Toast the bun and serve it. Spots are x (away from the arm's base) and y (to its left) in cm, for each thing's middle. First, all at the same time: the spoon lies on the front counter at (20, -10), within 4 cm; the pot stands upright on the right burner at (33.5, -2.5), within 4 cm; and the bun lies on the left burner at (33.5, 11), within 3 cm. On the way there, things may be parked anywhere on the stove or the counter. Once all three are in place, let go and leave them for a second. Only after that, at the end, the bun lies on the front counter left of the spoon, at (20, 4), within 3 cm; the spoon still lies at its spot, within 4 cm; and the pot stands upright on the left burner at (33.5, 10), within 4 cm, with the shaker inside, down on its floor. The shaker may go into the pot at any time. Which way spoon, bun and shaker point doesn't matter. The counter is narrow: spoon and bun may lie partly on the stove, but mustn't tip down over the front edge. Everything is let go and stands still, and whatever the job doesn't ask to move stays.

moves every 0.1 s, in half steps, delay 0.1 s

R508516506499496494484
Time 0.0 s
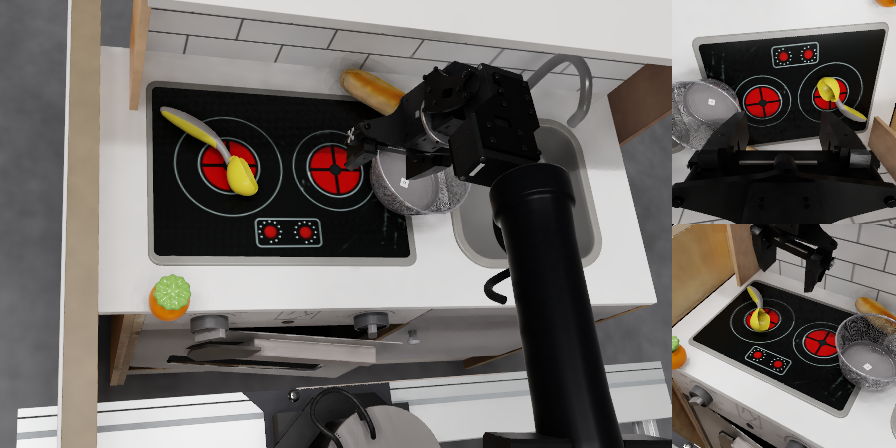C563 R554639319486599510401486497056

R519534511498494489484
R524546518499490484490
R527560520496488482500
R529562519496488482500
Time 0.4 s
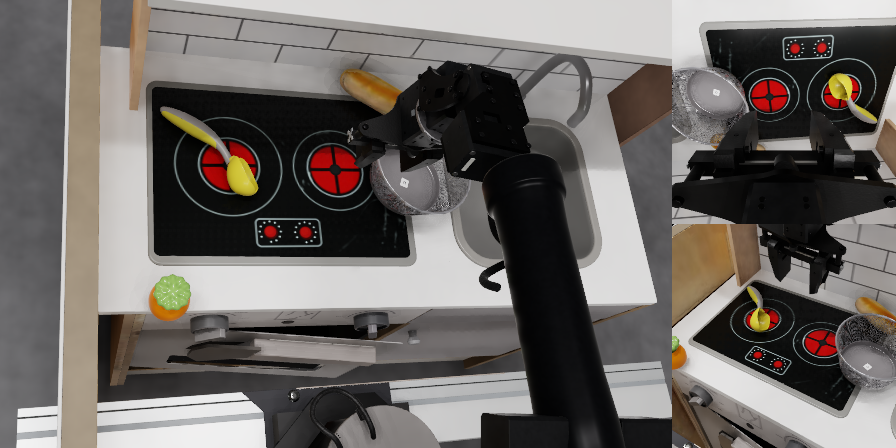C563 R556643322492599512401493491040

R528558516496490482500
R527552515496490482500
R525550513496488482500
R517532507497492488500
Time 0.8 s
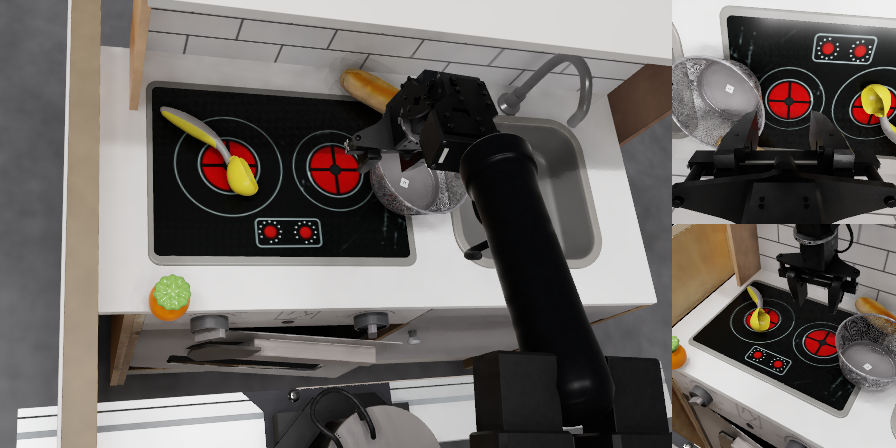C563 R561653327502599512402504483040

R515528503497492488500
R517528507496490485500
R512526504496492489500
R508522503496492489500
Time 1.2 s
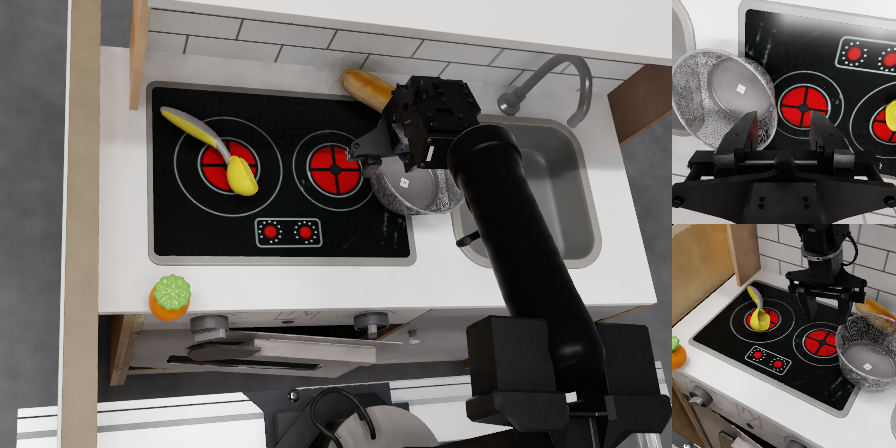C563 R563658329509599511403511478040

R511520506498490486500
R509520504498492486500
R507514500498496493500
R506514499498496493500
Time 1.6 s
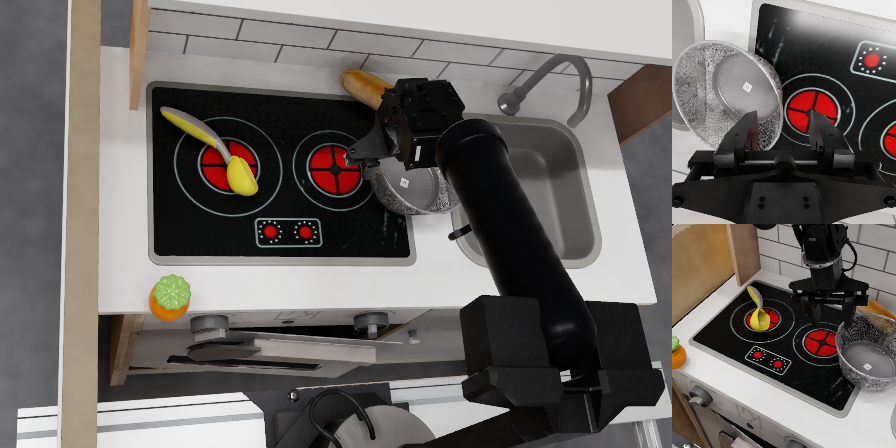C563 R565661330515598511406518472040

R509516502498492489500
R508516503498492486500
R506514502497494488500
R506514499497492488500
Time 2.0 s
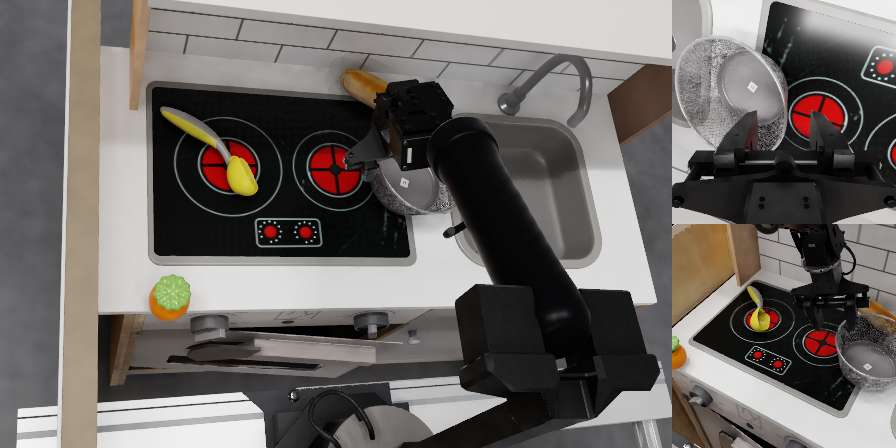C563 R566663331520597511408523468040

R506510499499496492500
R503506500
R504506498
R504504498
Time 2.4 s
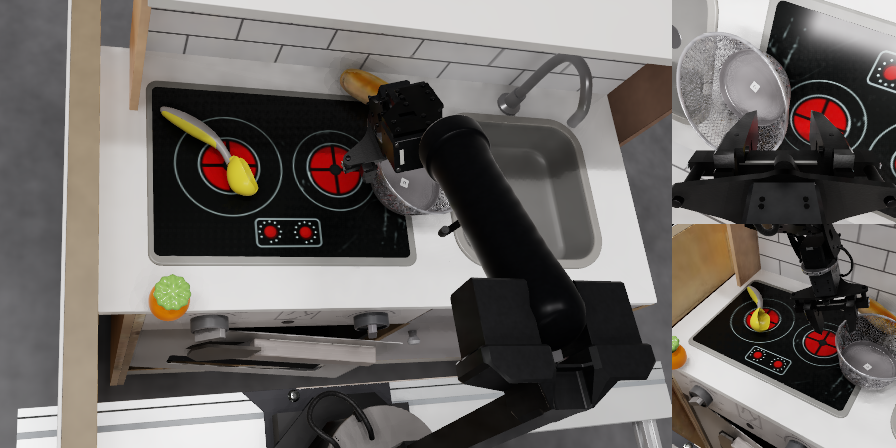C563 R566664331524596512410527465040

R504504498
R504504498
hold
hold
hold
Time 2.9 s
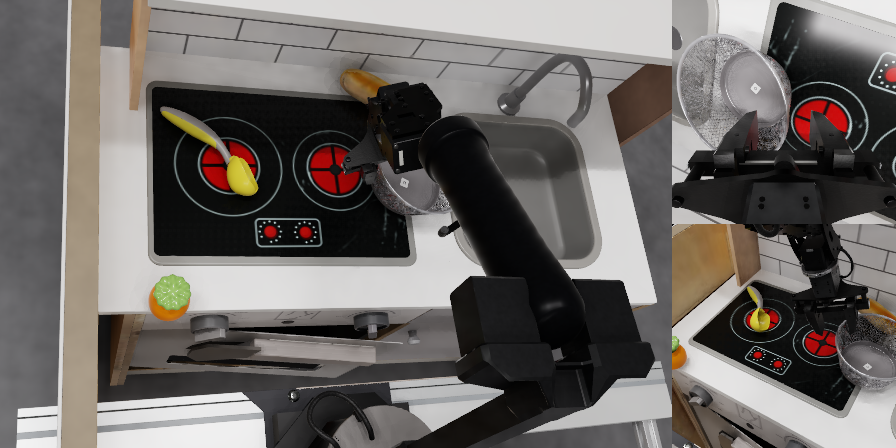C563 R566664331525596511410527465040

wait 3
R504516501
R509532504
R512538501
R512534501
R510524503
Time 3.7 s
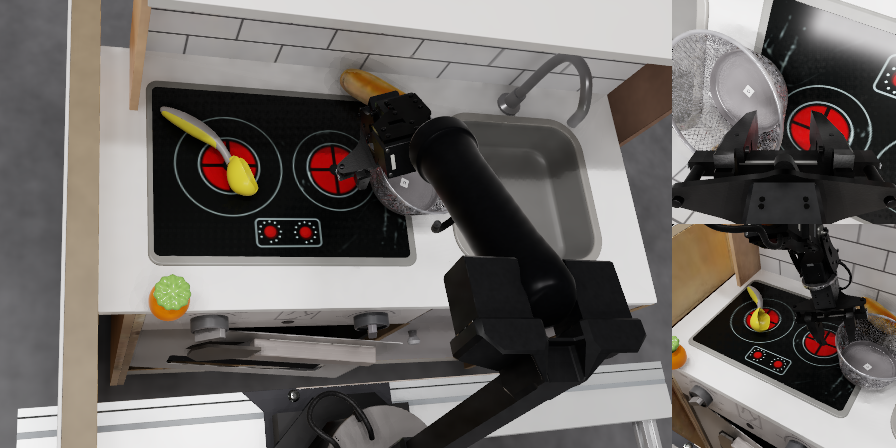C563 R566669332525596512411528463040

R512520501
R511510498500502500460
R508504499500502500460
R507500500500502500474
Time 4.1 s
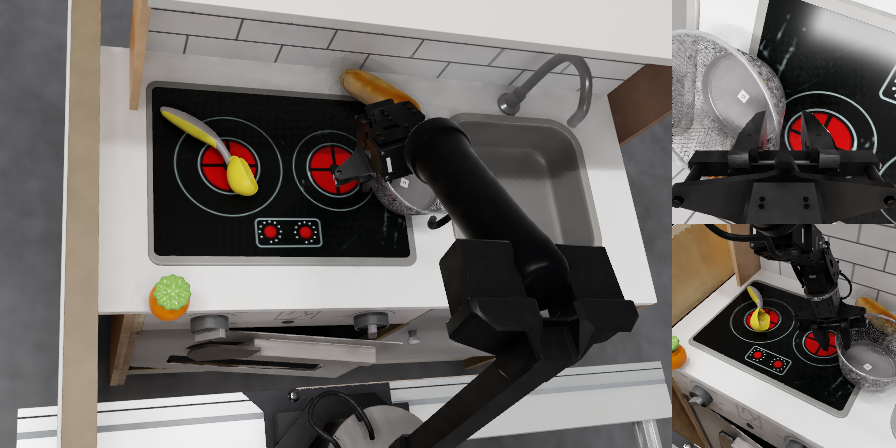C563 R567673332525596512411528463016

R507498500500502500494
R507498500500502500495
R506498502500502500495
R506498502500502500495
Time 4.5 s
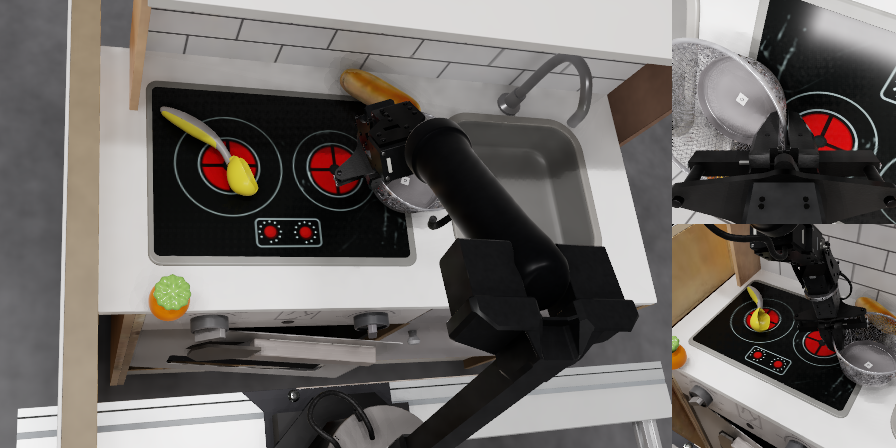C563 R567673332525596512411528463006

R503490500
R501482498
R496472499
R494462498
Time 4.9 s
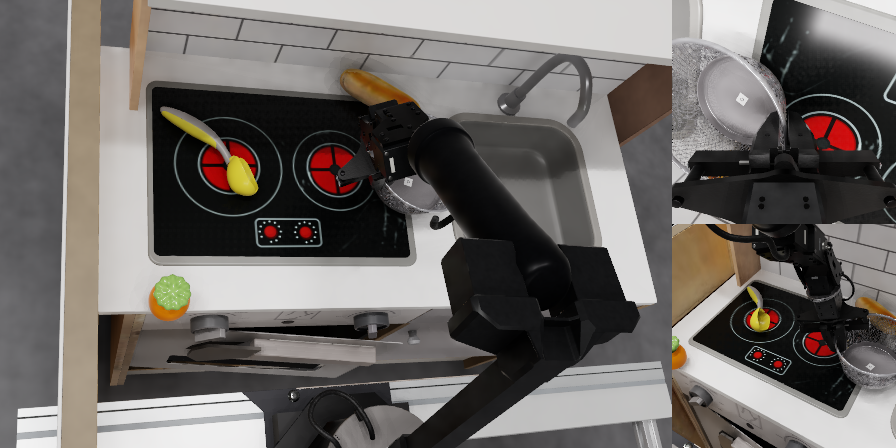C563 R568673332526596511411528464006

R493472500
R492484504
R493492502
R493492502
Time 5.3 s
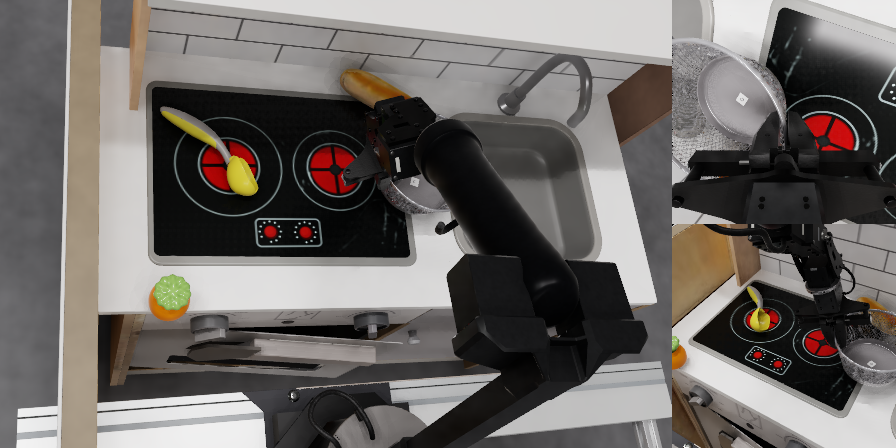C563 R568670331526596510411528464006

R493494502
R493494502
R496494502
R499496502
hold
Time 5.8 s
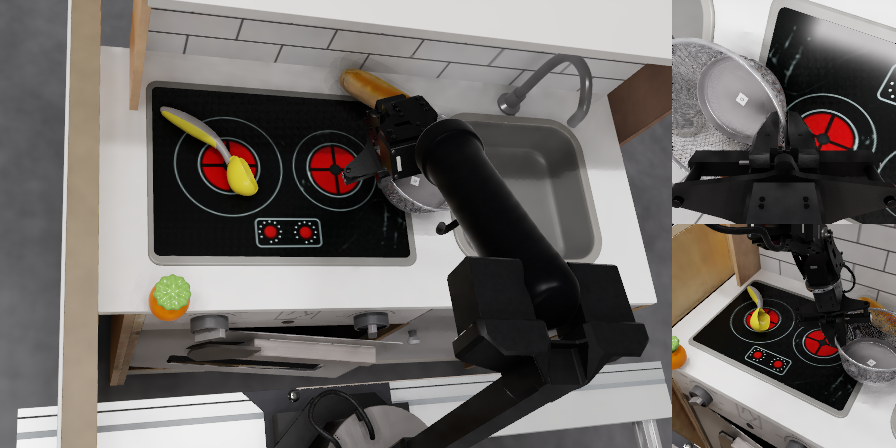C563 R568669331526596510411528464006

hold
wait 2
R480498503
R462498502
R442500502
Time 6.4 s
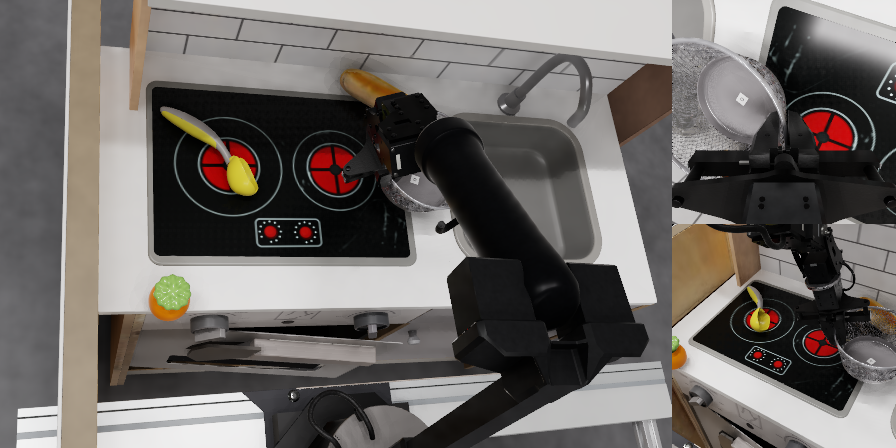C563 R568669331526596510411528464006

R433500503
R436502503
R440502503
R449508502
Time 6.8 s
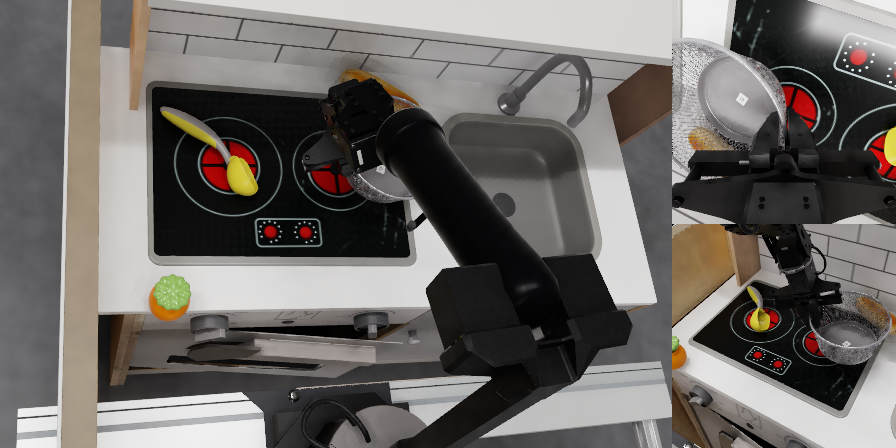C563 R556667332525596511411528464006

R456512500
R470512500
R478514499
R481518499
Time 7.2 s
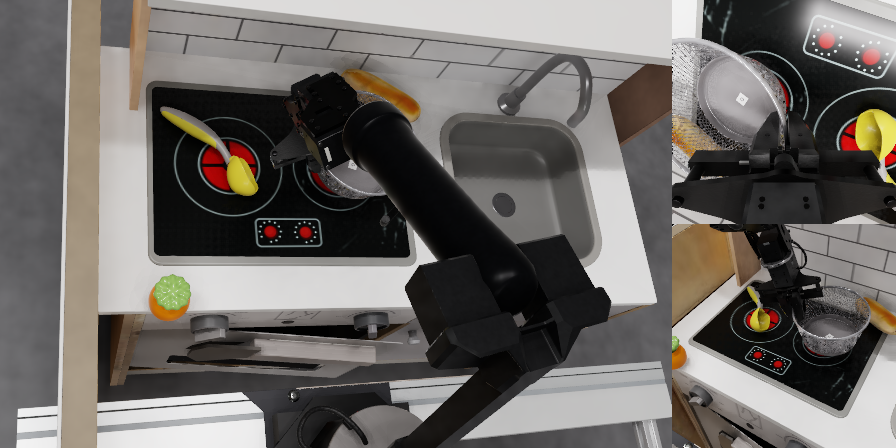C563 R549668332525596512411528463006

R483518500
R486516499
R490516500
R492518501
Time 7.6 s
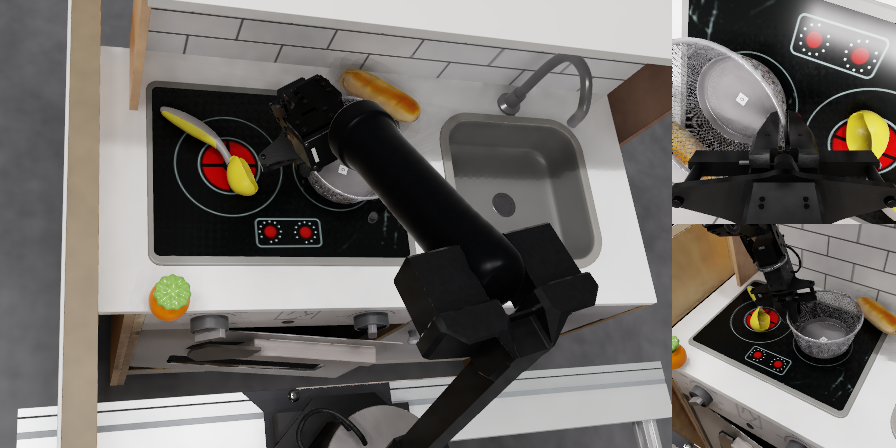C563 R546671332526596509411527464006

R494518501
R494516501
R494512501503500500525
R496510499501500498525
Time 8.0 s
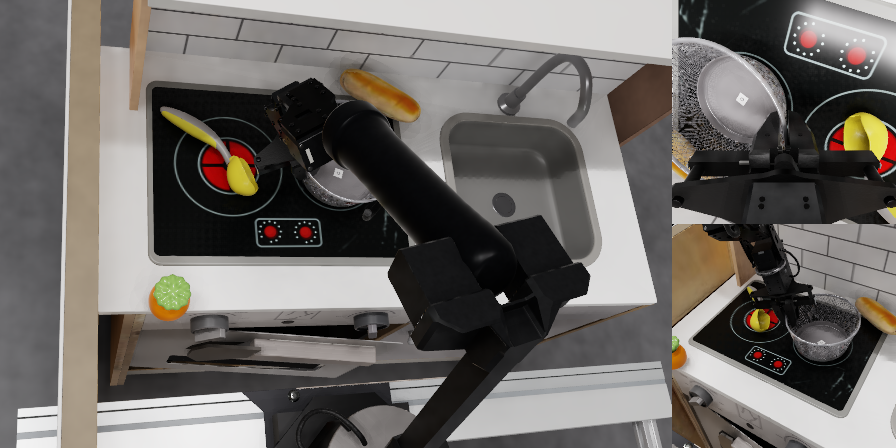C563 R546673332525596509410527465008

R497506500500498500519
R497506500
R497506500
R497506500
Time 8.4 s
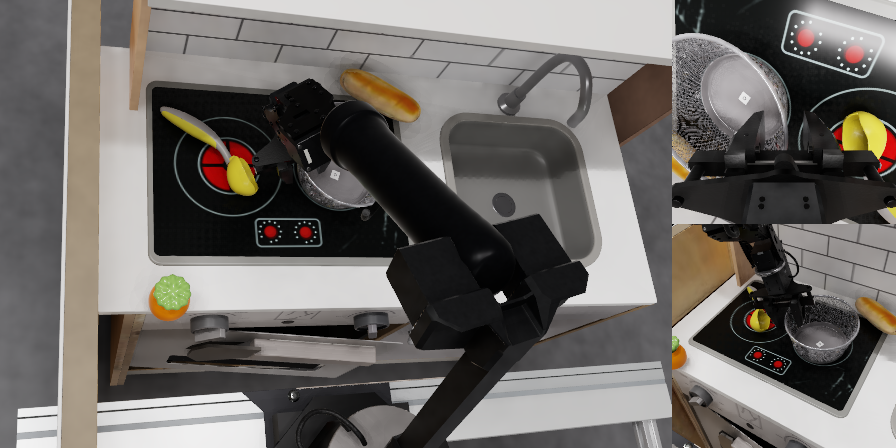C563 R545673332525596509410527465030

R498506499
hold
hold
hold
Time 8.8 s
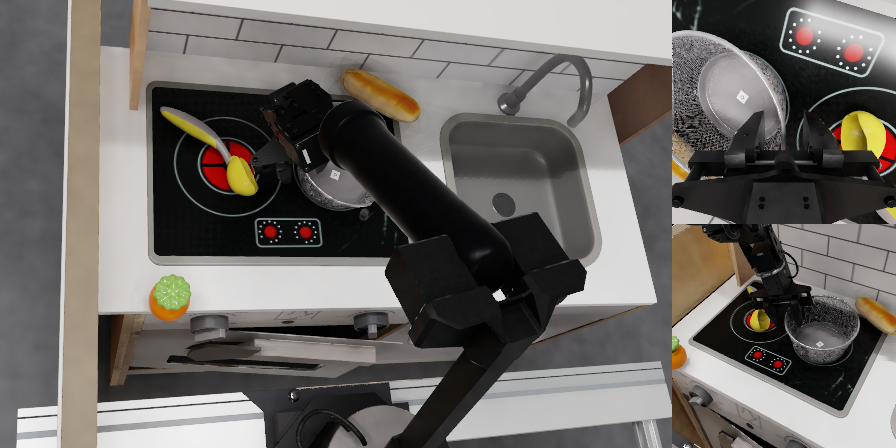C563 R545673332525596510410527465030

R494484498
R487464498
R476454499501492506518
R466448502500488510518
R457468508501486513511
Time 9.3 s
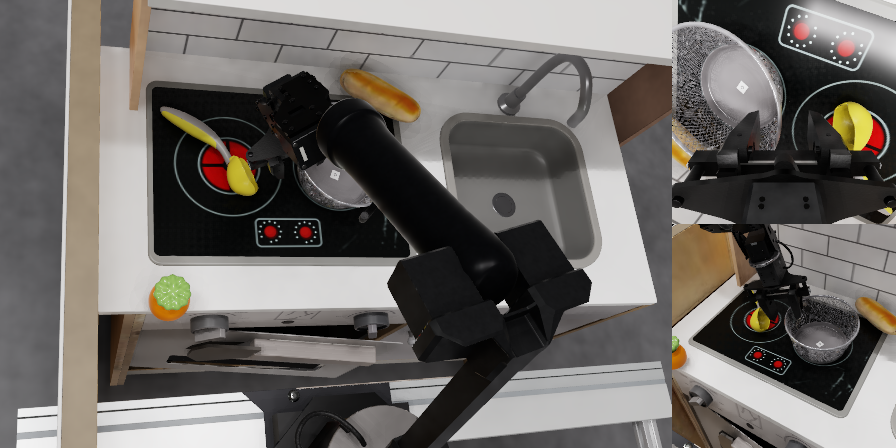C563 R542669332524597511412526461042

R449490512503484512500
R452506512502482511500
R453512513499482512500
R457516511494482511500
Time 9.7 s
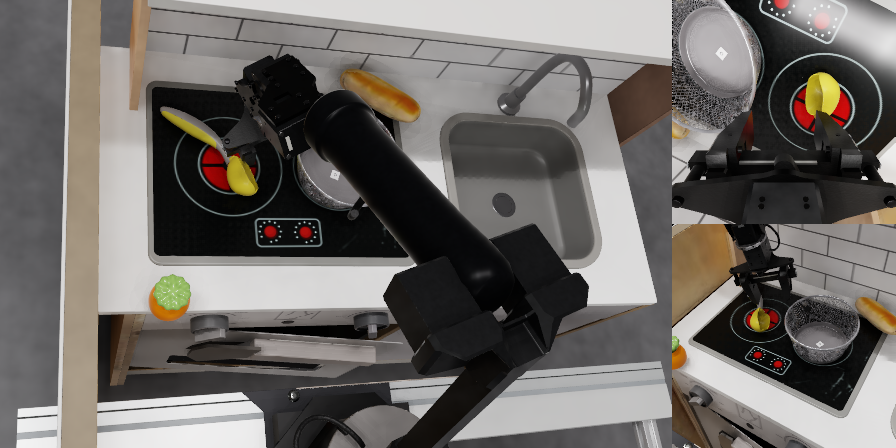C563 R534666334516598514415521451048

R464514508493484510500
R476508505496492509500
R479508505491492508500
R481506506490488507500
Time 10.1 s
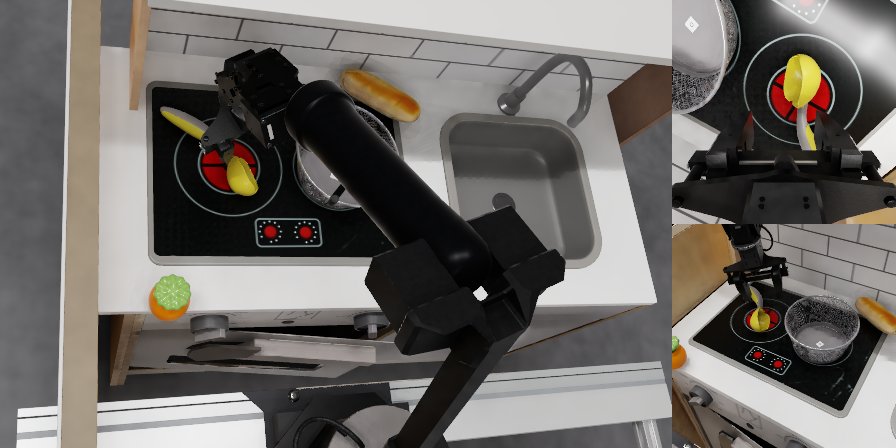C563 R528668336509599512420514442048

R484508505490490507500
R487508501485490507500
R489508502485490507500
R492506501488492506500
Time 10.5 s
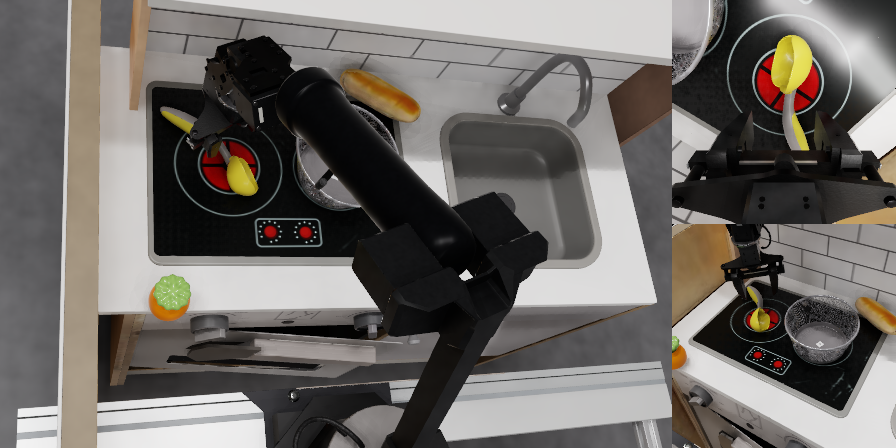C563 R524670337504600508425508435048

R494504501488492506500
R493502502490490507500
R497502500494496505500
hold
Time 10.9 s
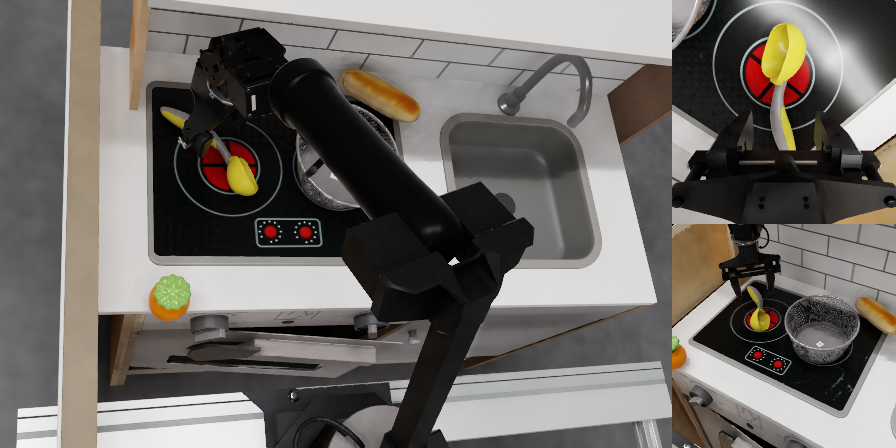C563 R521671337500600502431501427048

R504498501
R506500499
R506498499
R504500501
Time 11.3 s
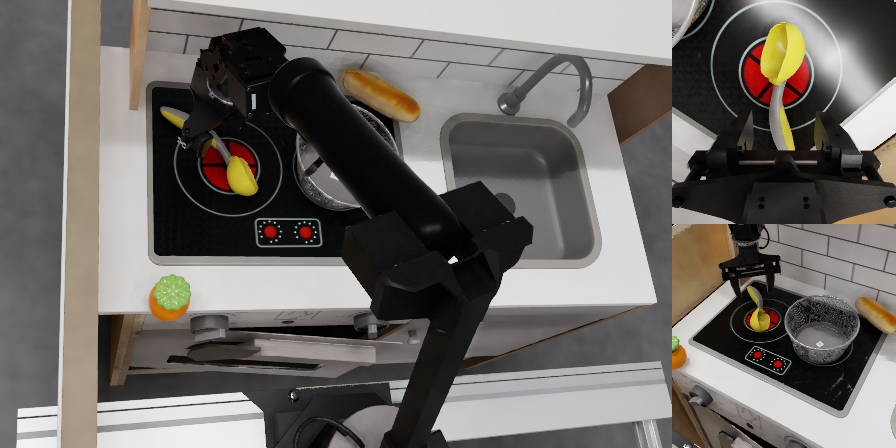C563 R521671337499600502431501428048

hold
hold
hold
R500516500
R500534500
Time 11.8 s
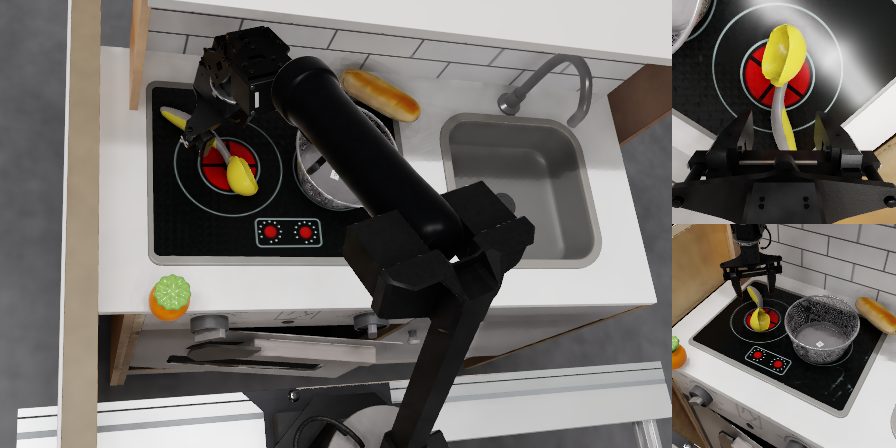C563 R521671337499600501430500428048

R500542500
R500540500
R501532498
R501526498
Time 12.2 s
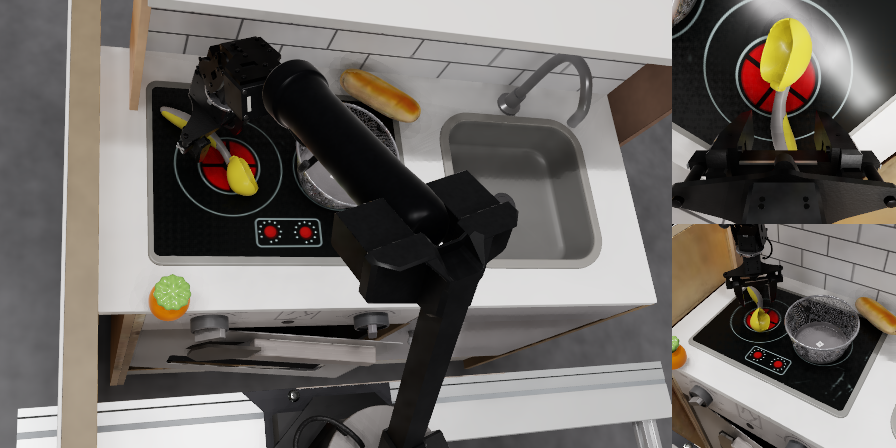C563 R521677338499600501430500428048

R500516497499500502460
R501508498500500500460
R501504498500500500465
R501504498500500500483
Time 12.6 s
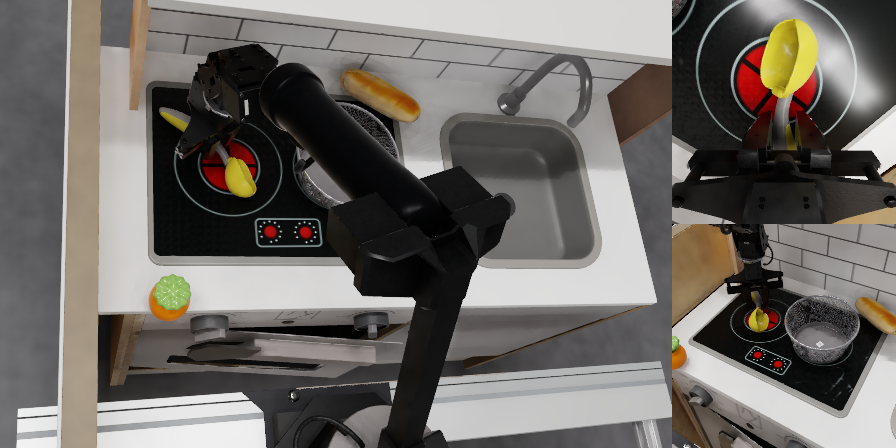C563 R521679338498600500430499428018

R500502500502500501483
R501504498500500500483
R501492498
R500480500
R500464500
R500454500
R500464500
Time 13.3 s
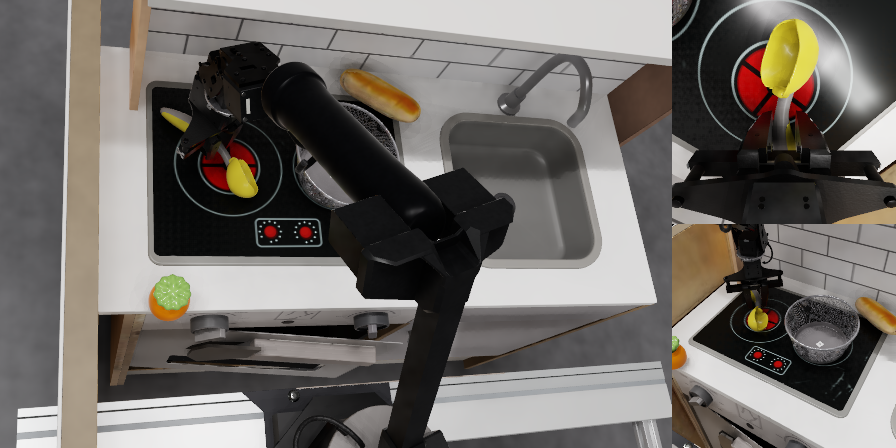C563 R521677337499600499430498428017

R499482502
R500490503
R499494502
R500494503
R499494502
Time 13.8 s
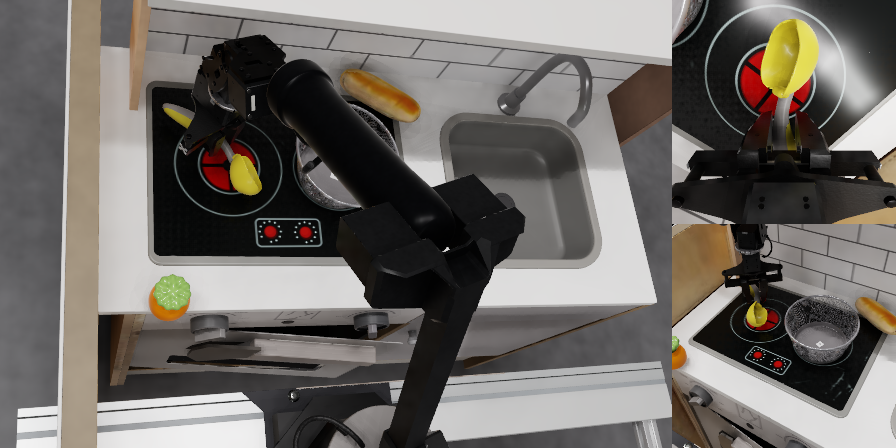C563 R522675337499600499430498428017

R499494502
hold
hold
hold
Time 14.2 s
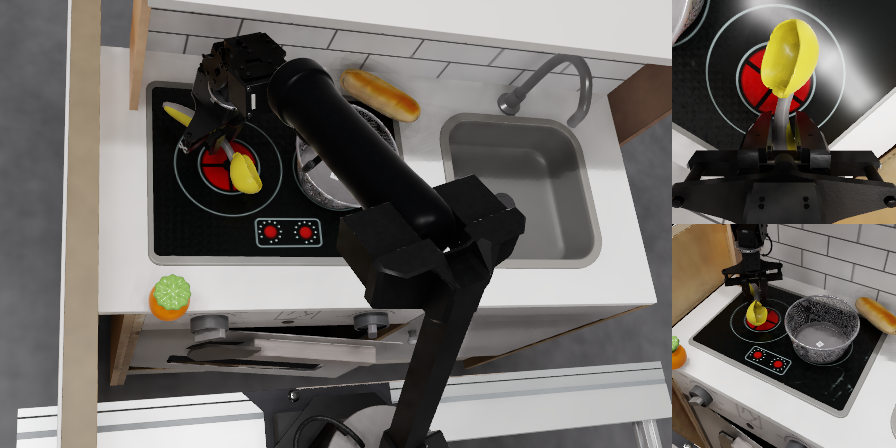C563 R521674337499600499430498428017

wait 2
R513498485503492500490
R527498470500484500490
R542494454500482500490
R548498448503484500490
R546498452503486500490
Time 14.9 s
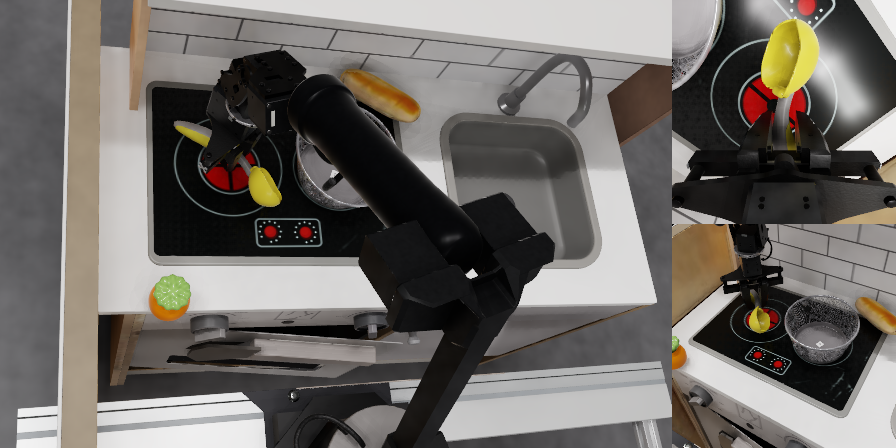C563 R527673331499600498439498421017

R547496453503486500490
R553498452502484501490
R549498457502486501490
R554500460503486500490
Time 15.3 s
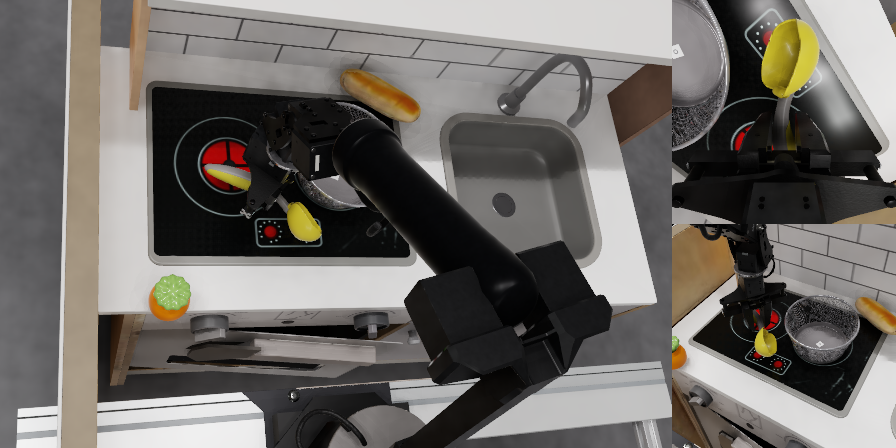C563 R535672322499600499448498415017

R561502461501482498490
R551502471501488498490
R554504478502488501490
R565506476502480501490
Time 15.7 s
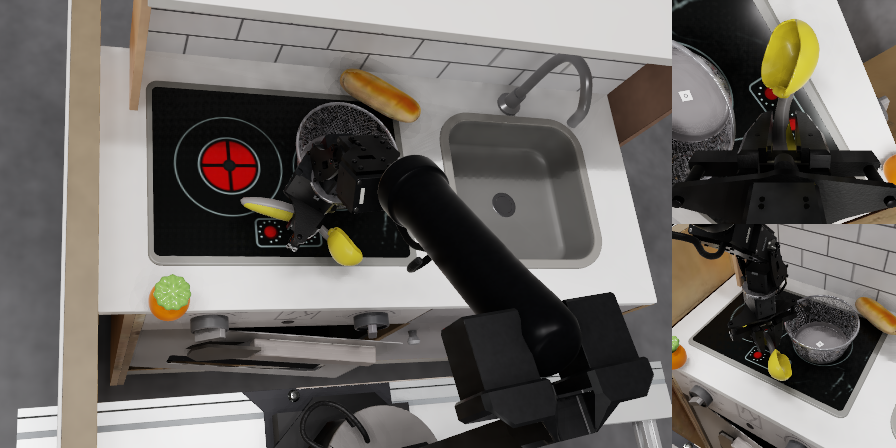C563 R545671315499600499457498410017

R551506481501490498490
R551506485501490498490
R559508484501480498490
R569510484500482500490
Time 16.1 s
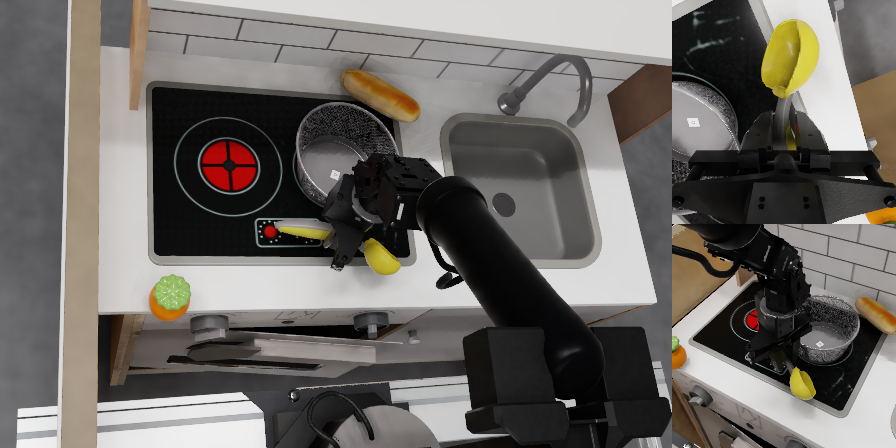C563 R555672312499600499470499405017

R567510487500480500490
R558512488501480498490
R554514488501482498490
R547518487498480499490
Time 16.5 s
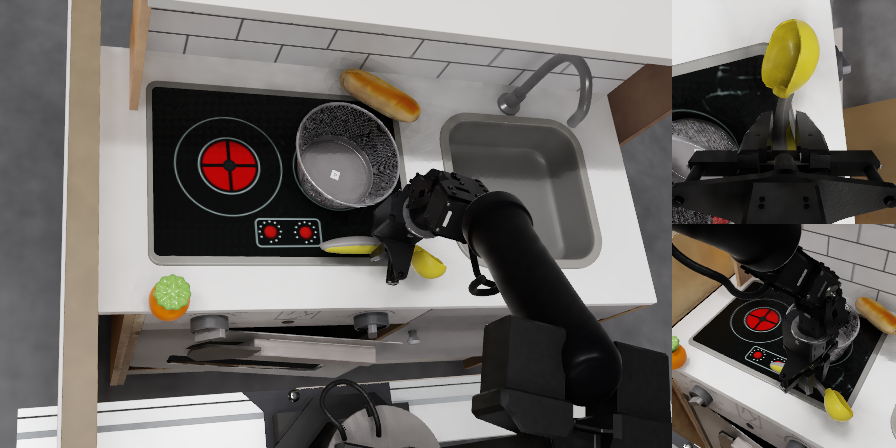C563 R569673310500600501488501401017

R542518491498480499490
R526516492498488499490
R520516493500488500490
R519516494501482498490
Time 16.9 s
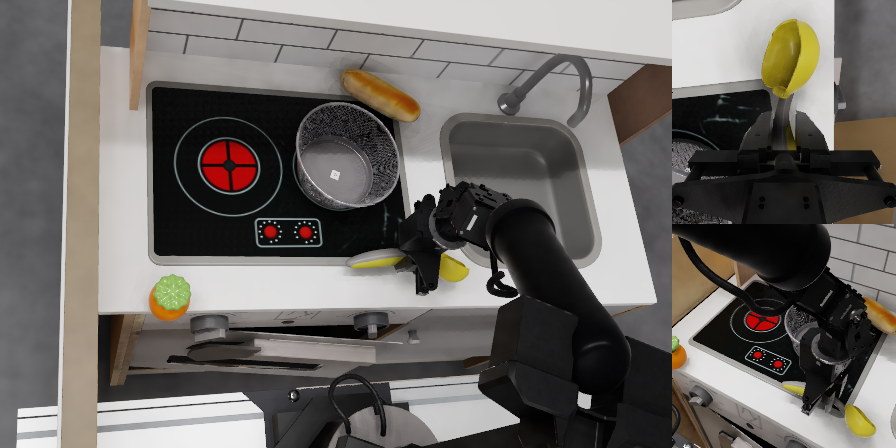C563 R576675309500600501500501400017

R516518495498488499490
R512518494498490499490
R509520494498486499490
R509518494500488500490
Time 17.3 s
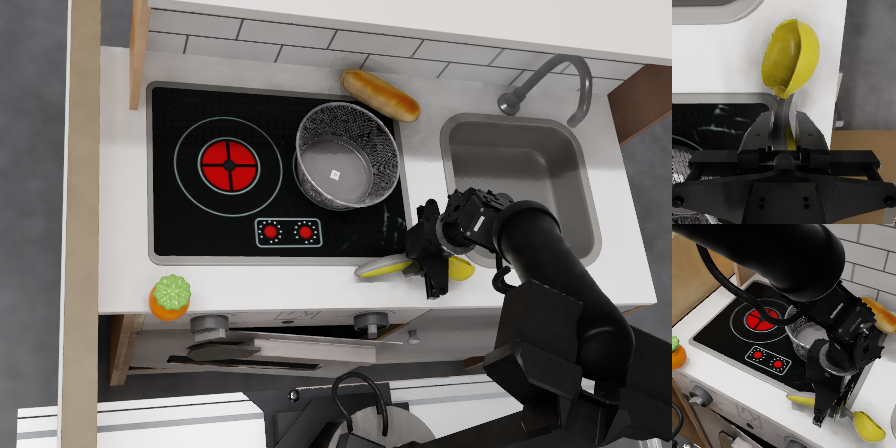C563 R578677309500600501509501400017

R506518495498492499490
R504516495
R501514496498498499522
R501510496498498499522
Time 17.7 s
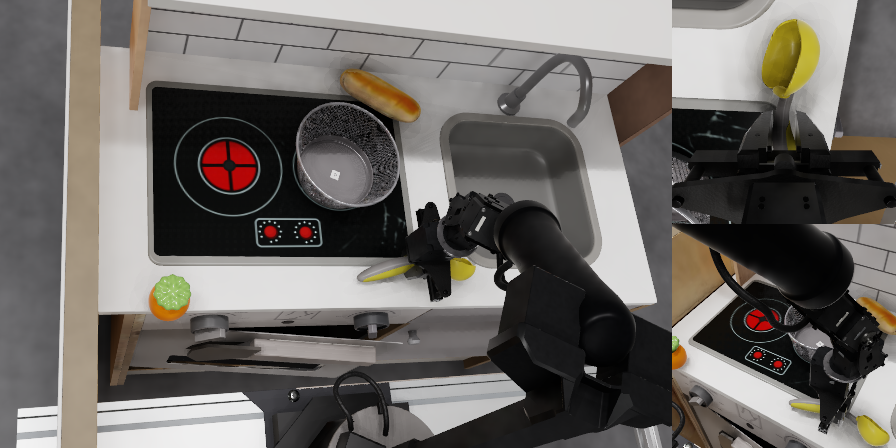C563 R579679309500600501513501401017

R499508494498498499517
R499506494
R501506496
R500506493
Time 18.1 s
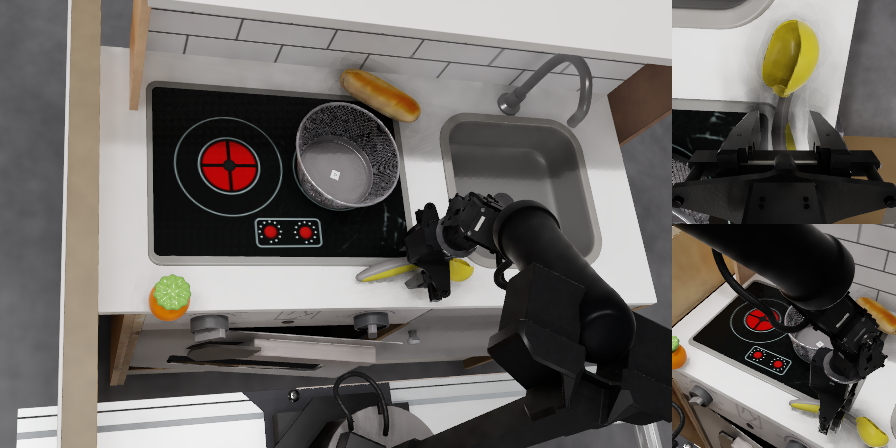C563 R579680309500600501513501401037

R501504496
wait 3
R500482503
R500462507502502501500
R503450532502508507519
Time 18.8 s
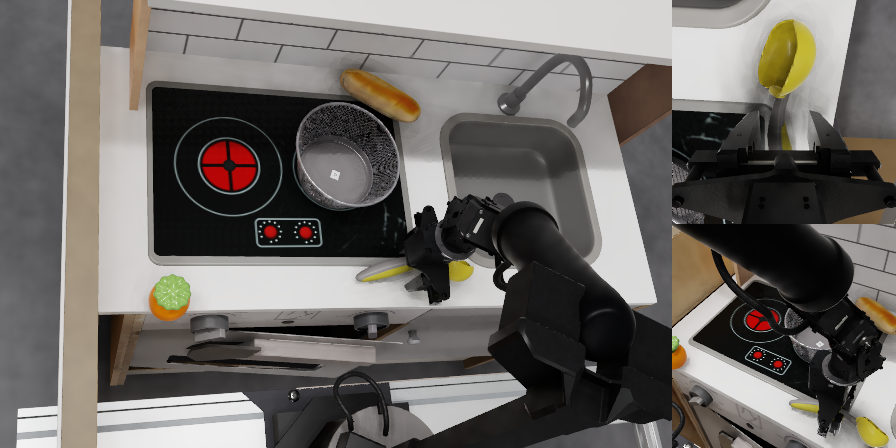C563 R579680308501600500514500401037

R508446560504512511519
R510466577507514515511
R510486577507514515500
R507498555503510512500
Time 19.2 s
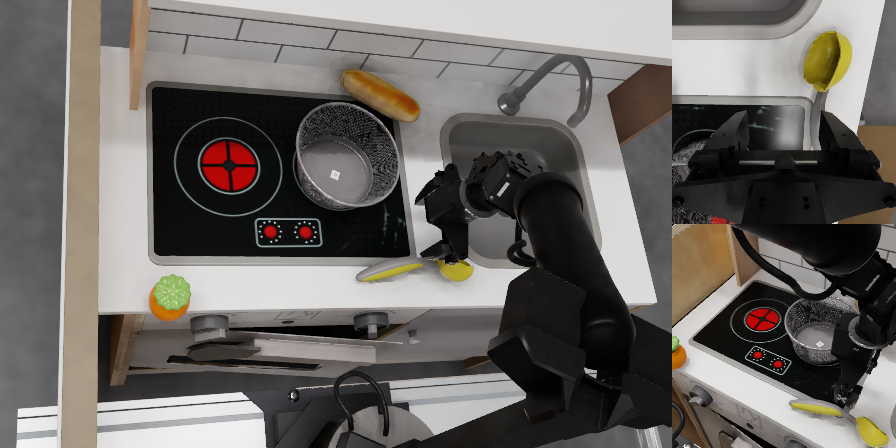C563 R581671319495600503508504400055

R503500557506510512500
R499498569508514516500
R499500549506510512500
R496500546506508512500
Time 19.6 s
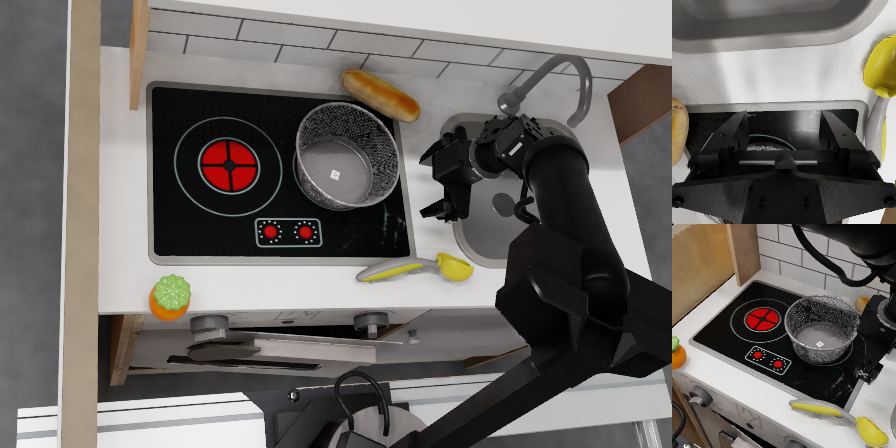C563 R582671331488599508500508400055

R492496561510512517500
R487496568509514519500
R486498562506514519500
R483496557506512519500
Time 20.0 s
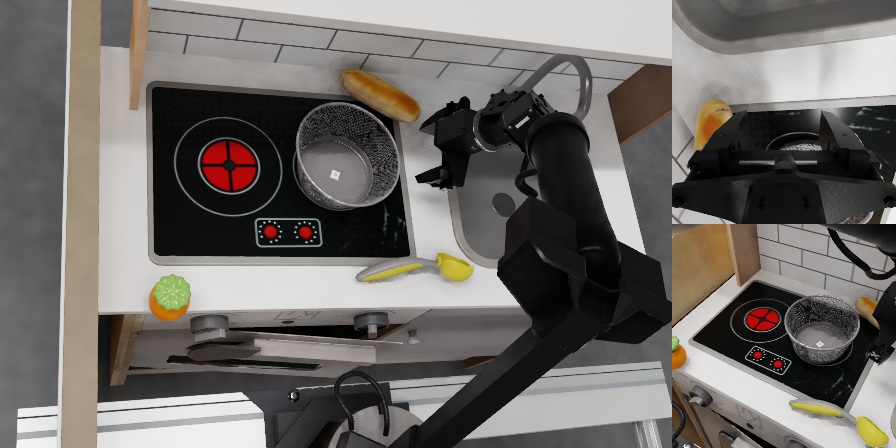C563 R581671342479597516491514401055

R482496554503512520500
R483496547497514518500
R484498543495512516500
R483498527496506512500
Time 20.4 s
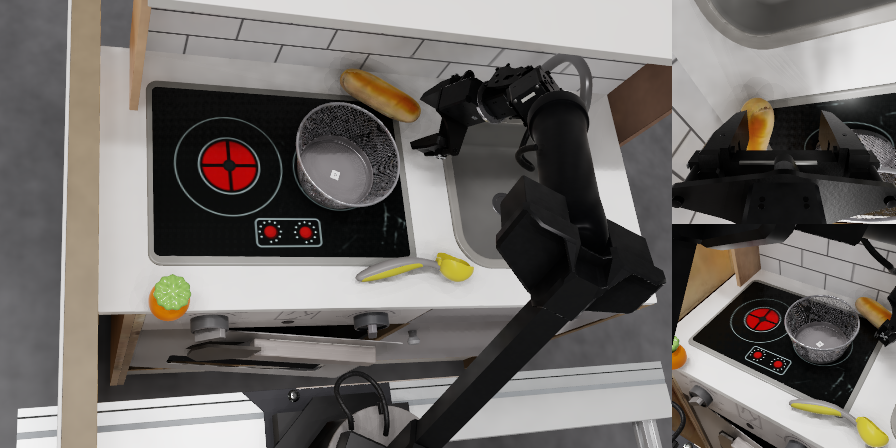C563 R581671351471594519479513403055

R483498523493506512500
R482496524493508512500
R484496525496508512500
R484496515498502509500
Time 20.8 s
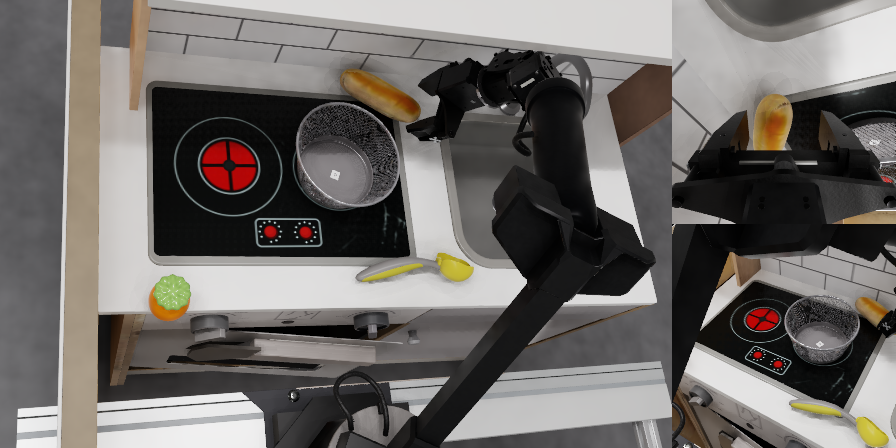C563 R580671355467593518474509404055

R485496514497504510500
R484496515494508511500
R485496517494508511500
R484498515498506513500
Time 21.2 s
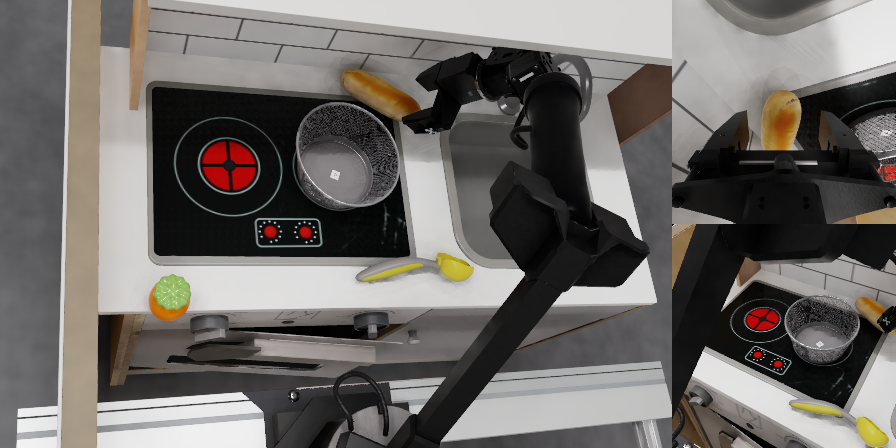C563 R579672357463591517468505405055

R484496515499508514500
R487496510498506509500
R491494506
R491492506
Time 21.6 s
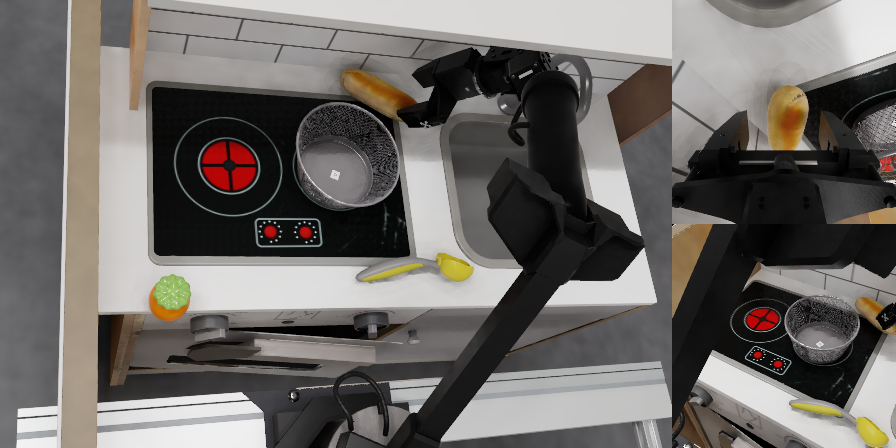C563 R578672359459589518464502407055

R491492506
R491492506
R490494503
R492496501
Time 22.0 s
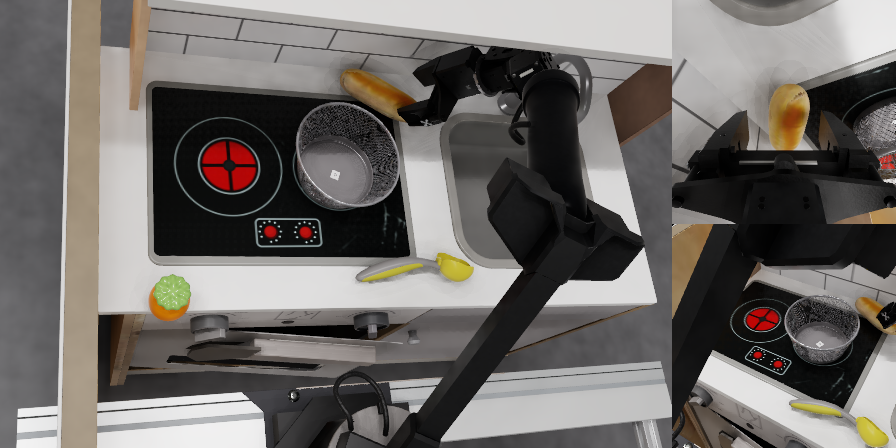C563 R578672359458589518463501407055

R493496502
R496498502
hold
hold
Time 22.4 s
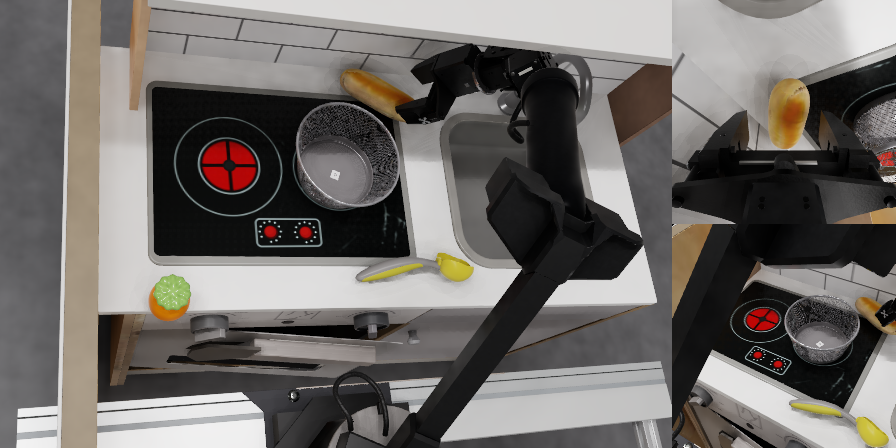C563 R577671360458589518463501407055

hold
R490516503
R484530505
R481536506
R482536507
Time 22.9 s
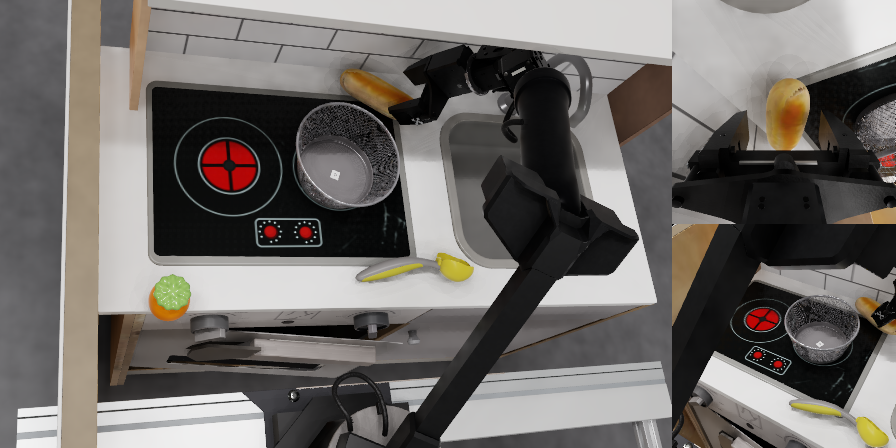C563 R575674360457588517464500407055

R488528506
R490524503
R496516502501500498460
R499510502501498498460
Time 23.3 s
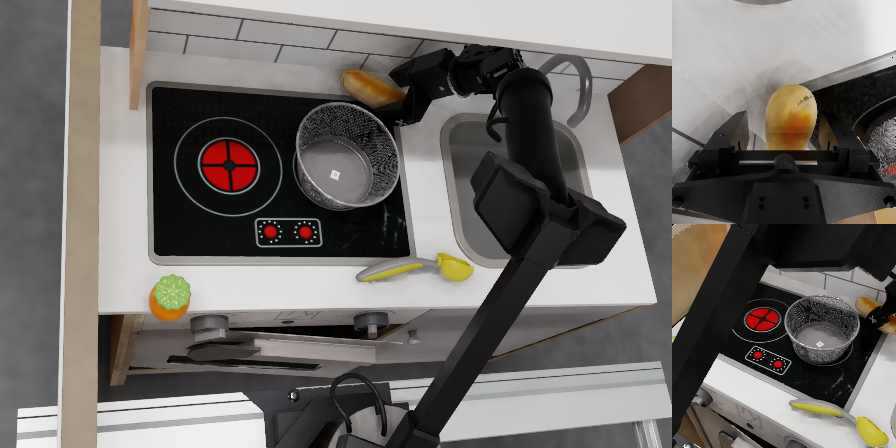C563 R573678362457588517463500407055

R500508500501500498460
R500506500501500498468
R503496500501500498468
R506484499501500498469
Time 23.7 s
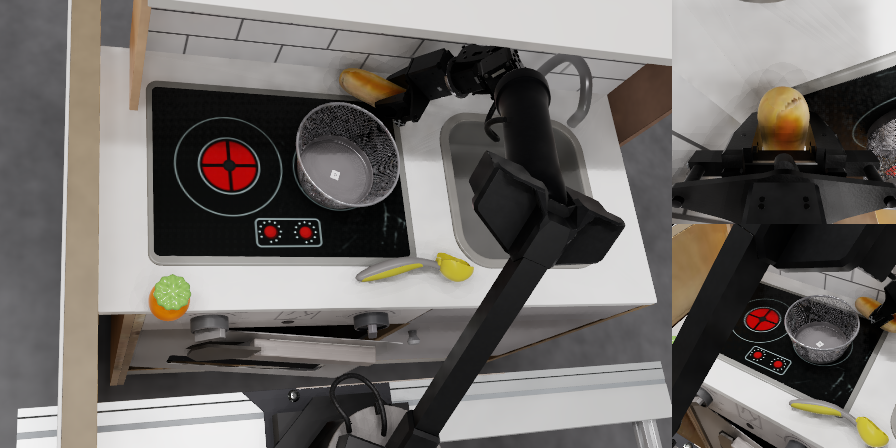C563 R572678362457588517463500407032

R510470497
R514460495
R514468495
R510486497
R508498496
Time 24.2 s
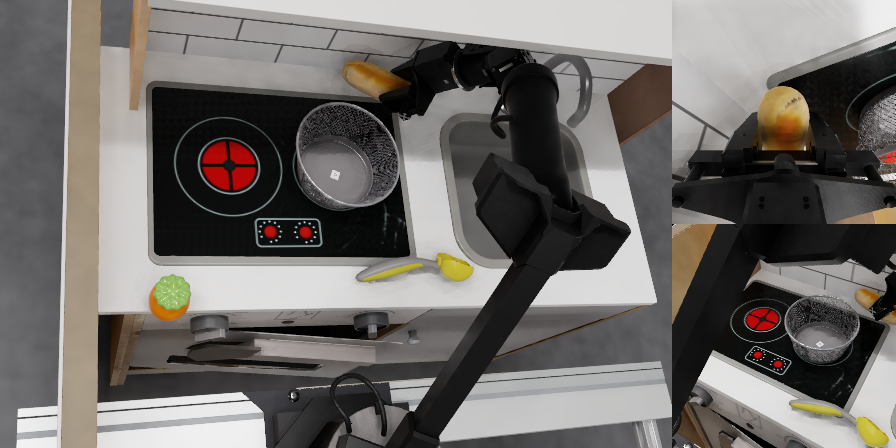C563 R572674361455588517464500407032

R507498498
R505500496
R508500496
R505500496
hold
R504500498
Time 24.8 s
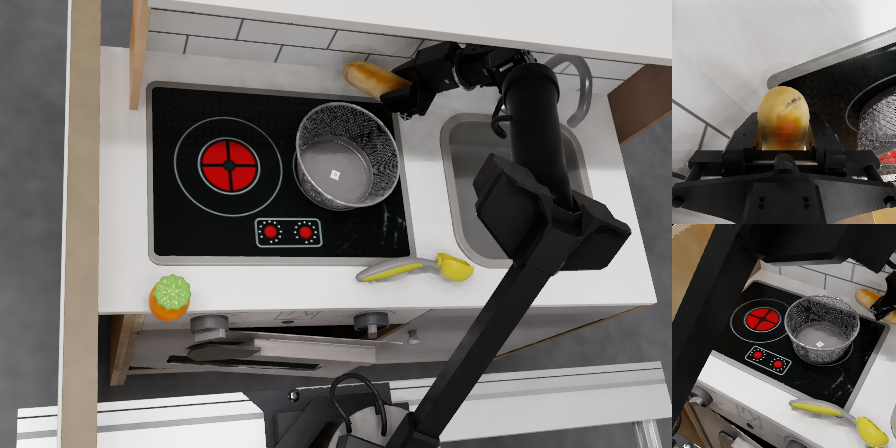C563 R572674361456588517464500407032

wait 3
R512488487507496500490
R523476472513492502490
R522456449516490502490
R517444433513492502490
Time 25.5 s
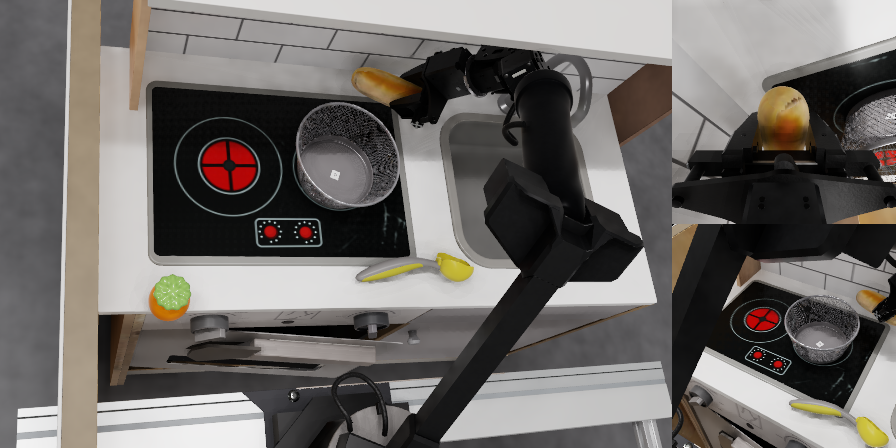C563 R574671358456588518469504405032

R485452437509492502490
R460462450509494502490
R448474459506492502490
R439482472506492499490
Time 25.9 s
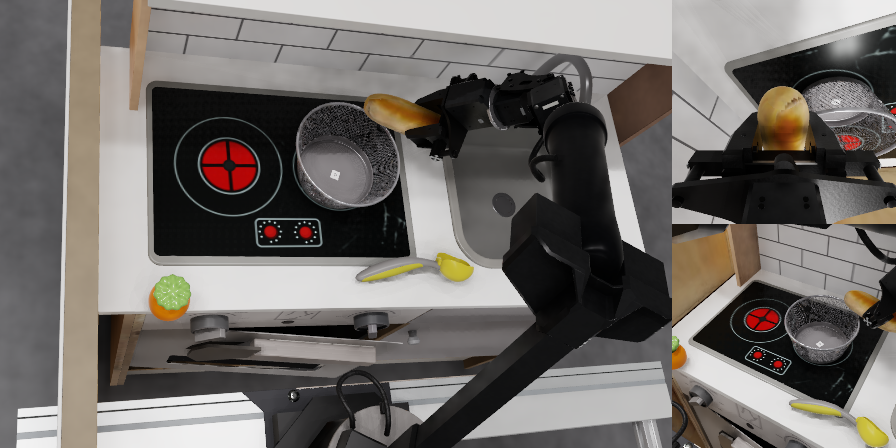C563 R574662344454587520473508404032

R424490479504490498490
R418494479502490501490
R419496482502490501490
R420498483500490500490
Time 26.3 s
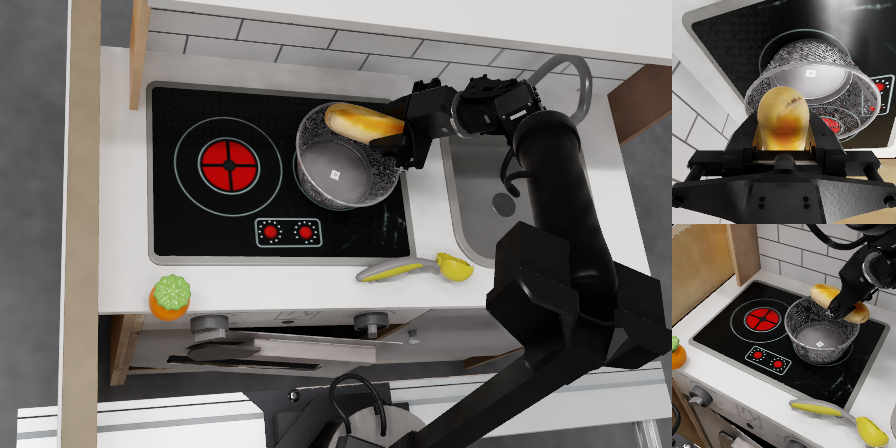C563 R561661339454587518480509403032

R431498486499492502490
R428500487499490502490
R422502487497490500490
R437502491498492499490
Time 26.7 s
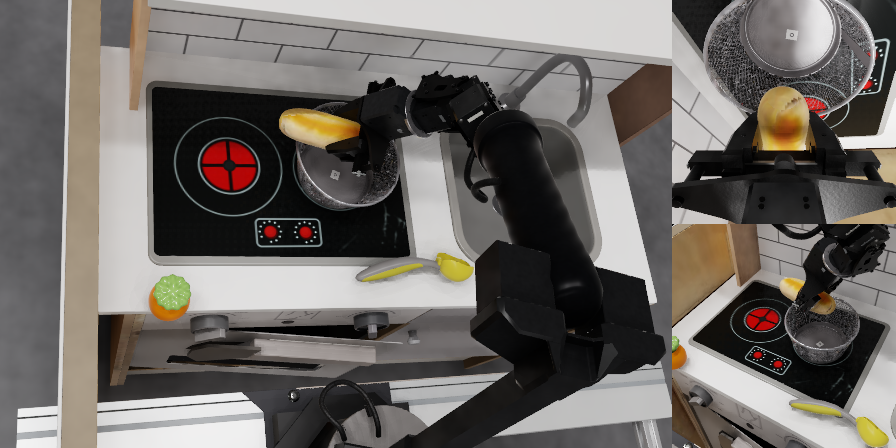C563 R549660336454588514485507401032

R434506491498490499490
R430510491497490500490
R423520490496486499490
R426530495496484499490
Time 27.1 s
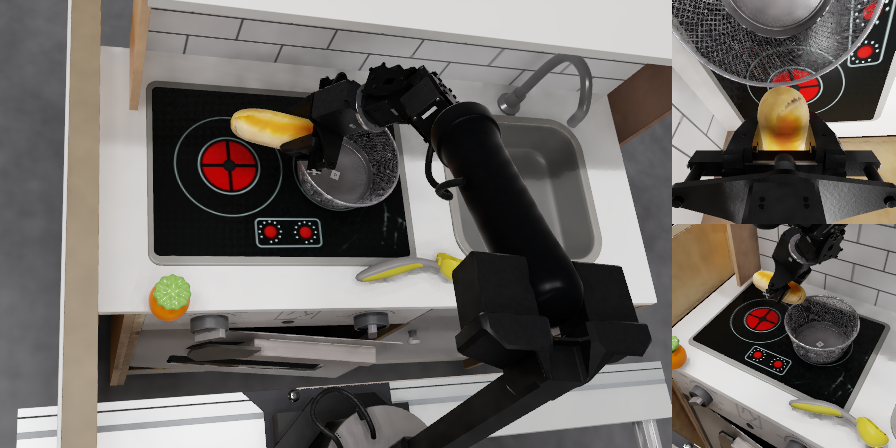C563 R538660334453588510490506401032

R443540500494484501490
R456548500494486501490
R469548502497488500490
R476544502497488500490
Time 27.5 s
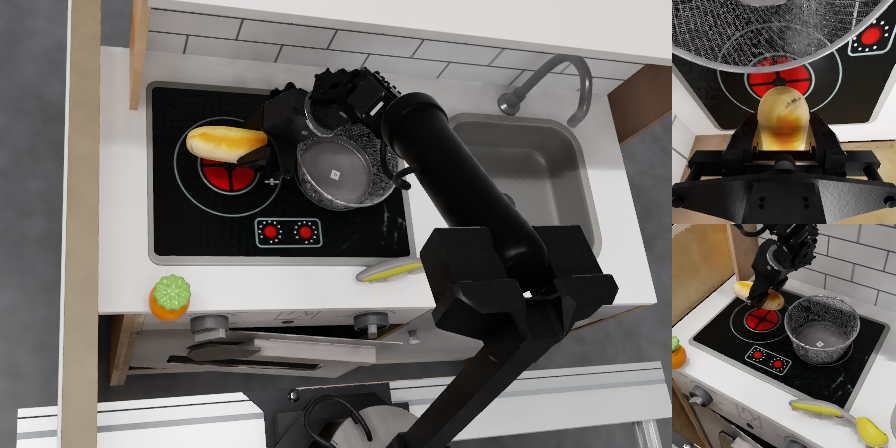C563 R529668332454589501499501400032

R482526504500492500490
R488522503502492501490
R488522503503490502490
R488524503502492501490
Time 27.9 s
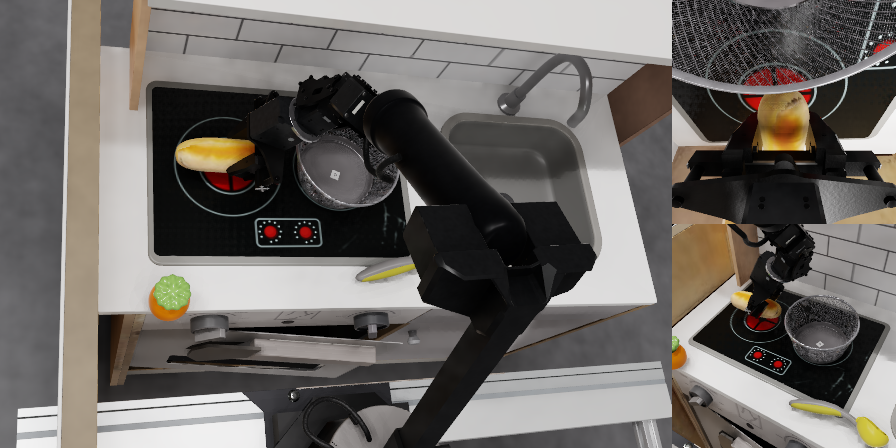C563 R527674332454589496506499400032

R488512503
R489510504502496501490
R489514504503494502490
R490516503502494501490
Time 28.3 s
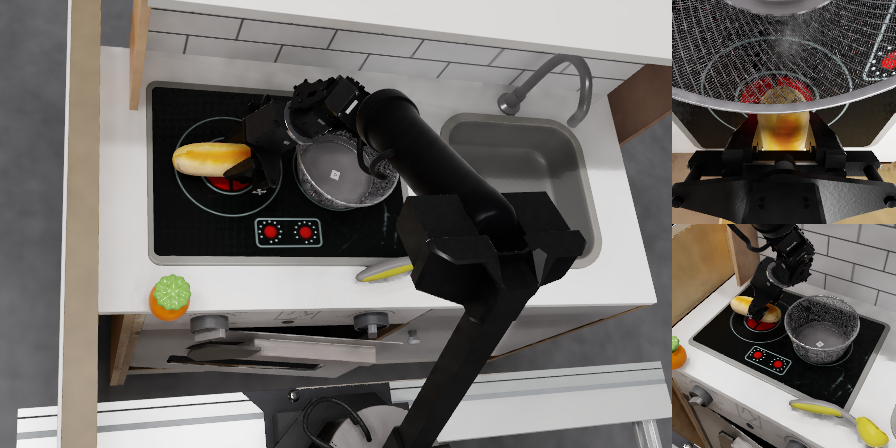C563 R526677332454589494510498400032

R490512503
R490510503
R492512501
R490510503503498502523
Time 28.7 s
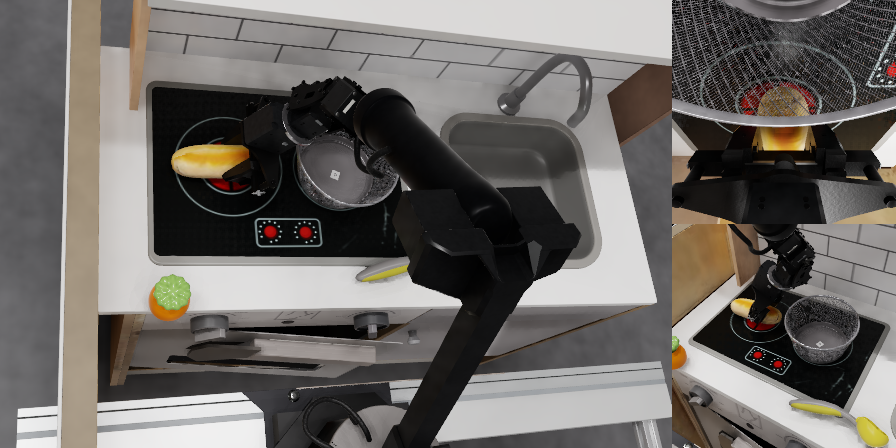C563 R526678333454589494511499401032

R492510501502498501523
R493510500500498500519
R492504501
R492504501
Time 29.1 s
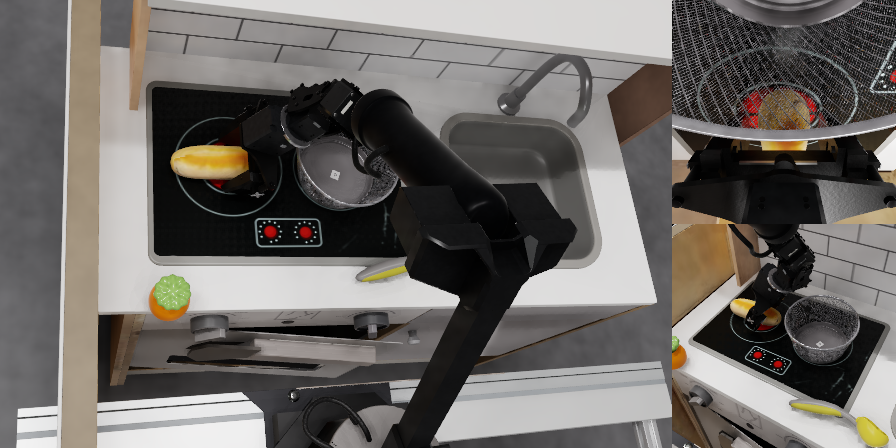C563 R526679333454589493512498401053

R492504501
R493502502
R496500502
hold
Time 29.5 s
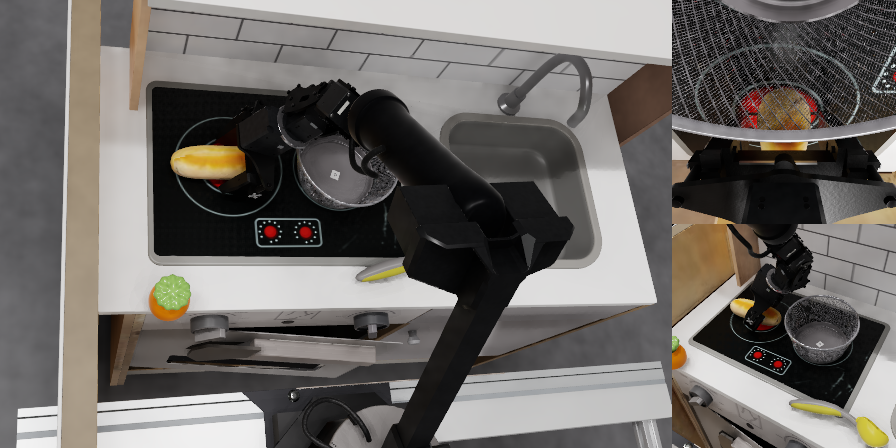C563 R525680333454589493512499401053

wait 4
R507486500
R514472501
R519462501503500490500
R523456502504498478500
R512458497506496472500
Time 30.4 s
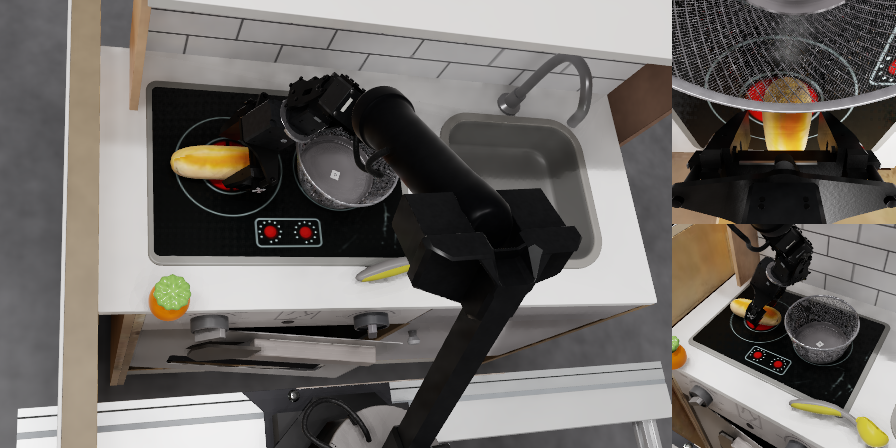C563 R527676333458591495512500401053

R502462497506496472500
R486476492505494474500
R483486493505494476500
R484494491503494480500
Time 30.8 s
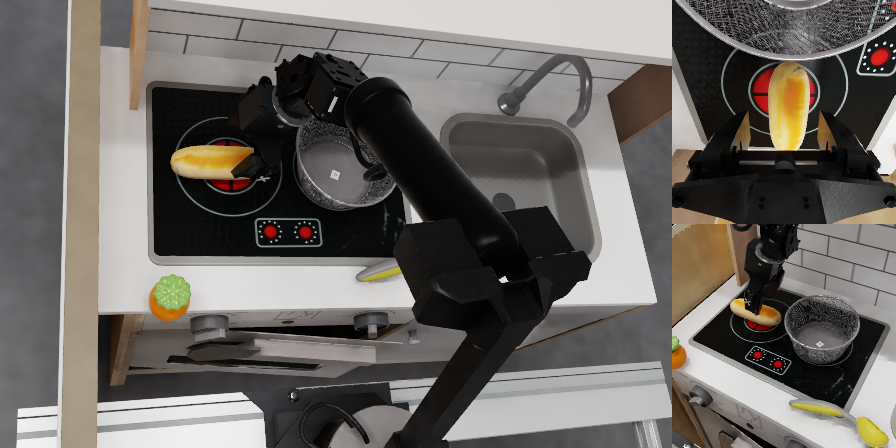C563 R527671333475597499514502401053

R489498494501496478500
R494502495499498474500
R492504494498496479500
R492506494499496482500
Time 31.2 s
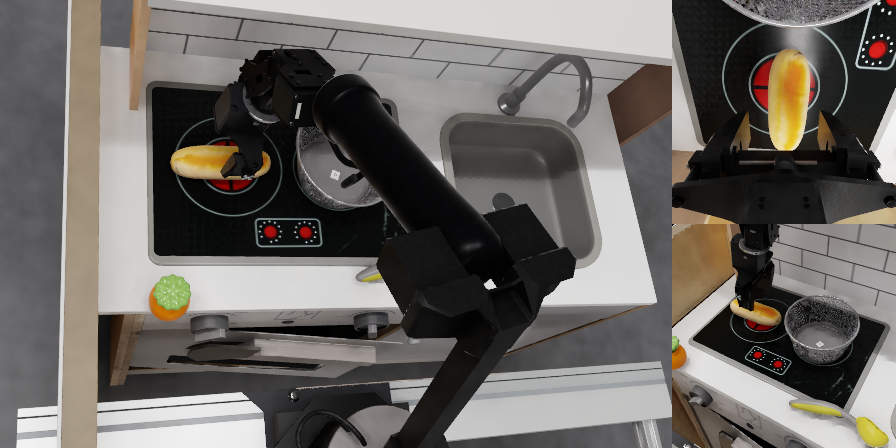C563 R524670333489599501516503401053

R496506495498498479500
R501504496499498484500
R501502496499498492500
R507500498
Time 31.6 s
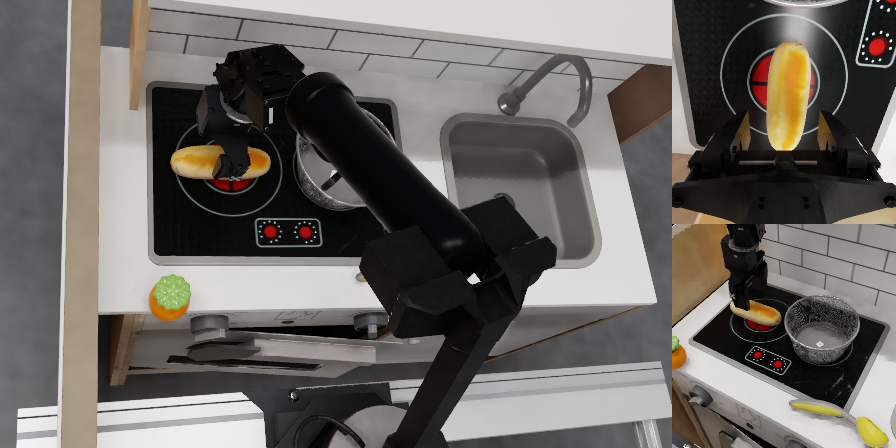C563 R523671333497600501518502402053

R506500499
R507500498
R507500498
hold
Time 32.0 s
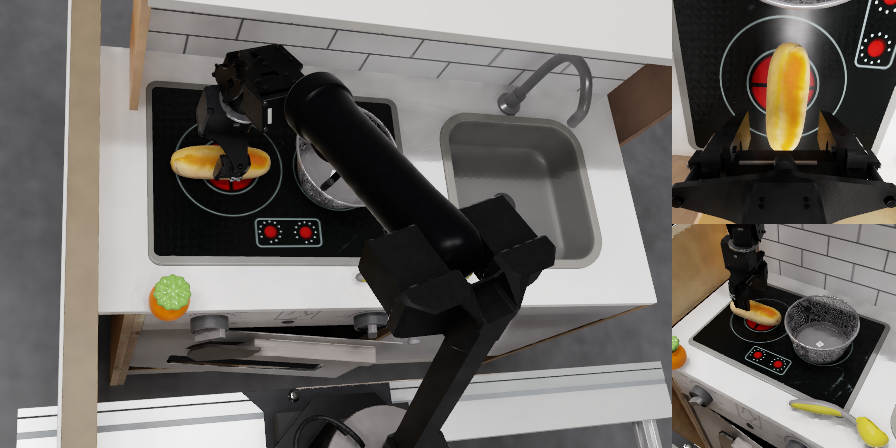C563 R523671332499600501518501402053

hold
hold
hold
hold
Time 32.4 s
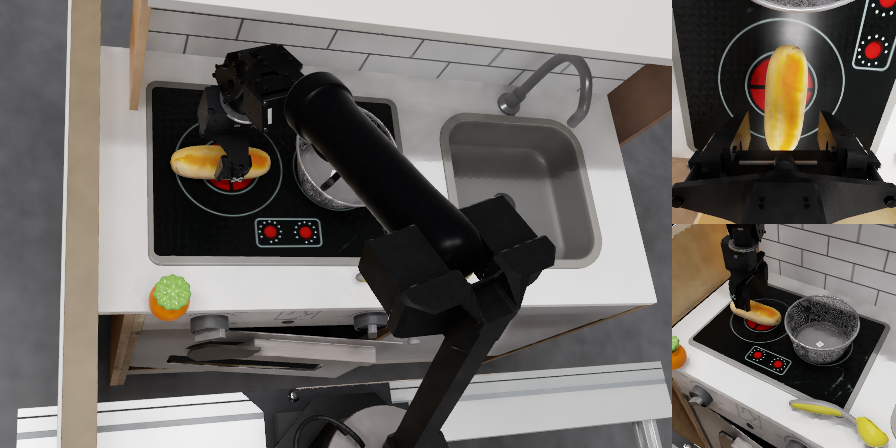C563 R523671332499600500518500402053

hold
hold
hold
hold
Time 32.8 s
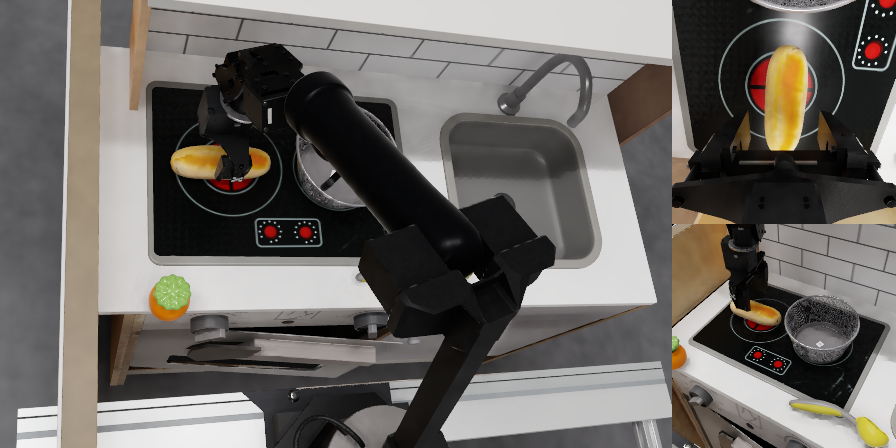C563 R523671332500600500518500402053

hold
hold
hold
R500520500
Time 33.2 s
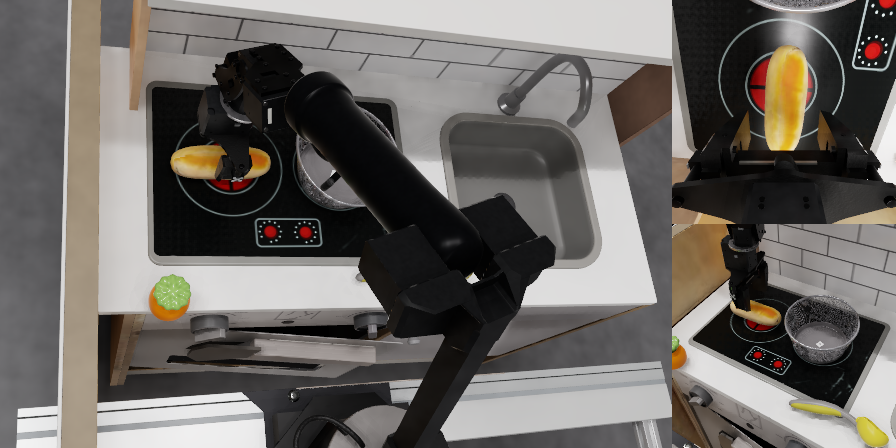C563 R523671332500600500518500402053

R500536500
R500544497
R500540500
R501534498
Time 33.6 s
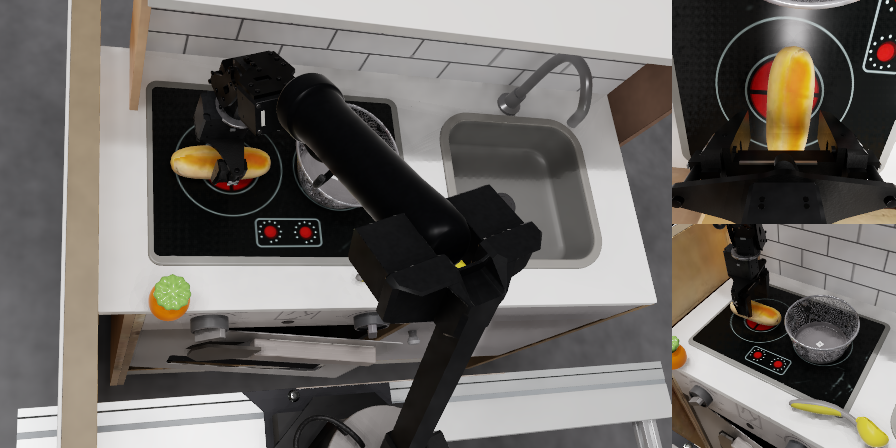C563 R523676333500600500518500402053

R500528497
R501516498502500501460
R501508498502500501460
R501504498500500500460
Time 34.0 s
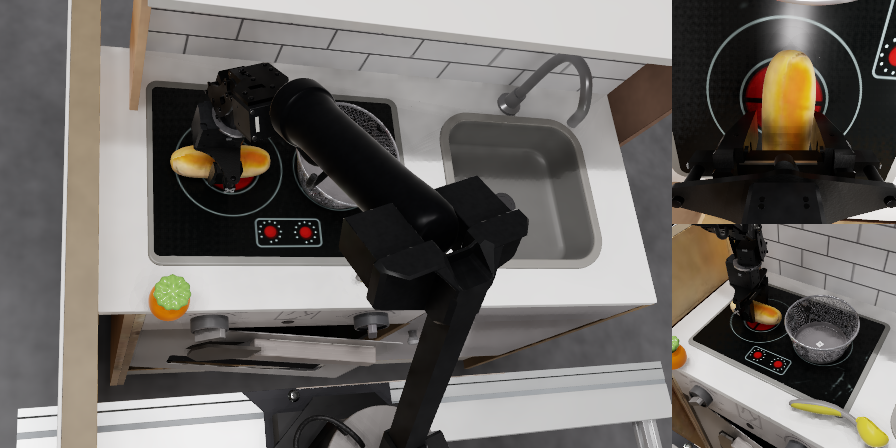C563 R523679333500600500518500402037

R501504498500500500468
R501504498500500500469
R500504500502500501469
R501504498500500500469
R500490500
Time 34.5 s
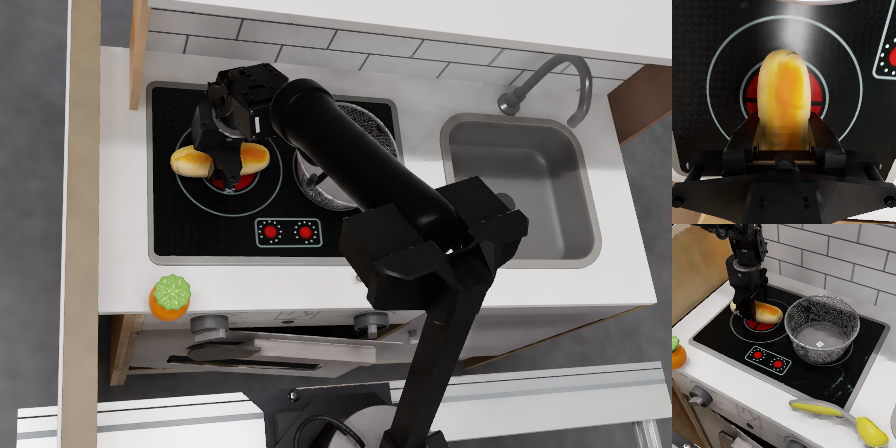C563 R523680333500600500518500402032

R501480498
R501464498
R500452500
R499462502
R500482500
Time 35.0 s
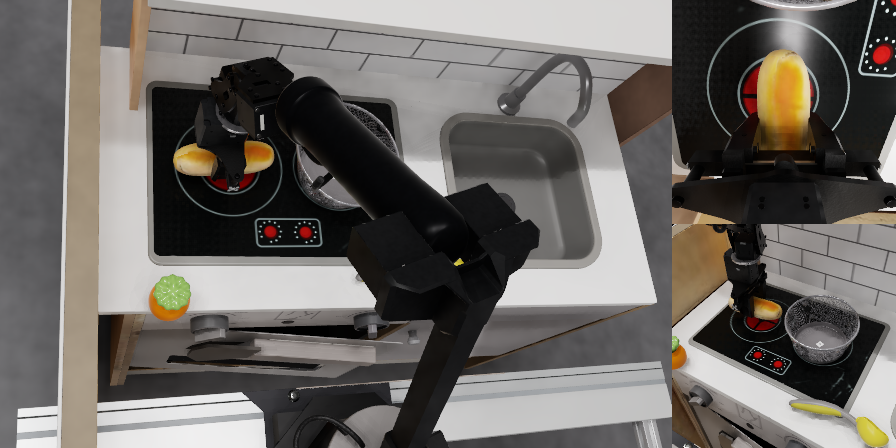C563 R524676332500600499518499402032

R499492502
R499492502
R499492502
R500494500
R499494502
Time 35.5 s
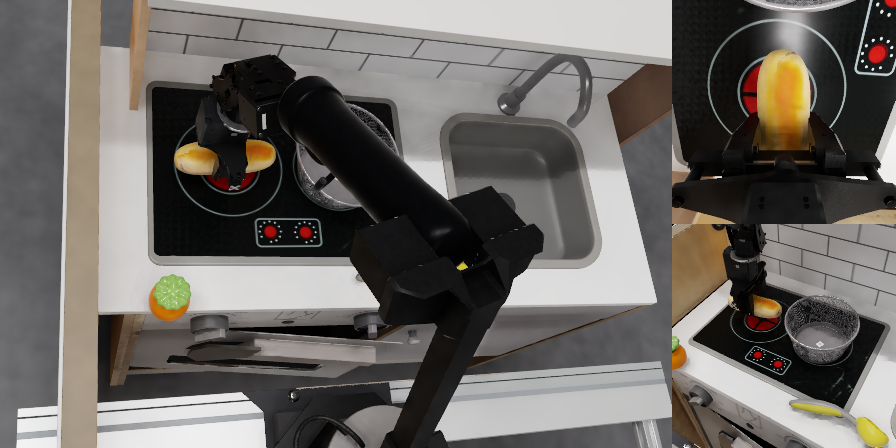C563 R524675332500600499518499402032

R499496502
R499496502
hold
hold
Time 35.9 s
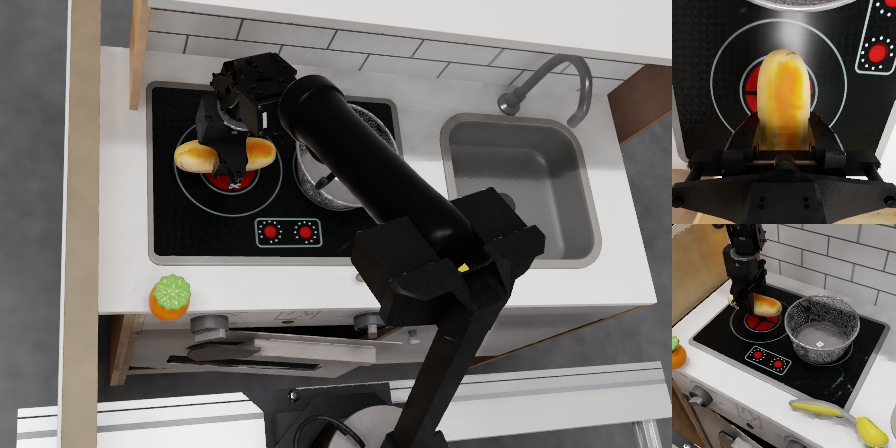C563 R524674332500600499518499402032

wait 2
R509502482
R515502466
R526504447502502501490
R532508437
R524504458
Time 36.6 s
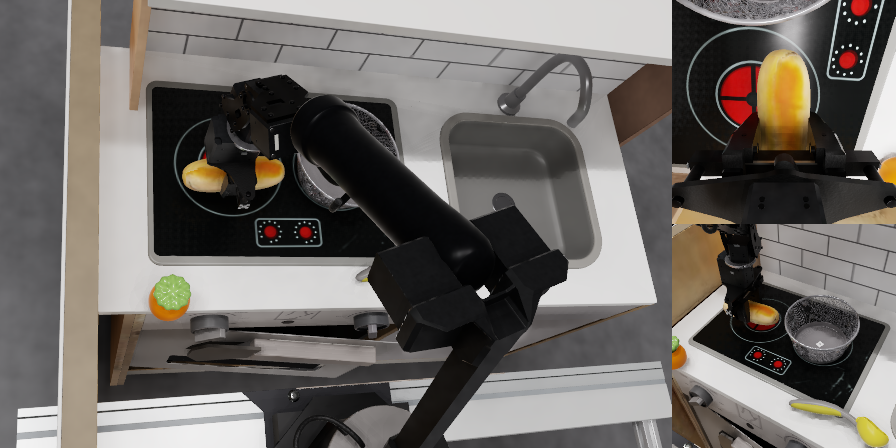C563 R526674327500600499518499402032

R525502463502504501490
R530504455
R538504446
R539502454502504501490
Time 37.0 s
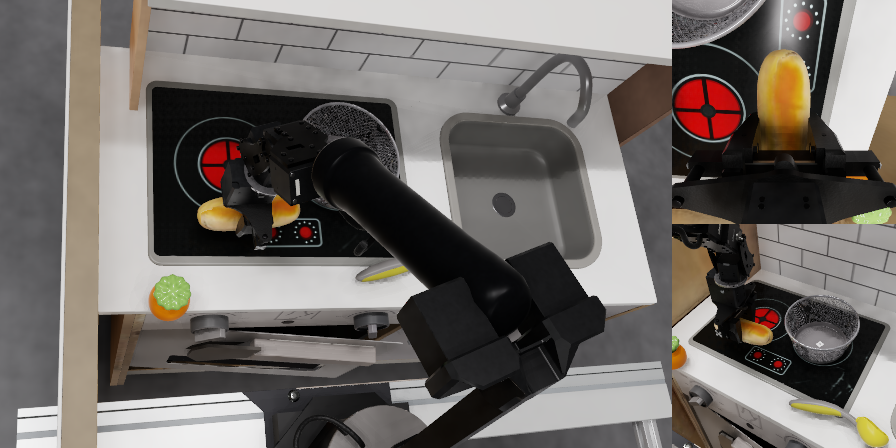C563 R531674315500600499517499402032

R537504460
R535504463500504500490
R531508465
R526512472
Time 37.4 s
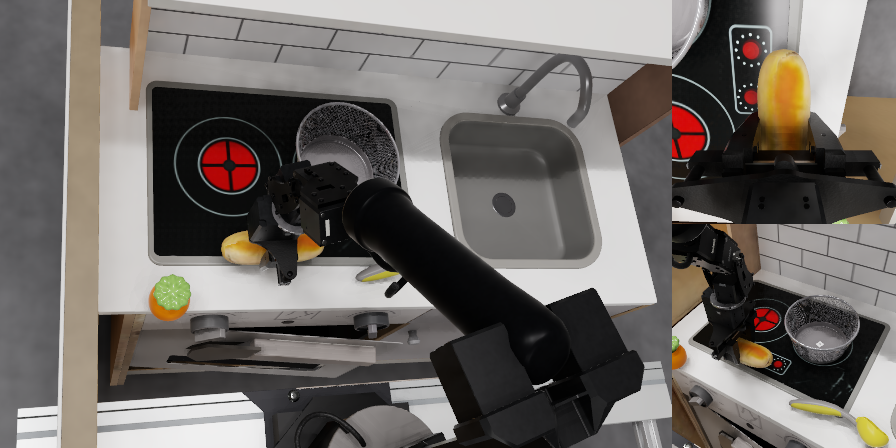C563 R538675308500600499514499401032

R517510483
R514512488502502501490
R514514488
R514514488
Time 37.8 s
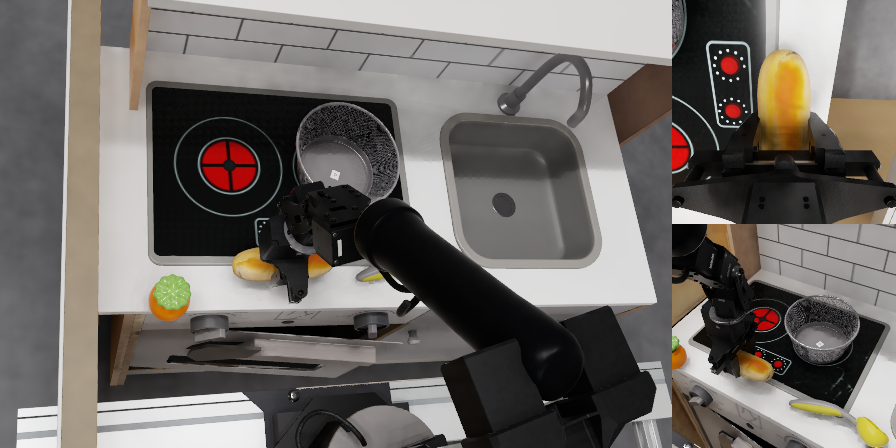C563 R541677304500600499514499401032

R509510492
R506512495
R506516495500502500490
R508518493
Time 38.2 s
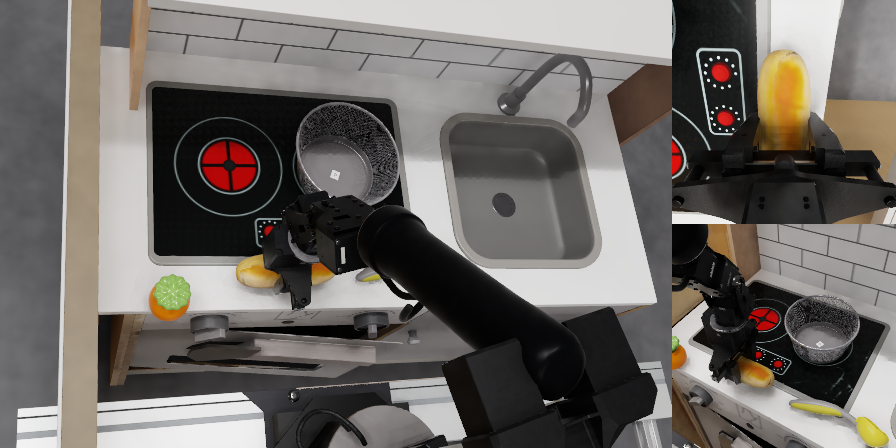C563 R542678303500600500513500401032

R508516493
R506516495
R505512496500502500523
R505508496500502500523
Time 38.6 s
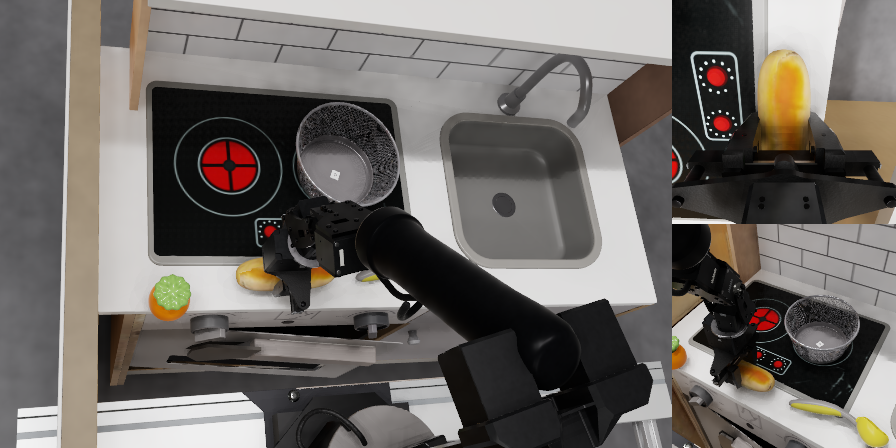C563 R542680303500600501513501401033

R505506496500502500519
R505506496
R504506498
R505506496
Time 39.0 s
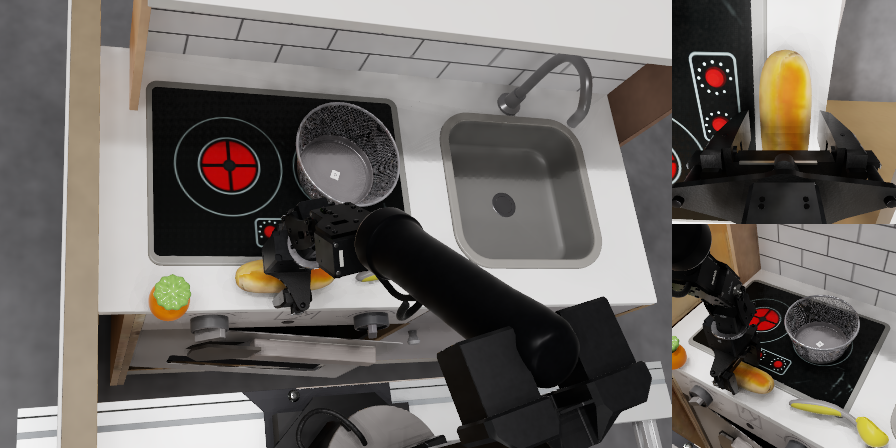C563 R542680303500600501513501401053

R504504498
hold
hold
hold
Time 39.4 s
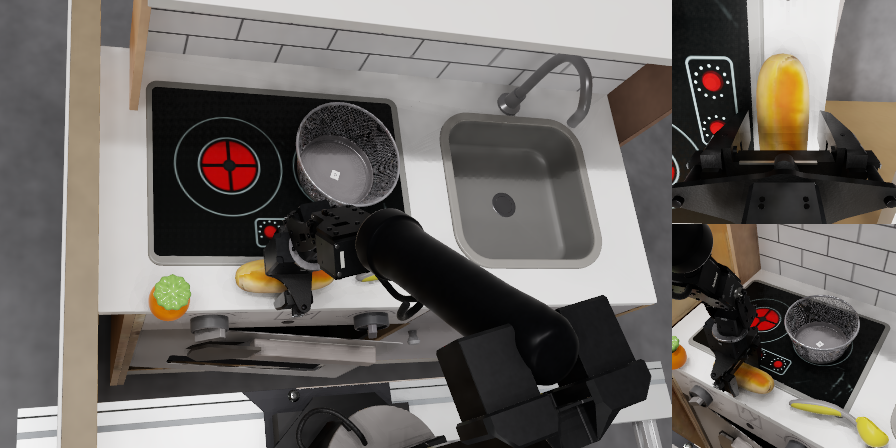C563 R542681303500600501512501401053

hold
R502482501
R500464503
R505448514506508499487
R507440525511516498487
R510444537516522499492
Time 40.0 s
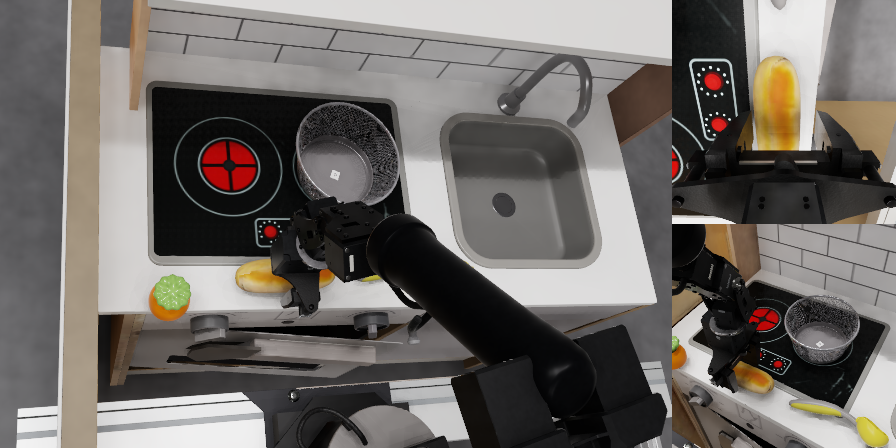C563 R544675302501600501509500400045

R514456542516522499500
R515466543513522499500
R515474543513522499500
R516478539514524498500
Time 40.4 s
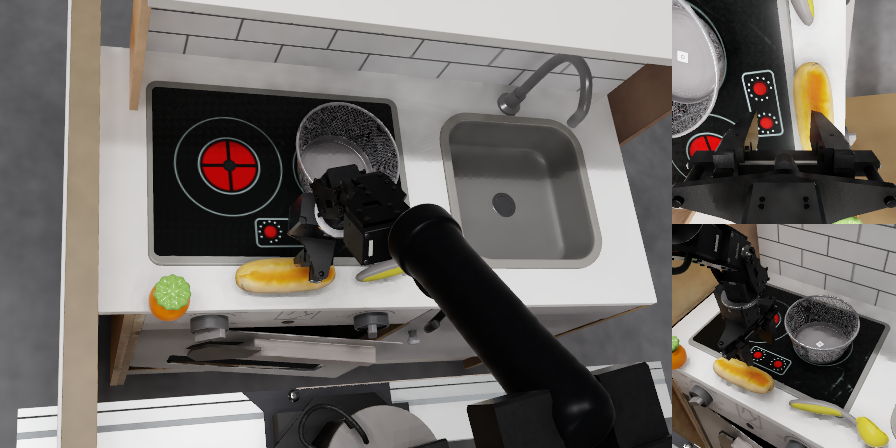C563 R546668310502599510494510401041

R512482534511522498500
R507486525508512499500
R506490522508512499500
R506492519508516499500
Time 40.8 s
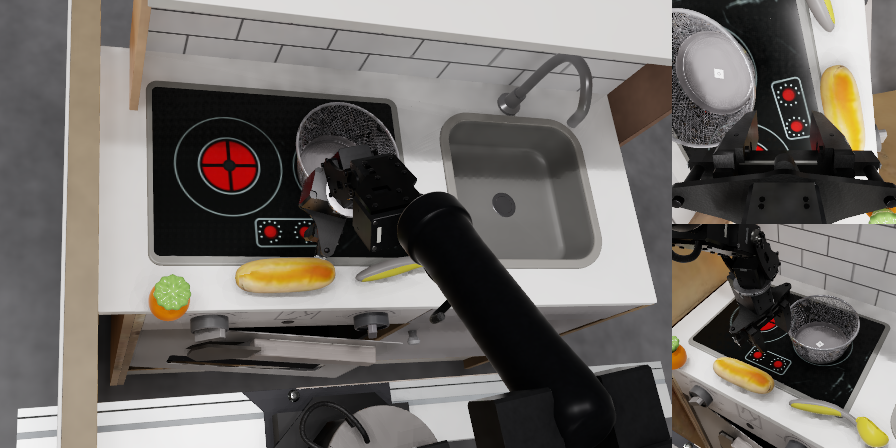C563 R548665315504599516484516403041

R505492521510514500500
R503496522510514500500
R505500521510518500500
R503500517510514500500
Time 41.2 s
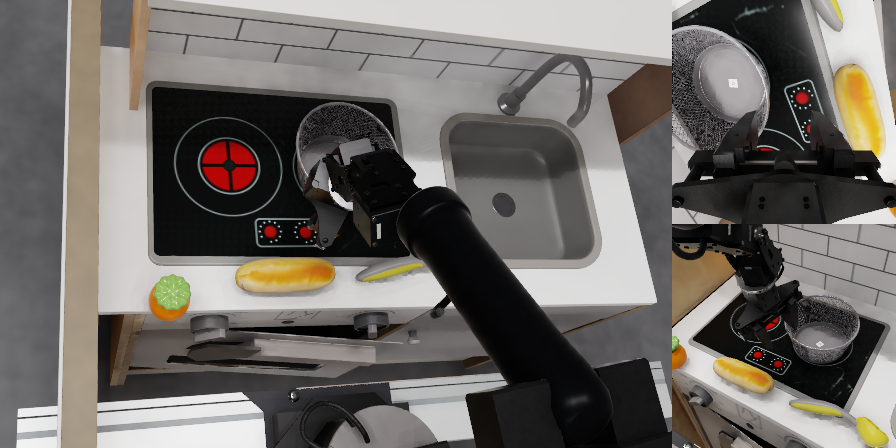C563 R550665318508598520472522406041

R501498516510512500500
R501500513508514499500
R498500509506508499500
R496498505
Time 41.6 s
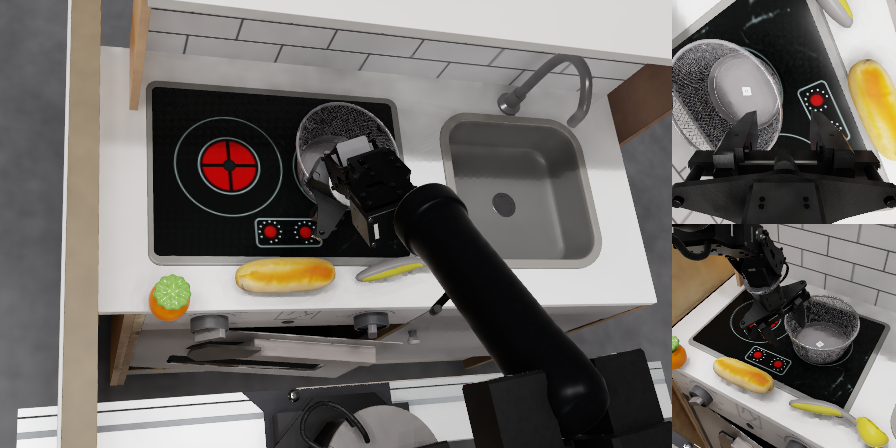C563 R551665321511596525463527411041

R496496505
R498496503
R496498502
R495496504
R496498502
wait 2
R501514506
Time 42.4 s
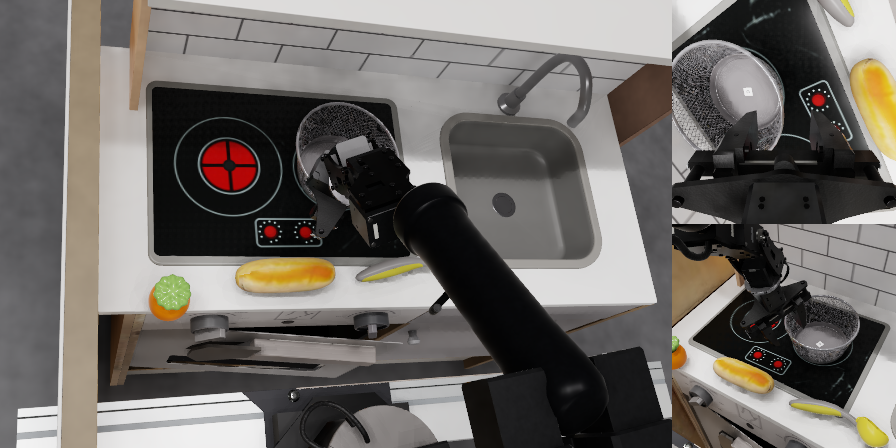C563 R551665321511596525462527412041

R502530511
R503538510
R504536505
R503528502
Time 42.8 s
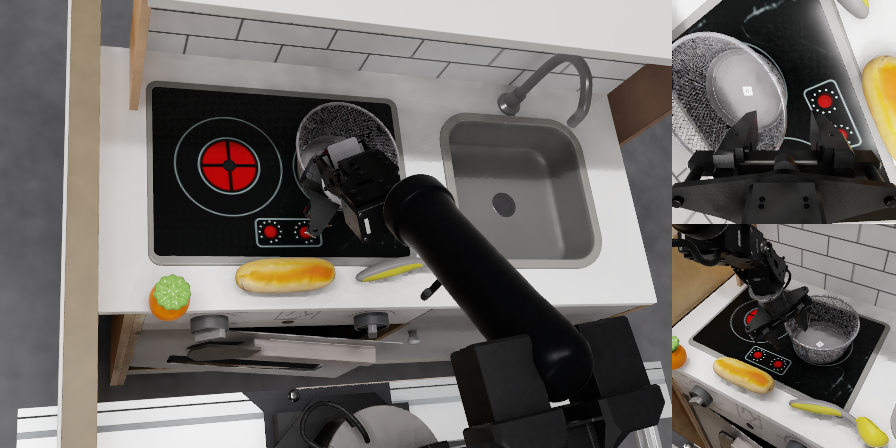C563 R551670323510596527463529411041

R506522502
R506514499498502499460
R504508498498502499460
R504502498500502500474
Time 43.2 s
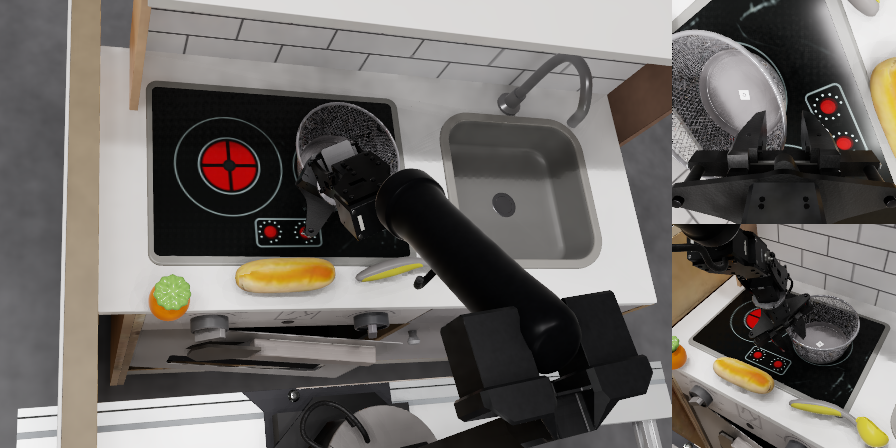C563 R551673324511596527463529412017

R504502498499500502493
R502502497497500500495
R502502497498500499495
R502502497500500500495
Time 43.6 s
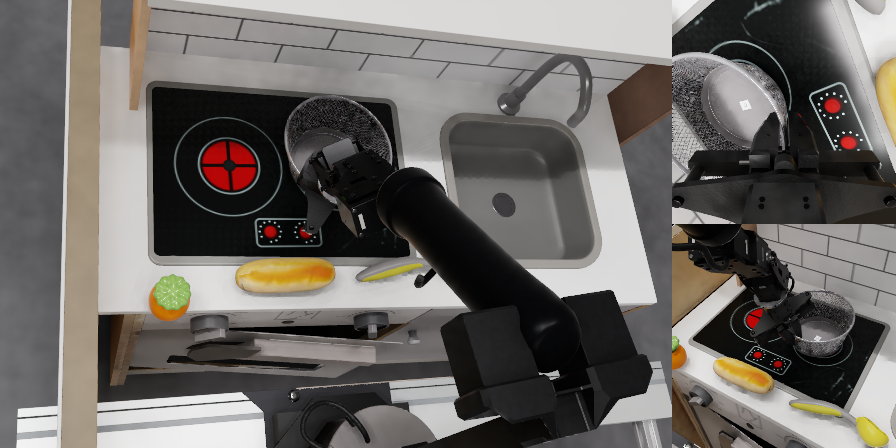C563 R551673325511595528463530412006

R500494497
R500484497
R499472494
R499460494
R497472498
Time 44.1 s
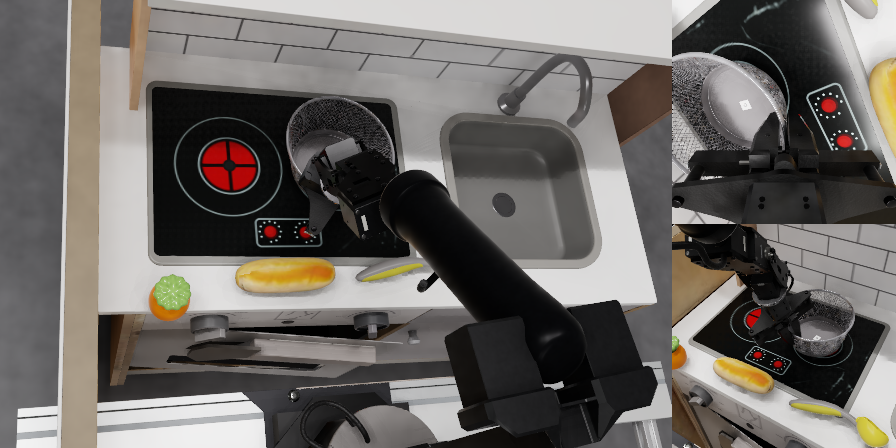C563 R551671324511596527463529412006

R497488500
R497496500
R498498499
R497496500
R496498499
R497496500
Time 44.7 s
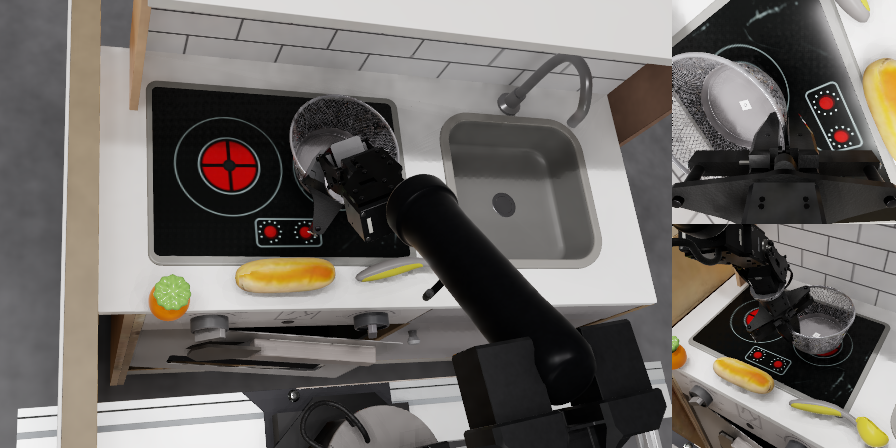C563 R551669323511596526463529412006

hold
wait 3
R480498500
R460498500
R438498496
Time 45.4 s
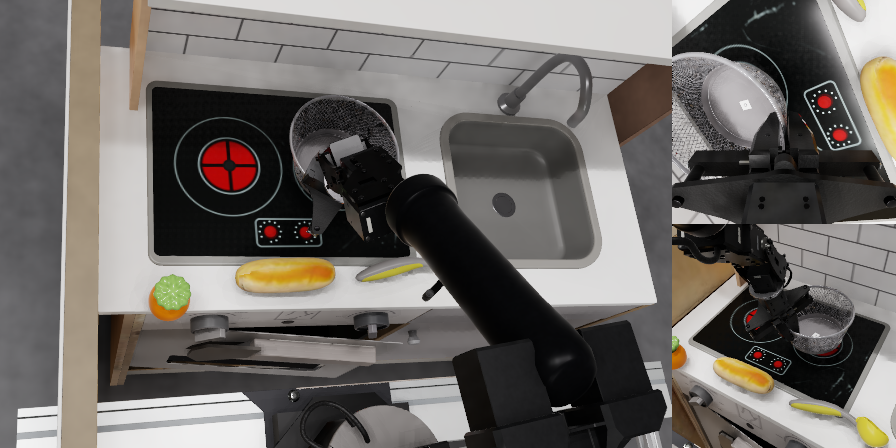C563 R550668323511596526462528412006

R425498497
R426502495
R432504495
R439504495
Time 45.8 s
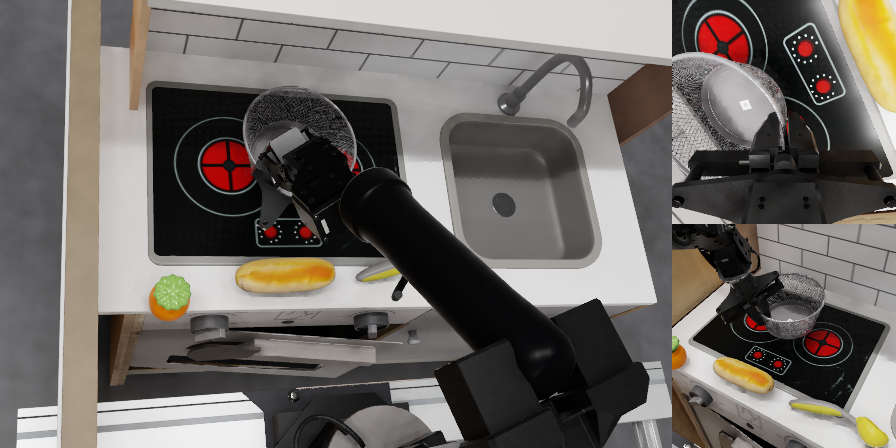C563 R537667322509596526460528413006

R444504496
R450510498
R458514496
R474510495
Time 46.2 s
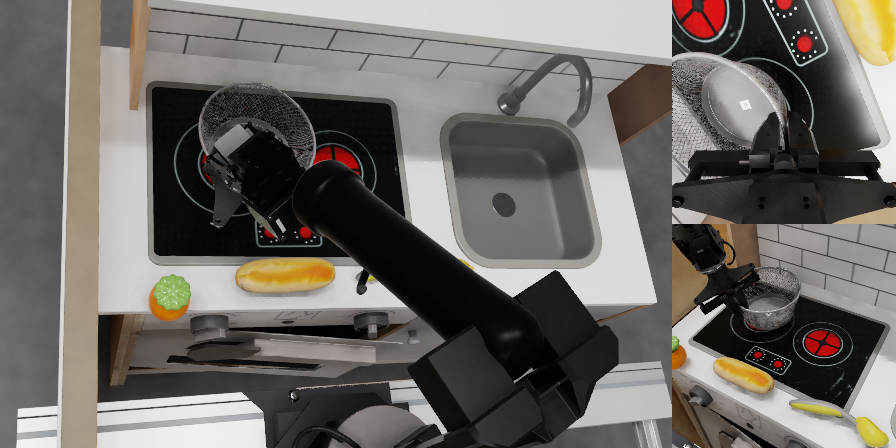C563 R526668322509596526461528412006

R480510497
R483514500
R483514500
R486516499
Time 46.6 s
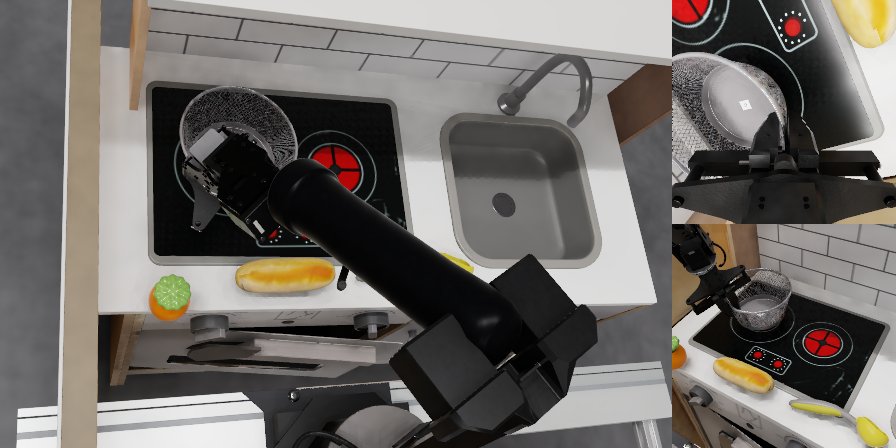C563 R523669321509596526461527412006

R489514502
R492516501
R492514501
R492514501
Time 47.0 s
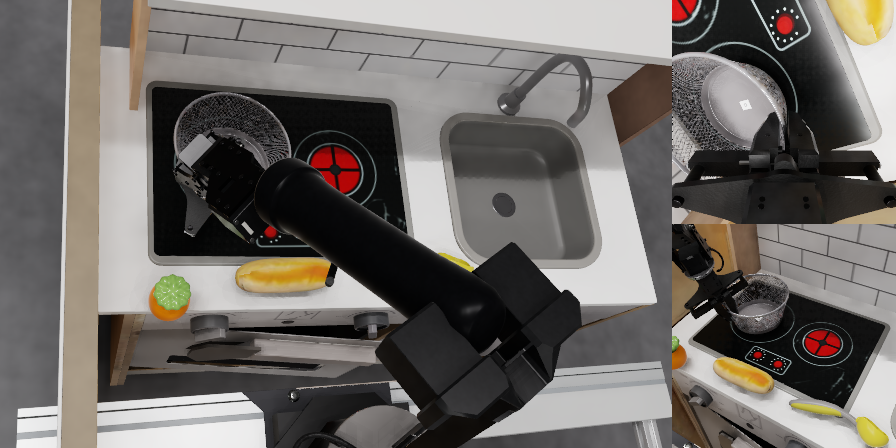C563 R522672321511596524461527412006

R493508502502498501525
R496506502500498500525
R497506500501498498519
R497506500
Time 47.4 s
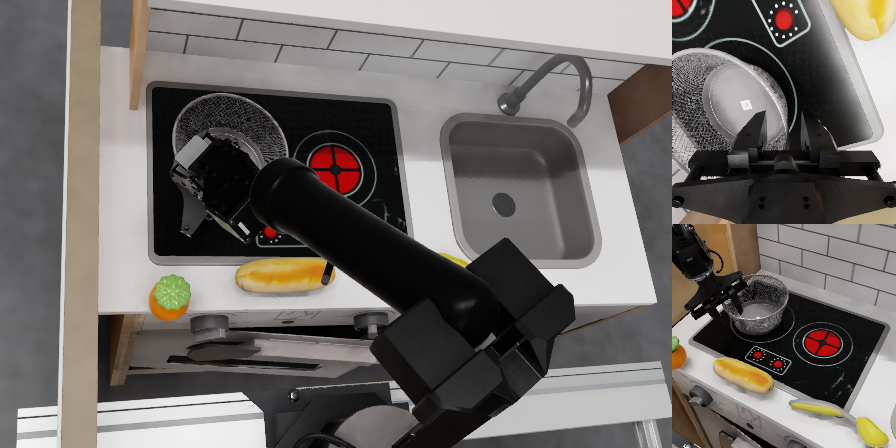C563 R521673321511596525461527412028

R497506500
R497504500
R497502500
hold
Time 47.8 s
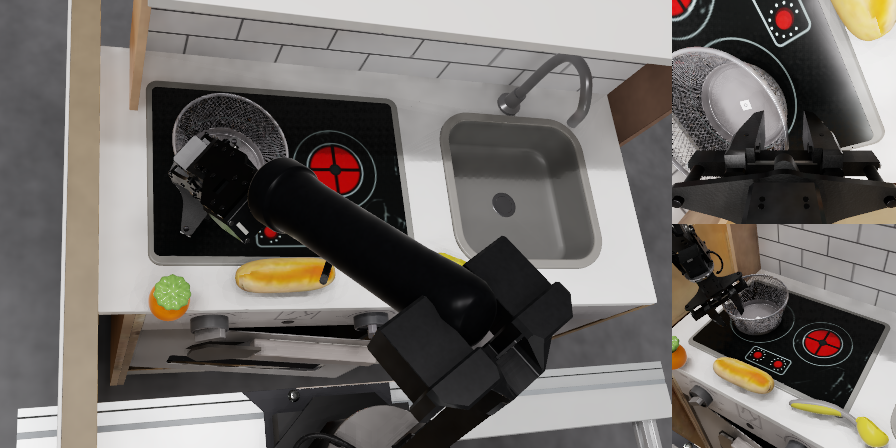C563 R521673321511596525462527412030

hold
hold
R496482492499502502500
R493464482
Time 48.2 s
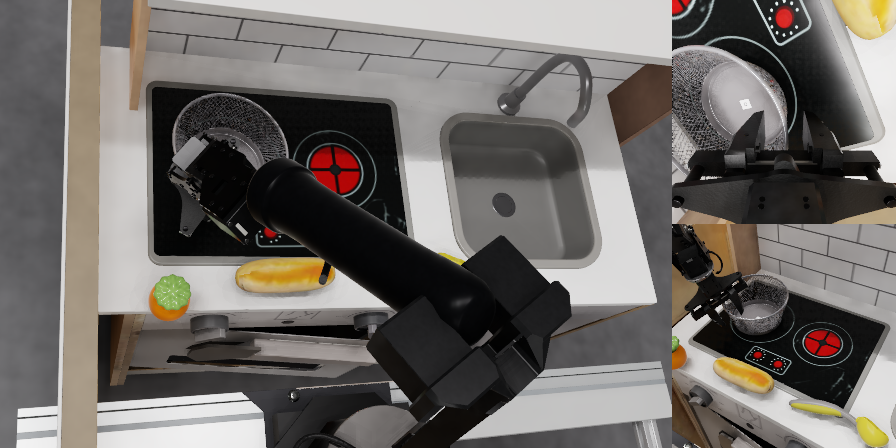C563 R521673321511596525462528412030

R488454466500514507526
R484450451498526513526
R485466439495530514515
R486484435495530514500
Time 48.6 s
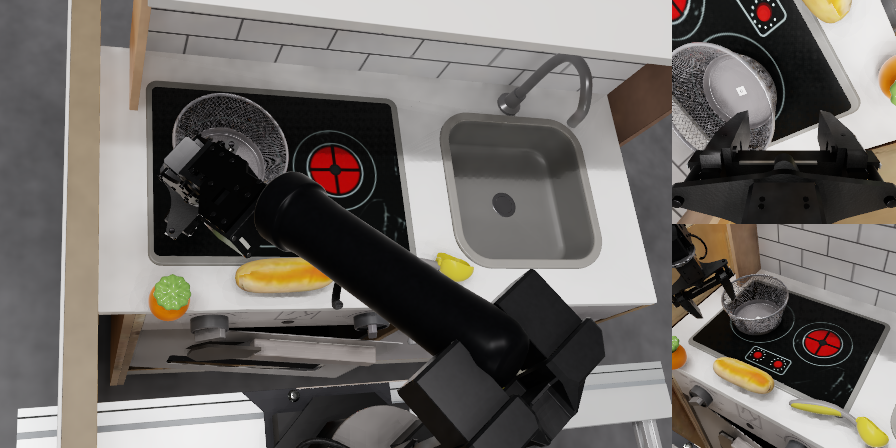C563 R517665316507596526450526417054

R490498433492530514500
R491500438492528514500
R495502446493530512500
R494502454493528512500
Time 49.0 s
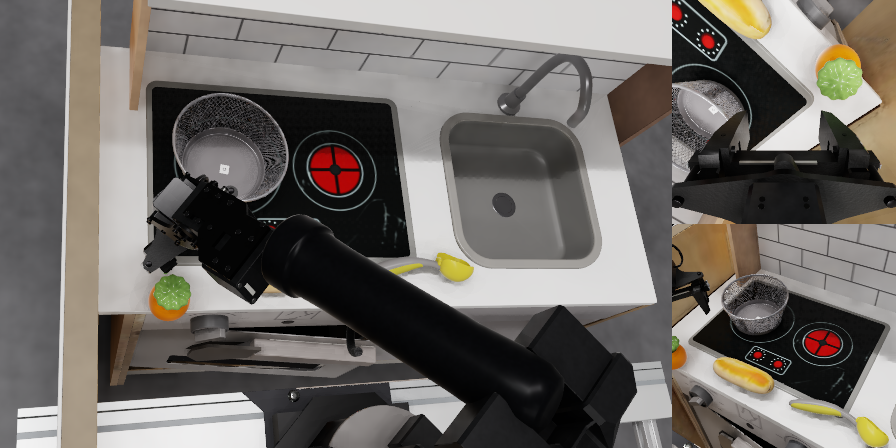C563 R515664305502598521431517430055

R497502468494516508500
R499504474495516506500
R500506473496522509500
R499506474496520509500
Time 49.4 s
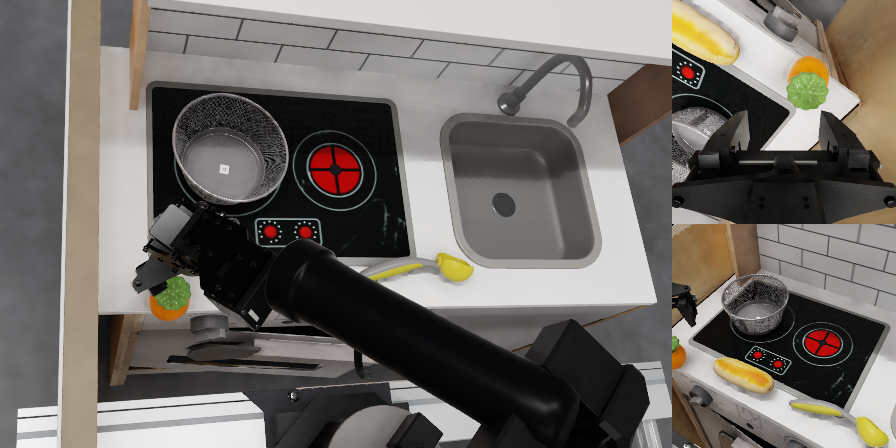C563 R514664299500598518422512439055

R498504479496518509500
R500506480494520511500
R503506480496522512500
R503504482497522510500
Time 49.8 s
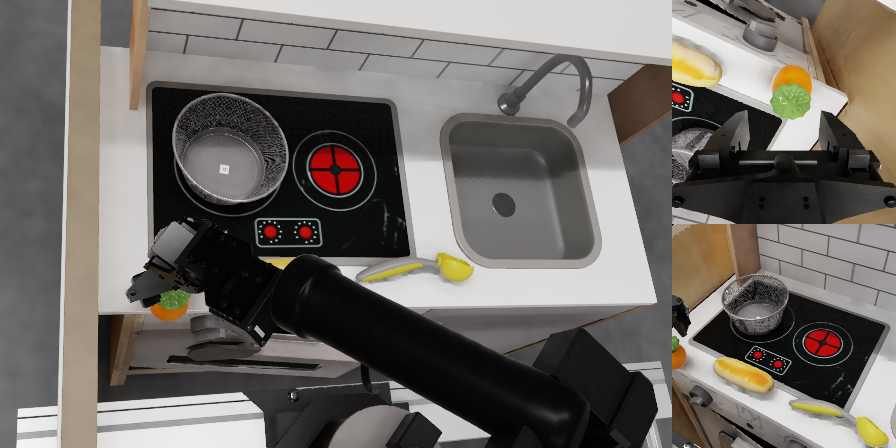C563 R514665295495598517412504452055

R503504482496522509500
R501502488495512506500
R502502491
R504502495
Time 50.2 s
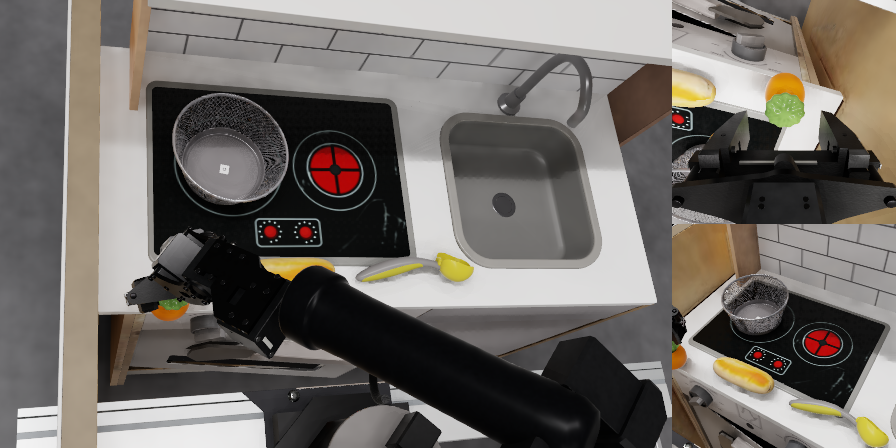C563 R514666294492598516408499462055

R504502495
R502500494
R502500494
hold
hold
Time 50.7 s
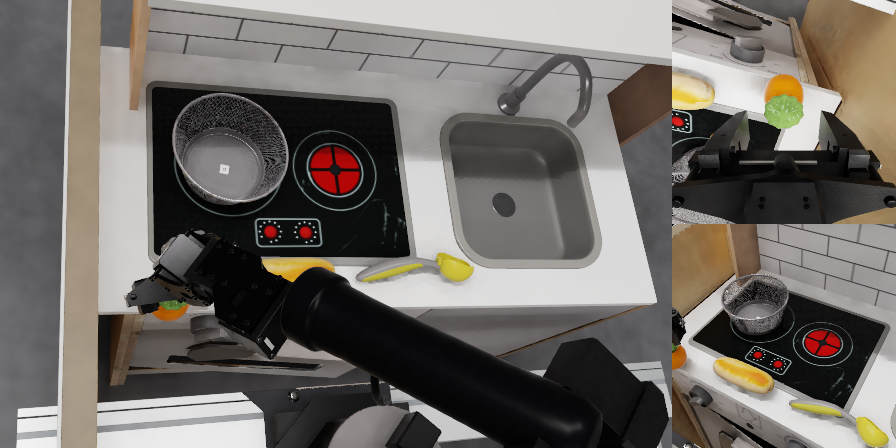C563 R514666293492598516407498463055

hold
hold
R500516503
R498532506
R498534506
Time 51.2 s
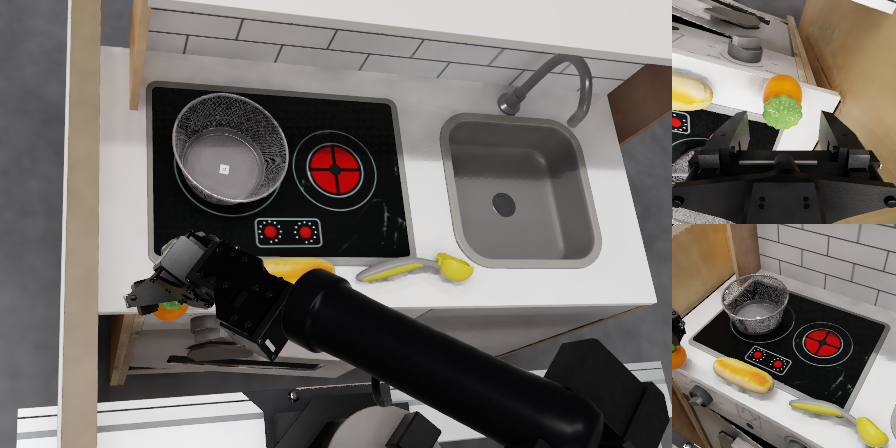C563 R513667293490598516407497462055

R502536507
R504528505
R502522504
R502512504501502498460
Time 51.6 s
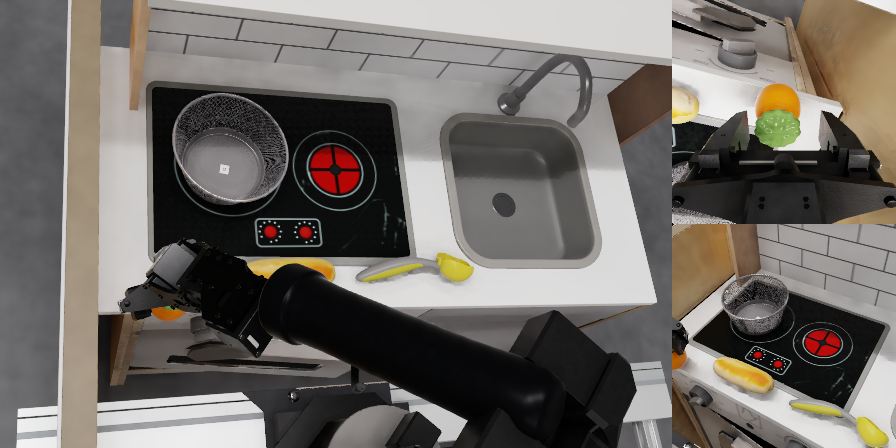C563 R512673293490598515408496462055

R505508504501502498460
R505504504501502498460
R504502505501500498466
R502502504501500498466
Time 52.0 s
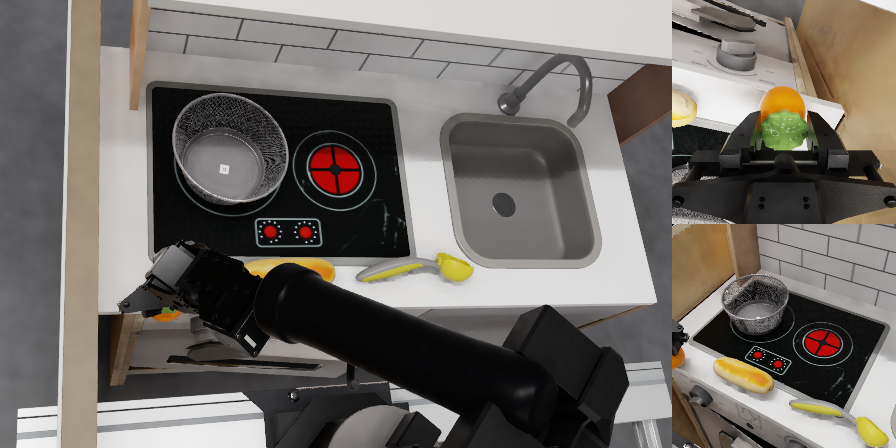C563 R512674293490598515408497462035

R502502504501500498466
R503490502
R503480500
R503462500
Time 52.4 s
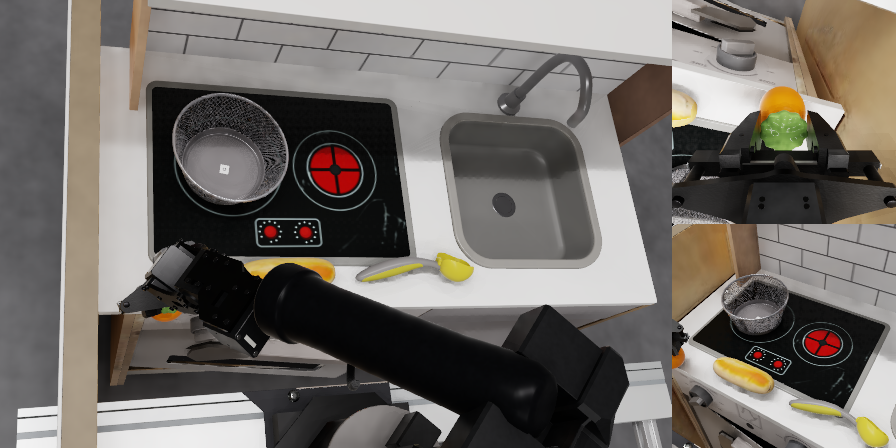C563 R513673293490598515408497462035

R501448498
R498462499
R493480502
R496492502
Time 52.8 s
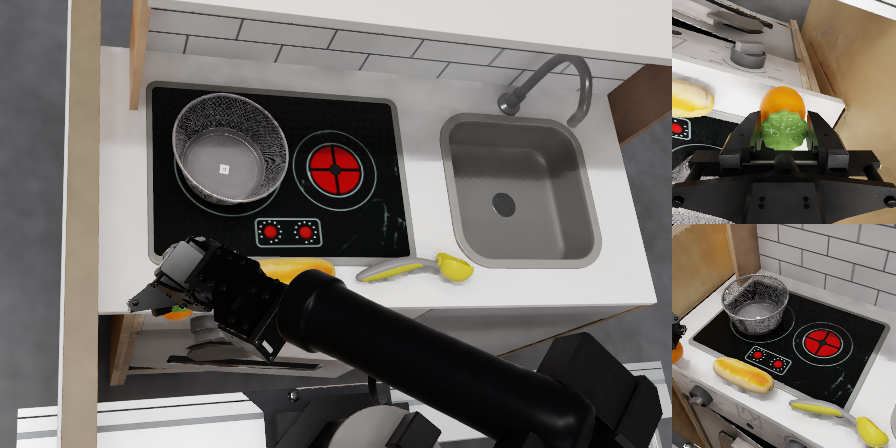C563 R514668293492598515407499462035

R496494502
R496492502
R496492502
R497496500
hold
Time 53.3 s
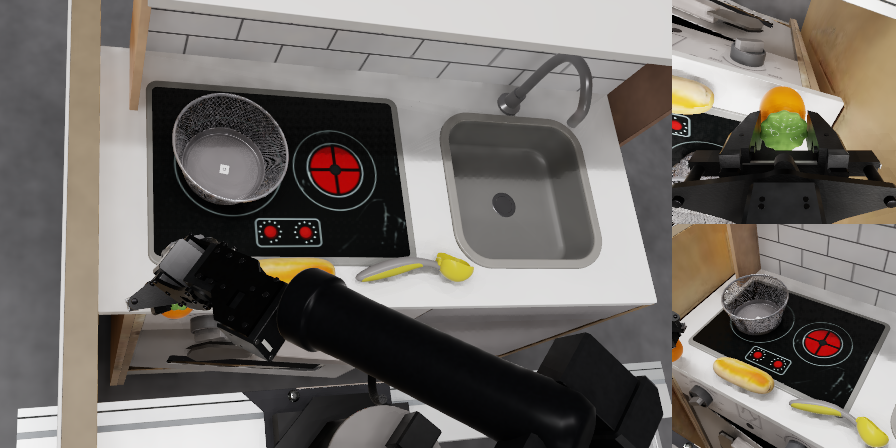C563 R514668293492598516408499462035

hold
hold
R504490515
R508480533
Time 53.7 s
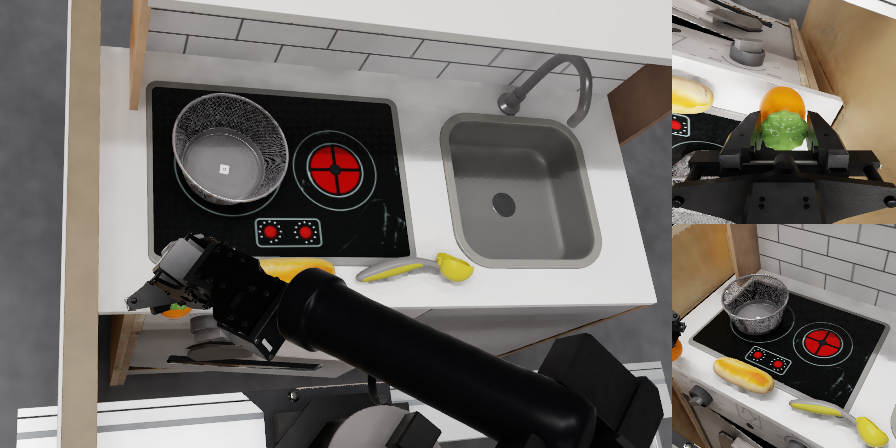C563 R514667293492598515408498462035

R514470552
R519466561
R516474549499506502490
R519478551500506500490
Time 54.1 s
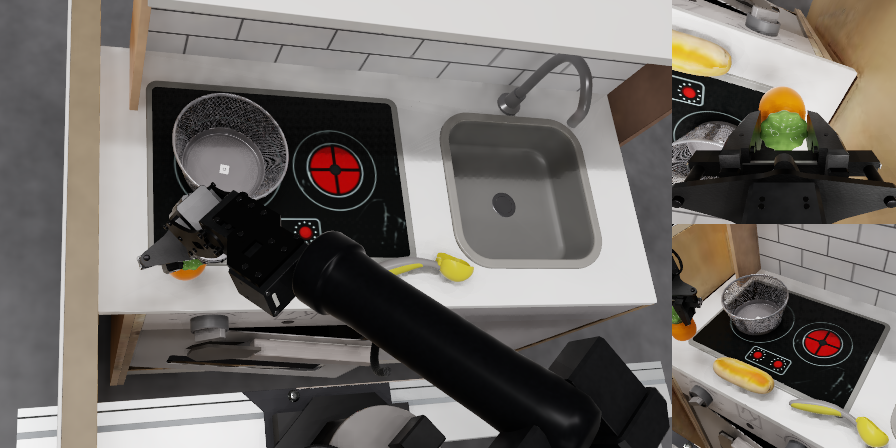C563 R516661302491598515409498460035

R519476561
R514484548
R517494547
R520496557
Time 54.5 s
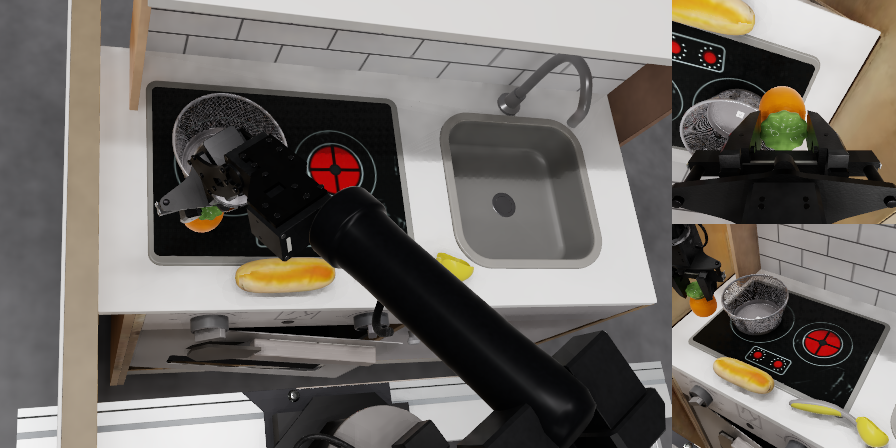C563 R518656311491598517408498461035

R523504569
R524514565
R520528554
R519532549
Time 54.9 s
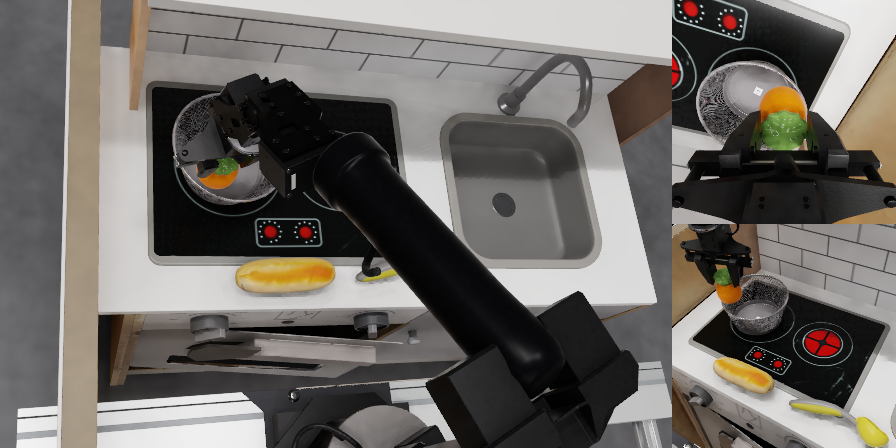C563 R521656324491598517408499460035

R516540539
R512542534
R508544523
R505540516
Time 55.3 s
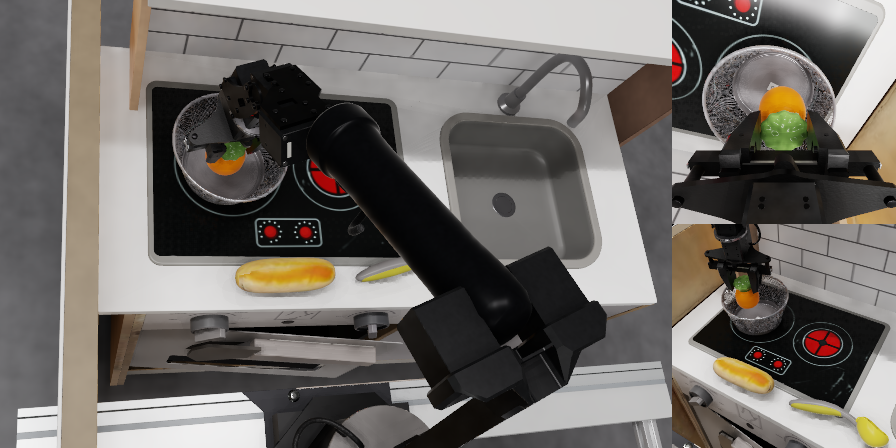C563 R523662330493599515408499461035

R504526511
R505522506
R502522507
R504524505
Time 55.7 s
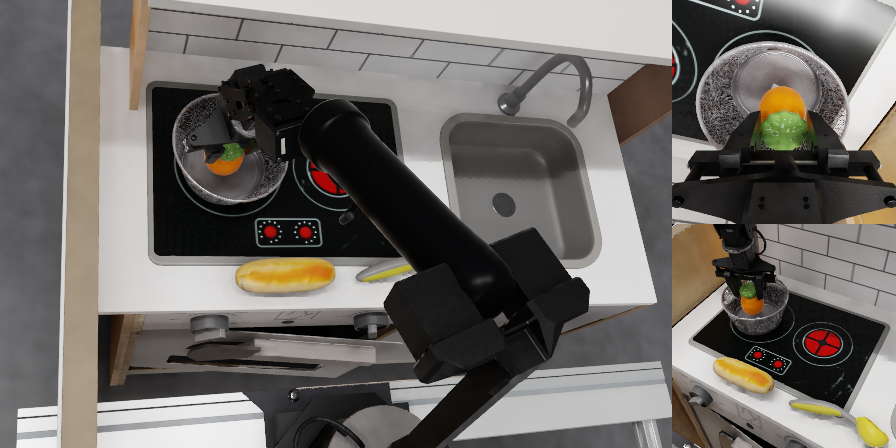C563 R523667332492599515408499461035

R503518502
R505516504
R505518504
R504520501
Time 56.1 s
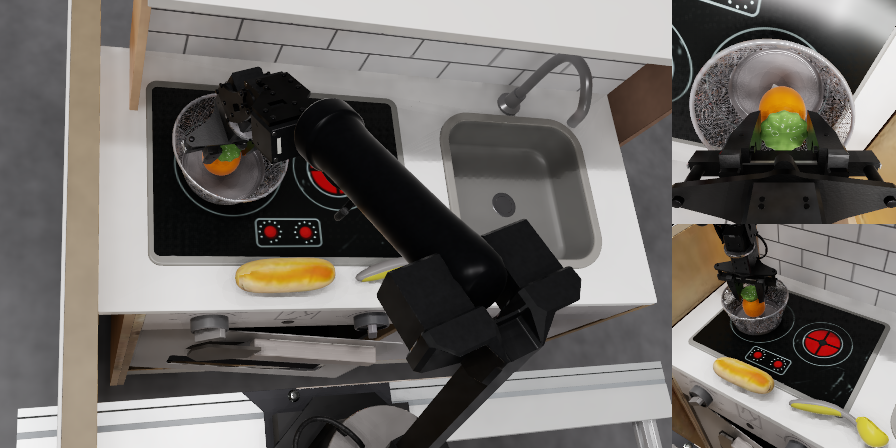C563 R523670333492598516408499461035

R504516501
R503514502
R504512501500502500516
R504510501499502502516
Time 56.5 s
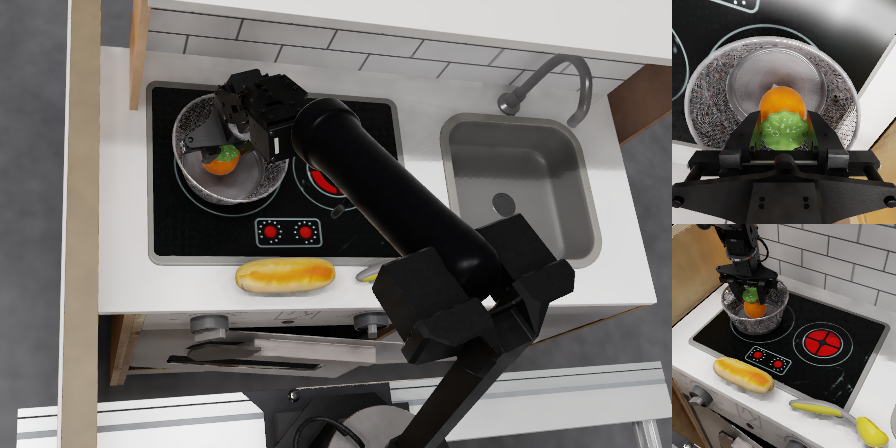C563 R523671333492598516408499461035

R504508501500502500514
R506508499
R504508501
R504508501
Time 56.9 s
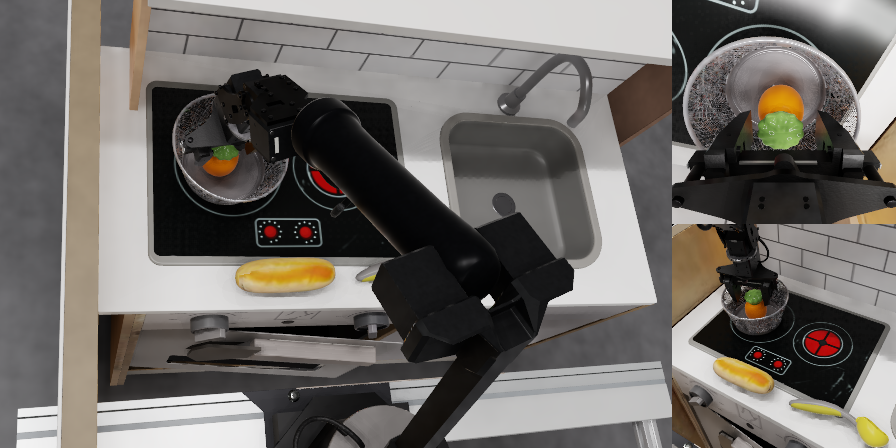C563 R523671333491598516408498461049

R504506498
R504504498
hold
hold
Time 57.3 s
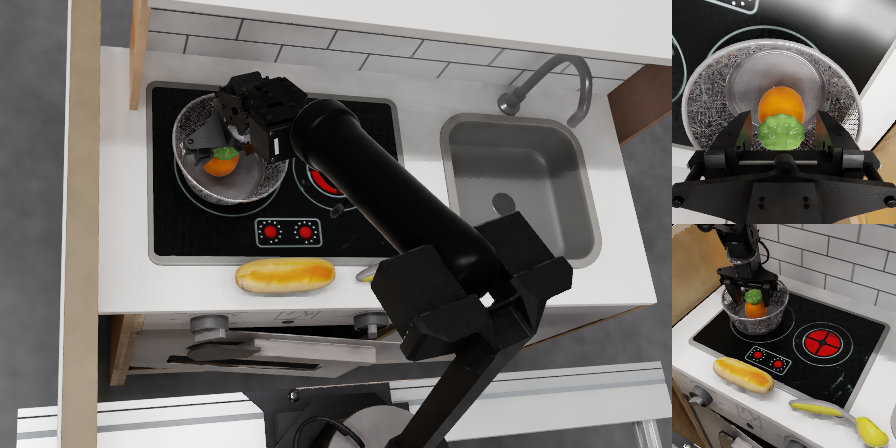C563 R523672333491598516408498461049

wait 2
R500484497
R502468494
R502446487500500500506
R504430481500500500506
R502444477
R502464474
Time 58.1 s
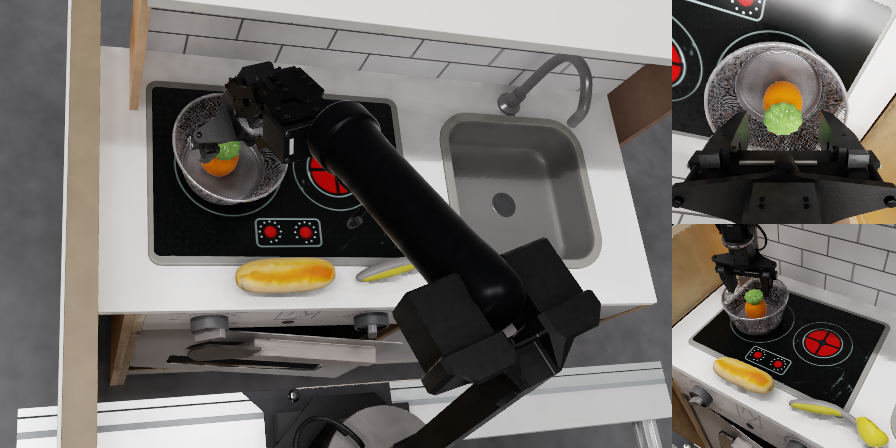C563 R524663331491598517407498462055

R500484480
R500492490
R499496494
R498496496
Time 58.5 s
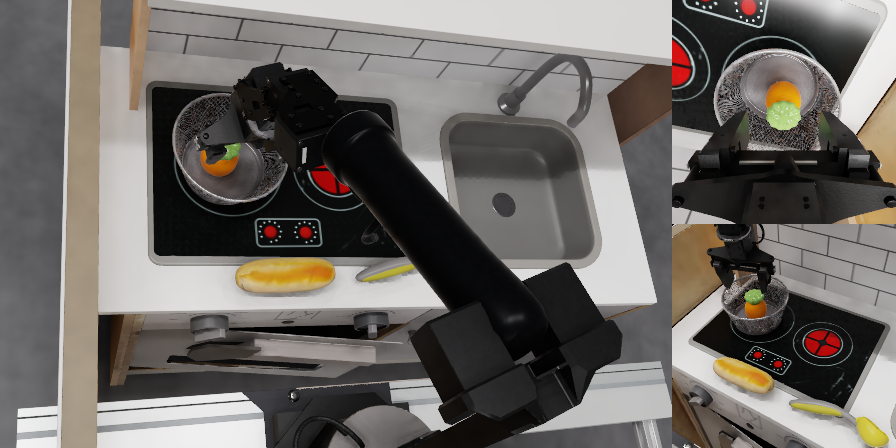C563 R525660329491598517407498463055

R499498494
R498496496
R498498496
hold
hold
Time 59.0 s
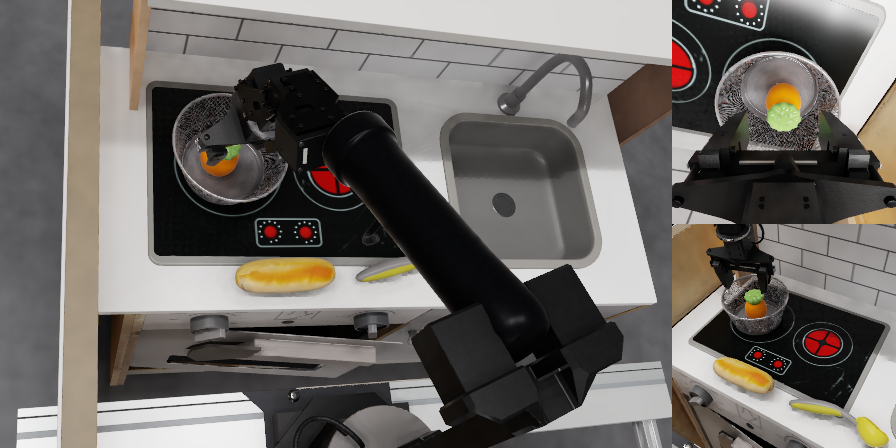C563 R526660329491598517407498463055

hold
hold
hold
hold
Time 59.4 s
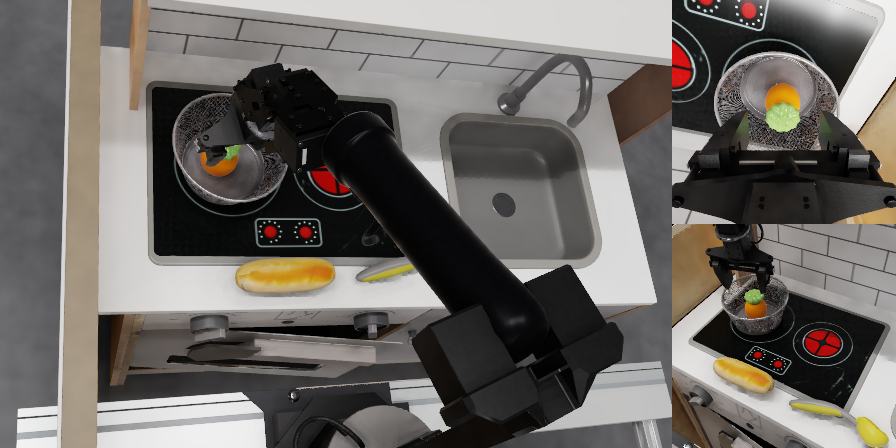C563 R525660329491598517407498463055

hold
hold
hold
hold
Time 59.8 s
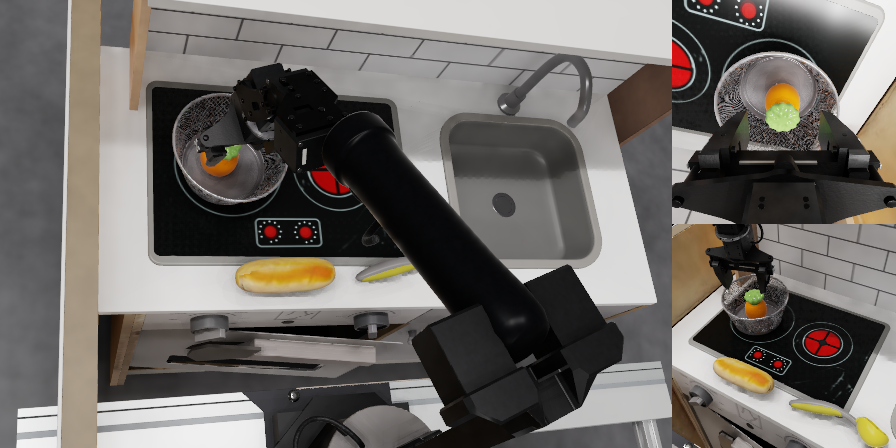C563 R525660329491598517407498463055

hold
hold
hold
hold
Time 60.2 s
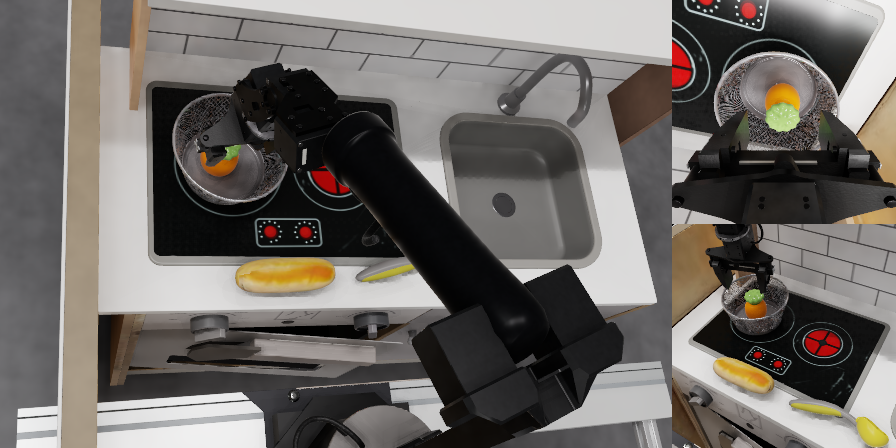C563 R525660329491598517407498463055

done
